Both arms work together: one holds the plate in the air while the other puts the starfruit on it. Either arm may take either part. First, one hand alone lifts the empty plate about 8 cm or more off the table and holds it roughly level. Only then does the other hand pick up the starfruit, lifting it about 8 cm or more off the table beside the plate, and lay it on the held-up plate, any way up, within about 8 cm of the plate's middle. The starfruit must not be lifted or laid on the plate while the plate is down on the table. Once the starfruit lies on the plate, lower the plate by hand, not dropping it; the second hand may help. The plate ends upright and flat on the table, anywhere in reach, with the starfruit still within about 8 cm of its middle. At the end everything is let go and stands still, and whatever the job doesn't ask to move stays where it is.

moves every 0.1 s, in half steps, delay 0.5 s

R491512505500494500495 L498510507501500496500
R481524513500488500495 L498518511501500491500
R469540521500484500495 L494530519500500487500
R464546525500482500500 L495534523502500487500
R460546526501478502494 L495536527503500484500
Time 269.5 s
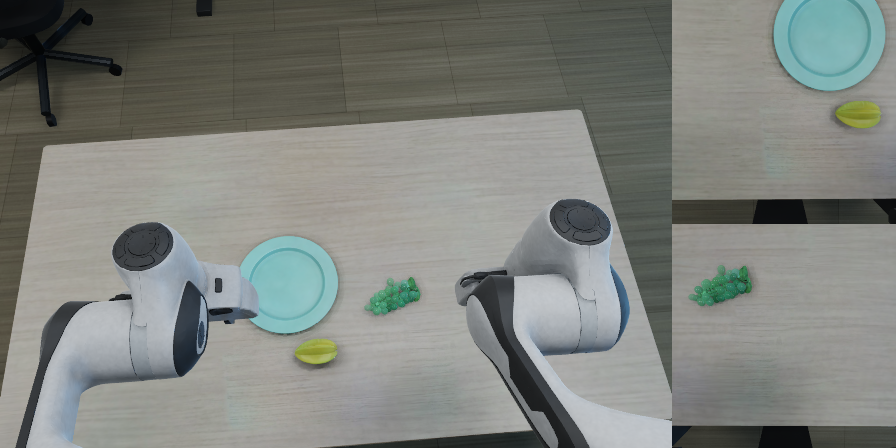C565 R570721317499600497600501507078e578634204 L444720309501600497600500508078e453633196

R458548527501478502500 L495540529502500482500
R459550529501478502494 L493542530501500483500
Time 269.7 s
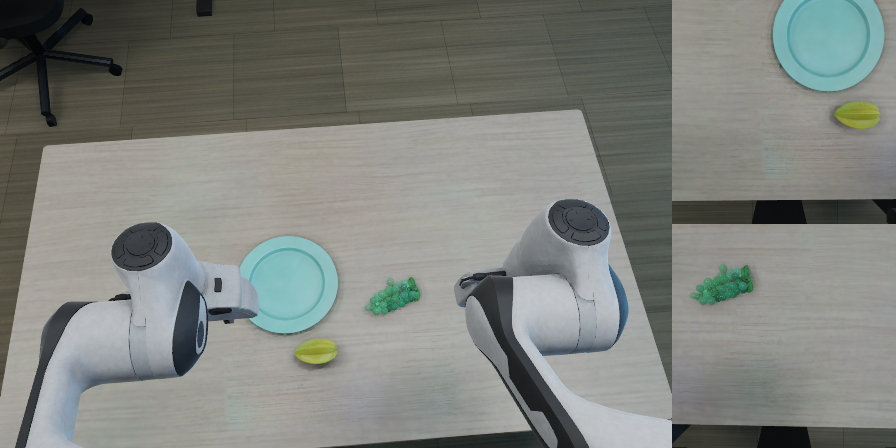C565 R569723317499600497599501512070e579633206 L444722310503600497600497508078e453632198

R459550529500478500500 L494542532502500482500
R459548529500478500494 L494540532502500480500
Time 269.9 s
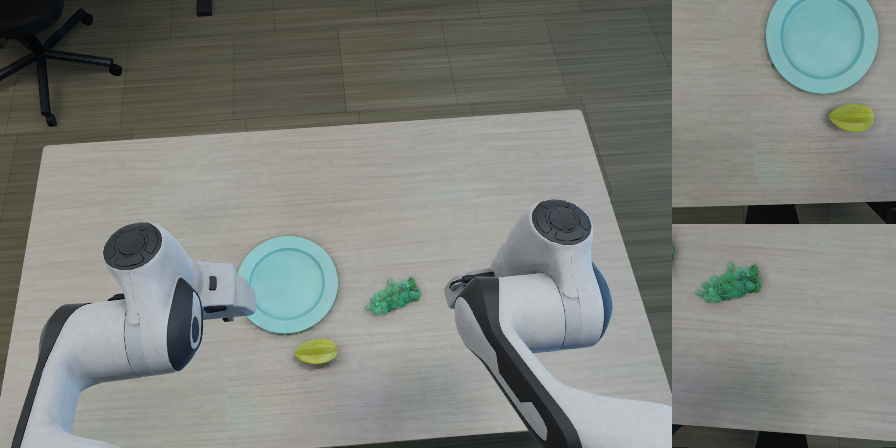C565 R565727320500600497598501518068e579631211 L443725312508600497599493508078e451631201

R459548529500478500495 L493542528502500480500
R459548529501478502495 L493542530502500482500
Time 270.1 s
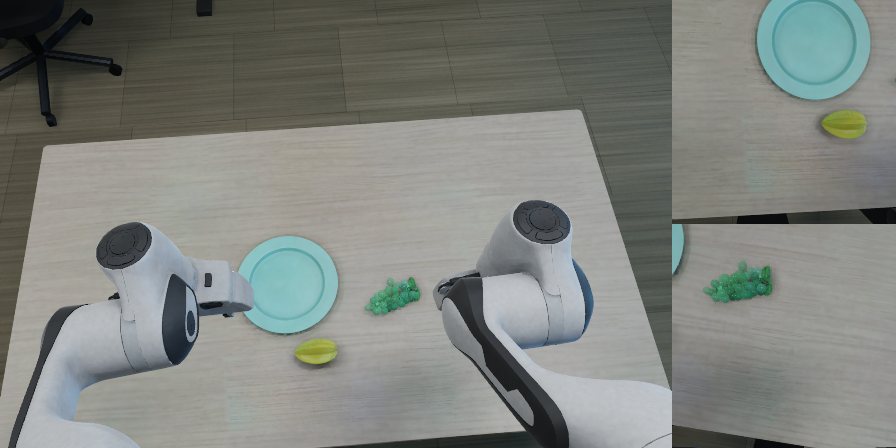C565 R561732322499600497596501527062e578629218 L443729314514599498599486508078e450629207

R459550529501478502500 L494542532502500482500
R459548529501478502493 L494540532502500482500
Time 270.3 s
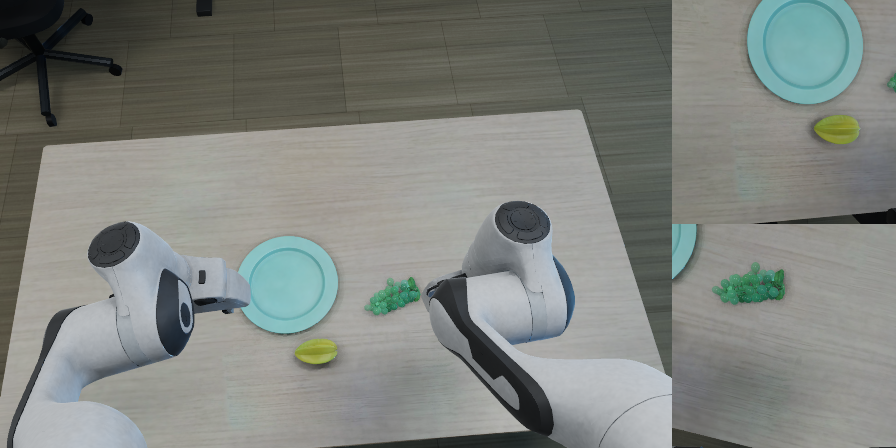C565 R557738325500600497594501535061e578628225 L442734317519598499598481508078e448628213

R459550529502476499500 L492540532502500482500
R459550529502476499494 L494542532502500482500
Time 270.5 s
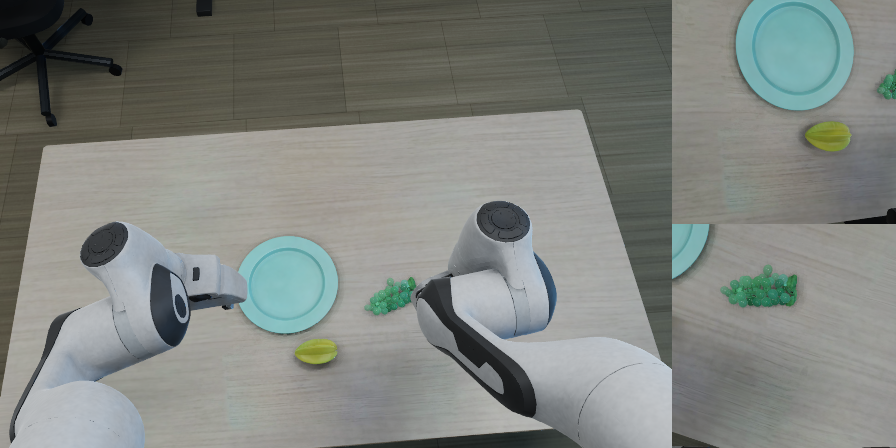C565 R553742327500600497591501543054e576627232 L441738320526596499596474508078e447627219

R460550526500478500500 L493542530502500480500
R461548528500478500494 L491542530502500480500
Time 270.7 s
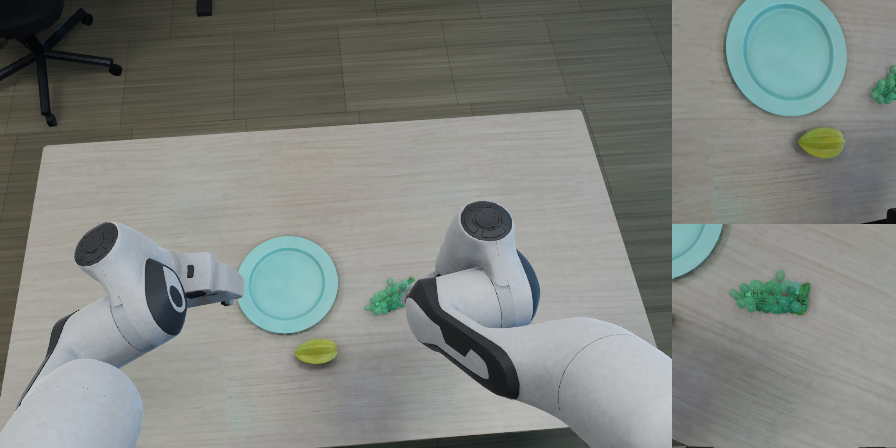C565 R549748330500600498587502550051e574627240 L441742323532595500594468508078e446627226

R460548531500478500494 L492540532502500482500
R459550529500478500500 L491540530502500482500
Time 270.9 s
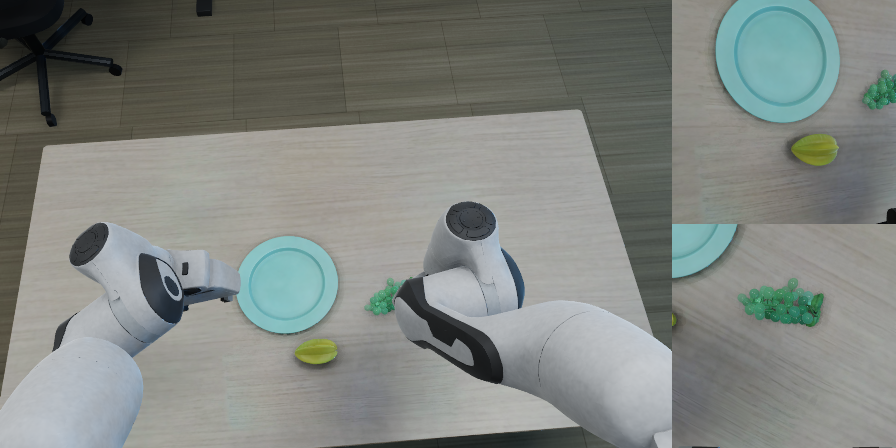C565 R545753333500600498582501557043e572628247 L440746326538592500592462508078e445627234

R458552527501478502500 L493542530502500482500
R461550528503478501493 L489542531504500480500
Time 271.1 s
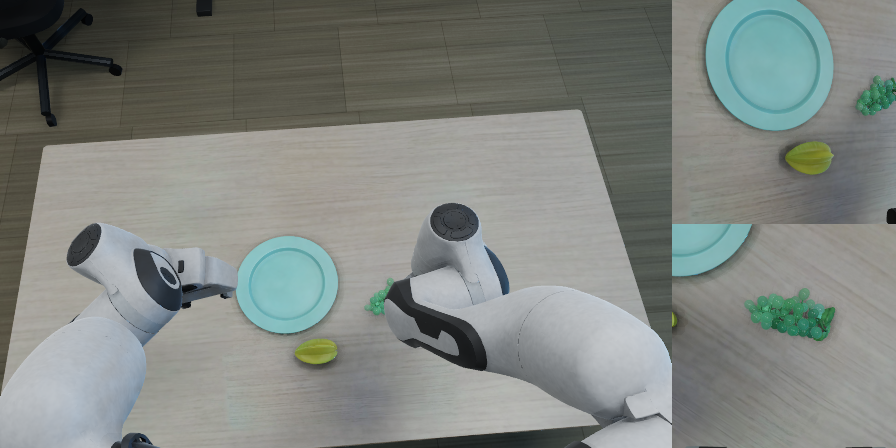C565 R540758335500600498577501564044e569629254 L439751328544590501589456508078e445628241

R461550528502476499493 L491542530502500480500
R459550529500476500491 L492540532502500482500
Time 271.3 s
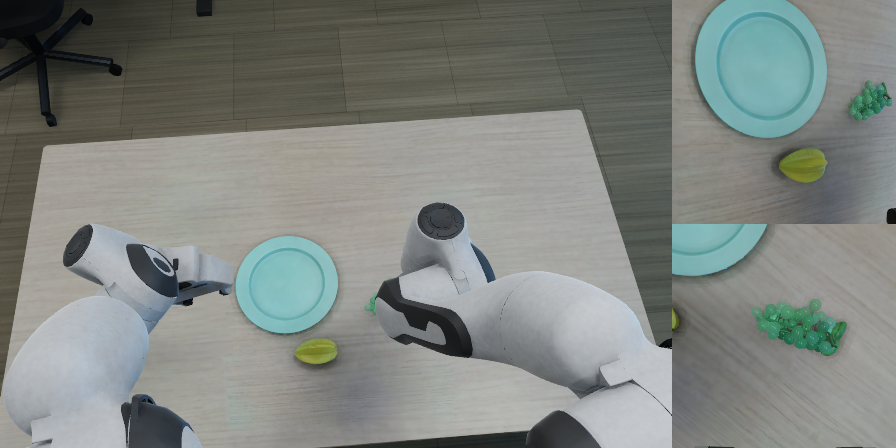C565 R536763338500600498571501570036e567631261 L438755331550587502587450508078e446630249

R457550529500478500500 L492540532502500482500
R459550529500478500494 L494540532502500482500
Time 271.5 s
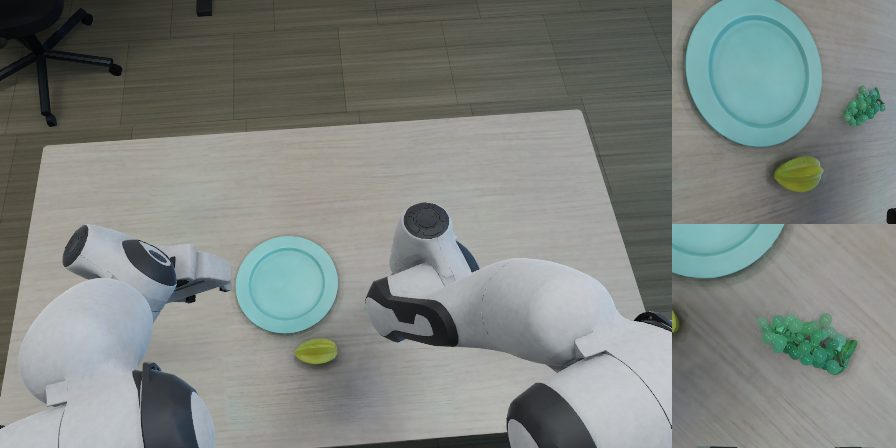C565 R532768340500600498565502576036e564634267 L438759334555584502583445507078e446632256

R461550528500478500500 L491542529502500480500
R459550529500478500494 L491542530502500482500
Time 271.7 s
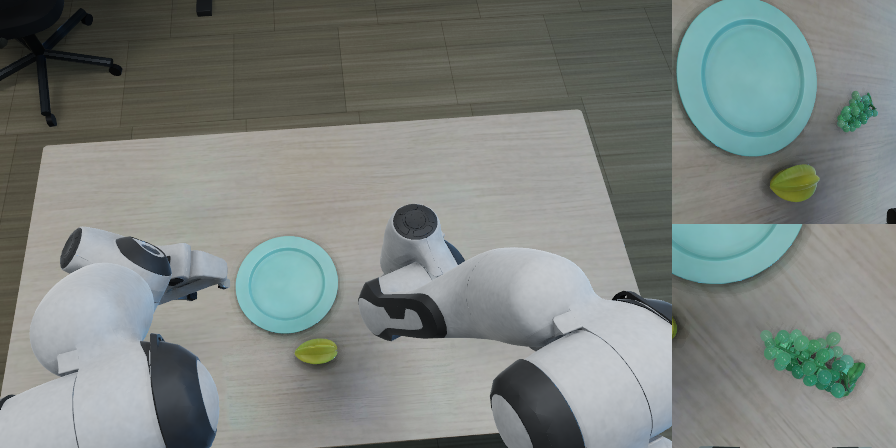C565 R528773343500600499558501582023e562637273 L437764337561579503579439507078e445636263

R460550531500478500500 L491542530502500482500
R459552529502476499493 L492542532502500482500
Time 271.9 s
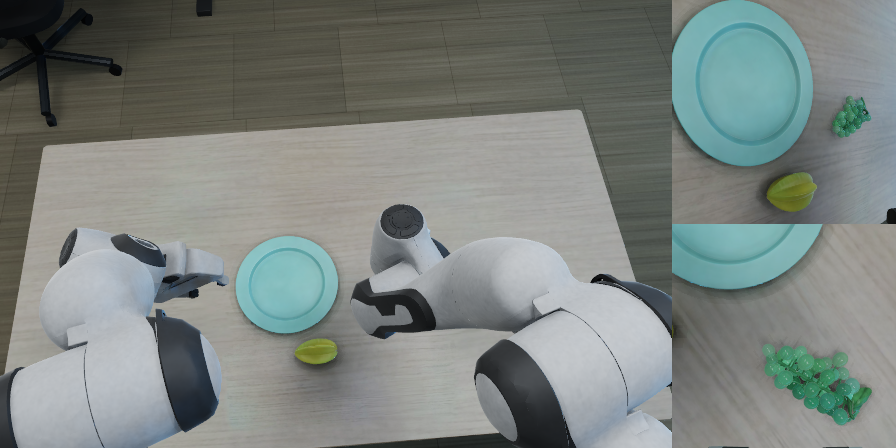C565 R524778345500600498551501586025e559641279 L436768340565576504575435506078e444639270

R459552529503476501500 L492540532502500480500
R461552528501478502494 L491540530502500480500
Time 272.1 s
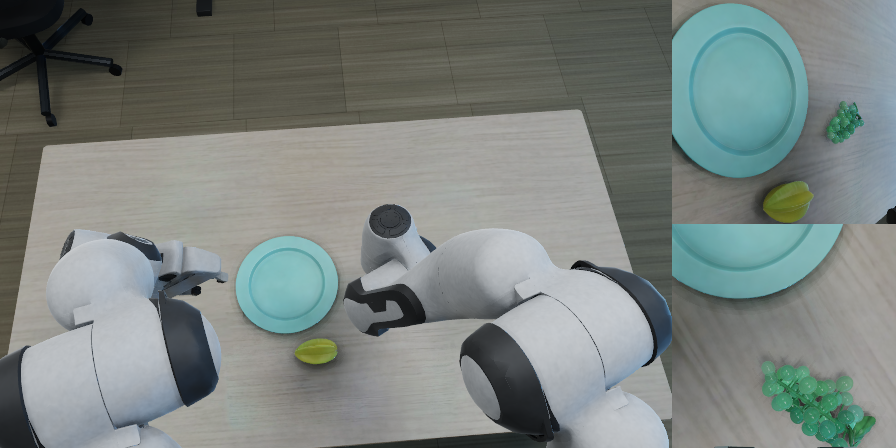C565 R520783348500600498543501590020e557645284 L435772342570571504571430506078e442644276

R459550529500478500500 L491542530502500482500
R459550529500478500500 L491542530502498482500
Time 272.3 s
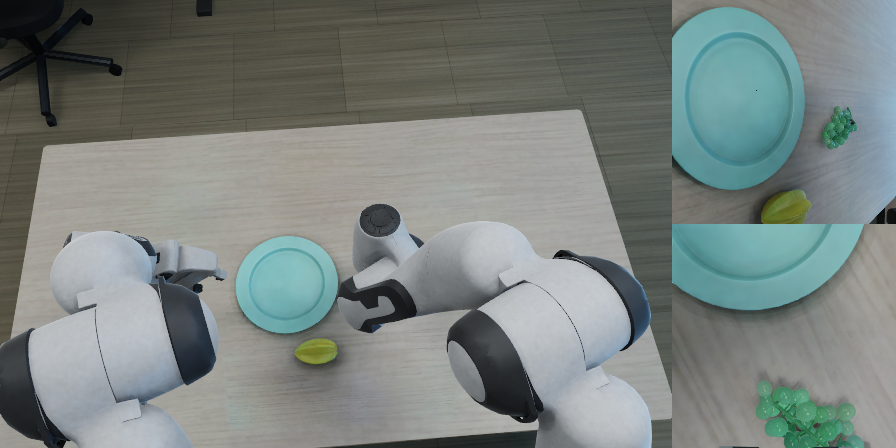C565 R516788351500600498536501593015e555650289 L434776345574567504567426506078e440648281

R462546526500480500500 L493538528502498482500
R476532517500486500500 L494524519502500489500
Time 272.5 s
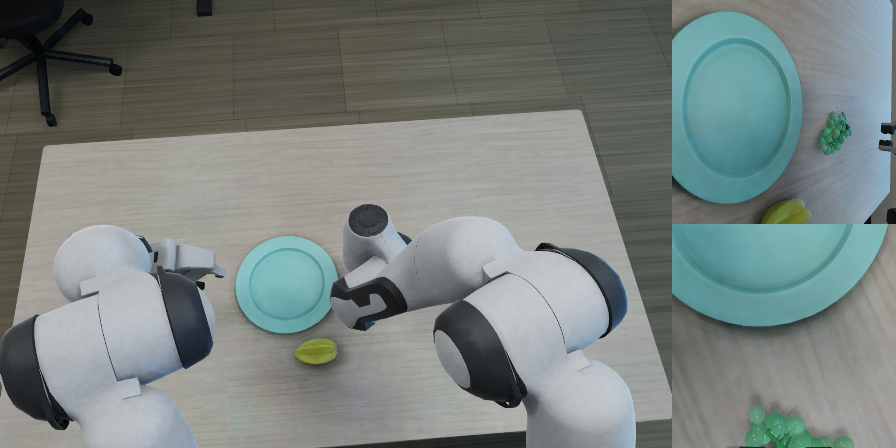C565 R512793353500600499527501596012e552654293 L434780348579562505561421505078e437654286

R482524515500490500494 L496518514502500493500
R483520512499490498494 L501512515502500493500
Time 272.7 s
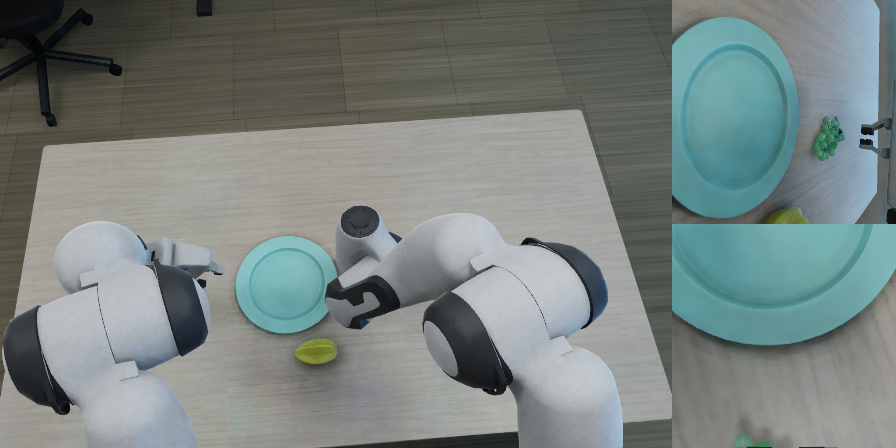C565 R508798356500600499519501598004e550660297 L433785351582556505556417505078e434660290

R479524513500490500500 L498516513501500491500
R483522512500490500500 L495518510500500494500
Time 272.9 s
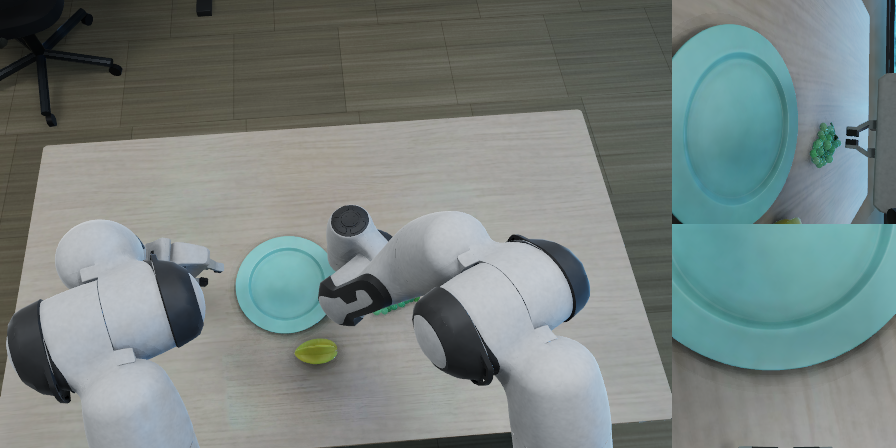C565 R504803358500600499512501599006e548665299 L432789354586551506551414505078e431665293

R492512507 L496508508
R494510506500496500500 L500504506501500496500
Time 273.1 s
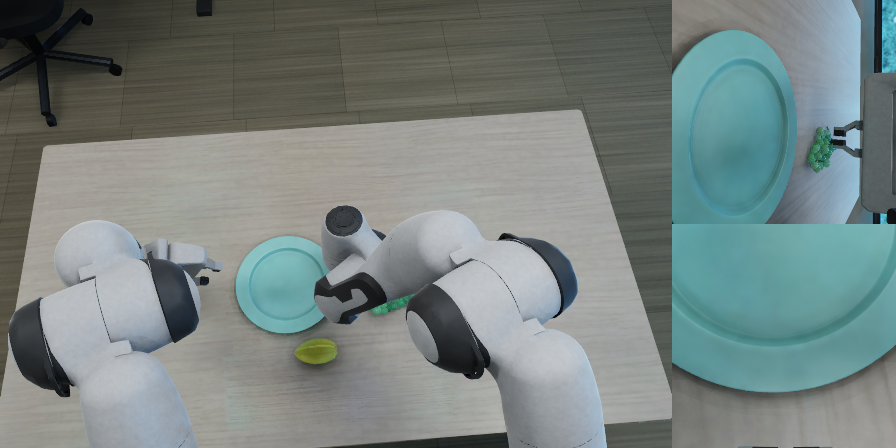C565 R502805359500600499508501600000e547668301 L431790355587549506549413504078e429668295

R492510507500496500500 L500506506
R490514508500494500500 L498512505501500496500
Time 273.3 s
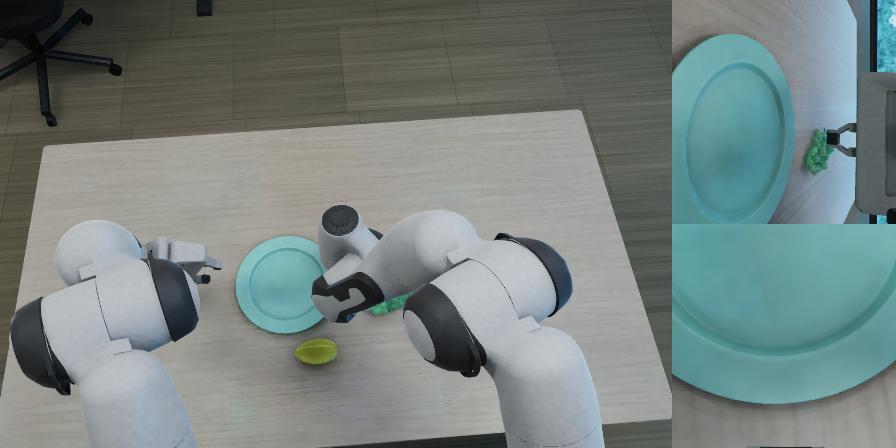C565 R500808361500600499504501600000e546670302 L432792356588547506547412503078e428670296

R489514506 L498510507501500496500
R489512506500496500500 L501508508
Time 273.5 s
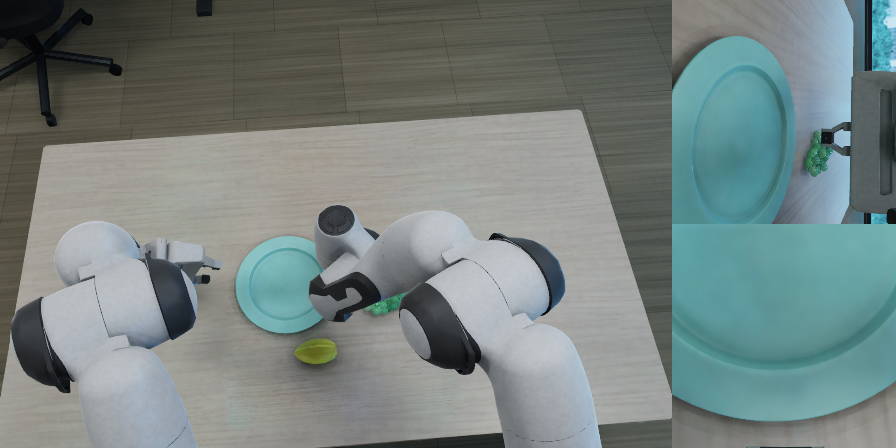C565 R499809361500600499502501600000e546672303 L431793357589546506546411503078e427672296

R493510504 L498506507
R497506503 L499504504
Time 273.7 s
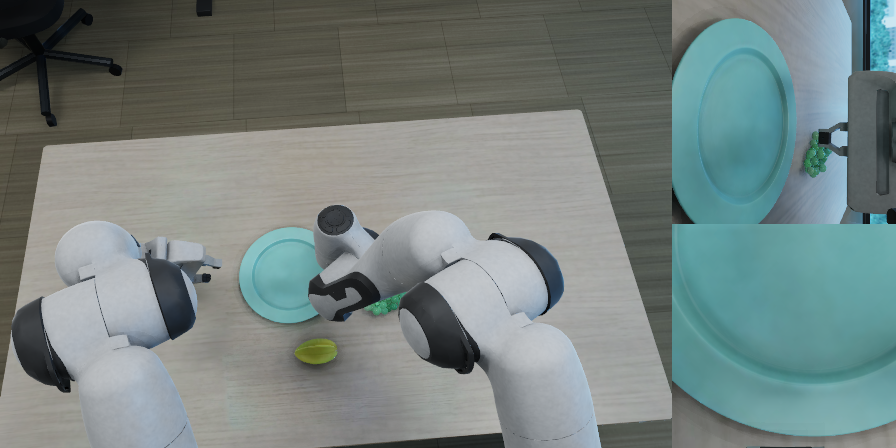C565 R498810362500600499500501600000e546673303 L431793357589545506544410503078e427673297

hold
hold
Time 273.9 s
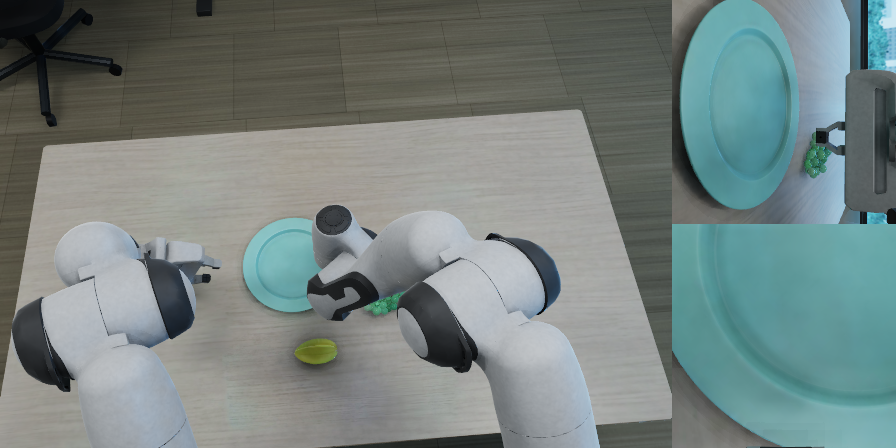C565 R498811362499600499498501600000e545674304 L431794358590544506543410503078e426675297

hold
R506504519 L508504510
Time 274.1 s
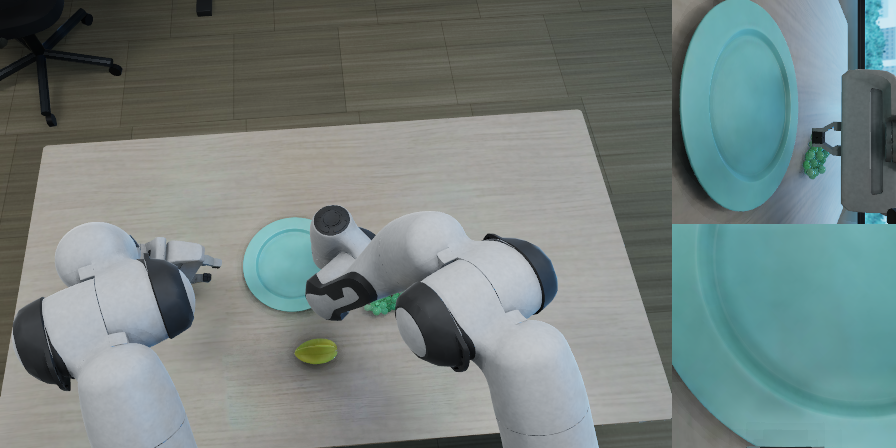C565 R497812363499600499497501600000e545675304 L431795358590543506543410503078e426675298

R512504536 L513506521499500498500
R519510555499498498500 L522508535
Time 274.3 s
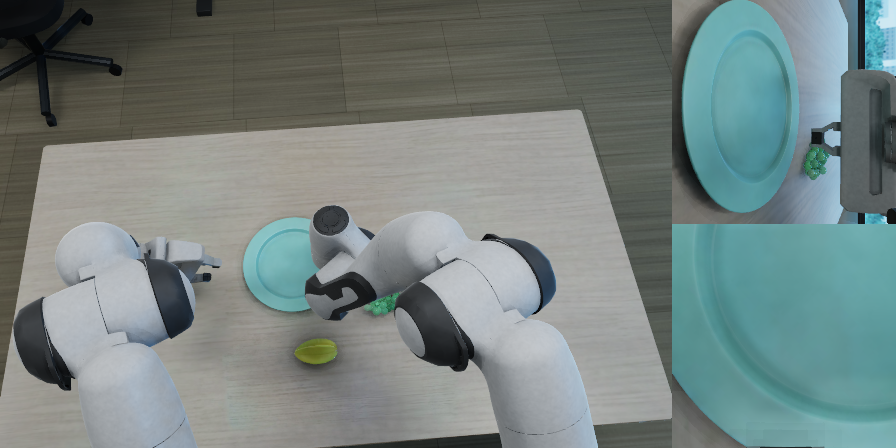C565 R497812363500600499497501600000e545675304 L431795358590543506543410503078e426676298

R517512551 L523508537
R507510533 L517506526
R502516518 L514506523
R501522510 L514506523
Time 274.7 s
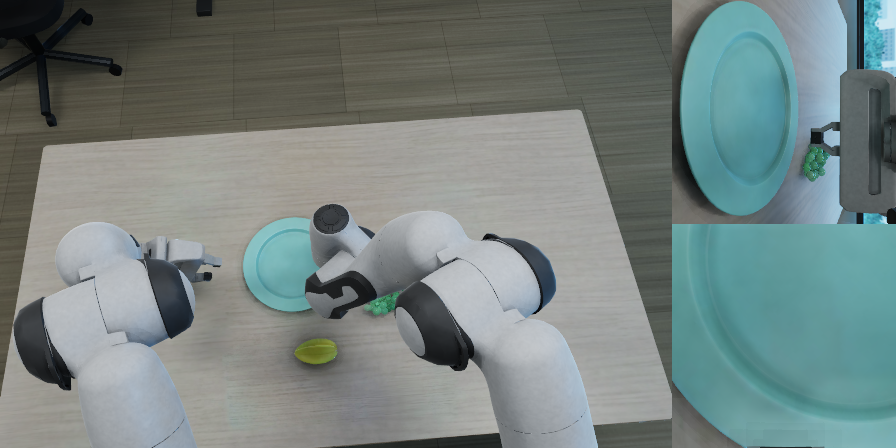C565 R498812366500600500497500600000e546677305 L432795360590542506542409503078e426677298

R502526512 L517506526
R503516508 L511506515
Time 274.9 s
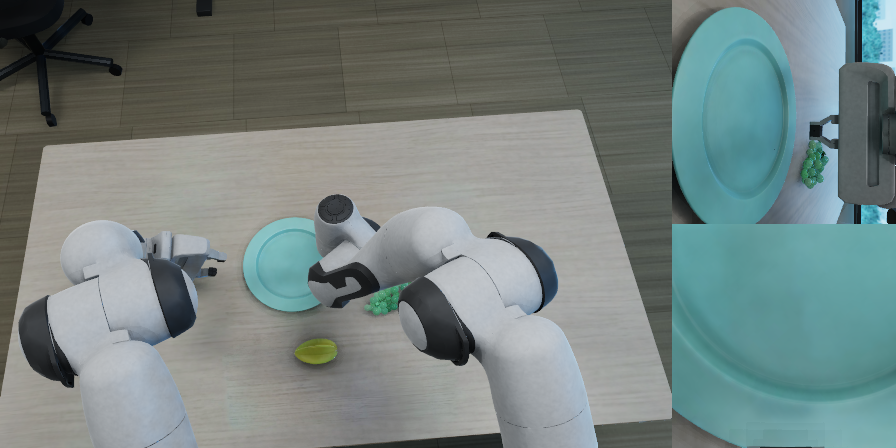C565 R500814372501600499497501600000e547679307 L435796364591542506542409503078e426679299

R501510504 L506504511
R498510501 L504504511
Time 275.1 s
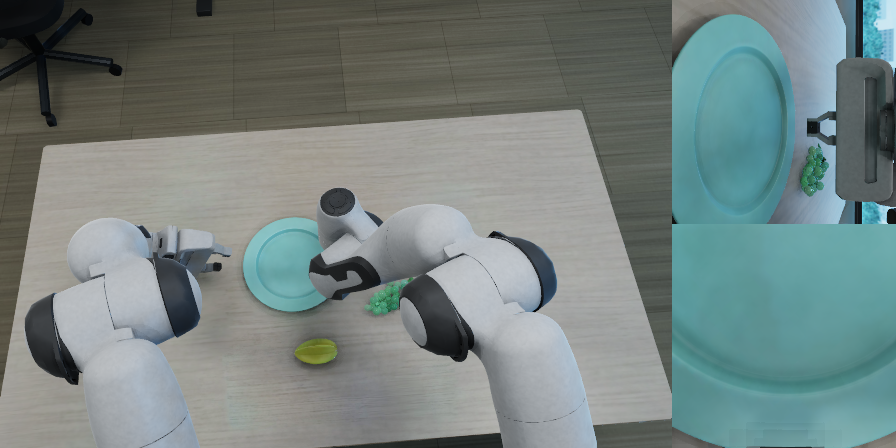C565 R501815374501600499497501600000e547682308 L436797366591542506542409503078e427680300

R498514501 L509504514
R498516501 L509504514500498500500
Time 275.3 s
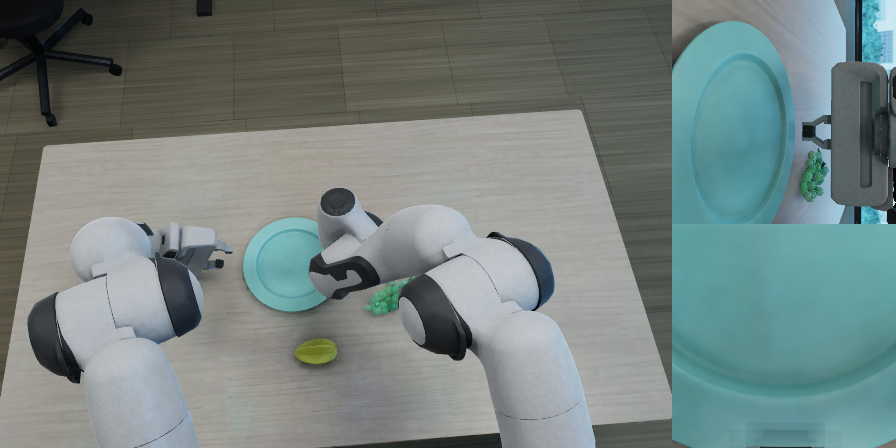C565 R501818375501600499497501600000e547684309 L438797369591542506542409503078e428681300

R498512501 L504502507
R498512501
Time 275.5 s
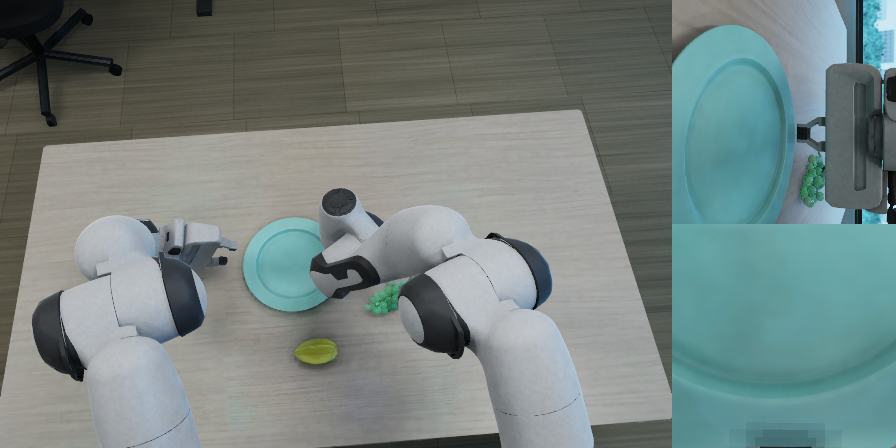C565 R501818375500600499497501600000e547685309 L438797370591542506542409503078e428682301

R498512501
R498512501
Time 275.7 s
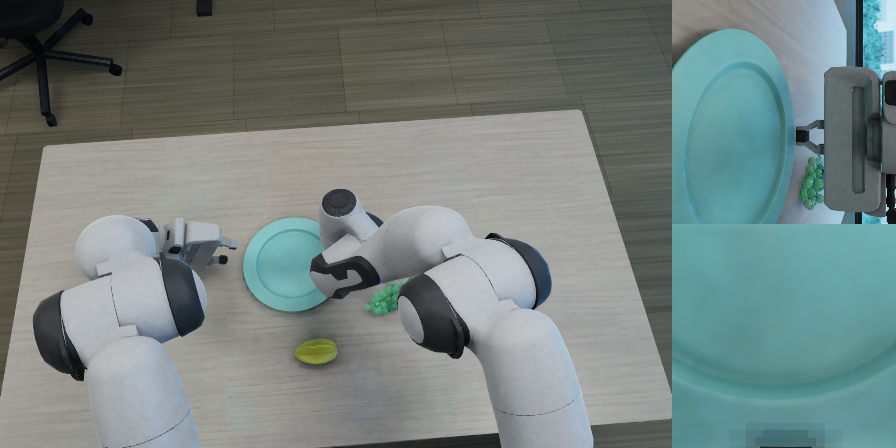C565 R501820375500600499497501600000e547686310 L439798371591542506542409503078e428682301

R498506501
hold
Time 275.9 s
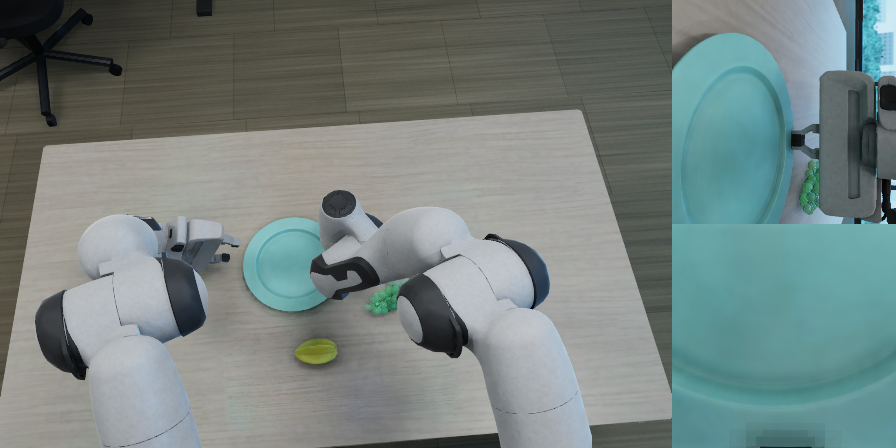C565 R501821375500600499497501600000e547687310 L440798372591542507542409504078e428683301

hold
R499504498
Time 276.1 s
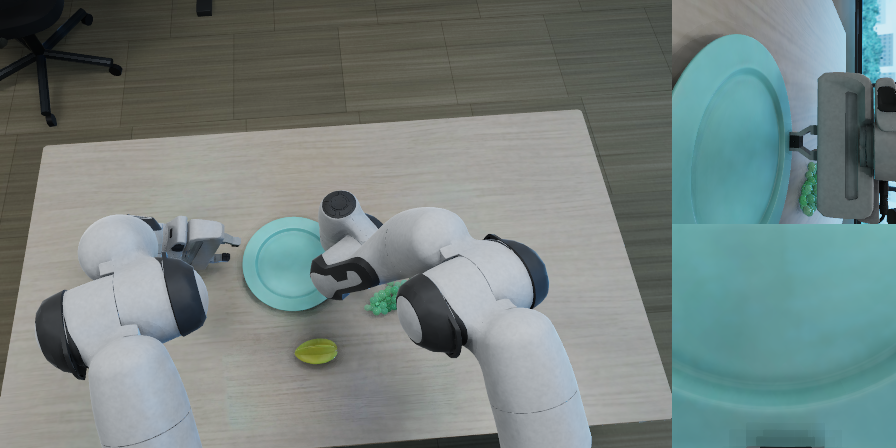C565 R501822375500600499497501600000e547688310 L440798372591542507542409504078e428683301

R499504498
hold
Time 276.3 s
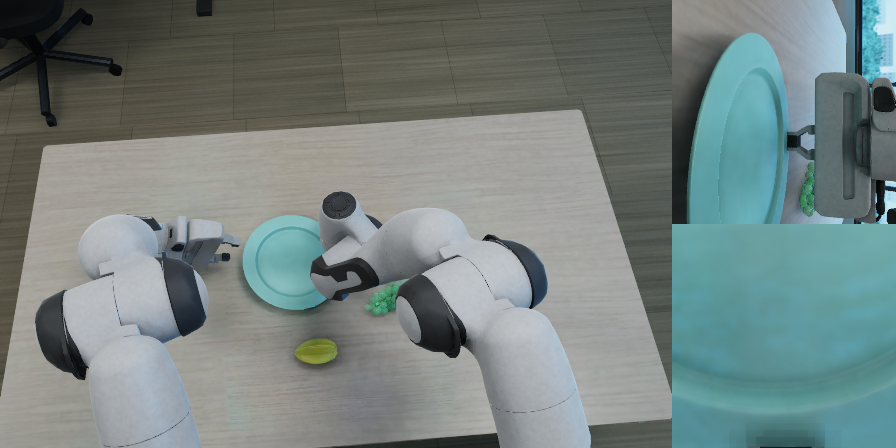C565 R501822376500600499497501600000e547688310 L440798372591542507542409504078e428683301

hold
hold
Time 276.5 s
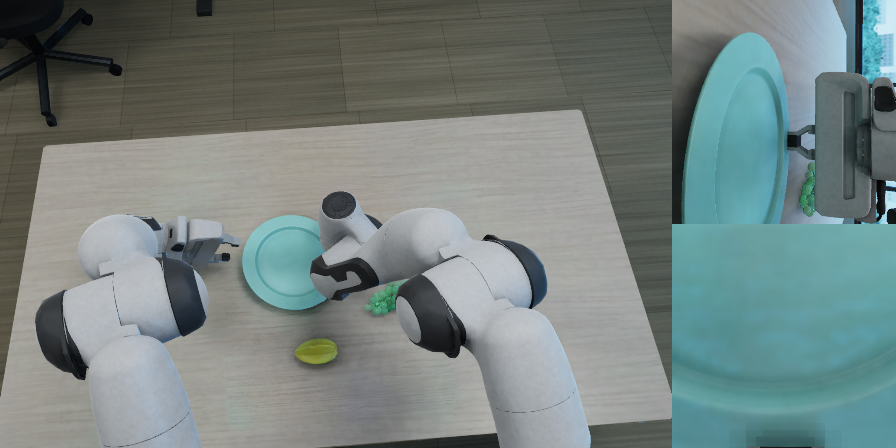C565 R501822376500600499496501600000e547688310 L440798372591542507542409504078e428683301

hold
R500502500 L506504500
L513506502
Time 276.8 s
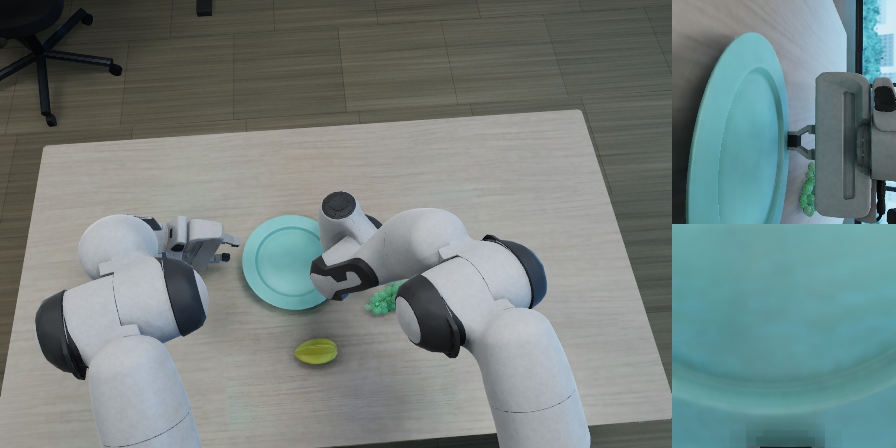C565 R501822376500600499496501600000e547688310 L440798372591542507542409504078e428683301

R500504500 L522512503
R500506500 L527514504
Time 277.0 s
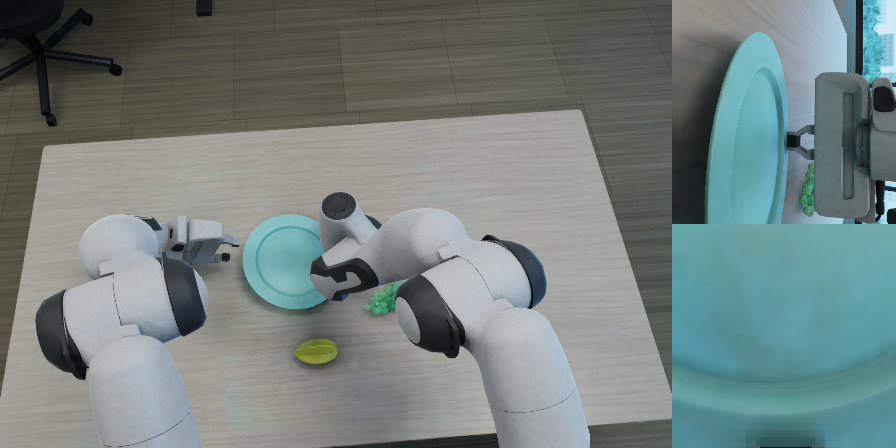C565 R501823375500600499496501600000e547689310 L440798372591542507542409504078e428683301

R500504500 L527516504
R500504500 L525514504
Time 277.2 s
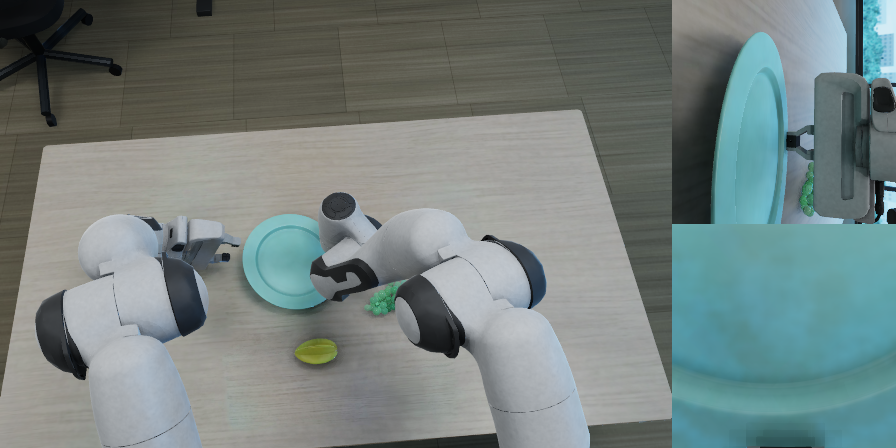C565 R501823375500600499496501600000e547689310 L440798372590542507542409504078e428683301

R500504500 L520510504
R500504500 L518510502
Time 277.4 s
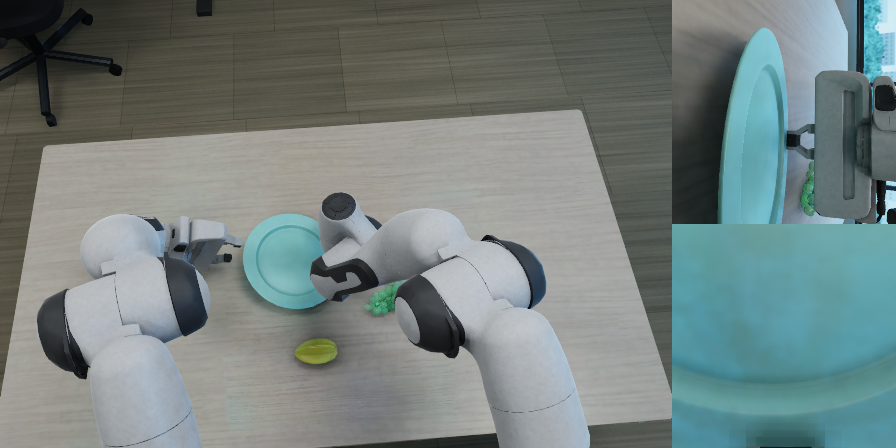C565 R501823375500600499496501600000e547689310 L442799372590542507542409504078e429683302

R500496500 L509506501502500499460
R500488500 L503504503502500499460
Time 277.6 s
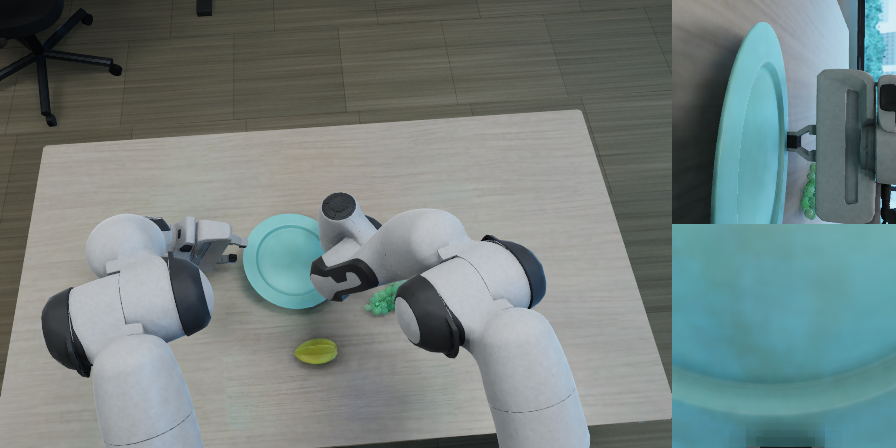C565 R501823375500600499496501600000e547689310 L445800372590542507542409504078e430683302

R500472500 L499500503501500497460
R500454500 L501500502501500497460
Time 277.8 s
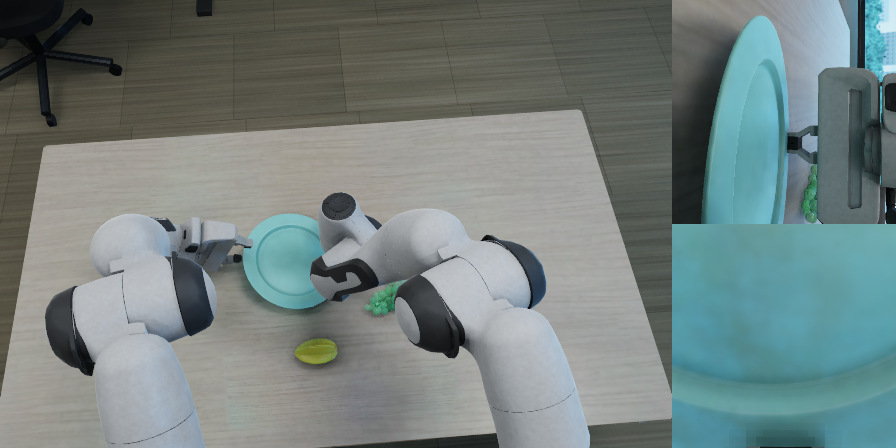C565 R501823375500600499496501600000e547689310 L447801372590542506542409504078e431684302

R501450491500500500514 L501500502501500497479
R501458485500500500508
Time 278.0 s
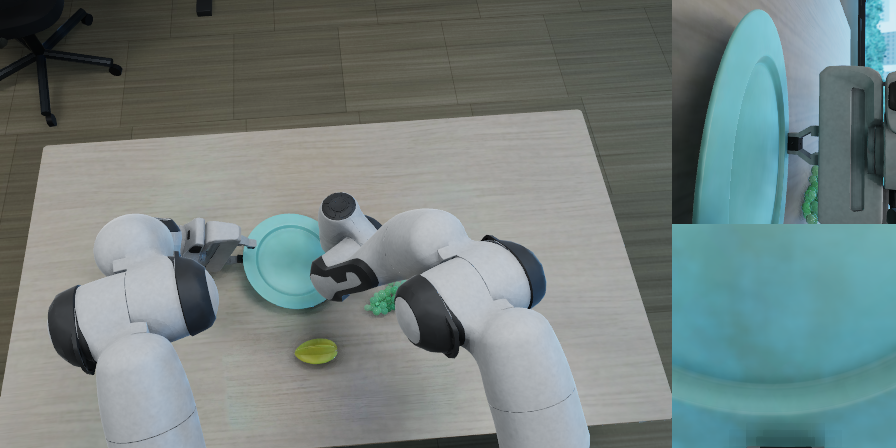C565 R501823375500600499496501600000e547689310 L448802372590542506542409503064e431684303

R502460476500500500512
R500452475
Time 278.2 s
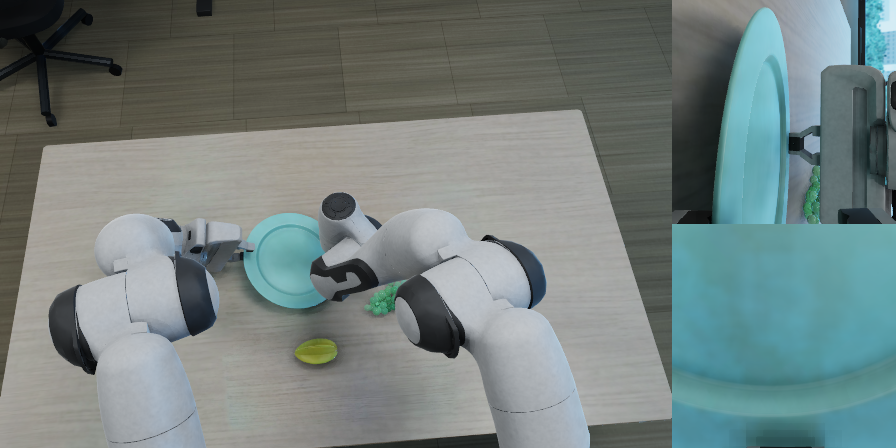C565 R501822376500600500496500600000e547687310 L448802372590542507542409503021e431684303

R500440470500500500512 L503498503501500496497
R501436466500500500508 L506494506500500494497
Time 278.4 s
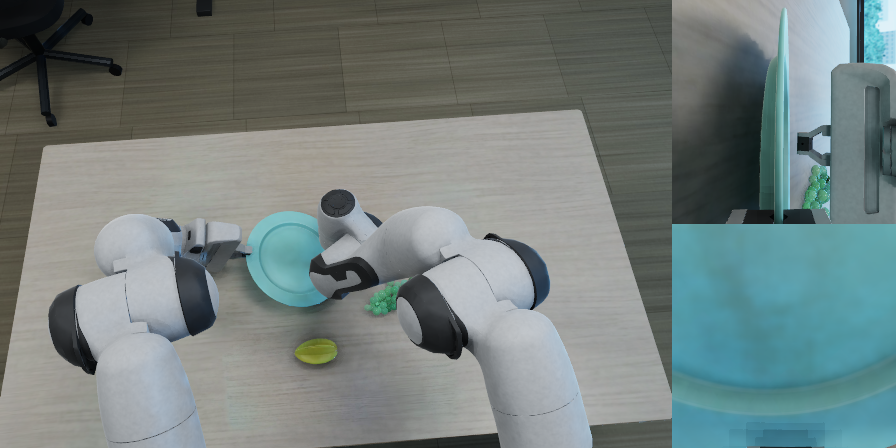C565 R501816375501600500496500600001e547684309 L448802372591542507542409503003e431684303

R502442461498500501515 L507494508499500492497
R500446458498500501510 L505494509499500492497
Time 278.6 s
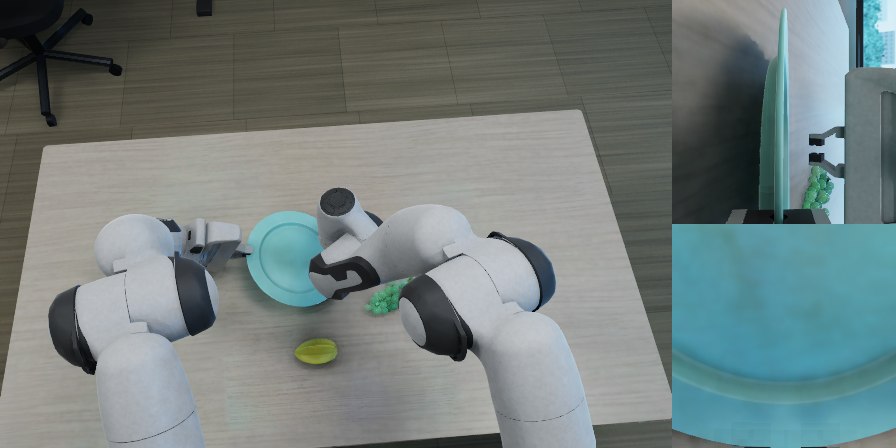C565 R501814373501600500496500600008e547680307 L448802373591542507542409503003e431685303

R500456451500500500519 L508494510501500491497
R501462447500500500512 L508494510501500491497
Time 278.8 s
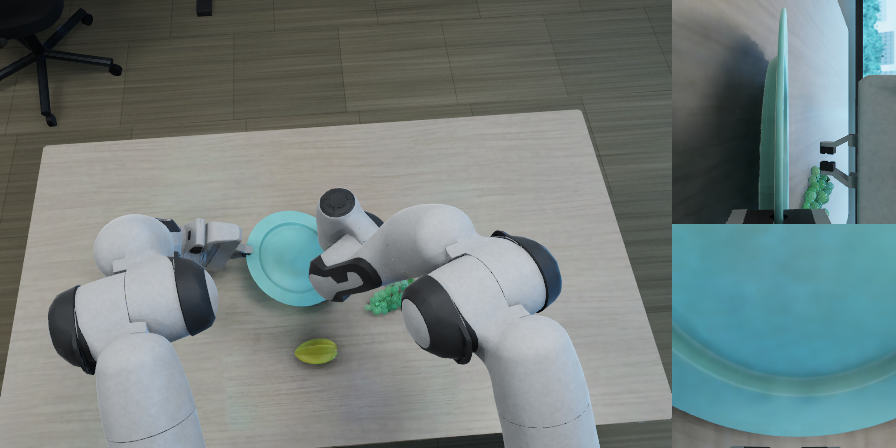C565 R500808370501600500496500600015e548675305 L449802373591541507541409503003e431685303

R501472441500500500520 L510492511501500489497
R500478437500500500512 L511490513500500487497
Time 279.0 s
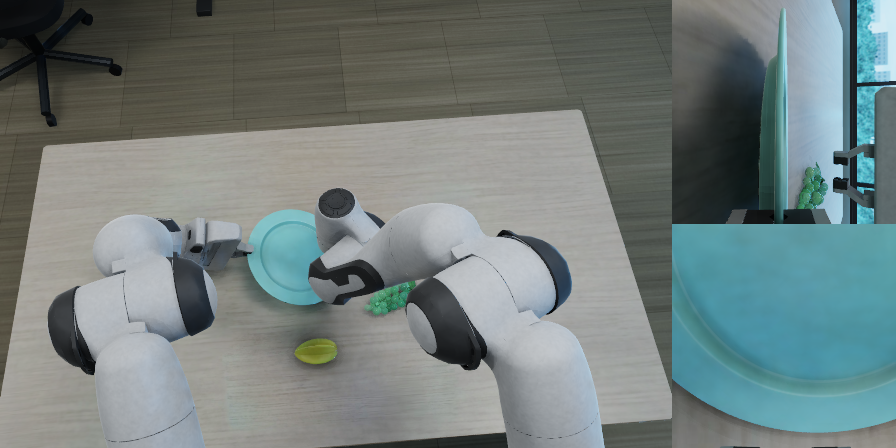C565 R500802367501600500496500600023e549669302 L449801373592538507538408503003e430686303

R500482437501500502520 L511490513499500485497
R499484435503500501512 L511490515501500485497
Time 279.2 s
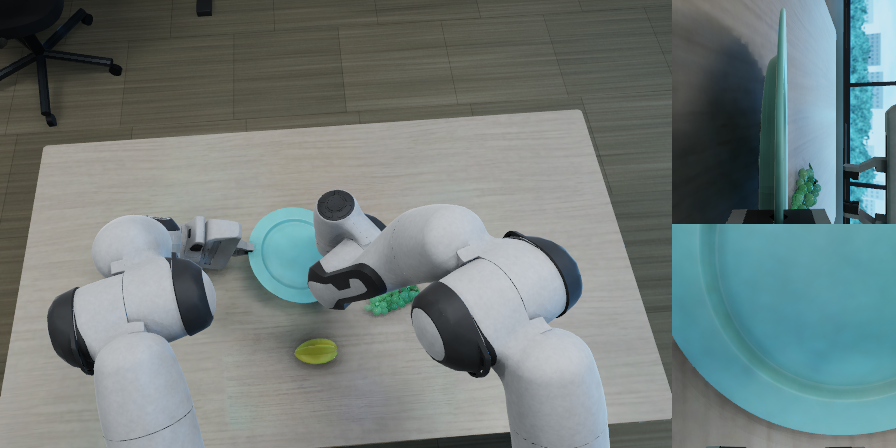C565 R500798362501600499496501600034e549664299 L450801374593535507535406502003e430687303

R500488437502500499513 L511488515501500485497
R500494437502500499505 L511488515501500485497
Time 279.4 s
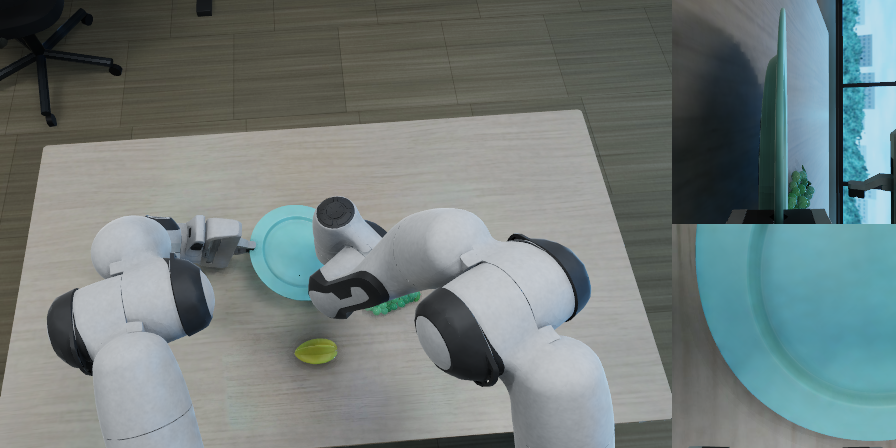C565 R499795356501600499496501600046e549660297 L451800375594532507532405502003e429688303

R500504439500500500507 L511490513500500487497
R503510440 L511492513500500487497
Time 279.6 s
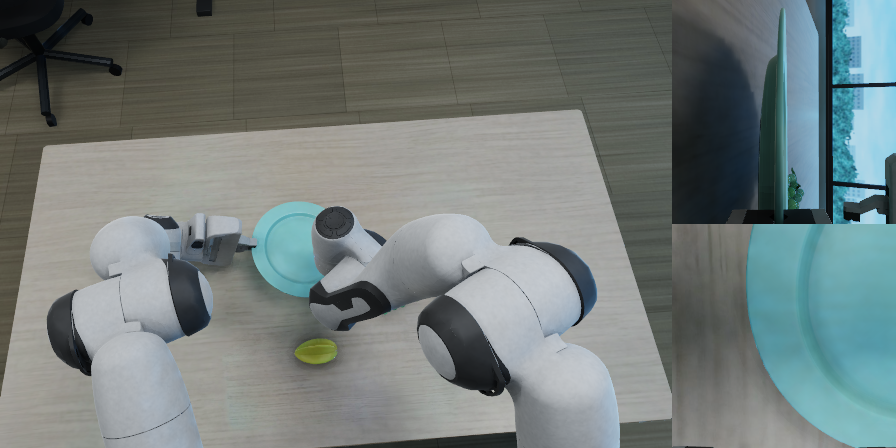C565 R499794349500600499496501600058e549657294 L452799377596527507527404502003e428690303

R502518444500500500505 L508492512501500489497
R498518450 L508492510501500491497
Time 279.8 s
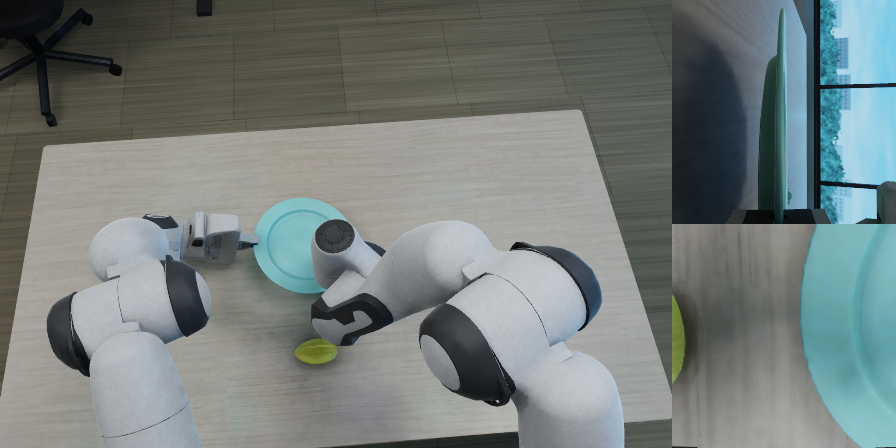C565 R499793343500600500496500600067e549654291 L454798378597522507522402501003e427692303

R499514466 L504494507500500494497
R500512477 L506494504
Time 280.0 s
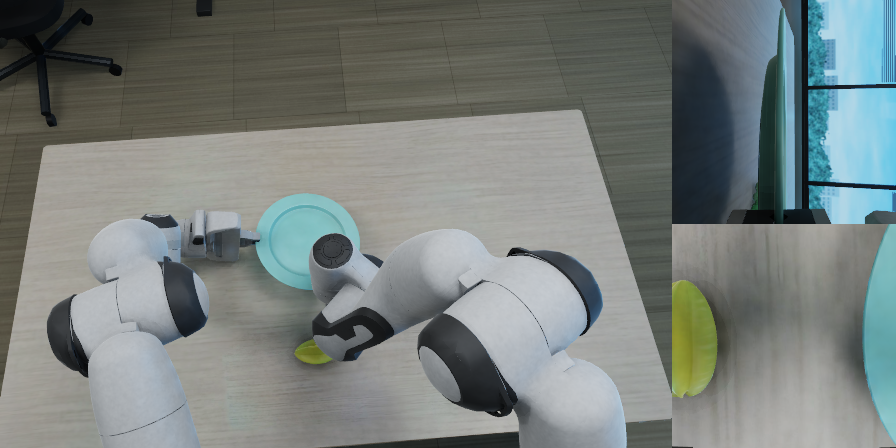C565 R498794336500600499496501600070e547653289 L455797380598517507517401501003e426694304

R502510480 L504498505499500496497
R500510477 L503498503499500496497
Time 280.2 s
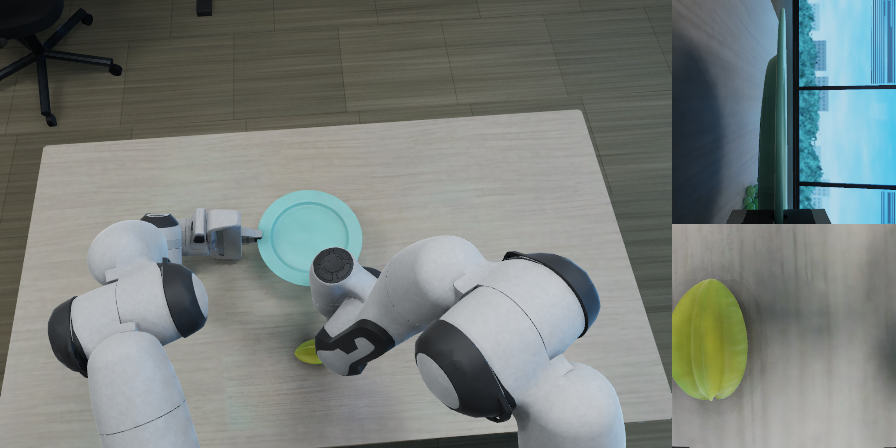C565 R498796330500600499496501600073e546652288 L456796381599513507513401500003e425696304

R500508481 L503498503501500496497
R501502491
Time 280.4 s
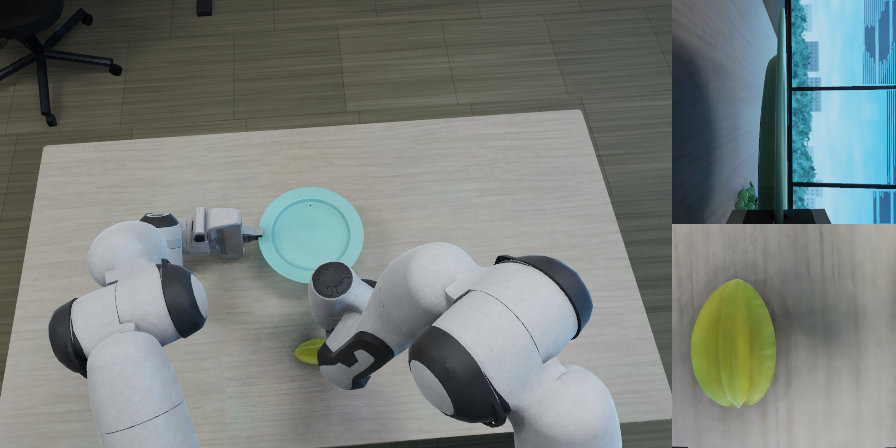C565 R498798326500600499496501600074e544653287 L456795381599511508511401500003e425697304

R502502495 L501496504499502498497
R501504491 L503496503499502496497
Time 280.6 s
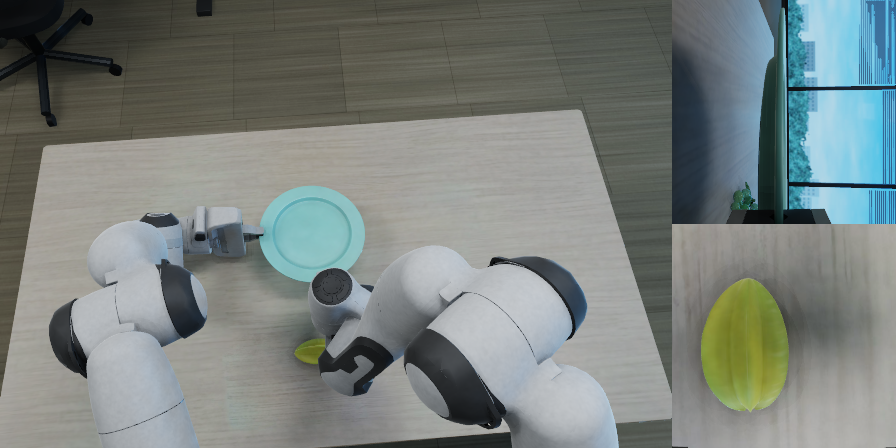C565 R498799324500600499497501600074e543653287 L457795382599510508510400500003e425698304

R500506487 L503496503
R499506485 L503498503499500496497
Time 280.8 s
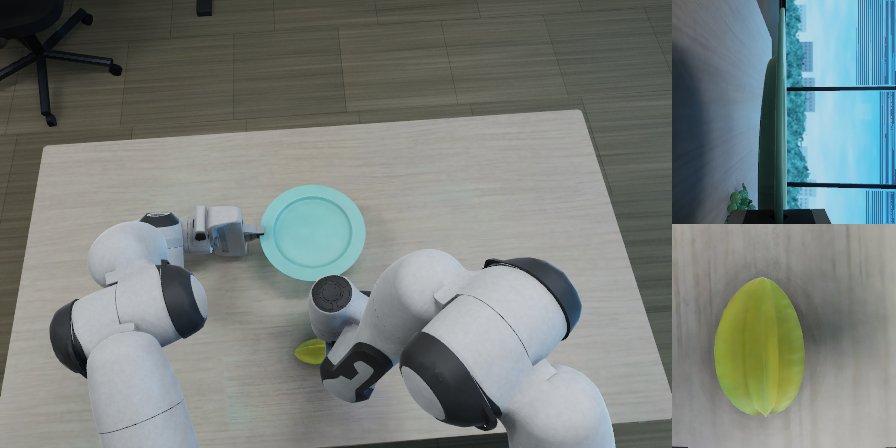C565 R498800321500600499496501600074e542653286 L457795382599508508508400500003e424698304

R501504489 L503498503
R502500495
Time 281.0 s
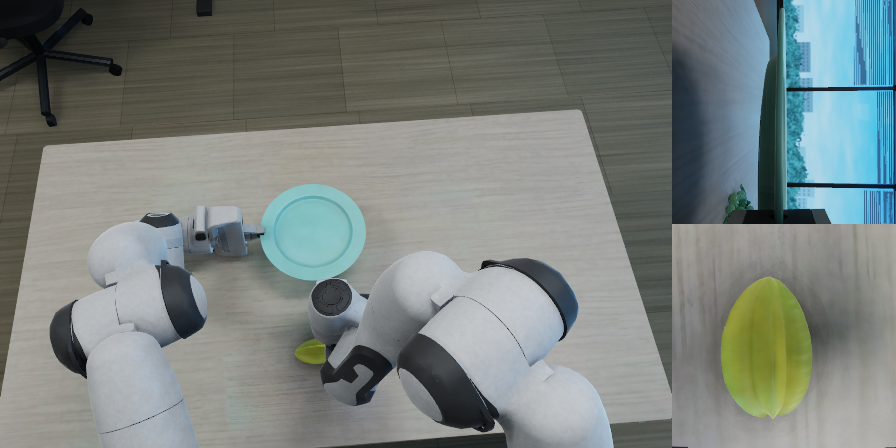C565 R498800321500600499497501600074e541654286 L457795382599508508508400500003e424699304

hold
R501496502
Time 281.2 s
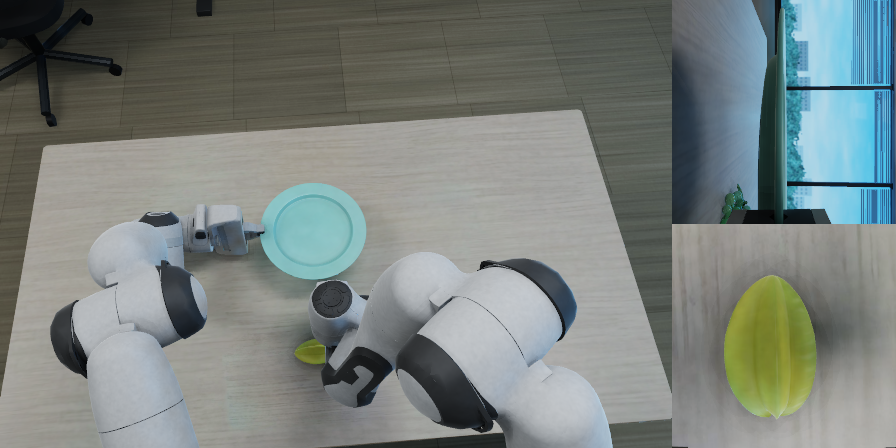C565 R498801319500600499496501600074e541654286 L457794383600506507506400500003e424700304

hold
hold
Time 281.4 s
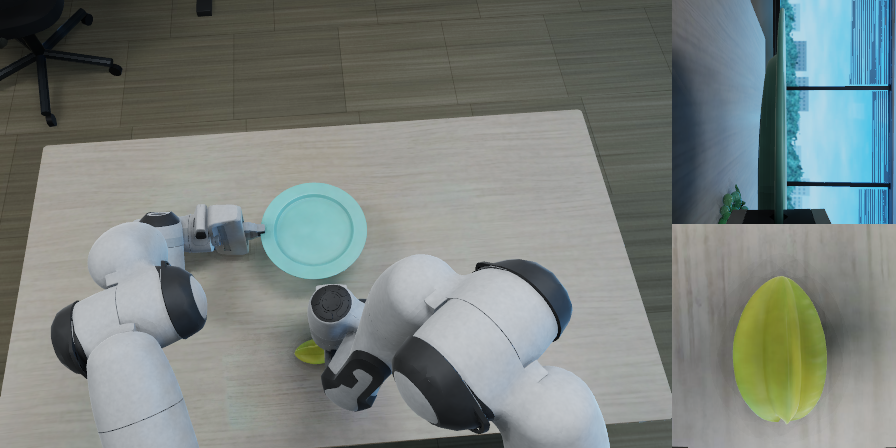C565 R498802318500600499496501600074e540654286 L458794383600505507505400500003e424700304

hold
hold
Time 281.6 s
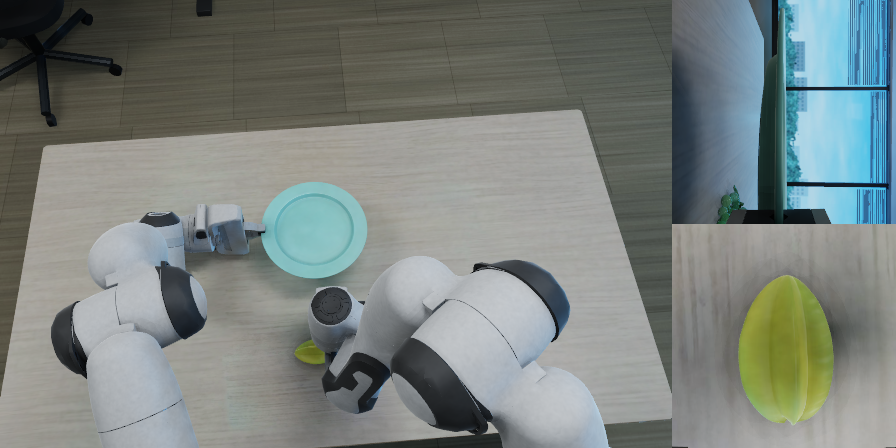C565 R498802318500600499497501600074e540654286 L458794383600505507505400500003e424700304

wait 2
R489512499500496500500
R479524501500494500500
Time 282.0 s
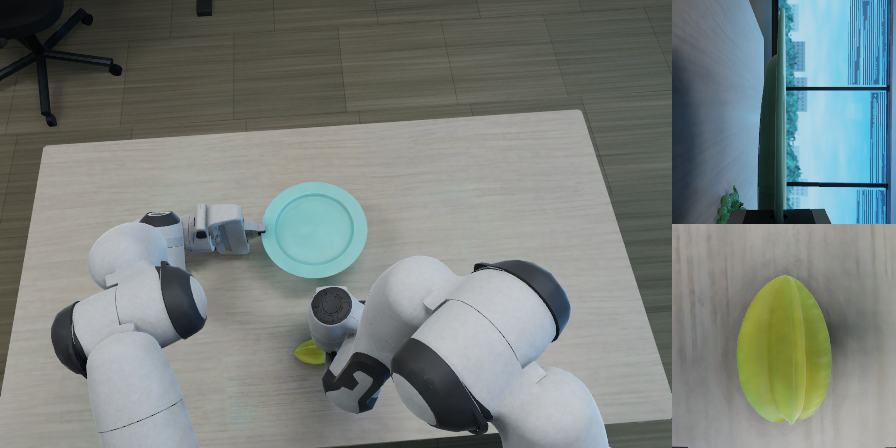C565 R498802318500600499496501600074e540654286 L458794383600505507505400501003e424700304

R465542502500494500500
R465548503502494499500
R478534503
R484526501
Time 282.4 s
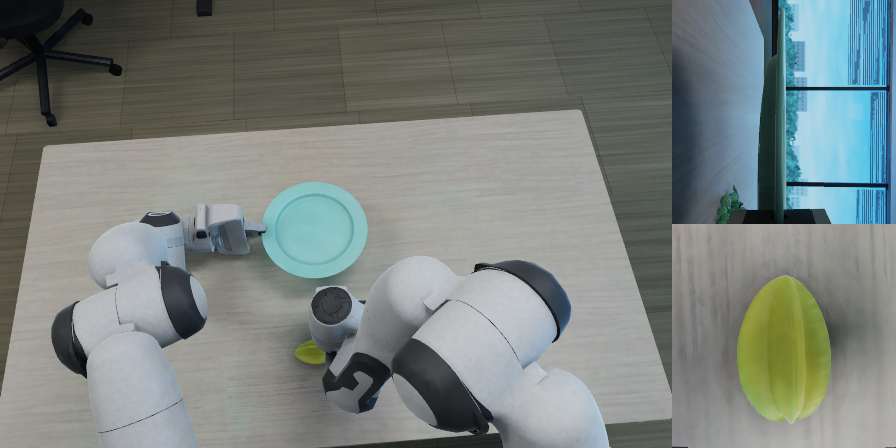C565 R497802318500600499495501600074e539655286 L458794383600505507505400501003e424700304

R486522503
R486526503
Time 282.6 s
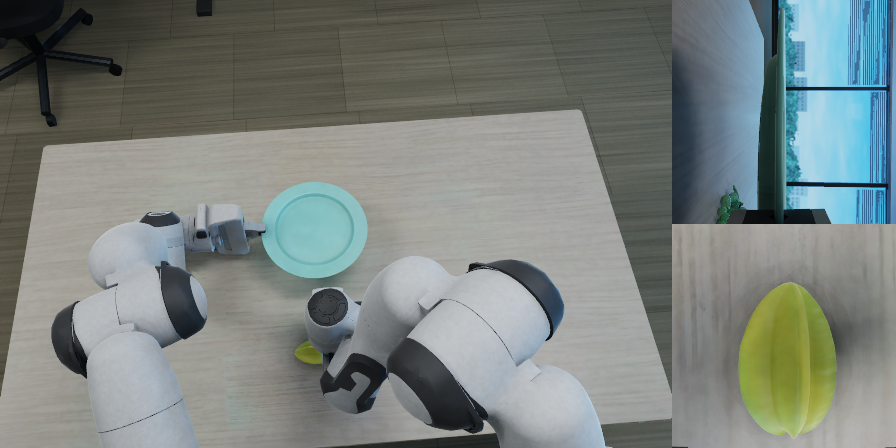C565 R494806318500600499493501600074e537658287 L458794383600505507505400501003e424700304

R488526502
R492514503
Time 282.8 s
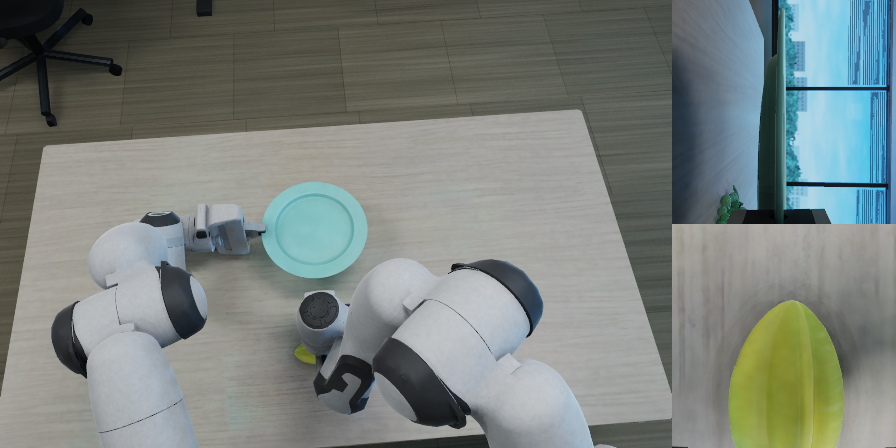C565 R491810317501600500491500600074e534661288 L458794383600505507505400501003e424700304

R492510503
R492512501
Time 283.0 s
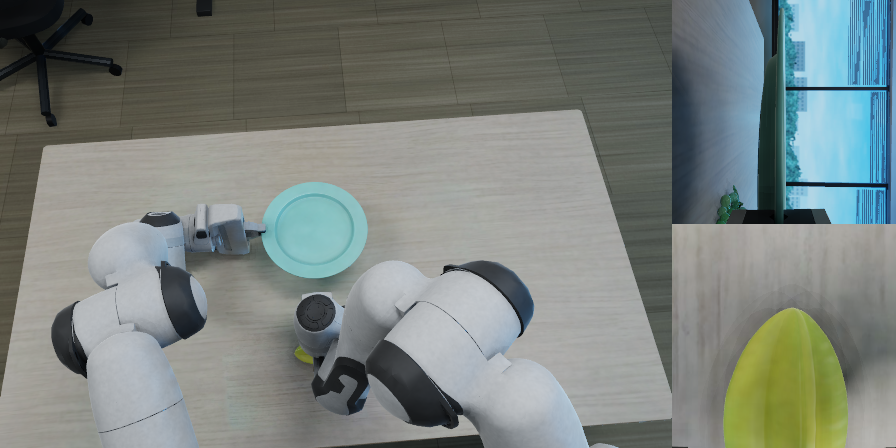C565 R490811318501600500491500600074e532663288 L458794383600505507505400501003e424700304

R492518501
R492520501
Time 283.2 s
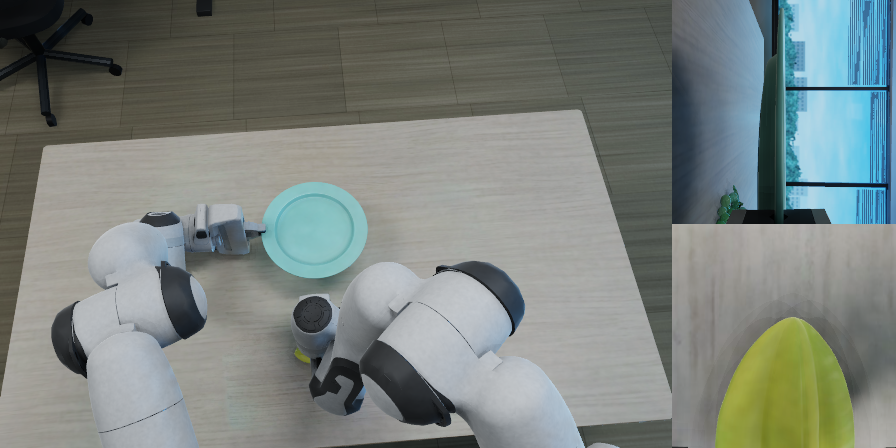C565 R489814317501600500491500600074e531665289 L458794383600505507505400501003e424700304

R492516503
R494508502500500500495
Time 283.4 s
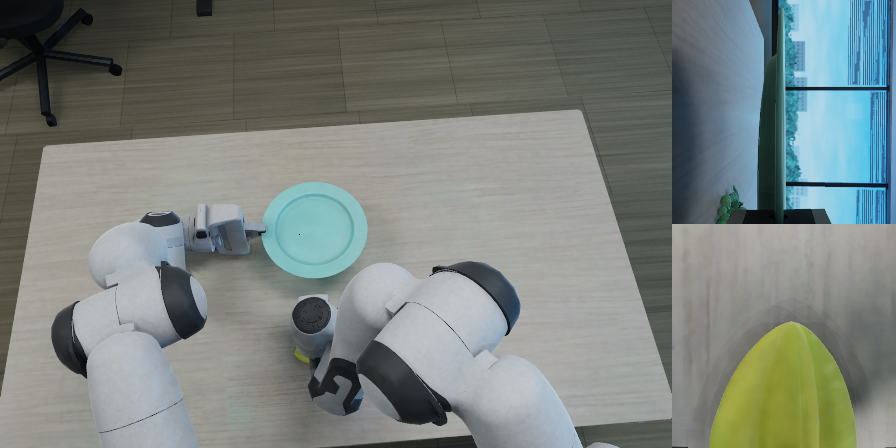C565 R489814318501600500491500600074e530666289 L458794383600505507505400501003e424700304

R499502503500500500495
R500502500500500500495
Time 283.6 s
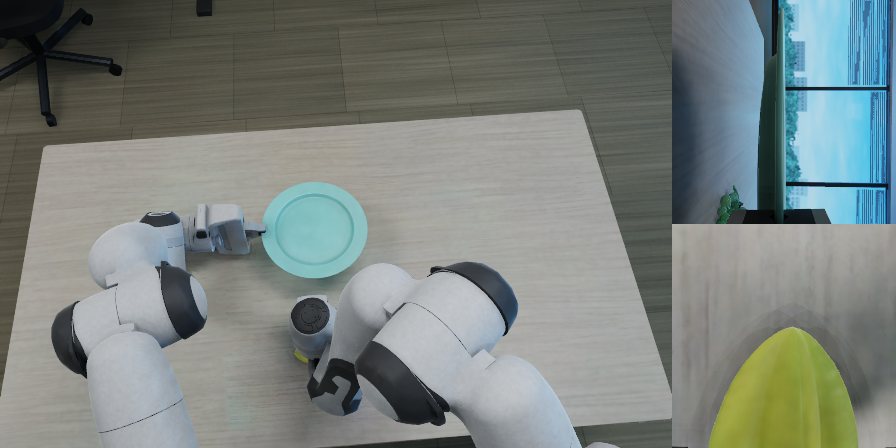C565 R488816317501600500491500600074e529667289 L458794383600505507505400501003e424700304

R500502500500500500491
R500502500500500500491
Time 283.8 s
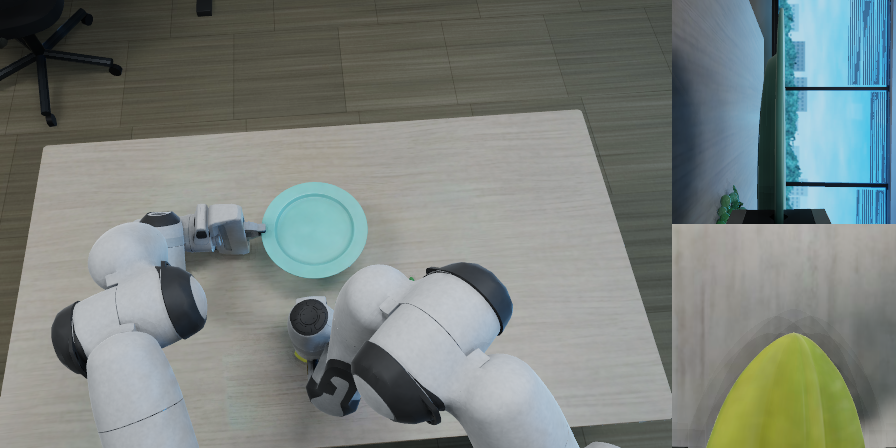C565 R487817317501600500491500600074e529668290 L458794383600505507505400501003e424700304

R500502500500500500491
R500502500500500500491
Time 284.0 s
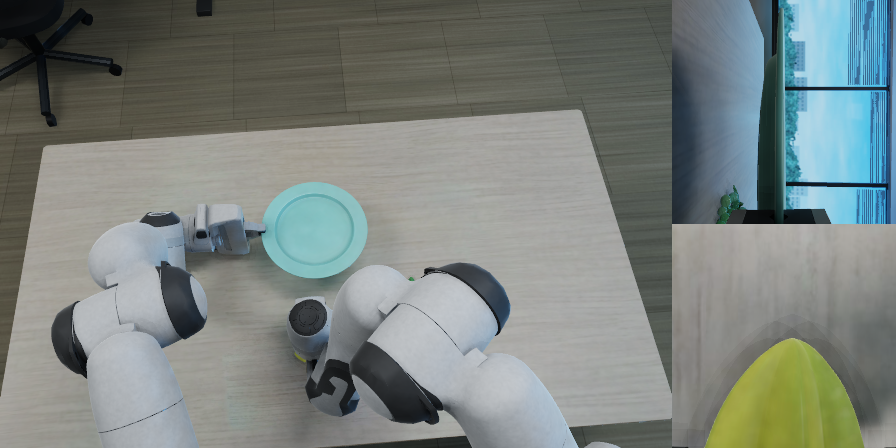C565 R487818318501600500491500600063e528669290 L458794383600505507505400501003e424700304

R500502500500500500495
R500502500500500500491
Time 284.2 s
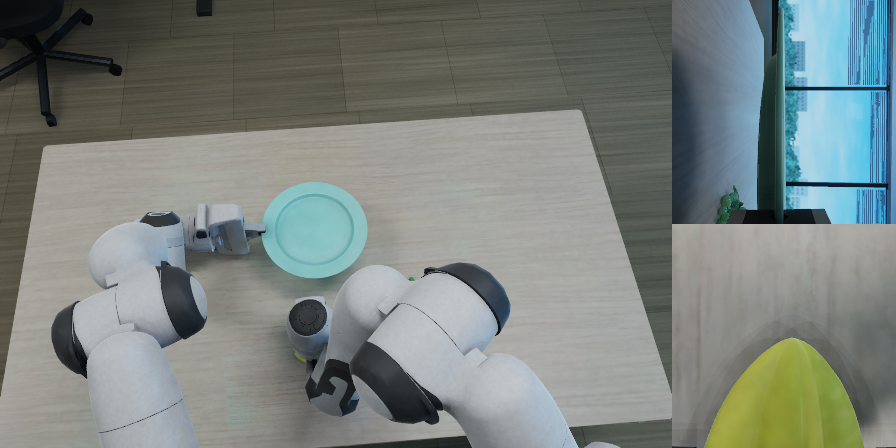C565 R487818318501600500491500600060e528669290 L458794383600505507505400501003e424700304

R500502500500500500495
R500502500500500500495
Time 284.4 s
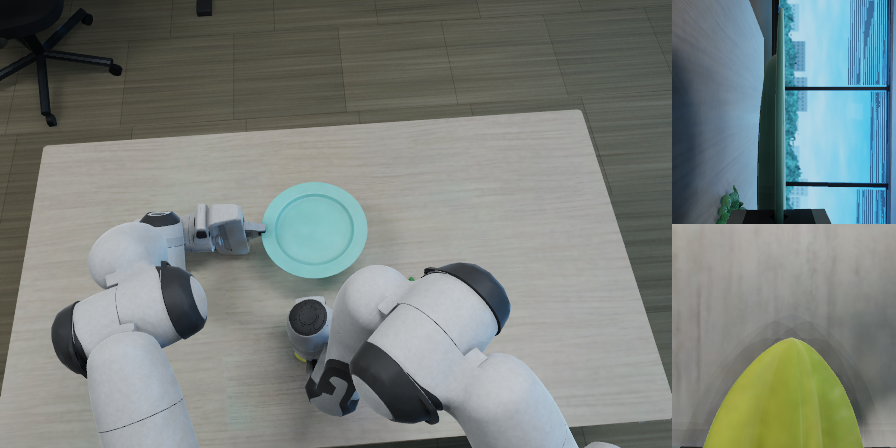C565 R487818318501600500491500600058e528669290 L458794383600505507505400501003e424700304

R500502500500500500495
R500502500500500500506
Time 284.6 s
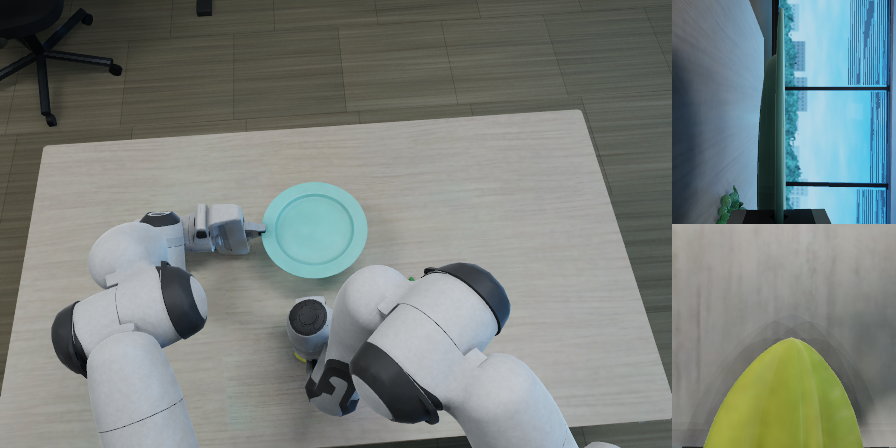C565 R487818318501600500491500600056e528669290 L458794383600505507505400501003e424700304

hold
hold
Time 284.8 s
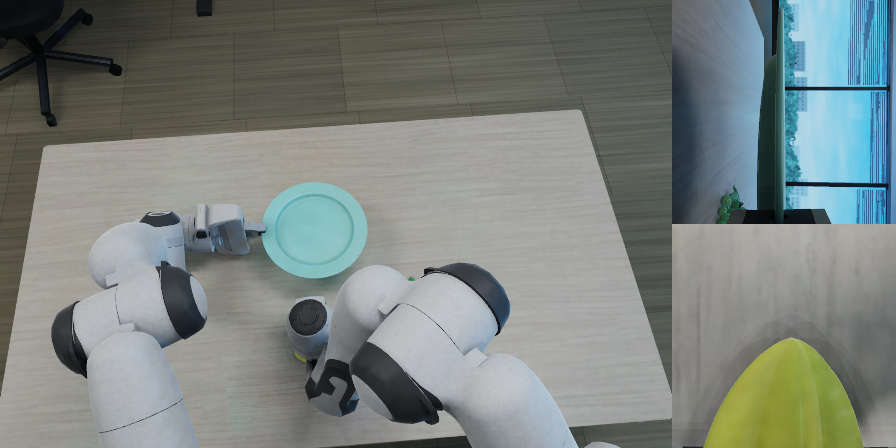C565 R487818318501600500491500600056e528669290 L458794383600505507505400501003e424700304

R500478500
R500454500
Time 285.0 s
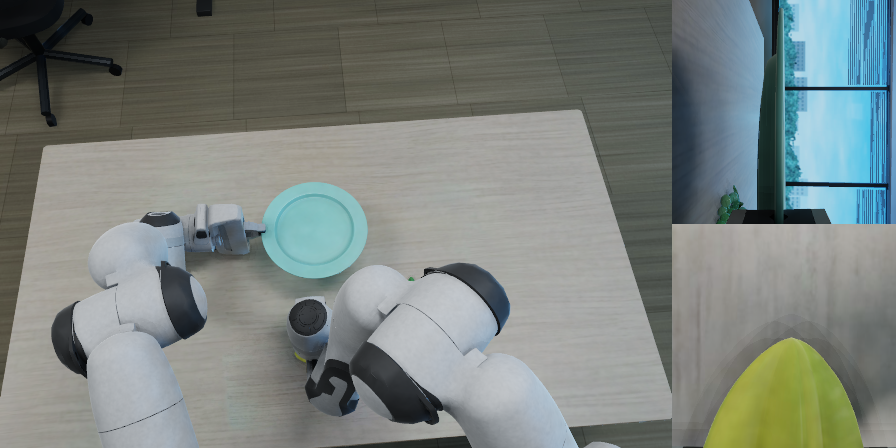C565 R487817318501600500491500600056e529668289 L458794383600505507505400501003e424700304

R500422500500498500500
R502404499500496500500
R504398499498490501500
R505396496498484501500
R506404506498476501500
R508416516500472500500
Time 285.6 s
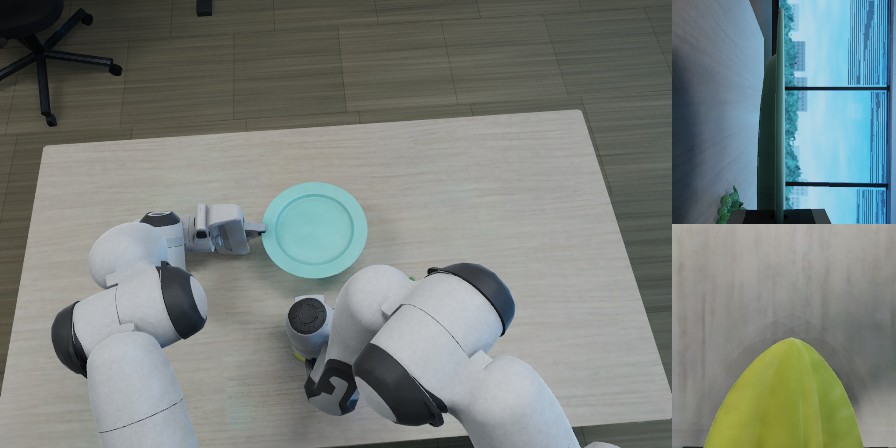C565 R487811318500600500491500600056e531663287 L458794383600505507505400501003e424700304

R509444533499470498500
R512460542499470498500
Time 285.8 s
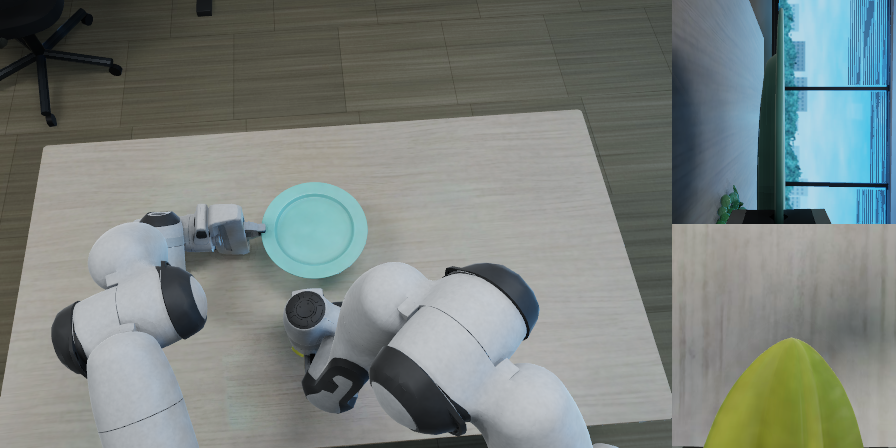C565 R487801318500600500487500599056e537656285 L458794383600505507505400501003e424700304

R512480555497470499500
R513490563498468501500
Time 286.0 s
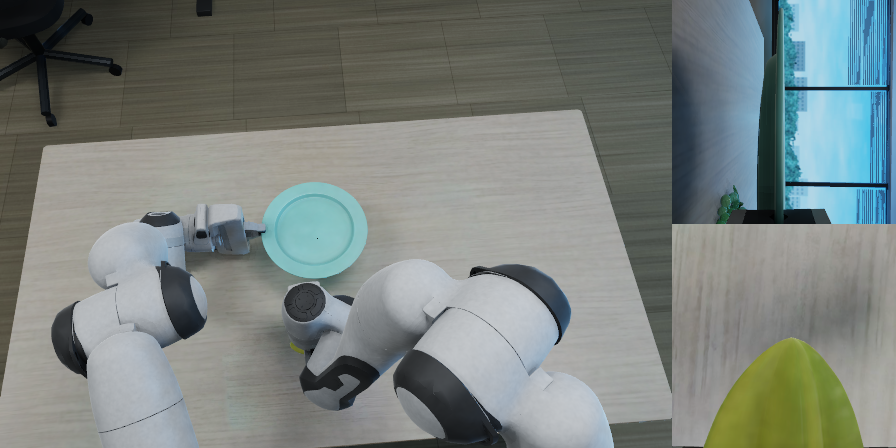C565 R487790319500600500479500598056e542649282 L458794383600505507505400501003e424700304

R513498569500468500500
R511498570500470500500
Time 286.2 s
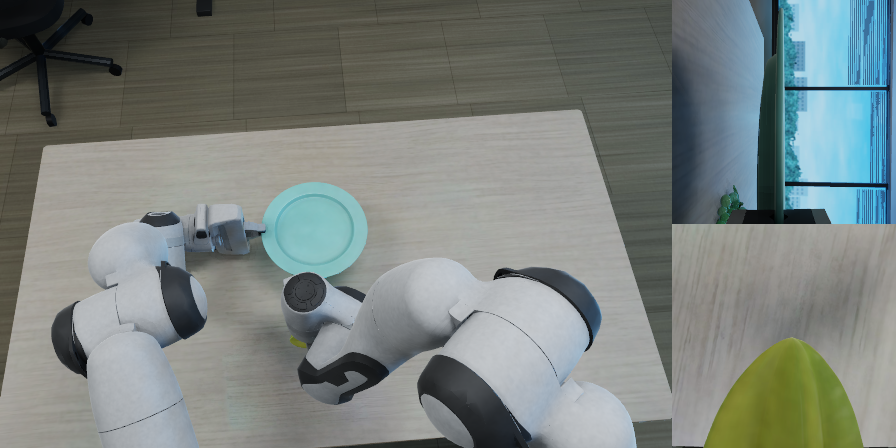C565 R487784322500600500468500595056e547646280 L458794383600505507505400501003e424700304

R511496568499470498500
R511494568499468498500
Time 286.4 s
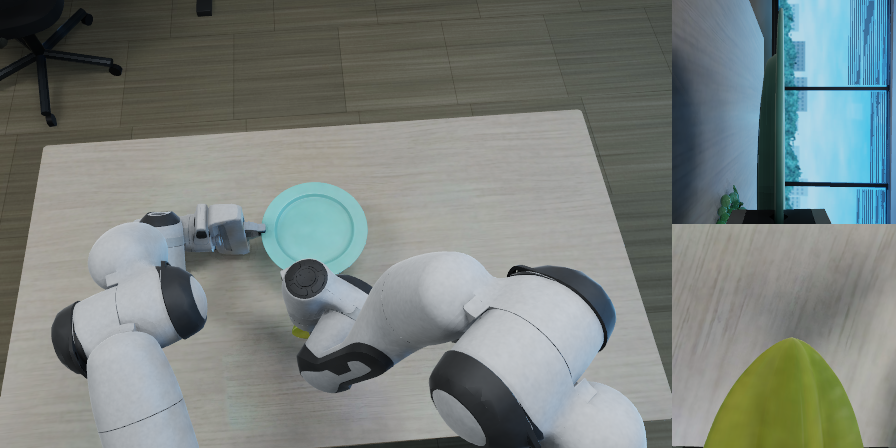C565 R489782327500600500457500590056e549646282 L458794383600505507505400501003e424700304

R513496569500468500500
R513496569500470500500
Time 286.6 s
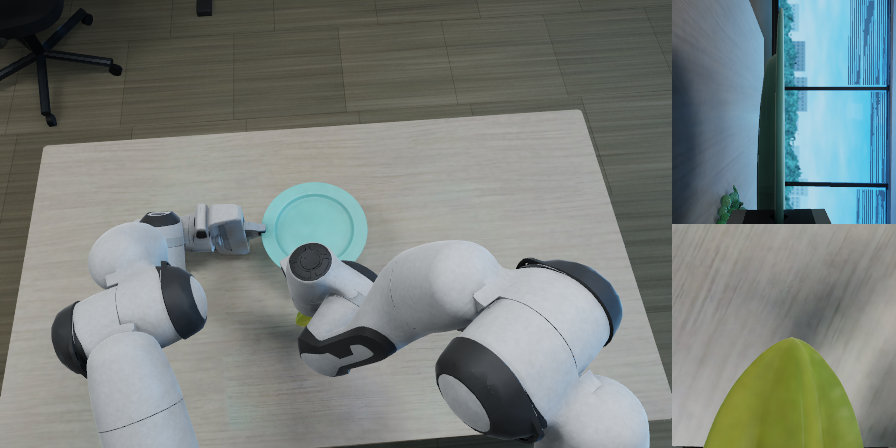C565 R490782334499600500447500585056e551647285 L458794383600505507505400501003e424700304

R513496569500470500500
R511496570501470497500
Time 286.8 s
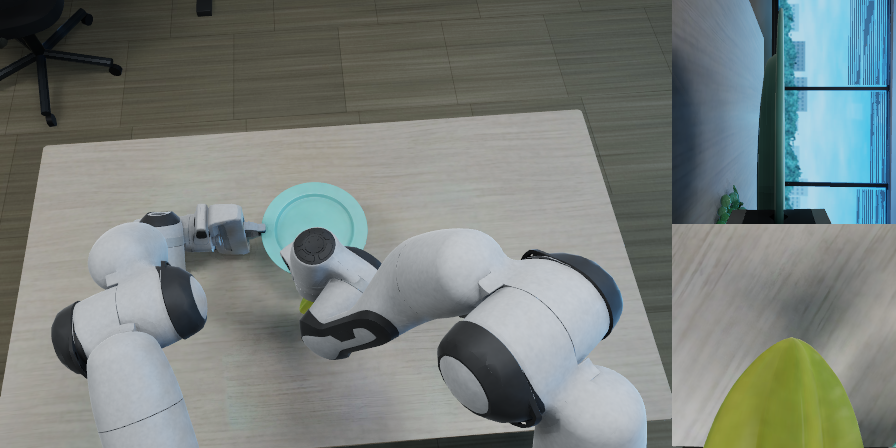C565 R491782341500600500438500578056e553650288 L458794383600505507505400501003e424700304

R511496568499470498500
R511494570499468498500
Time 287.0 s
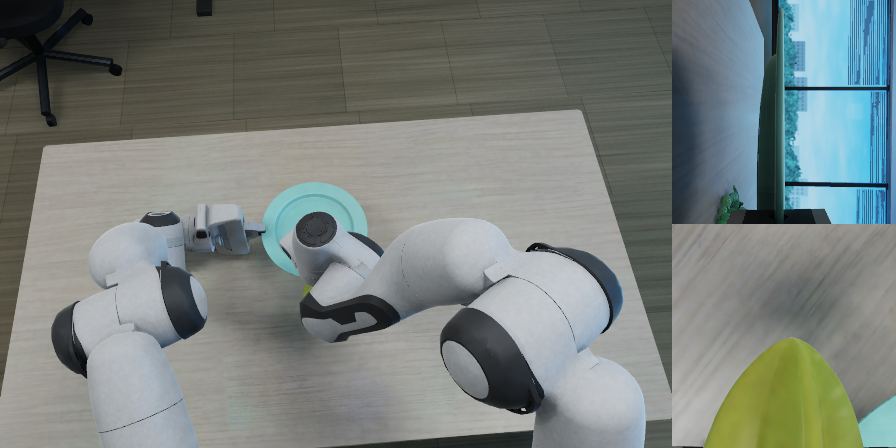C565 R492783348500600500429500570056e554652292 L458794383600505507505400501003e424700304

R512494572500468500500
R514494571500470500500
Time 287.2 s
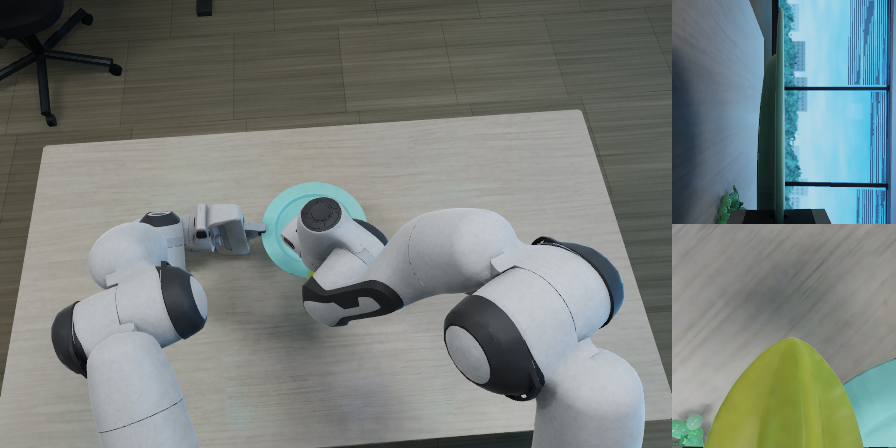C565 R493783356500600500421500562056e556655295 L458794383600505507505400501003e424700304

R511498564500472500500
R511496556500476500500
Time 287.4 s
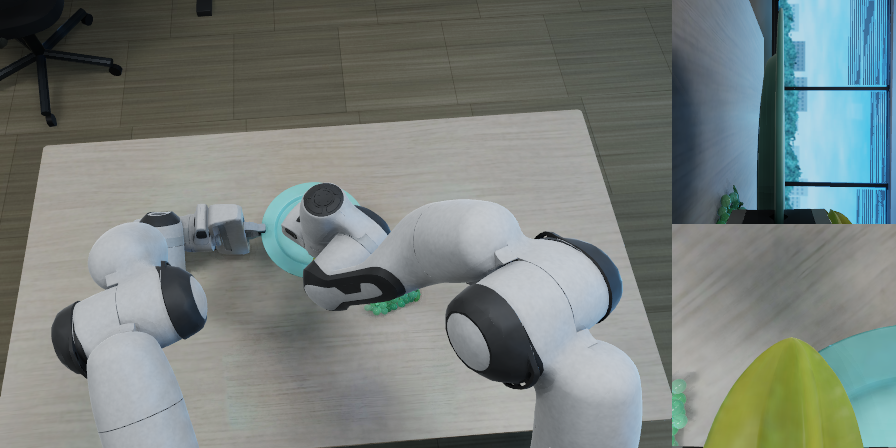C565 R494783362500600500415500552056e557658298 L458794383600505507505400501003e424700304

R506496536499484498500
R505500528499488498500
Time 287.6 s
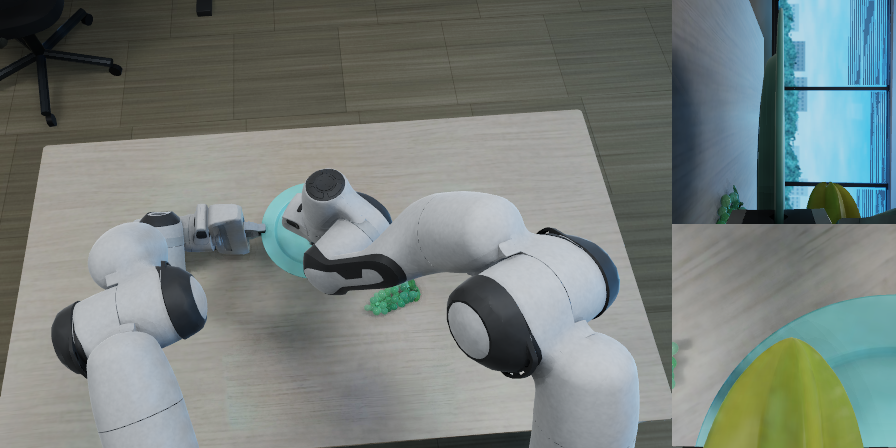C565 R496783370500600500409500541056e559661301 L458794383600505507505400501003e424700304

R504502524502490499500
R506504523502492499500
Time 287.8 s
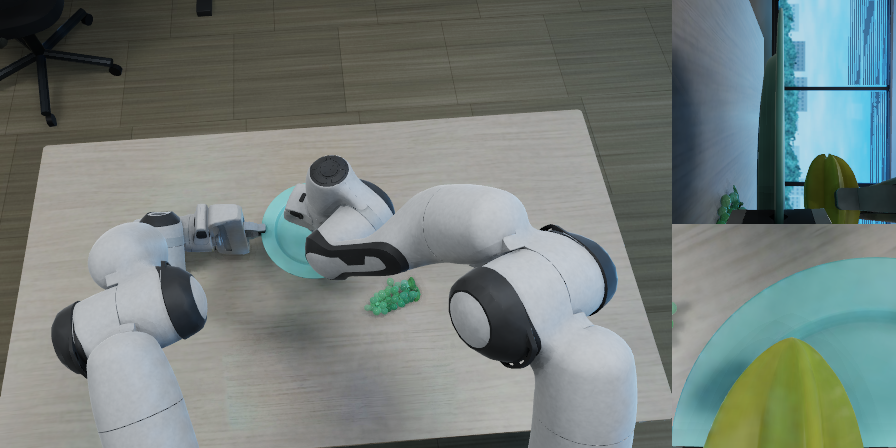C565 R497783377500600500405500532056e560665304 L458794383600505507505400501003e424700304

R508506516
R504506511501496497500
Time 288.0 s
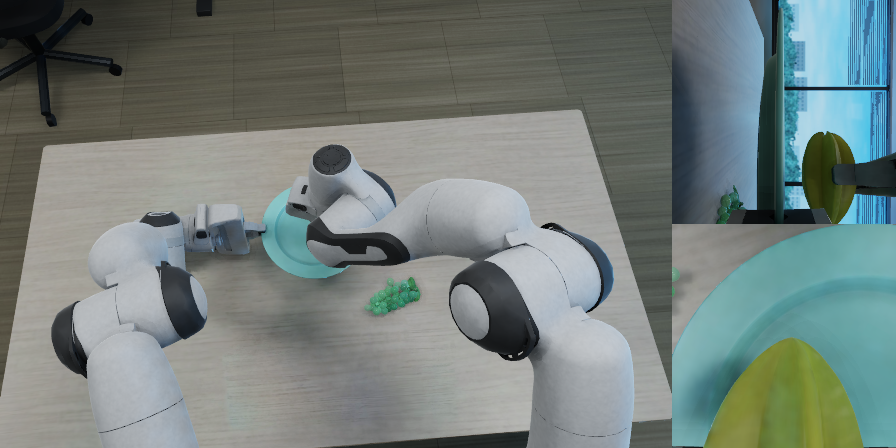C565 R498784381500600499403500526056e561667305 L458794383600505507505400501003e424700304

R503508508
R502502506
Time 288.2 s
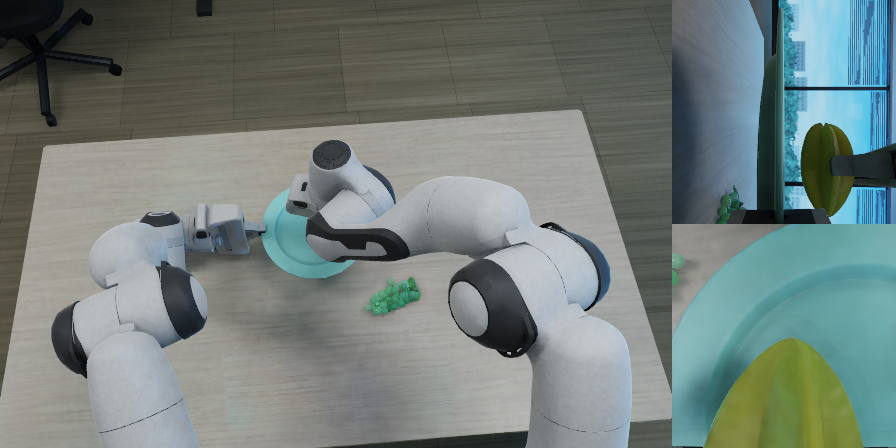C565 R497785383500600499402500522056e561669307 L458794383600505507505400501003e424700304

R504502505
R504502505
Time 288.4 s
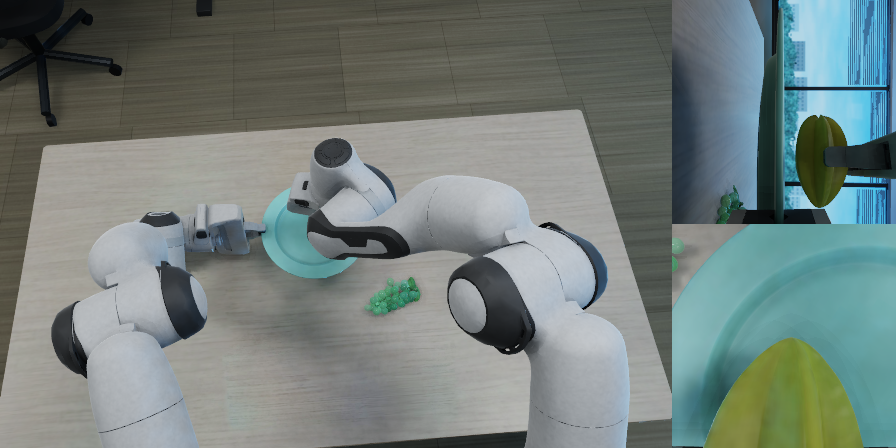C565 R498786384500600499402500520056e561671307 L458794383600505507505400501003e424700304

R503506503
R501500504500500500522
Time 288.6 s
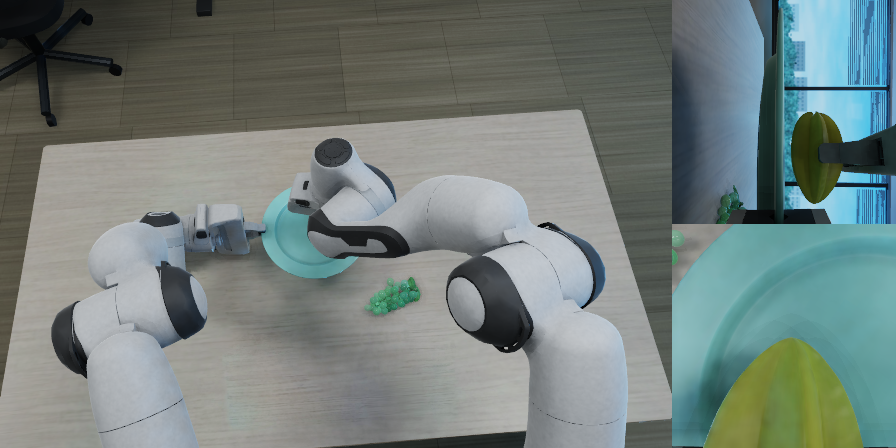C565 R498788385500600499402500519056e561672308 L458794383600505507505400501003e424700304

R501494504502500499522
R502490506502500499514
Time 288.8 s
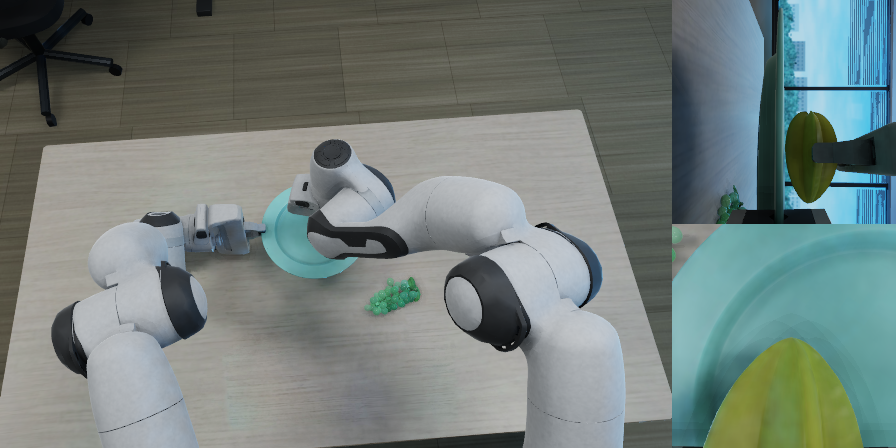C565 R498788385500600499402500519056e560673308 L458794383600505507505400501003e424700304

R503492503
R503492503
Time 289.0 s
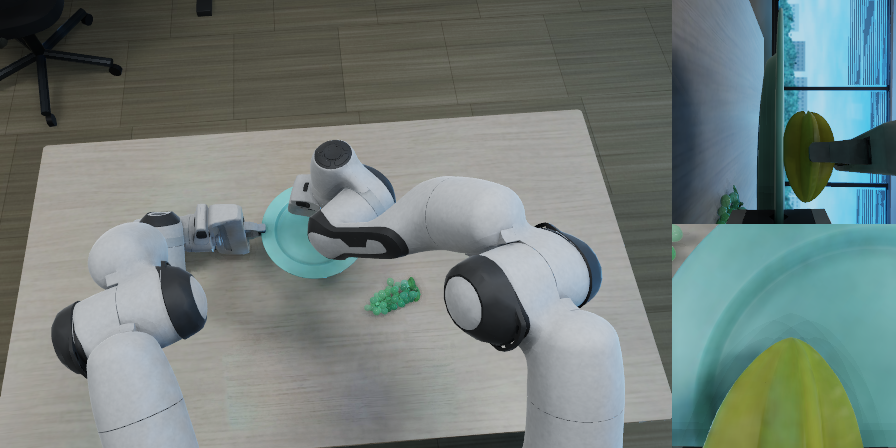C565 R498790385500600499402500518056e560673309 L458794383600505507505400501003e424700304

R503492503
R503492501
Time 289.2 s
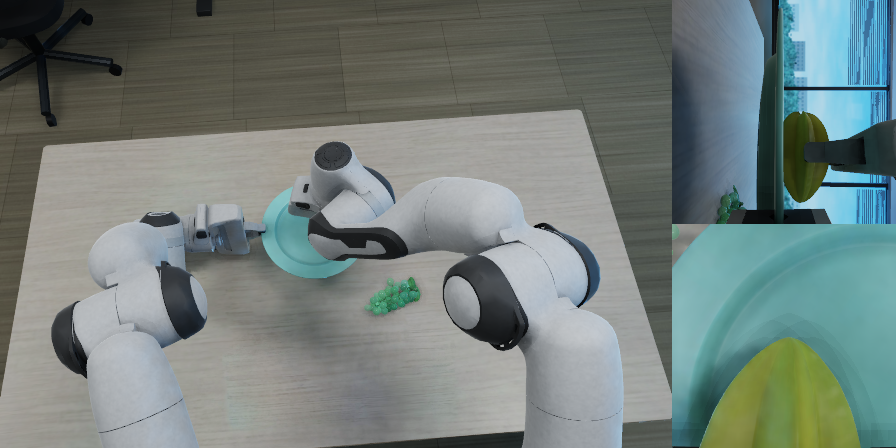C565 R498790385500600499402500519079e560674309 L458794383600505507505400501003e424700304

R502496499
hold
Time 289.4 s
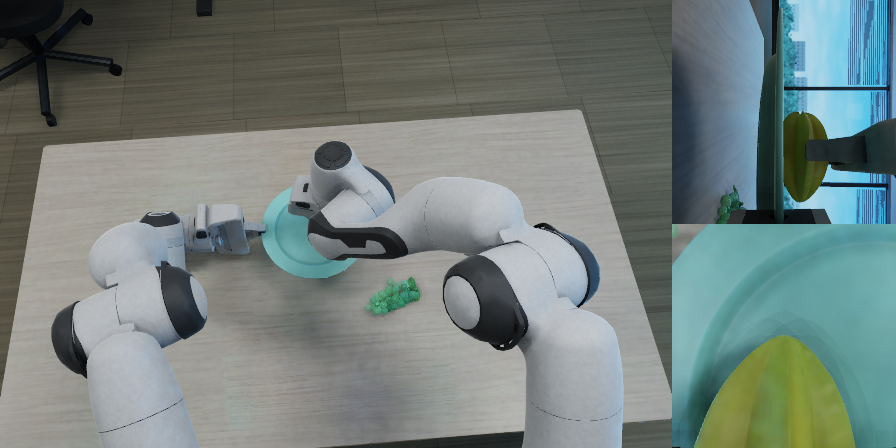C565 R498790385500600499402500519076e560674309 L458794383600505507505400501003e424700304

hold
hold
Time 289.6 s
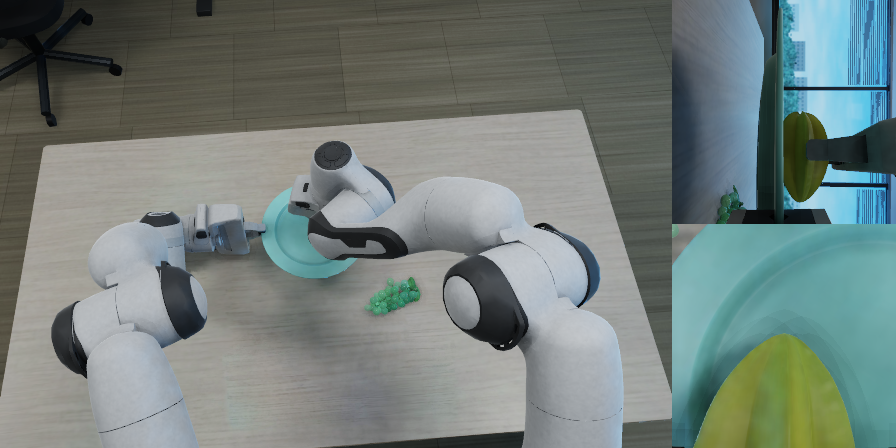C565 R498790386500600500402500518076e560674309 L458794383600505507505400501003e424700304

hold
hold
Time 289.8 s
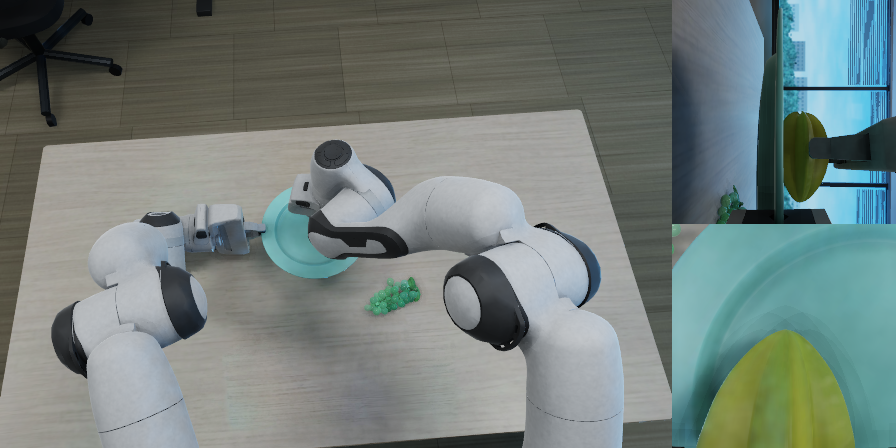C565 R498789386500600500402500518076e560673309 L458794383600505507505400501003e424700304

R504508499499500503500 L500502500501500502497
R506516500 L500506500500500506497
R507528502498500507500 L502512499499500511497
R505534502499500509500 L504514499500500513497
R503538503499500511500 L504514501499500515497
R505538502499498509500 L504516499499500517497
R503538501499498509500 L504514499499500517497
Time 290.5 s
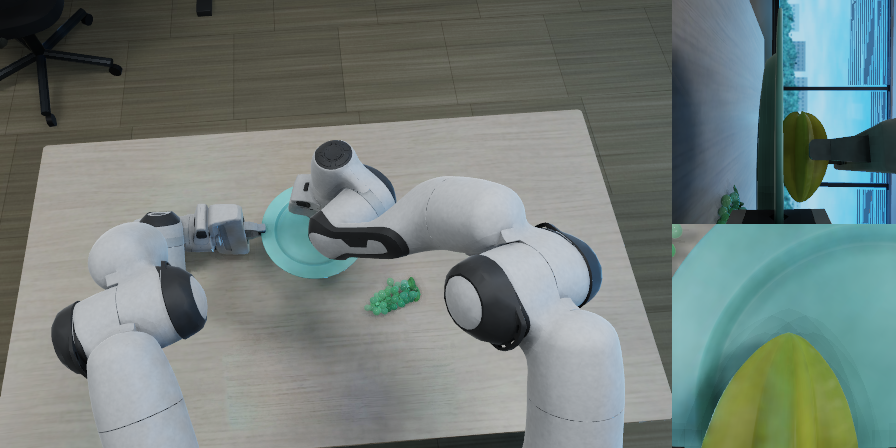C565 R499790385500600500402500519076e561674309 L458795383599507507507400501003e425700304

R501538502499500509500 L504514499499500515497
R499538503501500508500 L502516499499500515497
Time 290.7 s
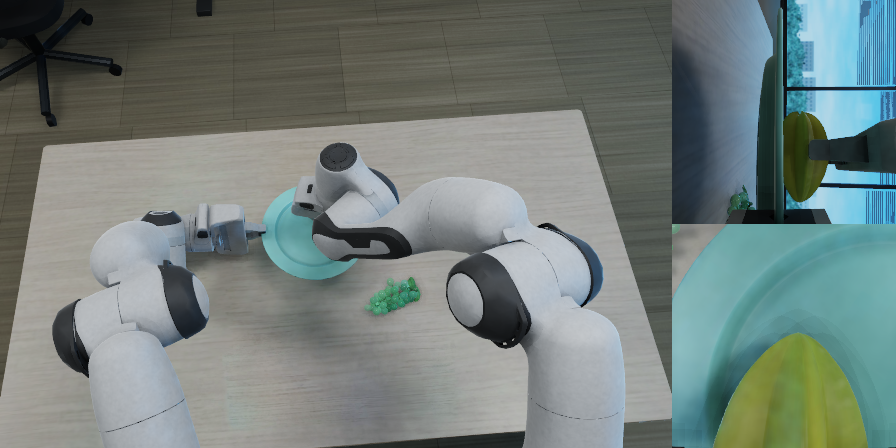C565 R500794385497600499402497519076e562676310 L458796383599511507511401501003e426699304

R499538503501500508500 L502516499499500515497
R499524503 L502510499499500511497
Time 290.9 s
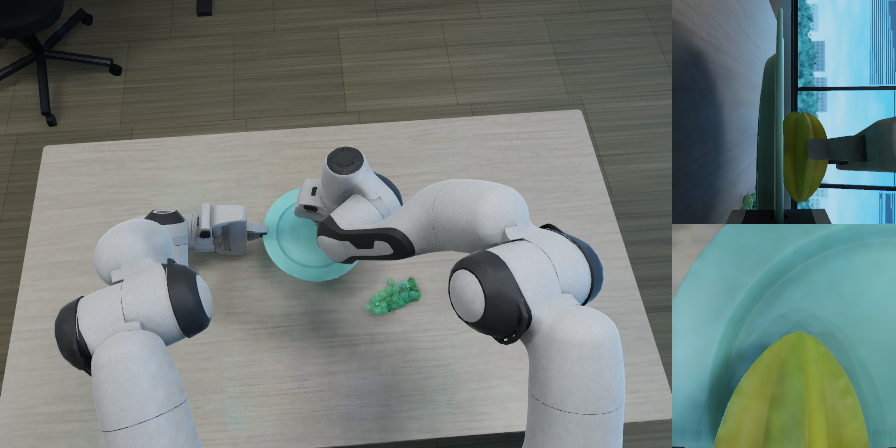C565 R500797385494600499402494518076e563678311 L458798383598517507517402501003e427697304

R499520504499500504500 L502508499499500509497
R498518505 L499508498499500509497
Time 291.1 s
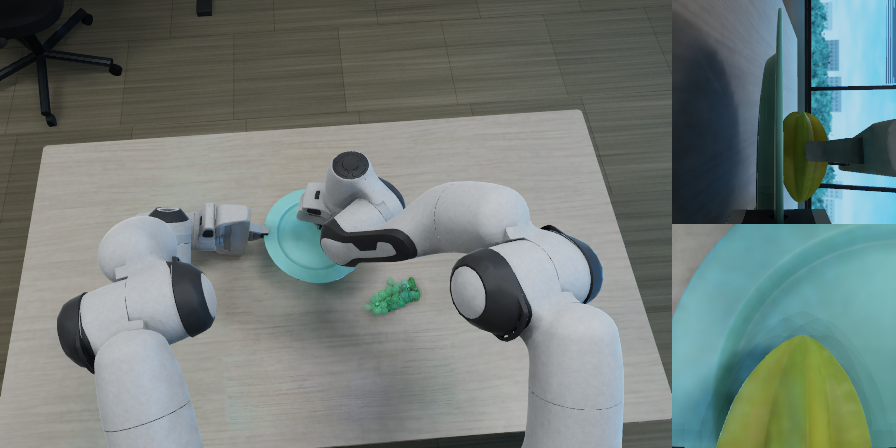C565 R501801385491600499402492518076e564681312 L459799383597523507523403502003e429695305

R497524503499500504500 L499508498499500509497
R499518503 L502504499
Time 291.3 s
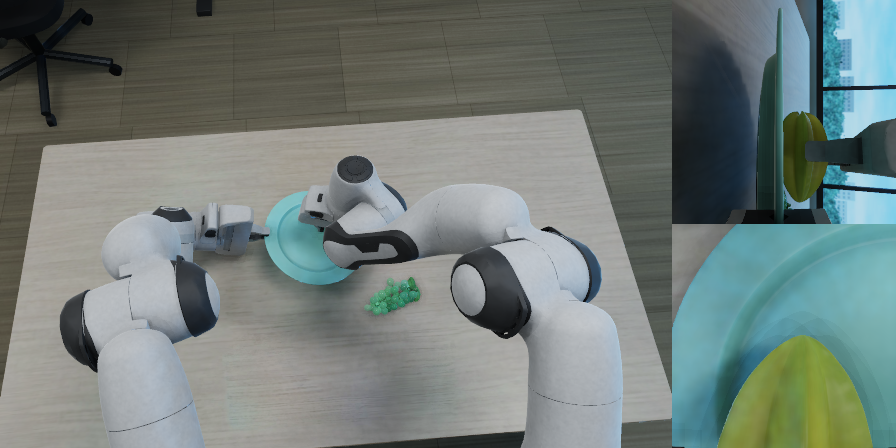C565 R501805385488599499402489518076e565683313 L459801383596528507528404502003e430694305

R499512503499500504500 L500504500499502504497
R499510503 L498506501499500504497
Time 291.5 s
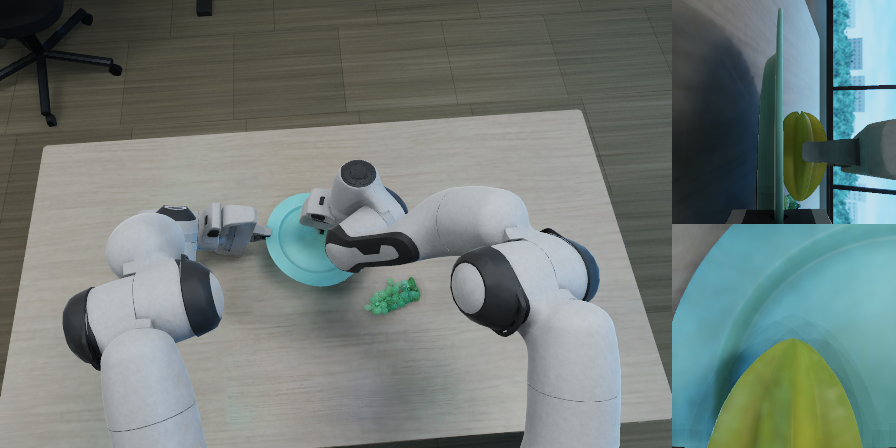C565 R501807385487599499402488519076e565685314 L459801383595531507531405502003e431693305

R497516503 L501508502500500506497
R499514503 L503504501
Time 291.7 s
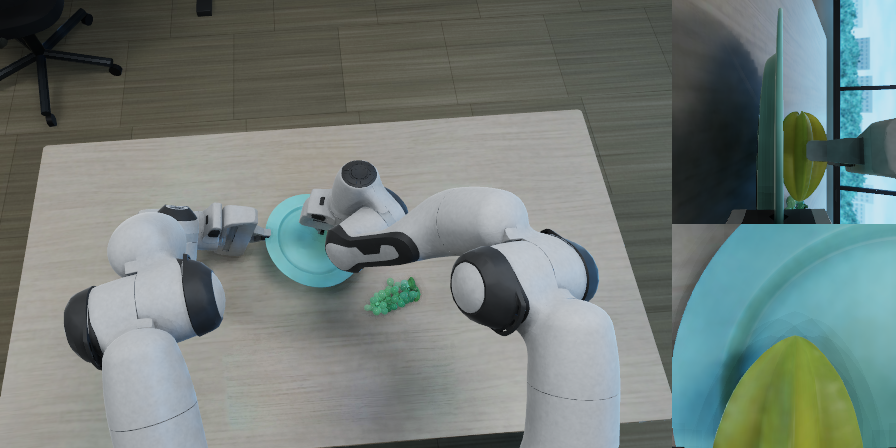C565 R501809385486599498403487519076e566687314 L459802383594534507534406502003e432693305

R497510503501500502500 L502504499
R499510503 L497506499499500504497
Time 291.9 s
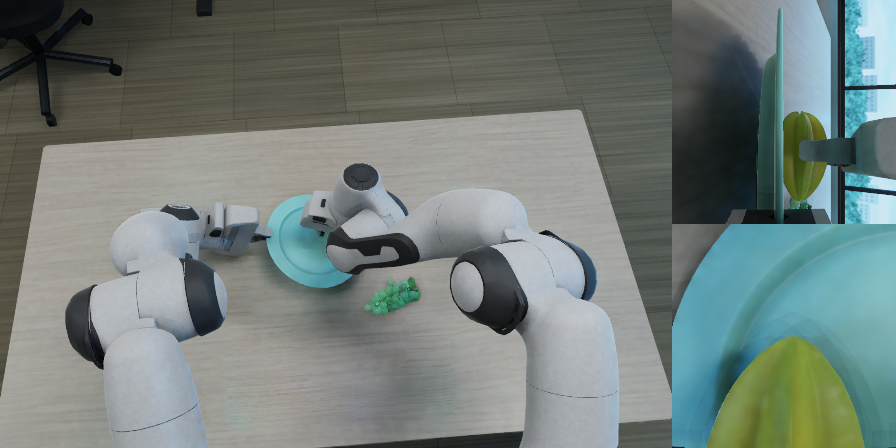C565 R501810385485599499403486519076e566688315 L459802383593535507535406502003e433692305

R499510503 L498506501
R499508503
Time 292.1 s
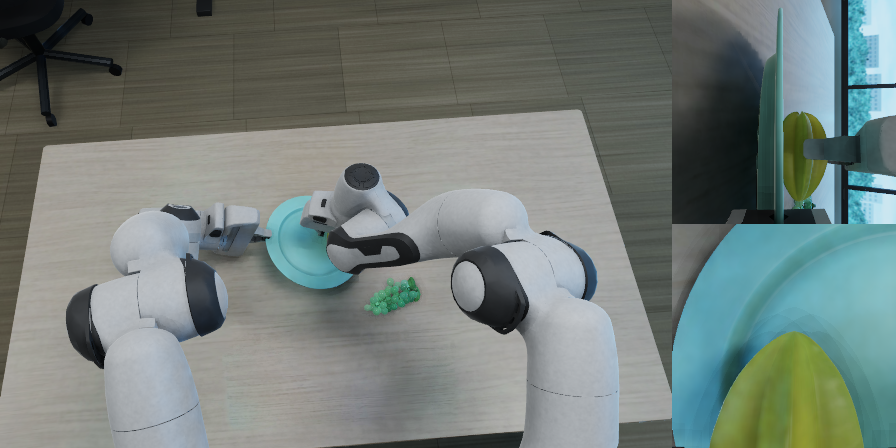C565 R501811385484599498403485519076e566689315 L459803383593537507537407502003e433692305

R499502504
hold
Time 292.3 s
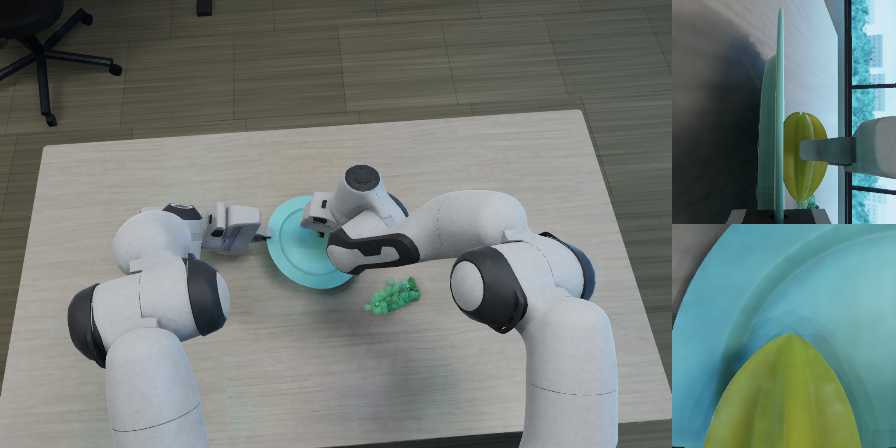C565 R500812385484599498403485519076e566690315 L460803383593537507537407502003e433692305

hold
R499506503501498502500 L497502499500500500525
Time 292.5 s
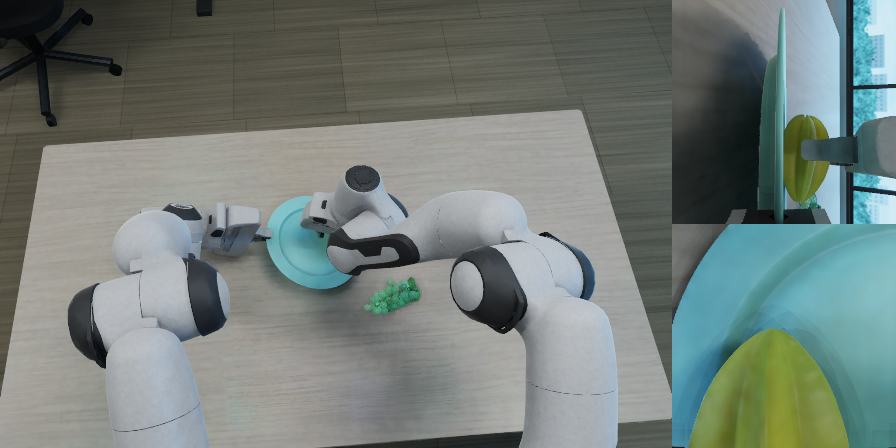C565 R500813385484599498403484519076e566690315 L459804383592539507539408502003e434692305

R499510503 L497502499498500501525
R501498502 L497500499498500501540
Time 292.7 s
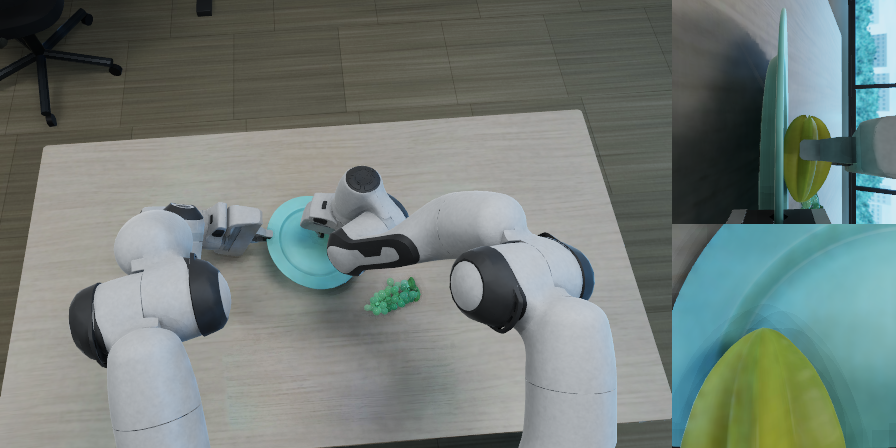C565 R500813385484599498403484519076e566690316 L460804383592539507539408502003e434692305

R504484501 L500500500500500500529
R506468500 L501500502500500500540
R508464497 L500500500500500500527
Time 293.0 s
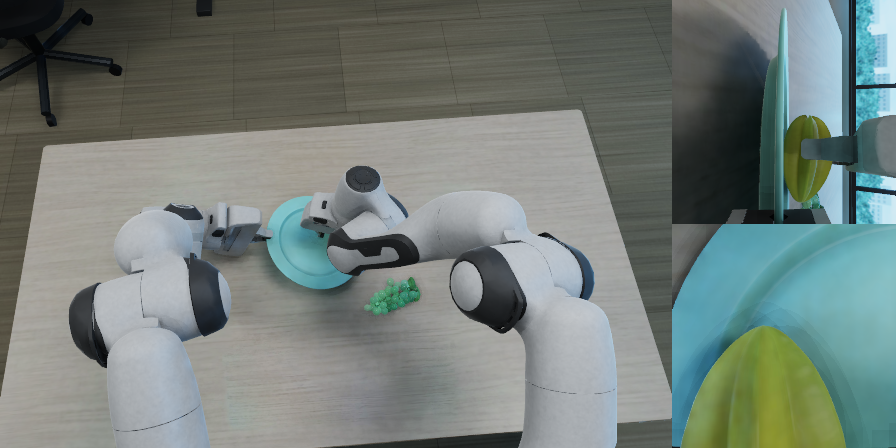C565 R500813385484599498403484518076e566691316 L459804383592539507539408502005e434692305

R508460497 L503508501501500508514
R509456497 L504514501499500517500
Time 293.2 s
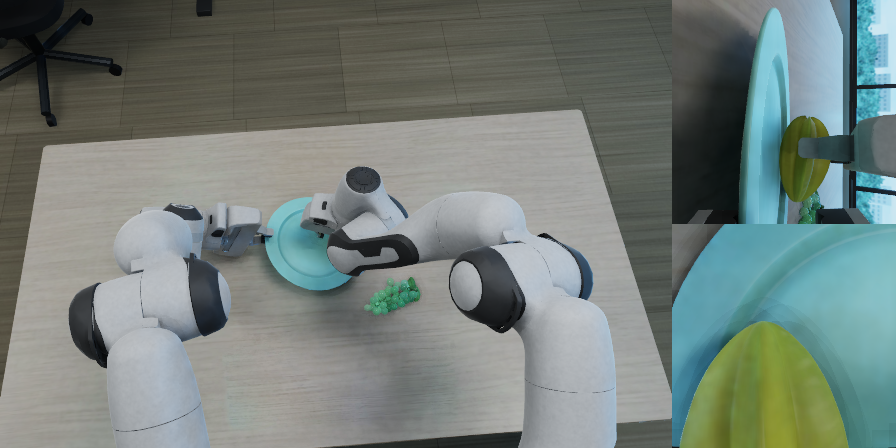C565 R500814386483599498403484518076e566691316 L459804383592539506539408503035e434692305

R511450496 L511522501496500527500
R516448497 L514522497496500531500
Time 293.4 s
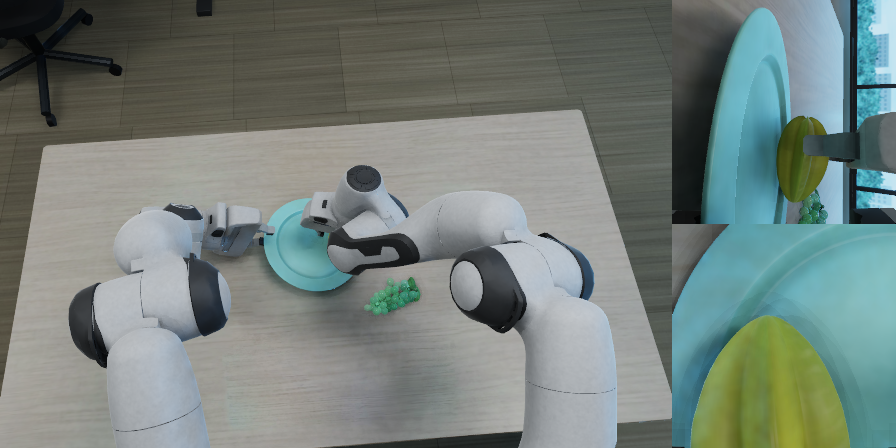C565 R501811386483599499403483518076e567689315 L459804383592539506539408503064e434692305

R518444496 L512526498497500535500
R520440495 L509526497496500533500
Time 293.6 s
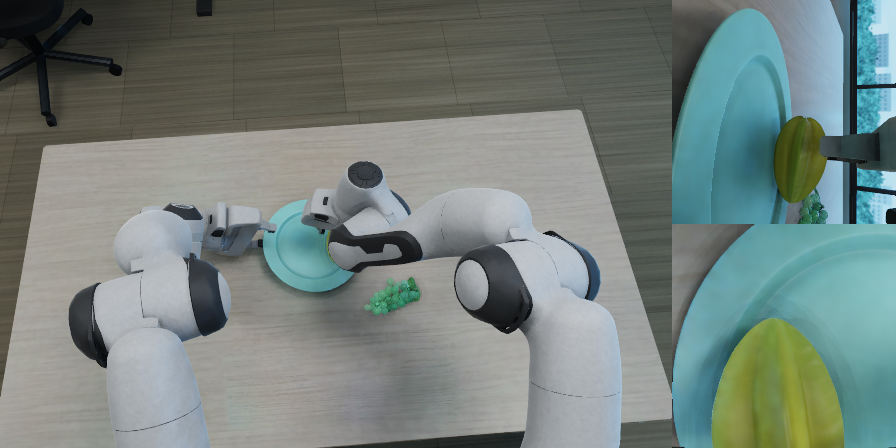C565 R501807386483599499403483518076e568686315 L459804383591541507540409503077e435691305

R520434497 L504524499498500530500
R522434497 L499522498499500528500
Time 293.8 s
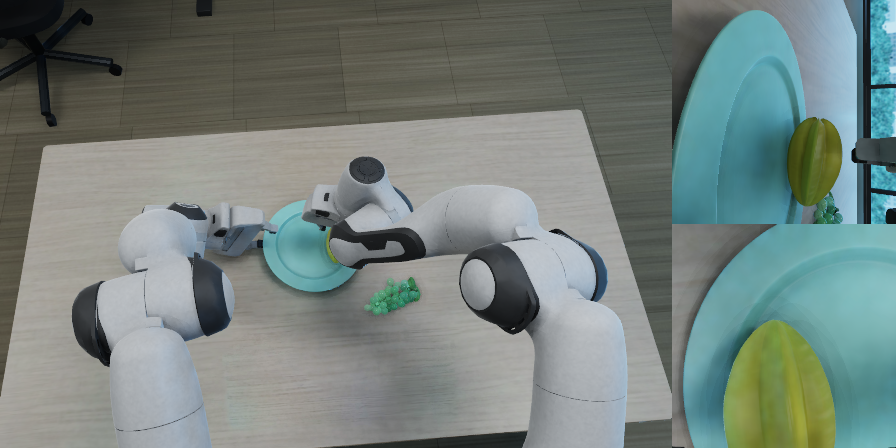C565 R502802386483599499403483518076e569683314 L460807384587549506548413504077e437690306

R520440497 L489514498498500520500
R520446495 L482506496498500513500
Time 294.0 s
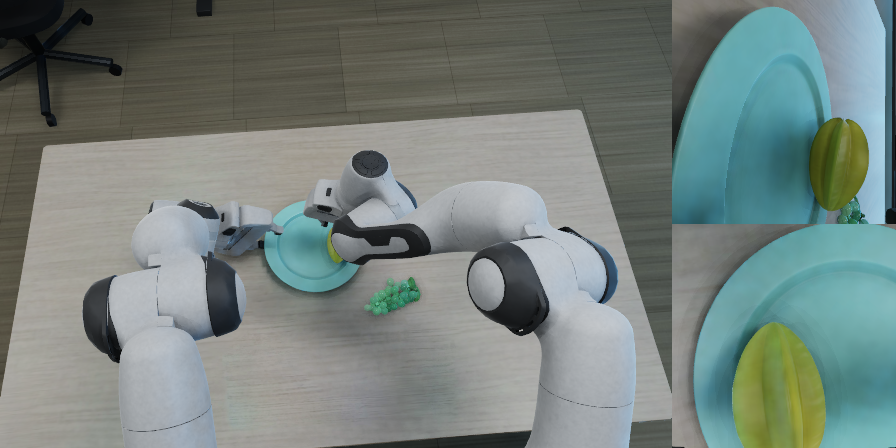C565 R504797387483599499403483518076e571678312 L461809384580559506559419504077e442688306

R516454497 L467496496498500507500
R513460495 L463490496
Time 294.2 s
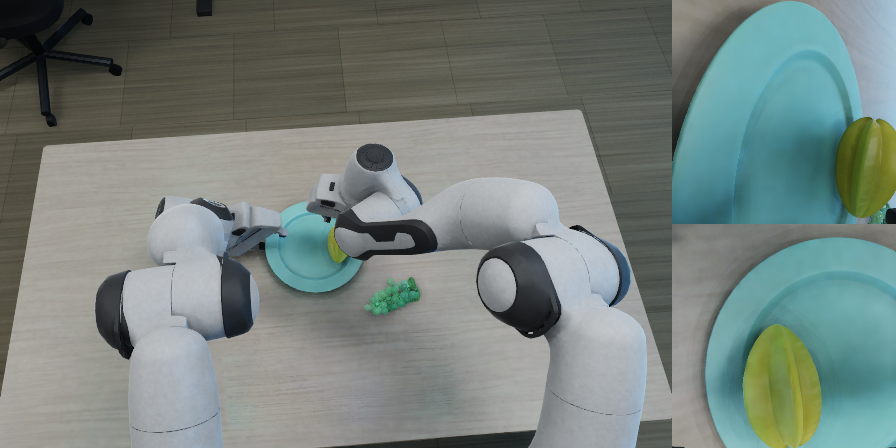C565 R506790387483599499403483518076e573674310 L462812384573568505568427505077e446687306

R507480496 L466484495
R503494497 L471484495
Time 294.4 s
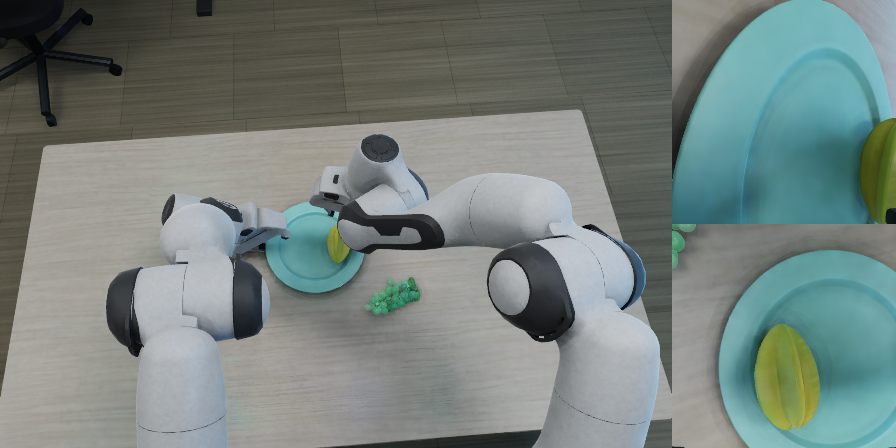C565 R508784387483599499403483518076e575669308 L462814384567574505574432505077e449687306

R501504497 L477488495
L482490496
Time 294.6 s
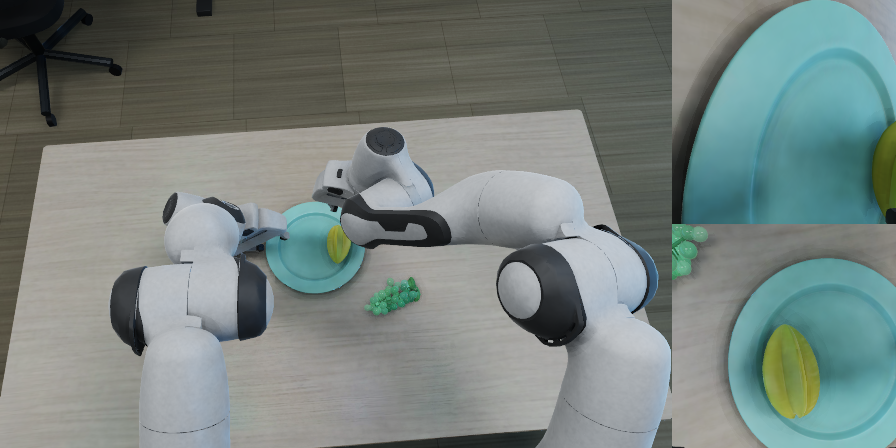C565 R509778387483599499403483518076e576666306 L458814383565576505576435505077e449686306

L489494498
L490494497
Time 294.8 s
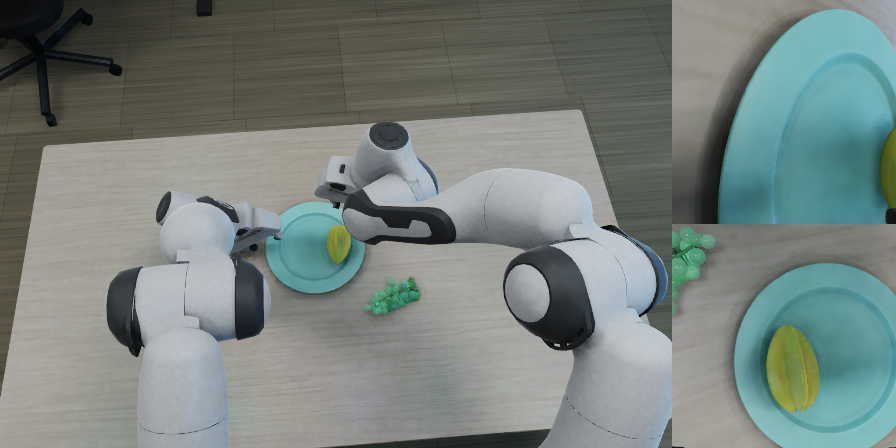C565 R510776387483599499403483518076e577665305 L455813383565576505576435505077e448685305

L490494497
L486492496
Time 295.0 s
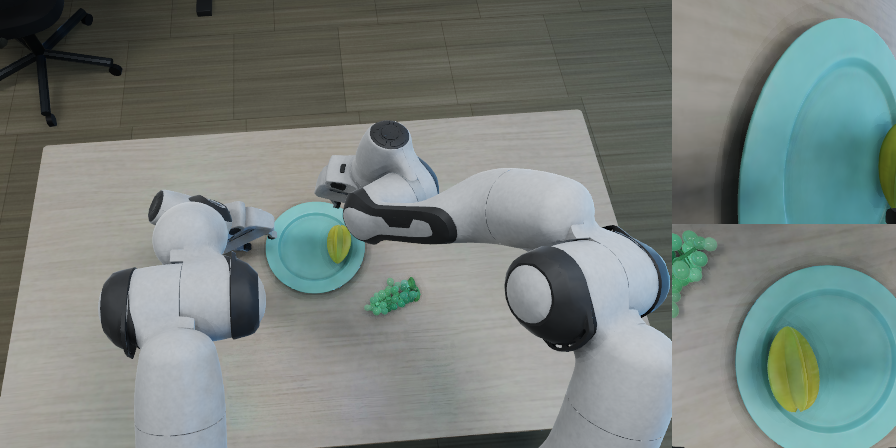C565 R510776387483599498403484518076e577664305 L452811383565576505576435506077e447684305

L484492497
L488494496
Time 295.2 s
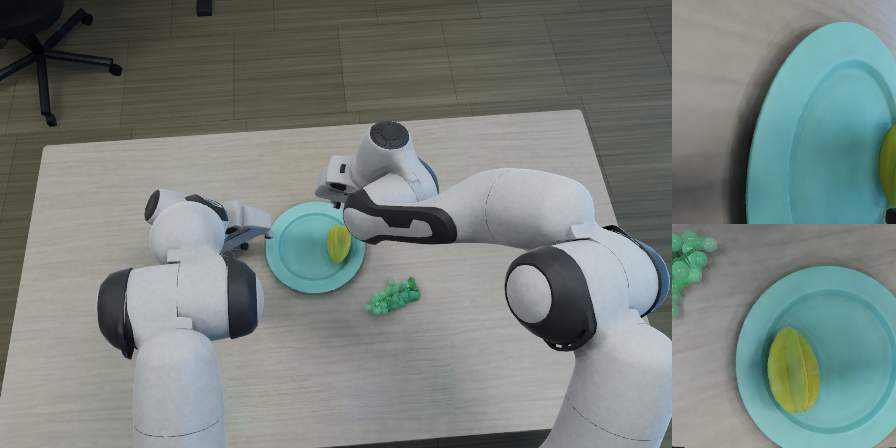C565 R510776387483599498403484518076e577664305 L451811383565576505576435506077e446684305

L494496496
hold
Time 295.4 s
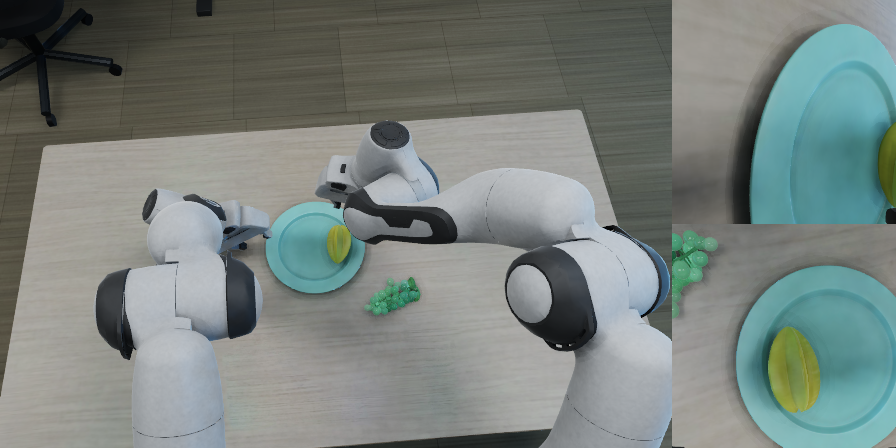C565 R510776387483599498403483518076e577664305 L450810383565576505576435506077e446683305

hold
hold
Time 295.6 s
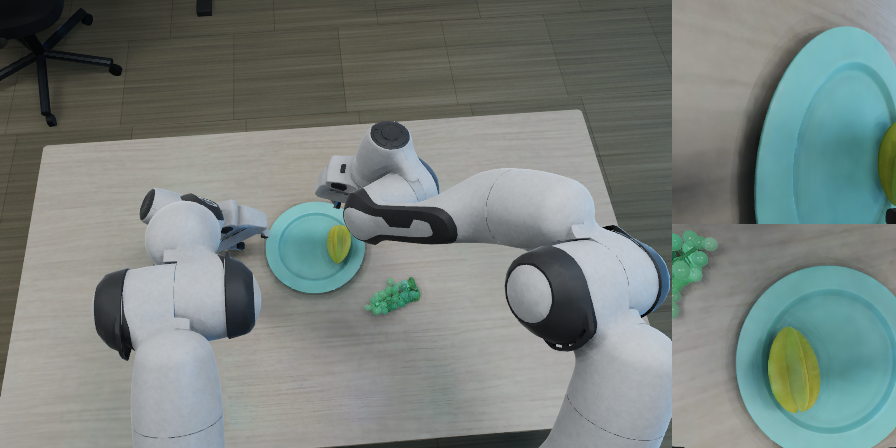C565 R510776387483598498403483518076e577664305 L448809383565576505576435506077e445683305

hold
hold
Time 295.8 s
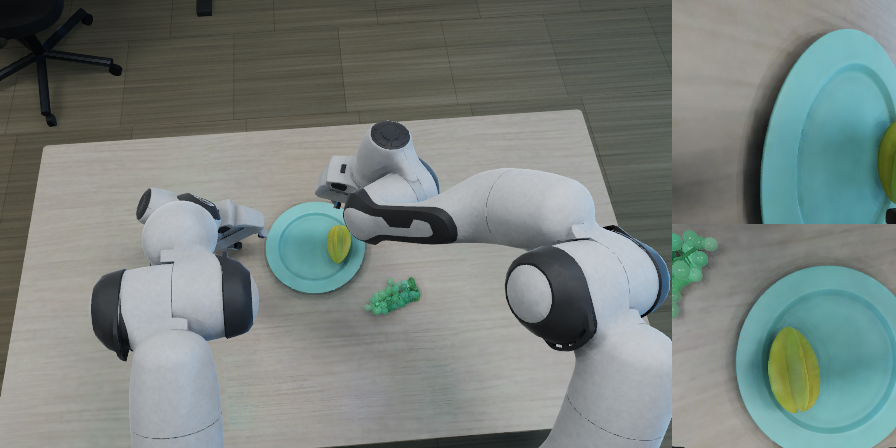C565 R510776387483598498403483518076e577664305 L448809383565576505576435506077e445683305

hold
hold
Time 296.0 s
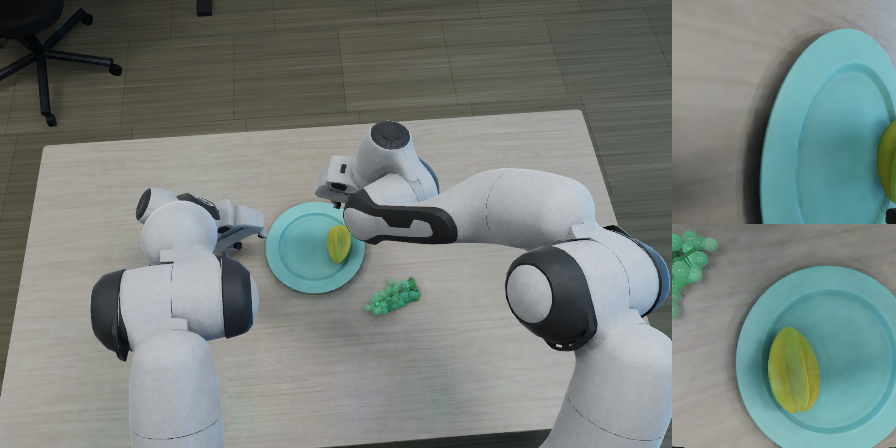C565 R510776387483598498403483518076e577664305 L448809383565576505576435506077e445683304

hold
hold
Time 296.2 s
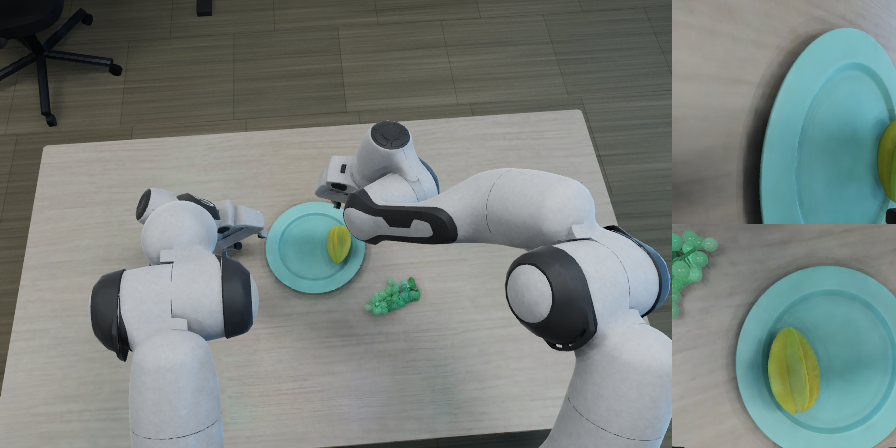C565 R510776387483598498403483518076e577664305 L448809382565576505576435506077e445683304

hold
hold
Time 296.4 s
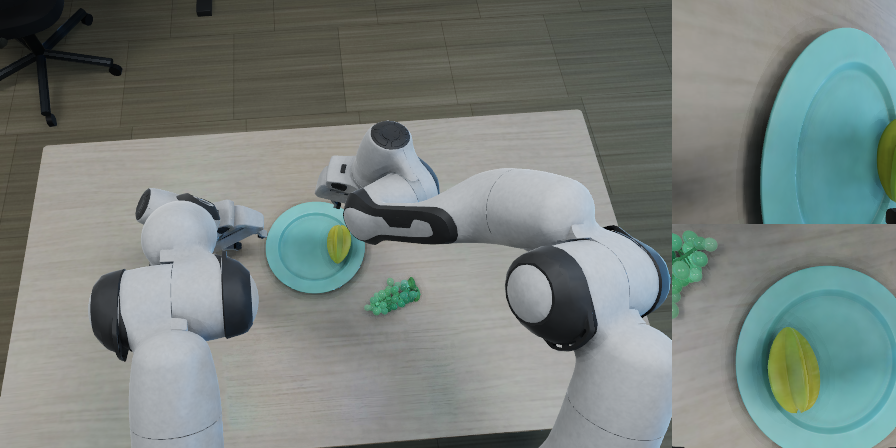C565 R510776387483598498403483518076e577664305 L448809382565576505576435506077e445683304

hold
hold
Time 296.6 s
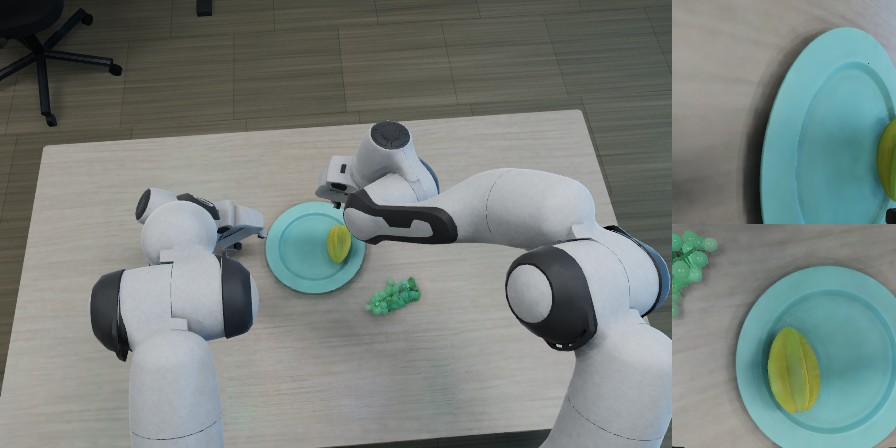C565 R510776387483598498403483518076e577664305 L448809382565576504576435506077e445682304

hold
hold
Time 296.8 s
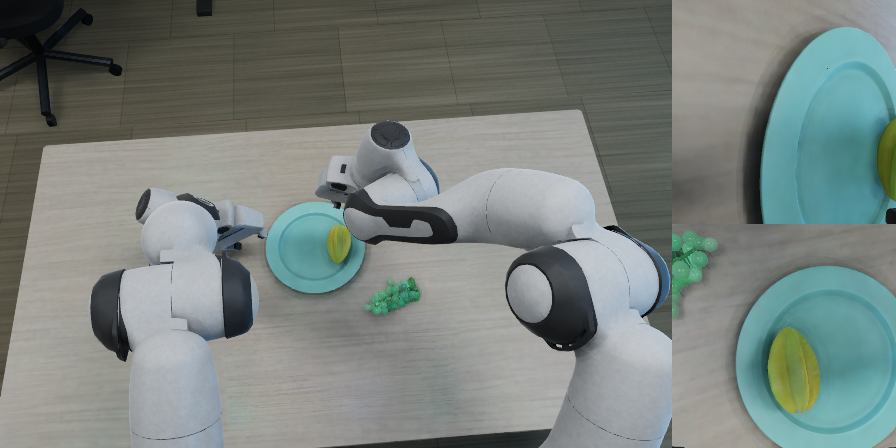C565 R510776387483598498403483518076e577664305 L448809382565576504576435505077e445682304

hold
hold
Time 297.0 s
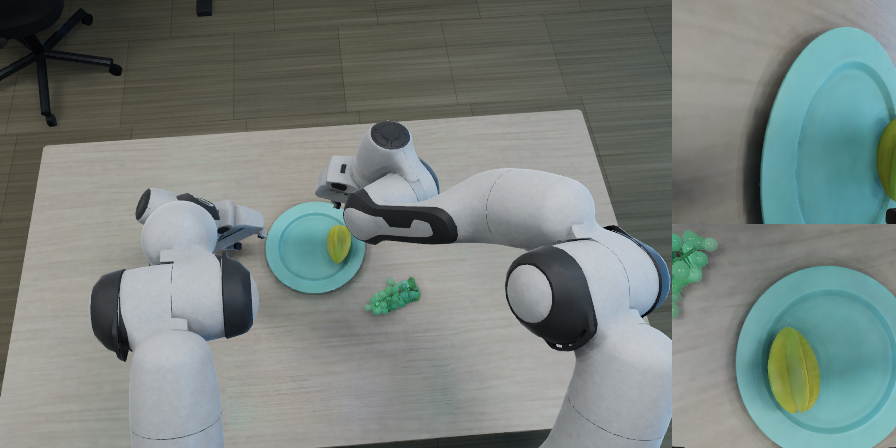C565 R510776387483598498403483518076e577664305 L448809382565576504576435505077e445682304

hold
hold
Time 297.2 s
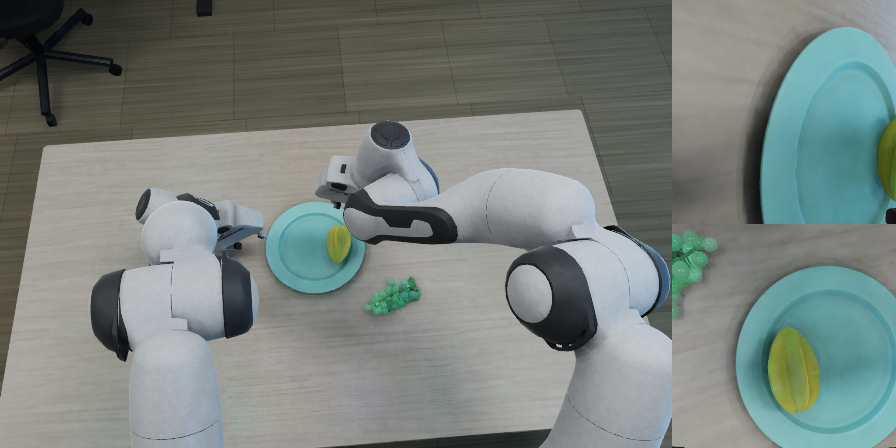C565 R510776387483598498403483518076e577664305 L448809382565576504576435505077e445682304

done
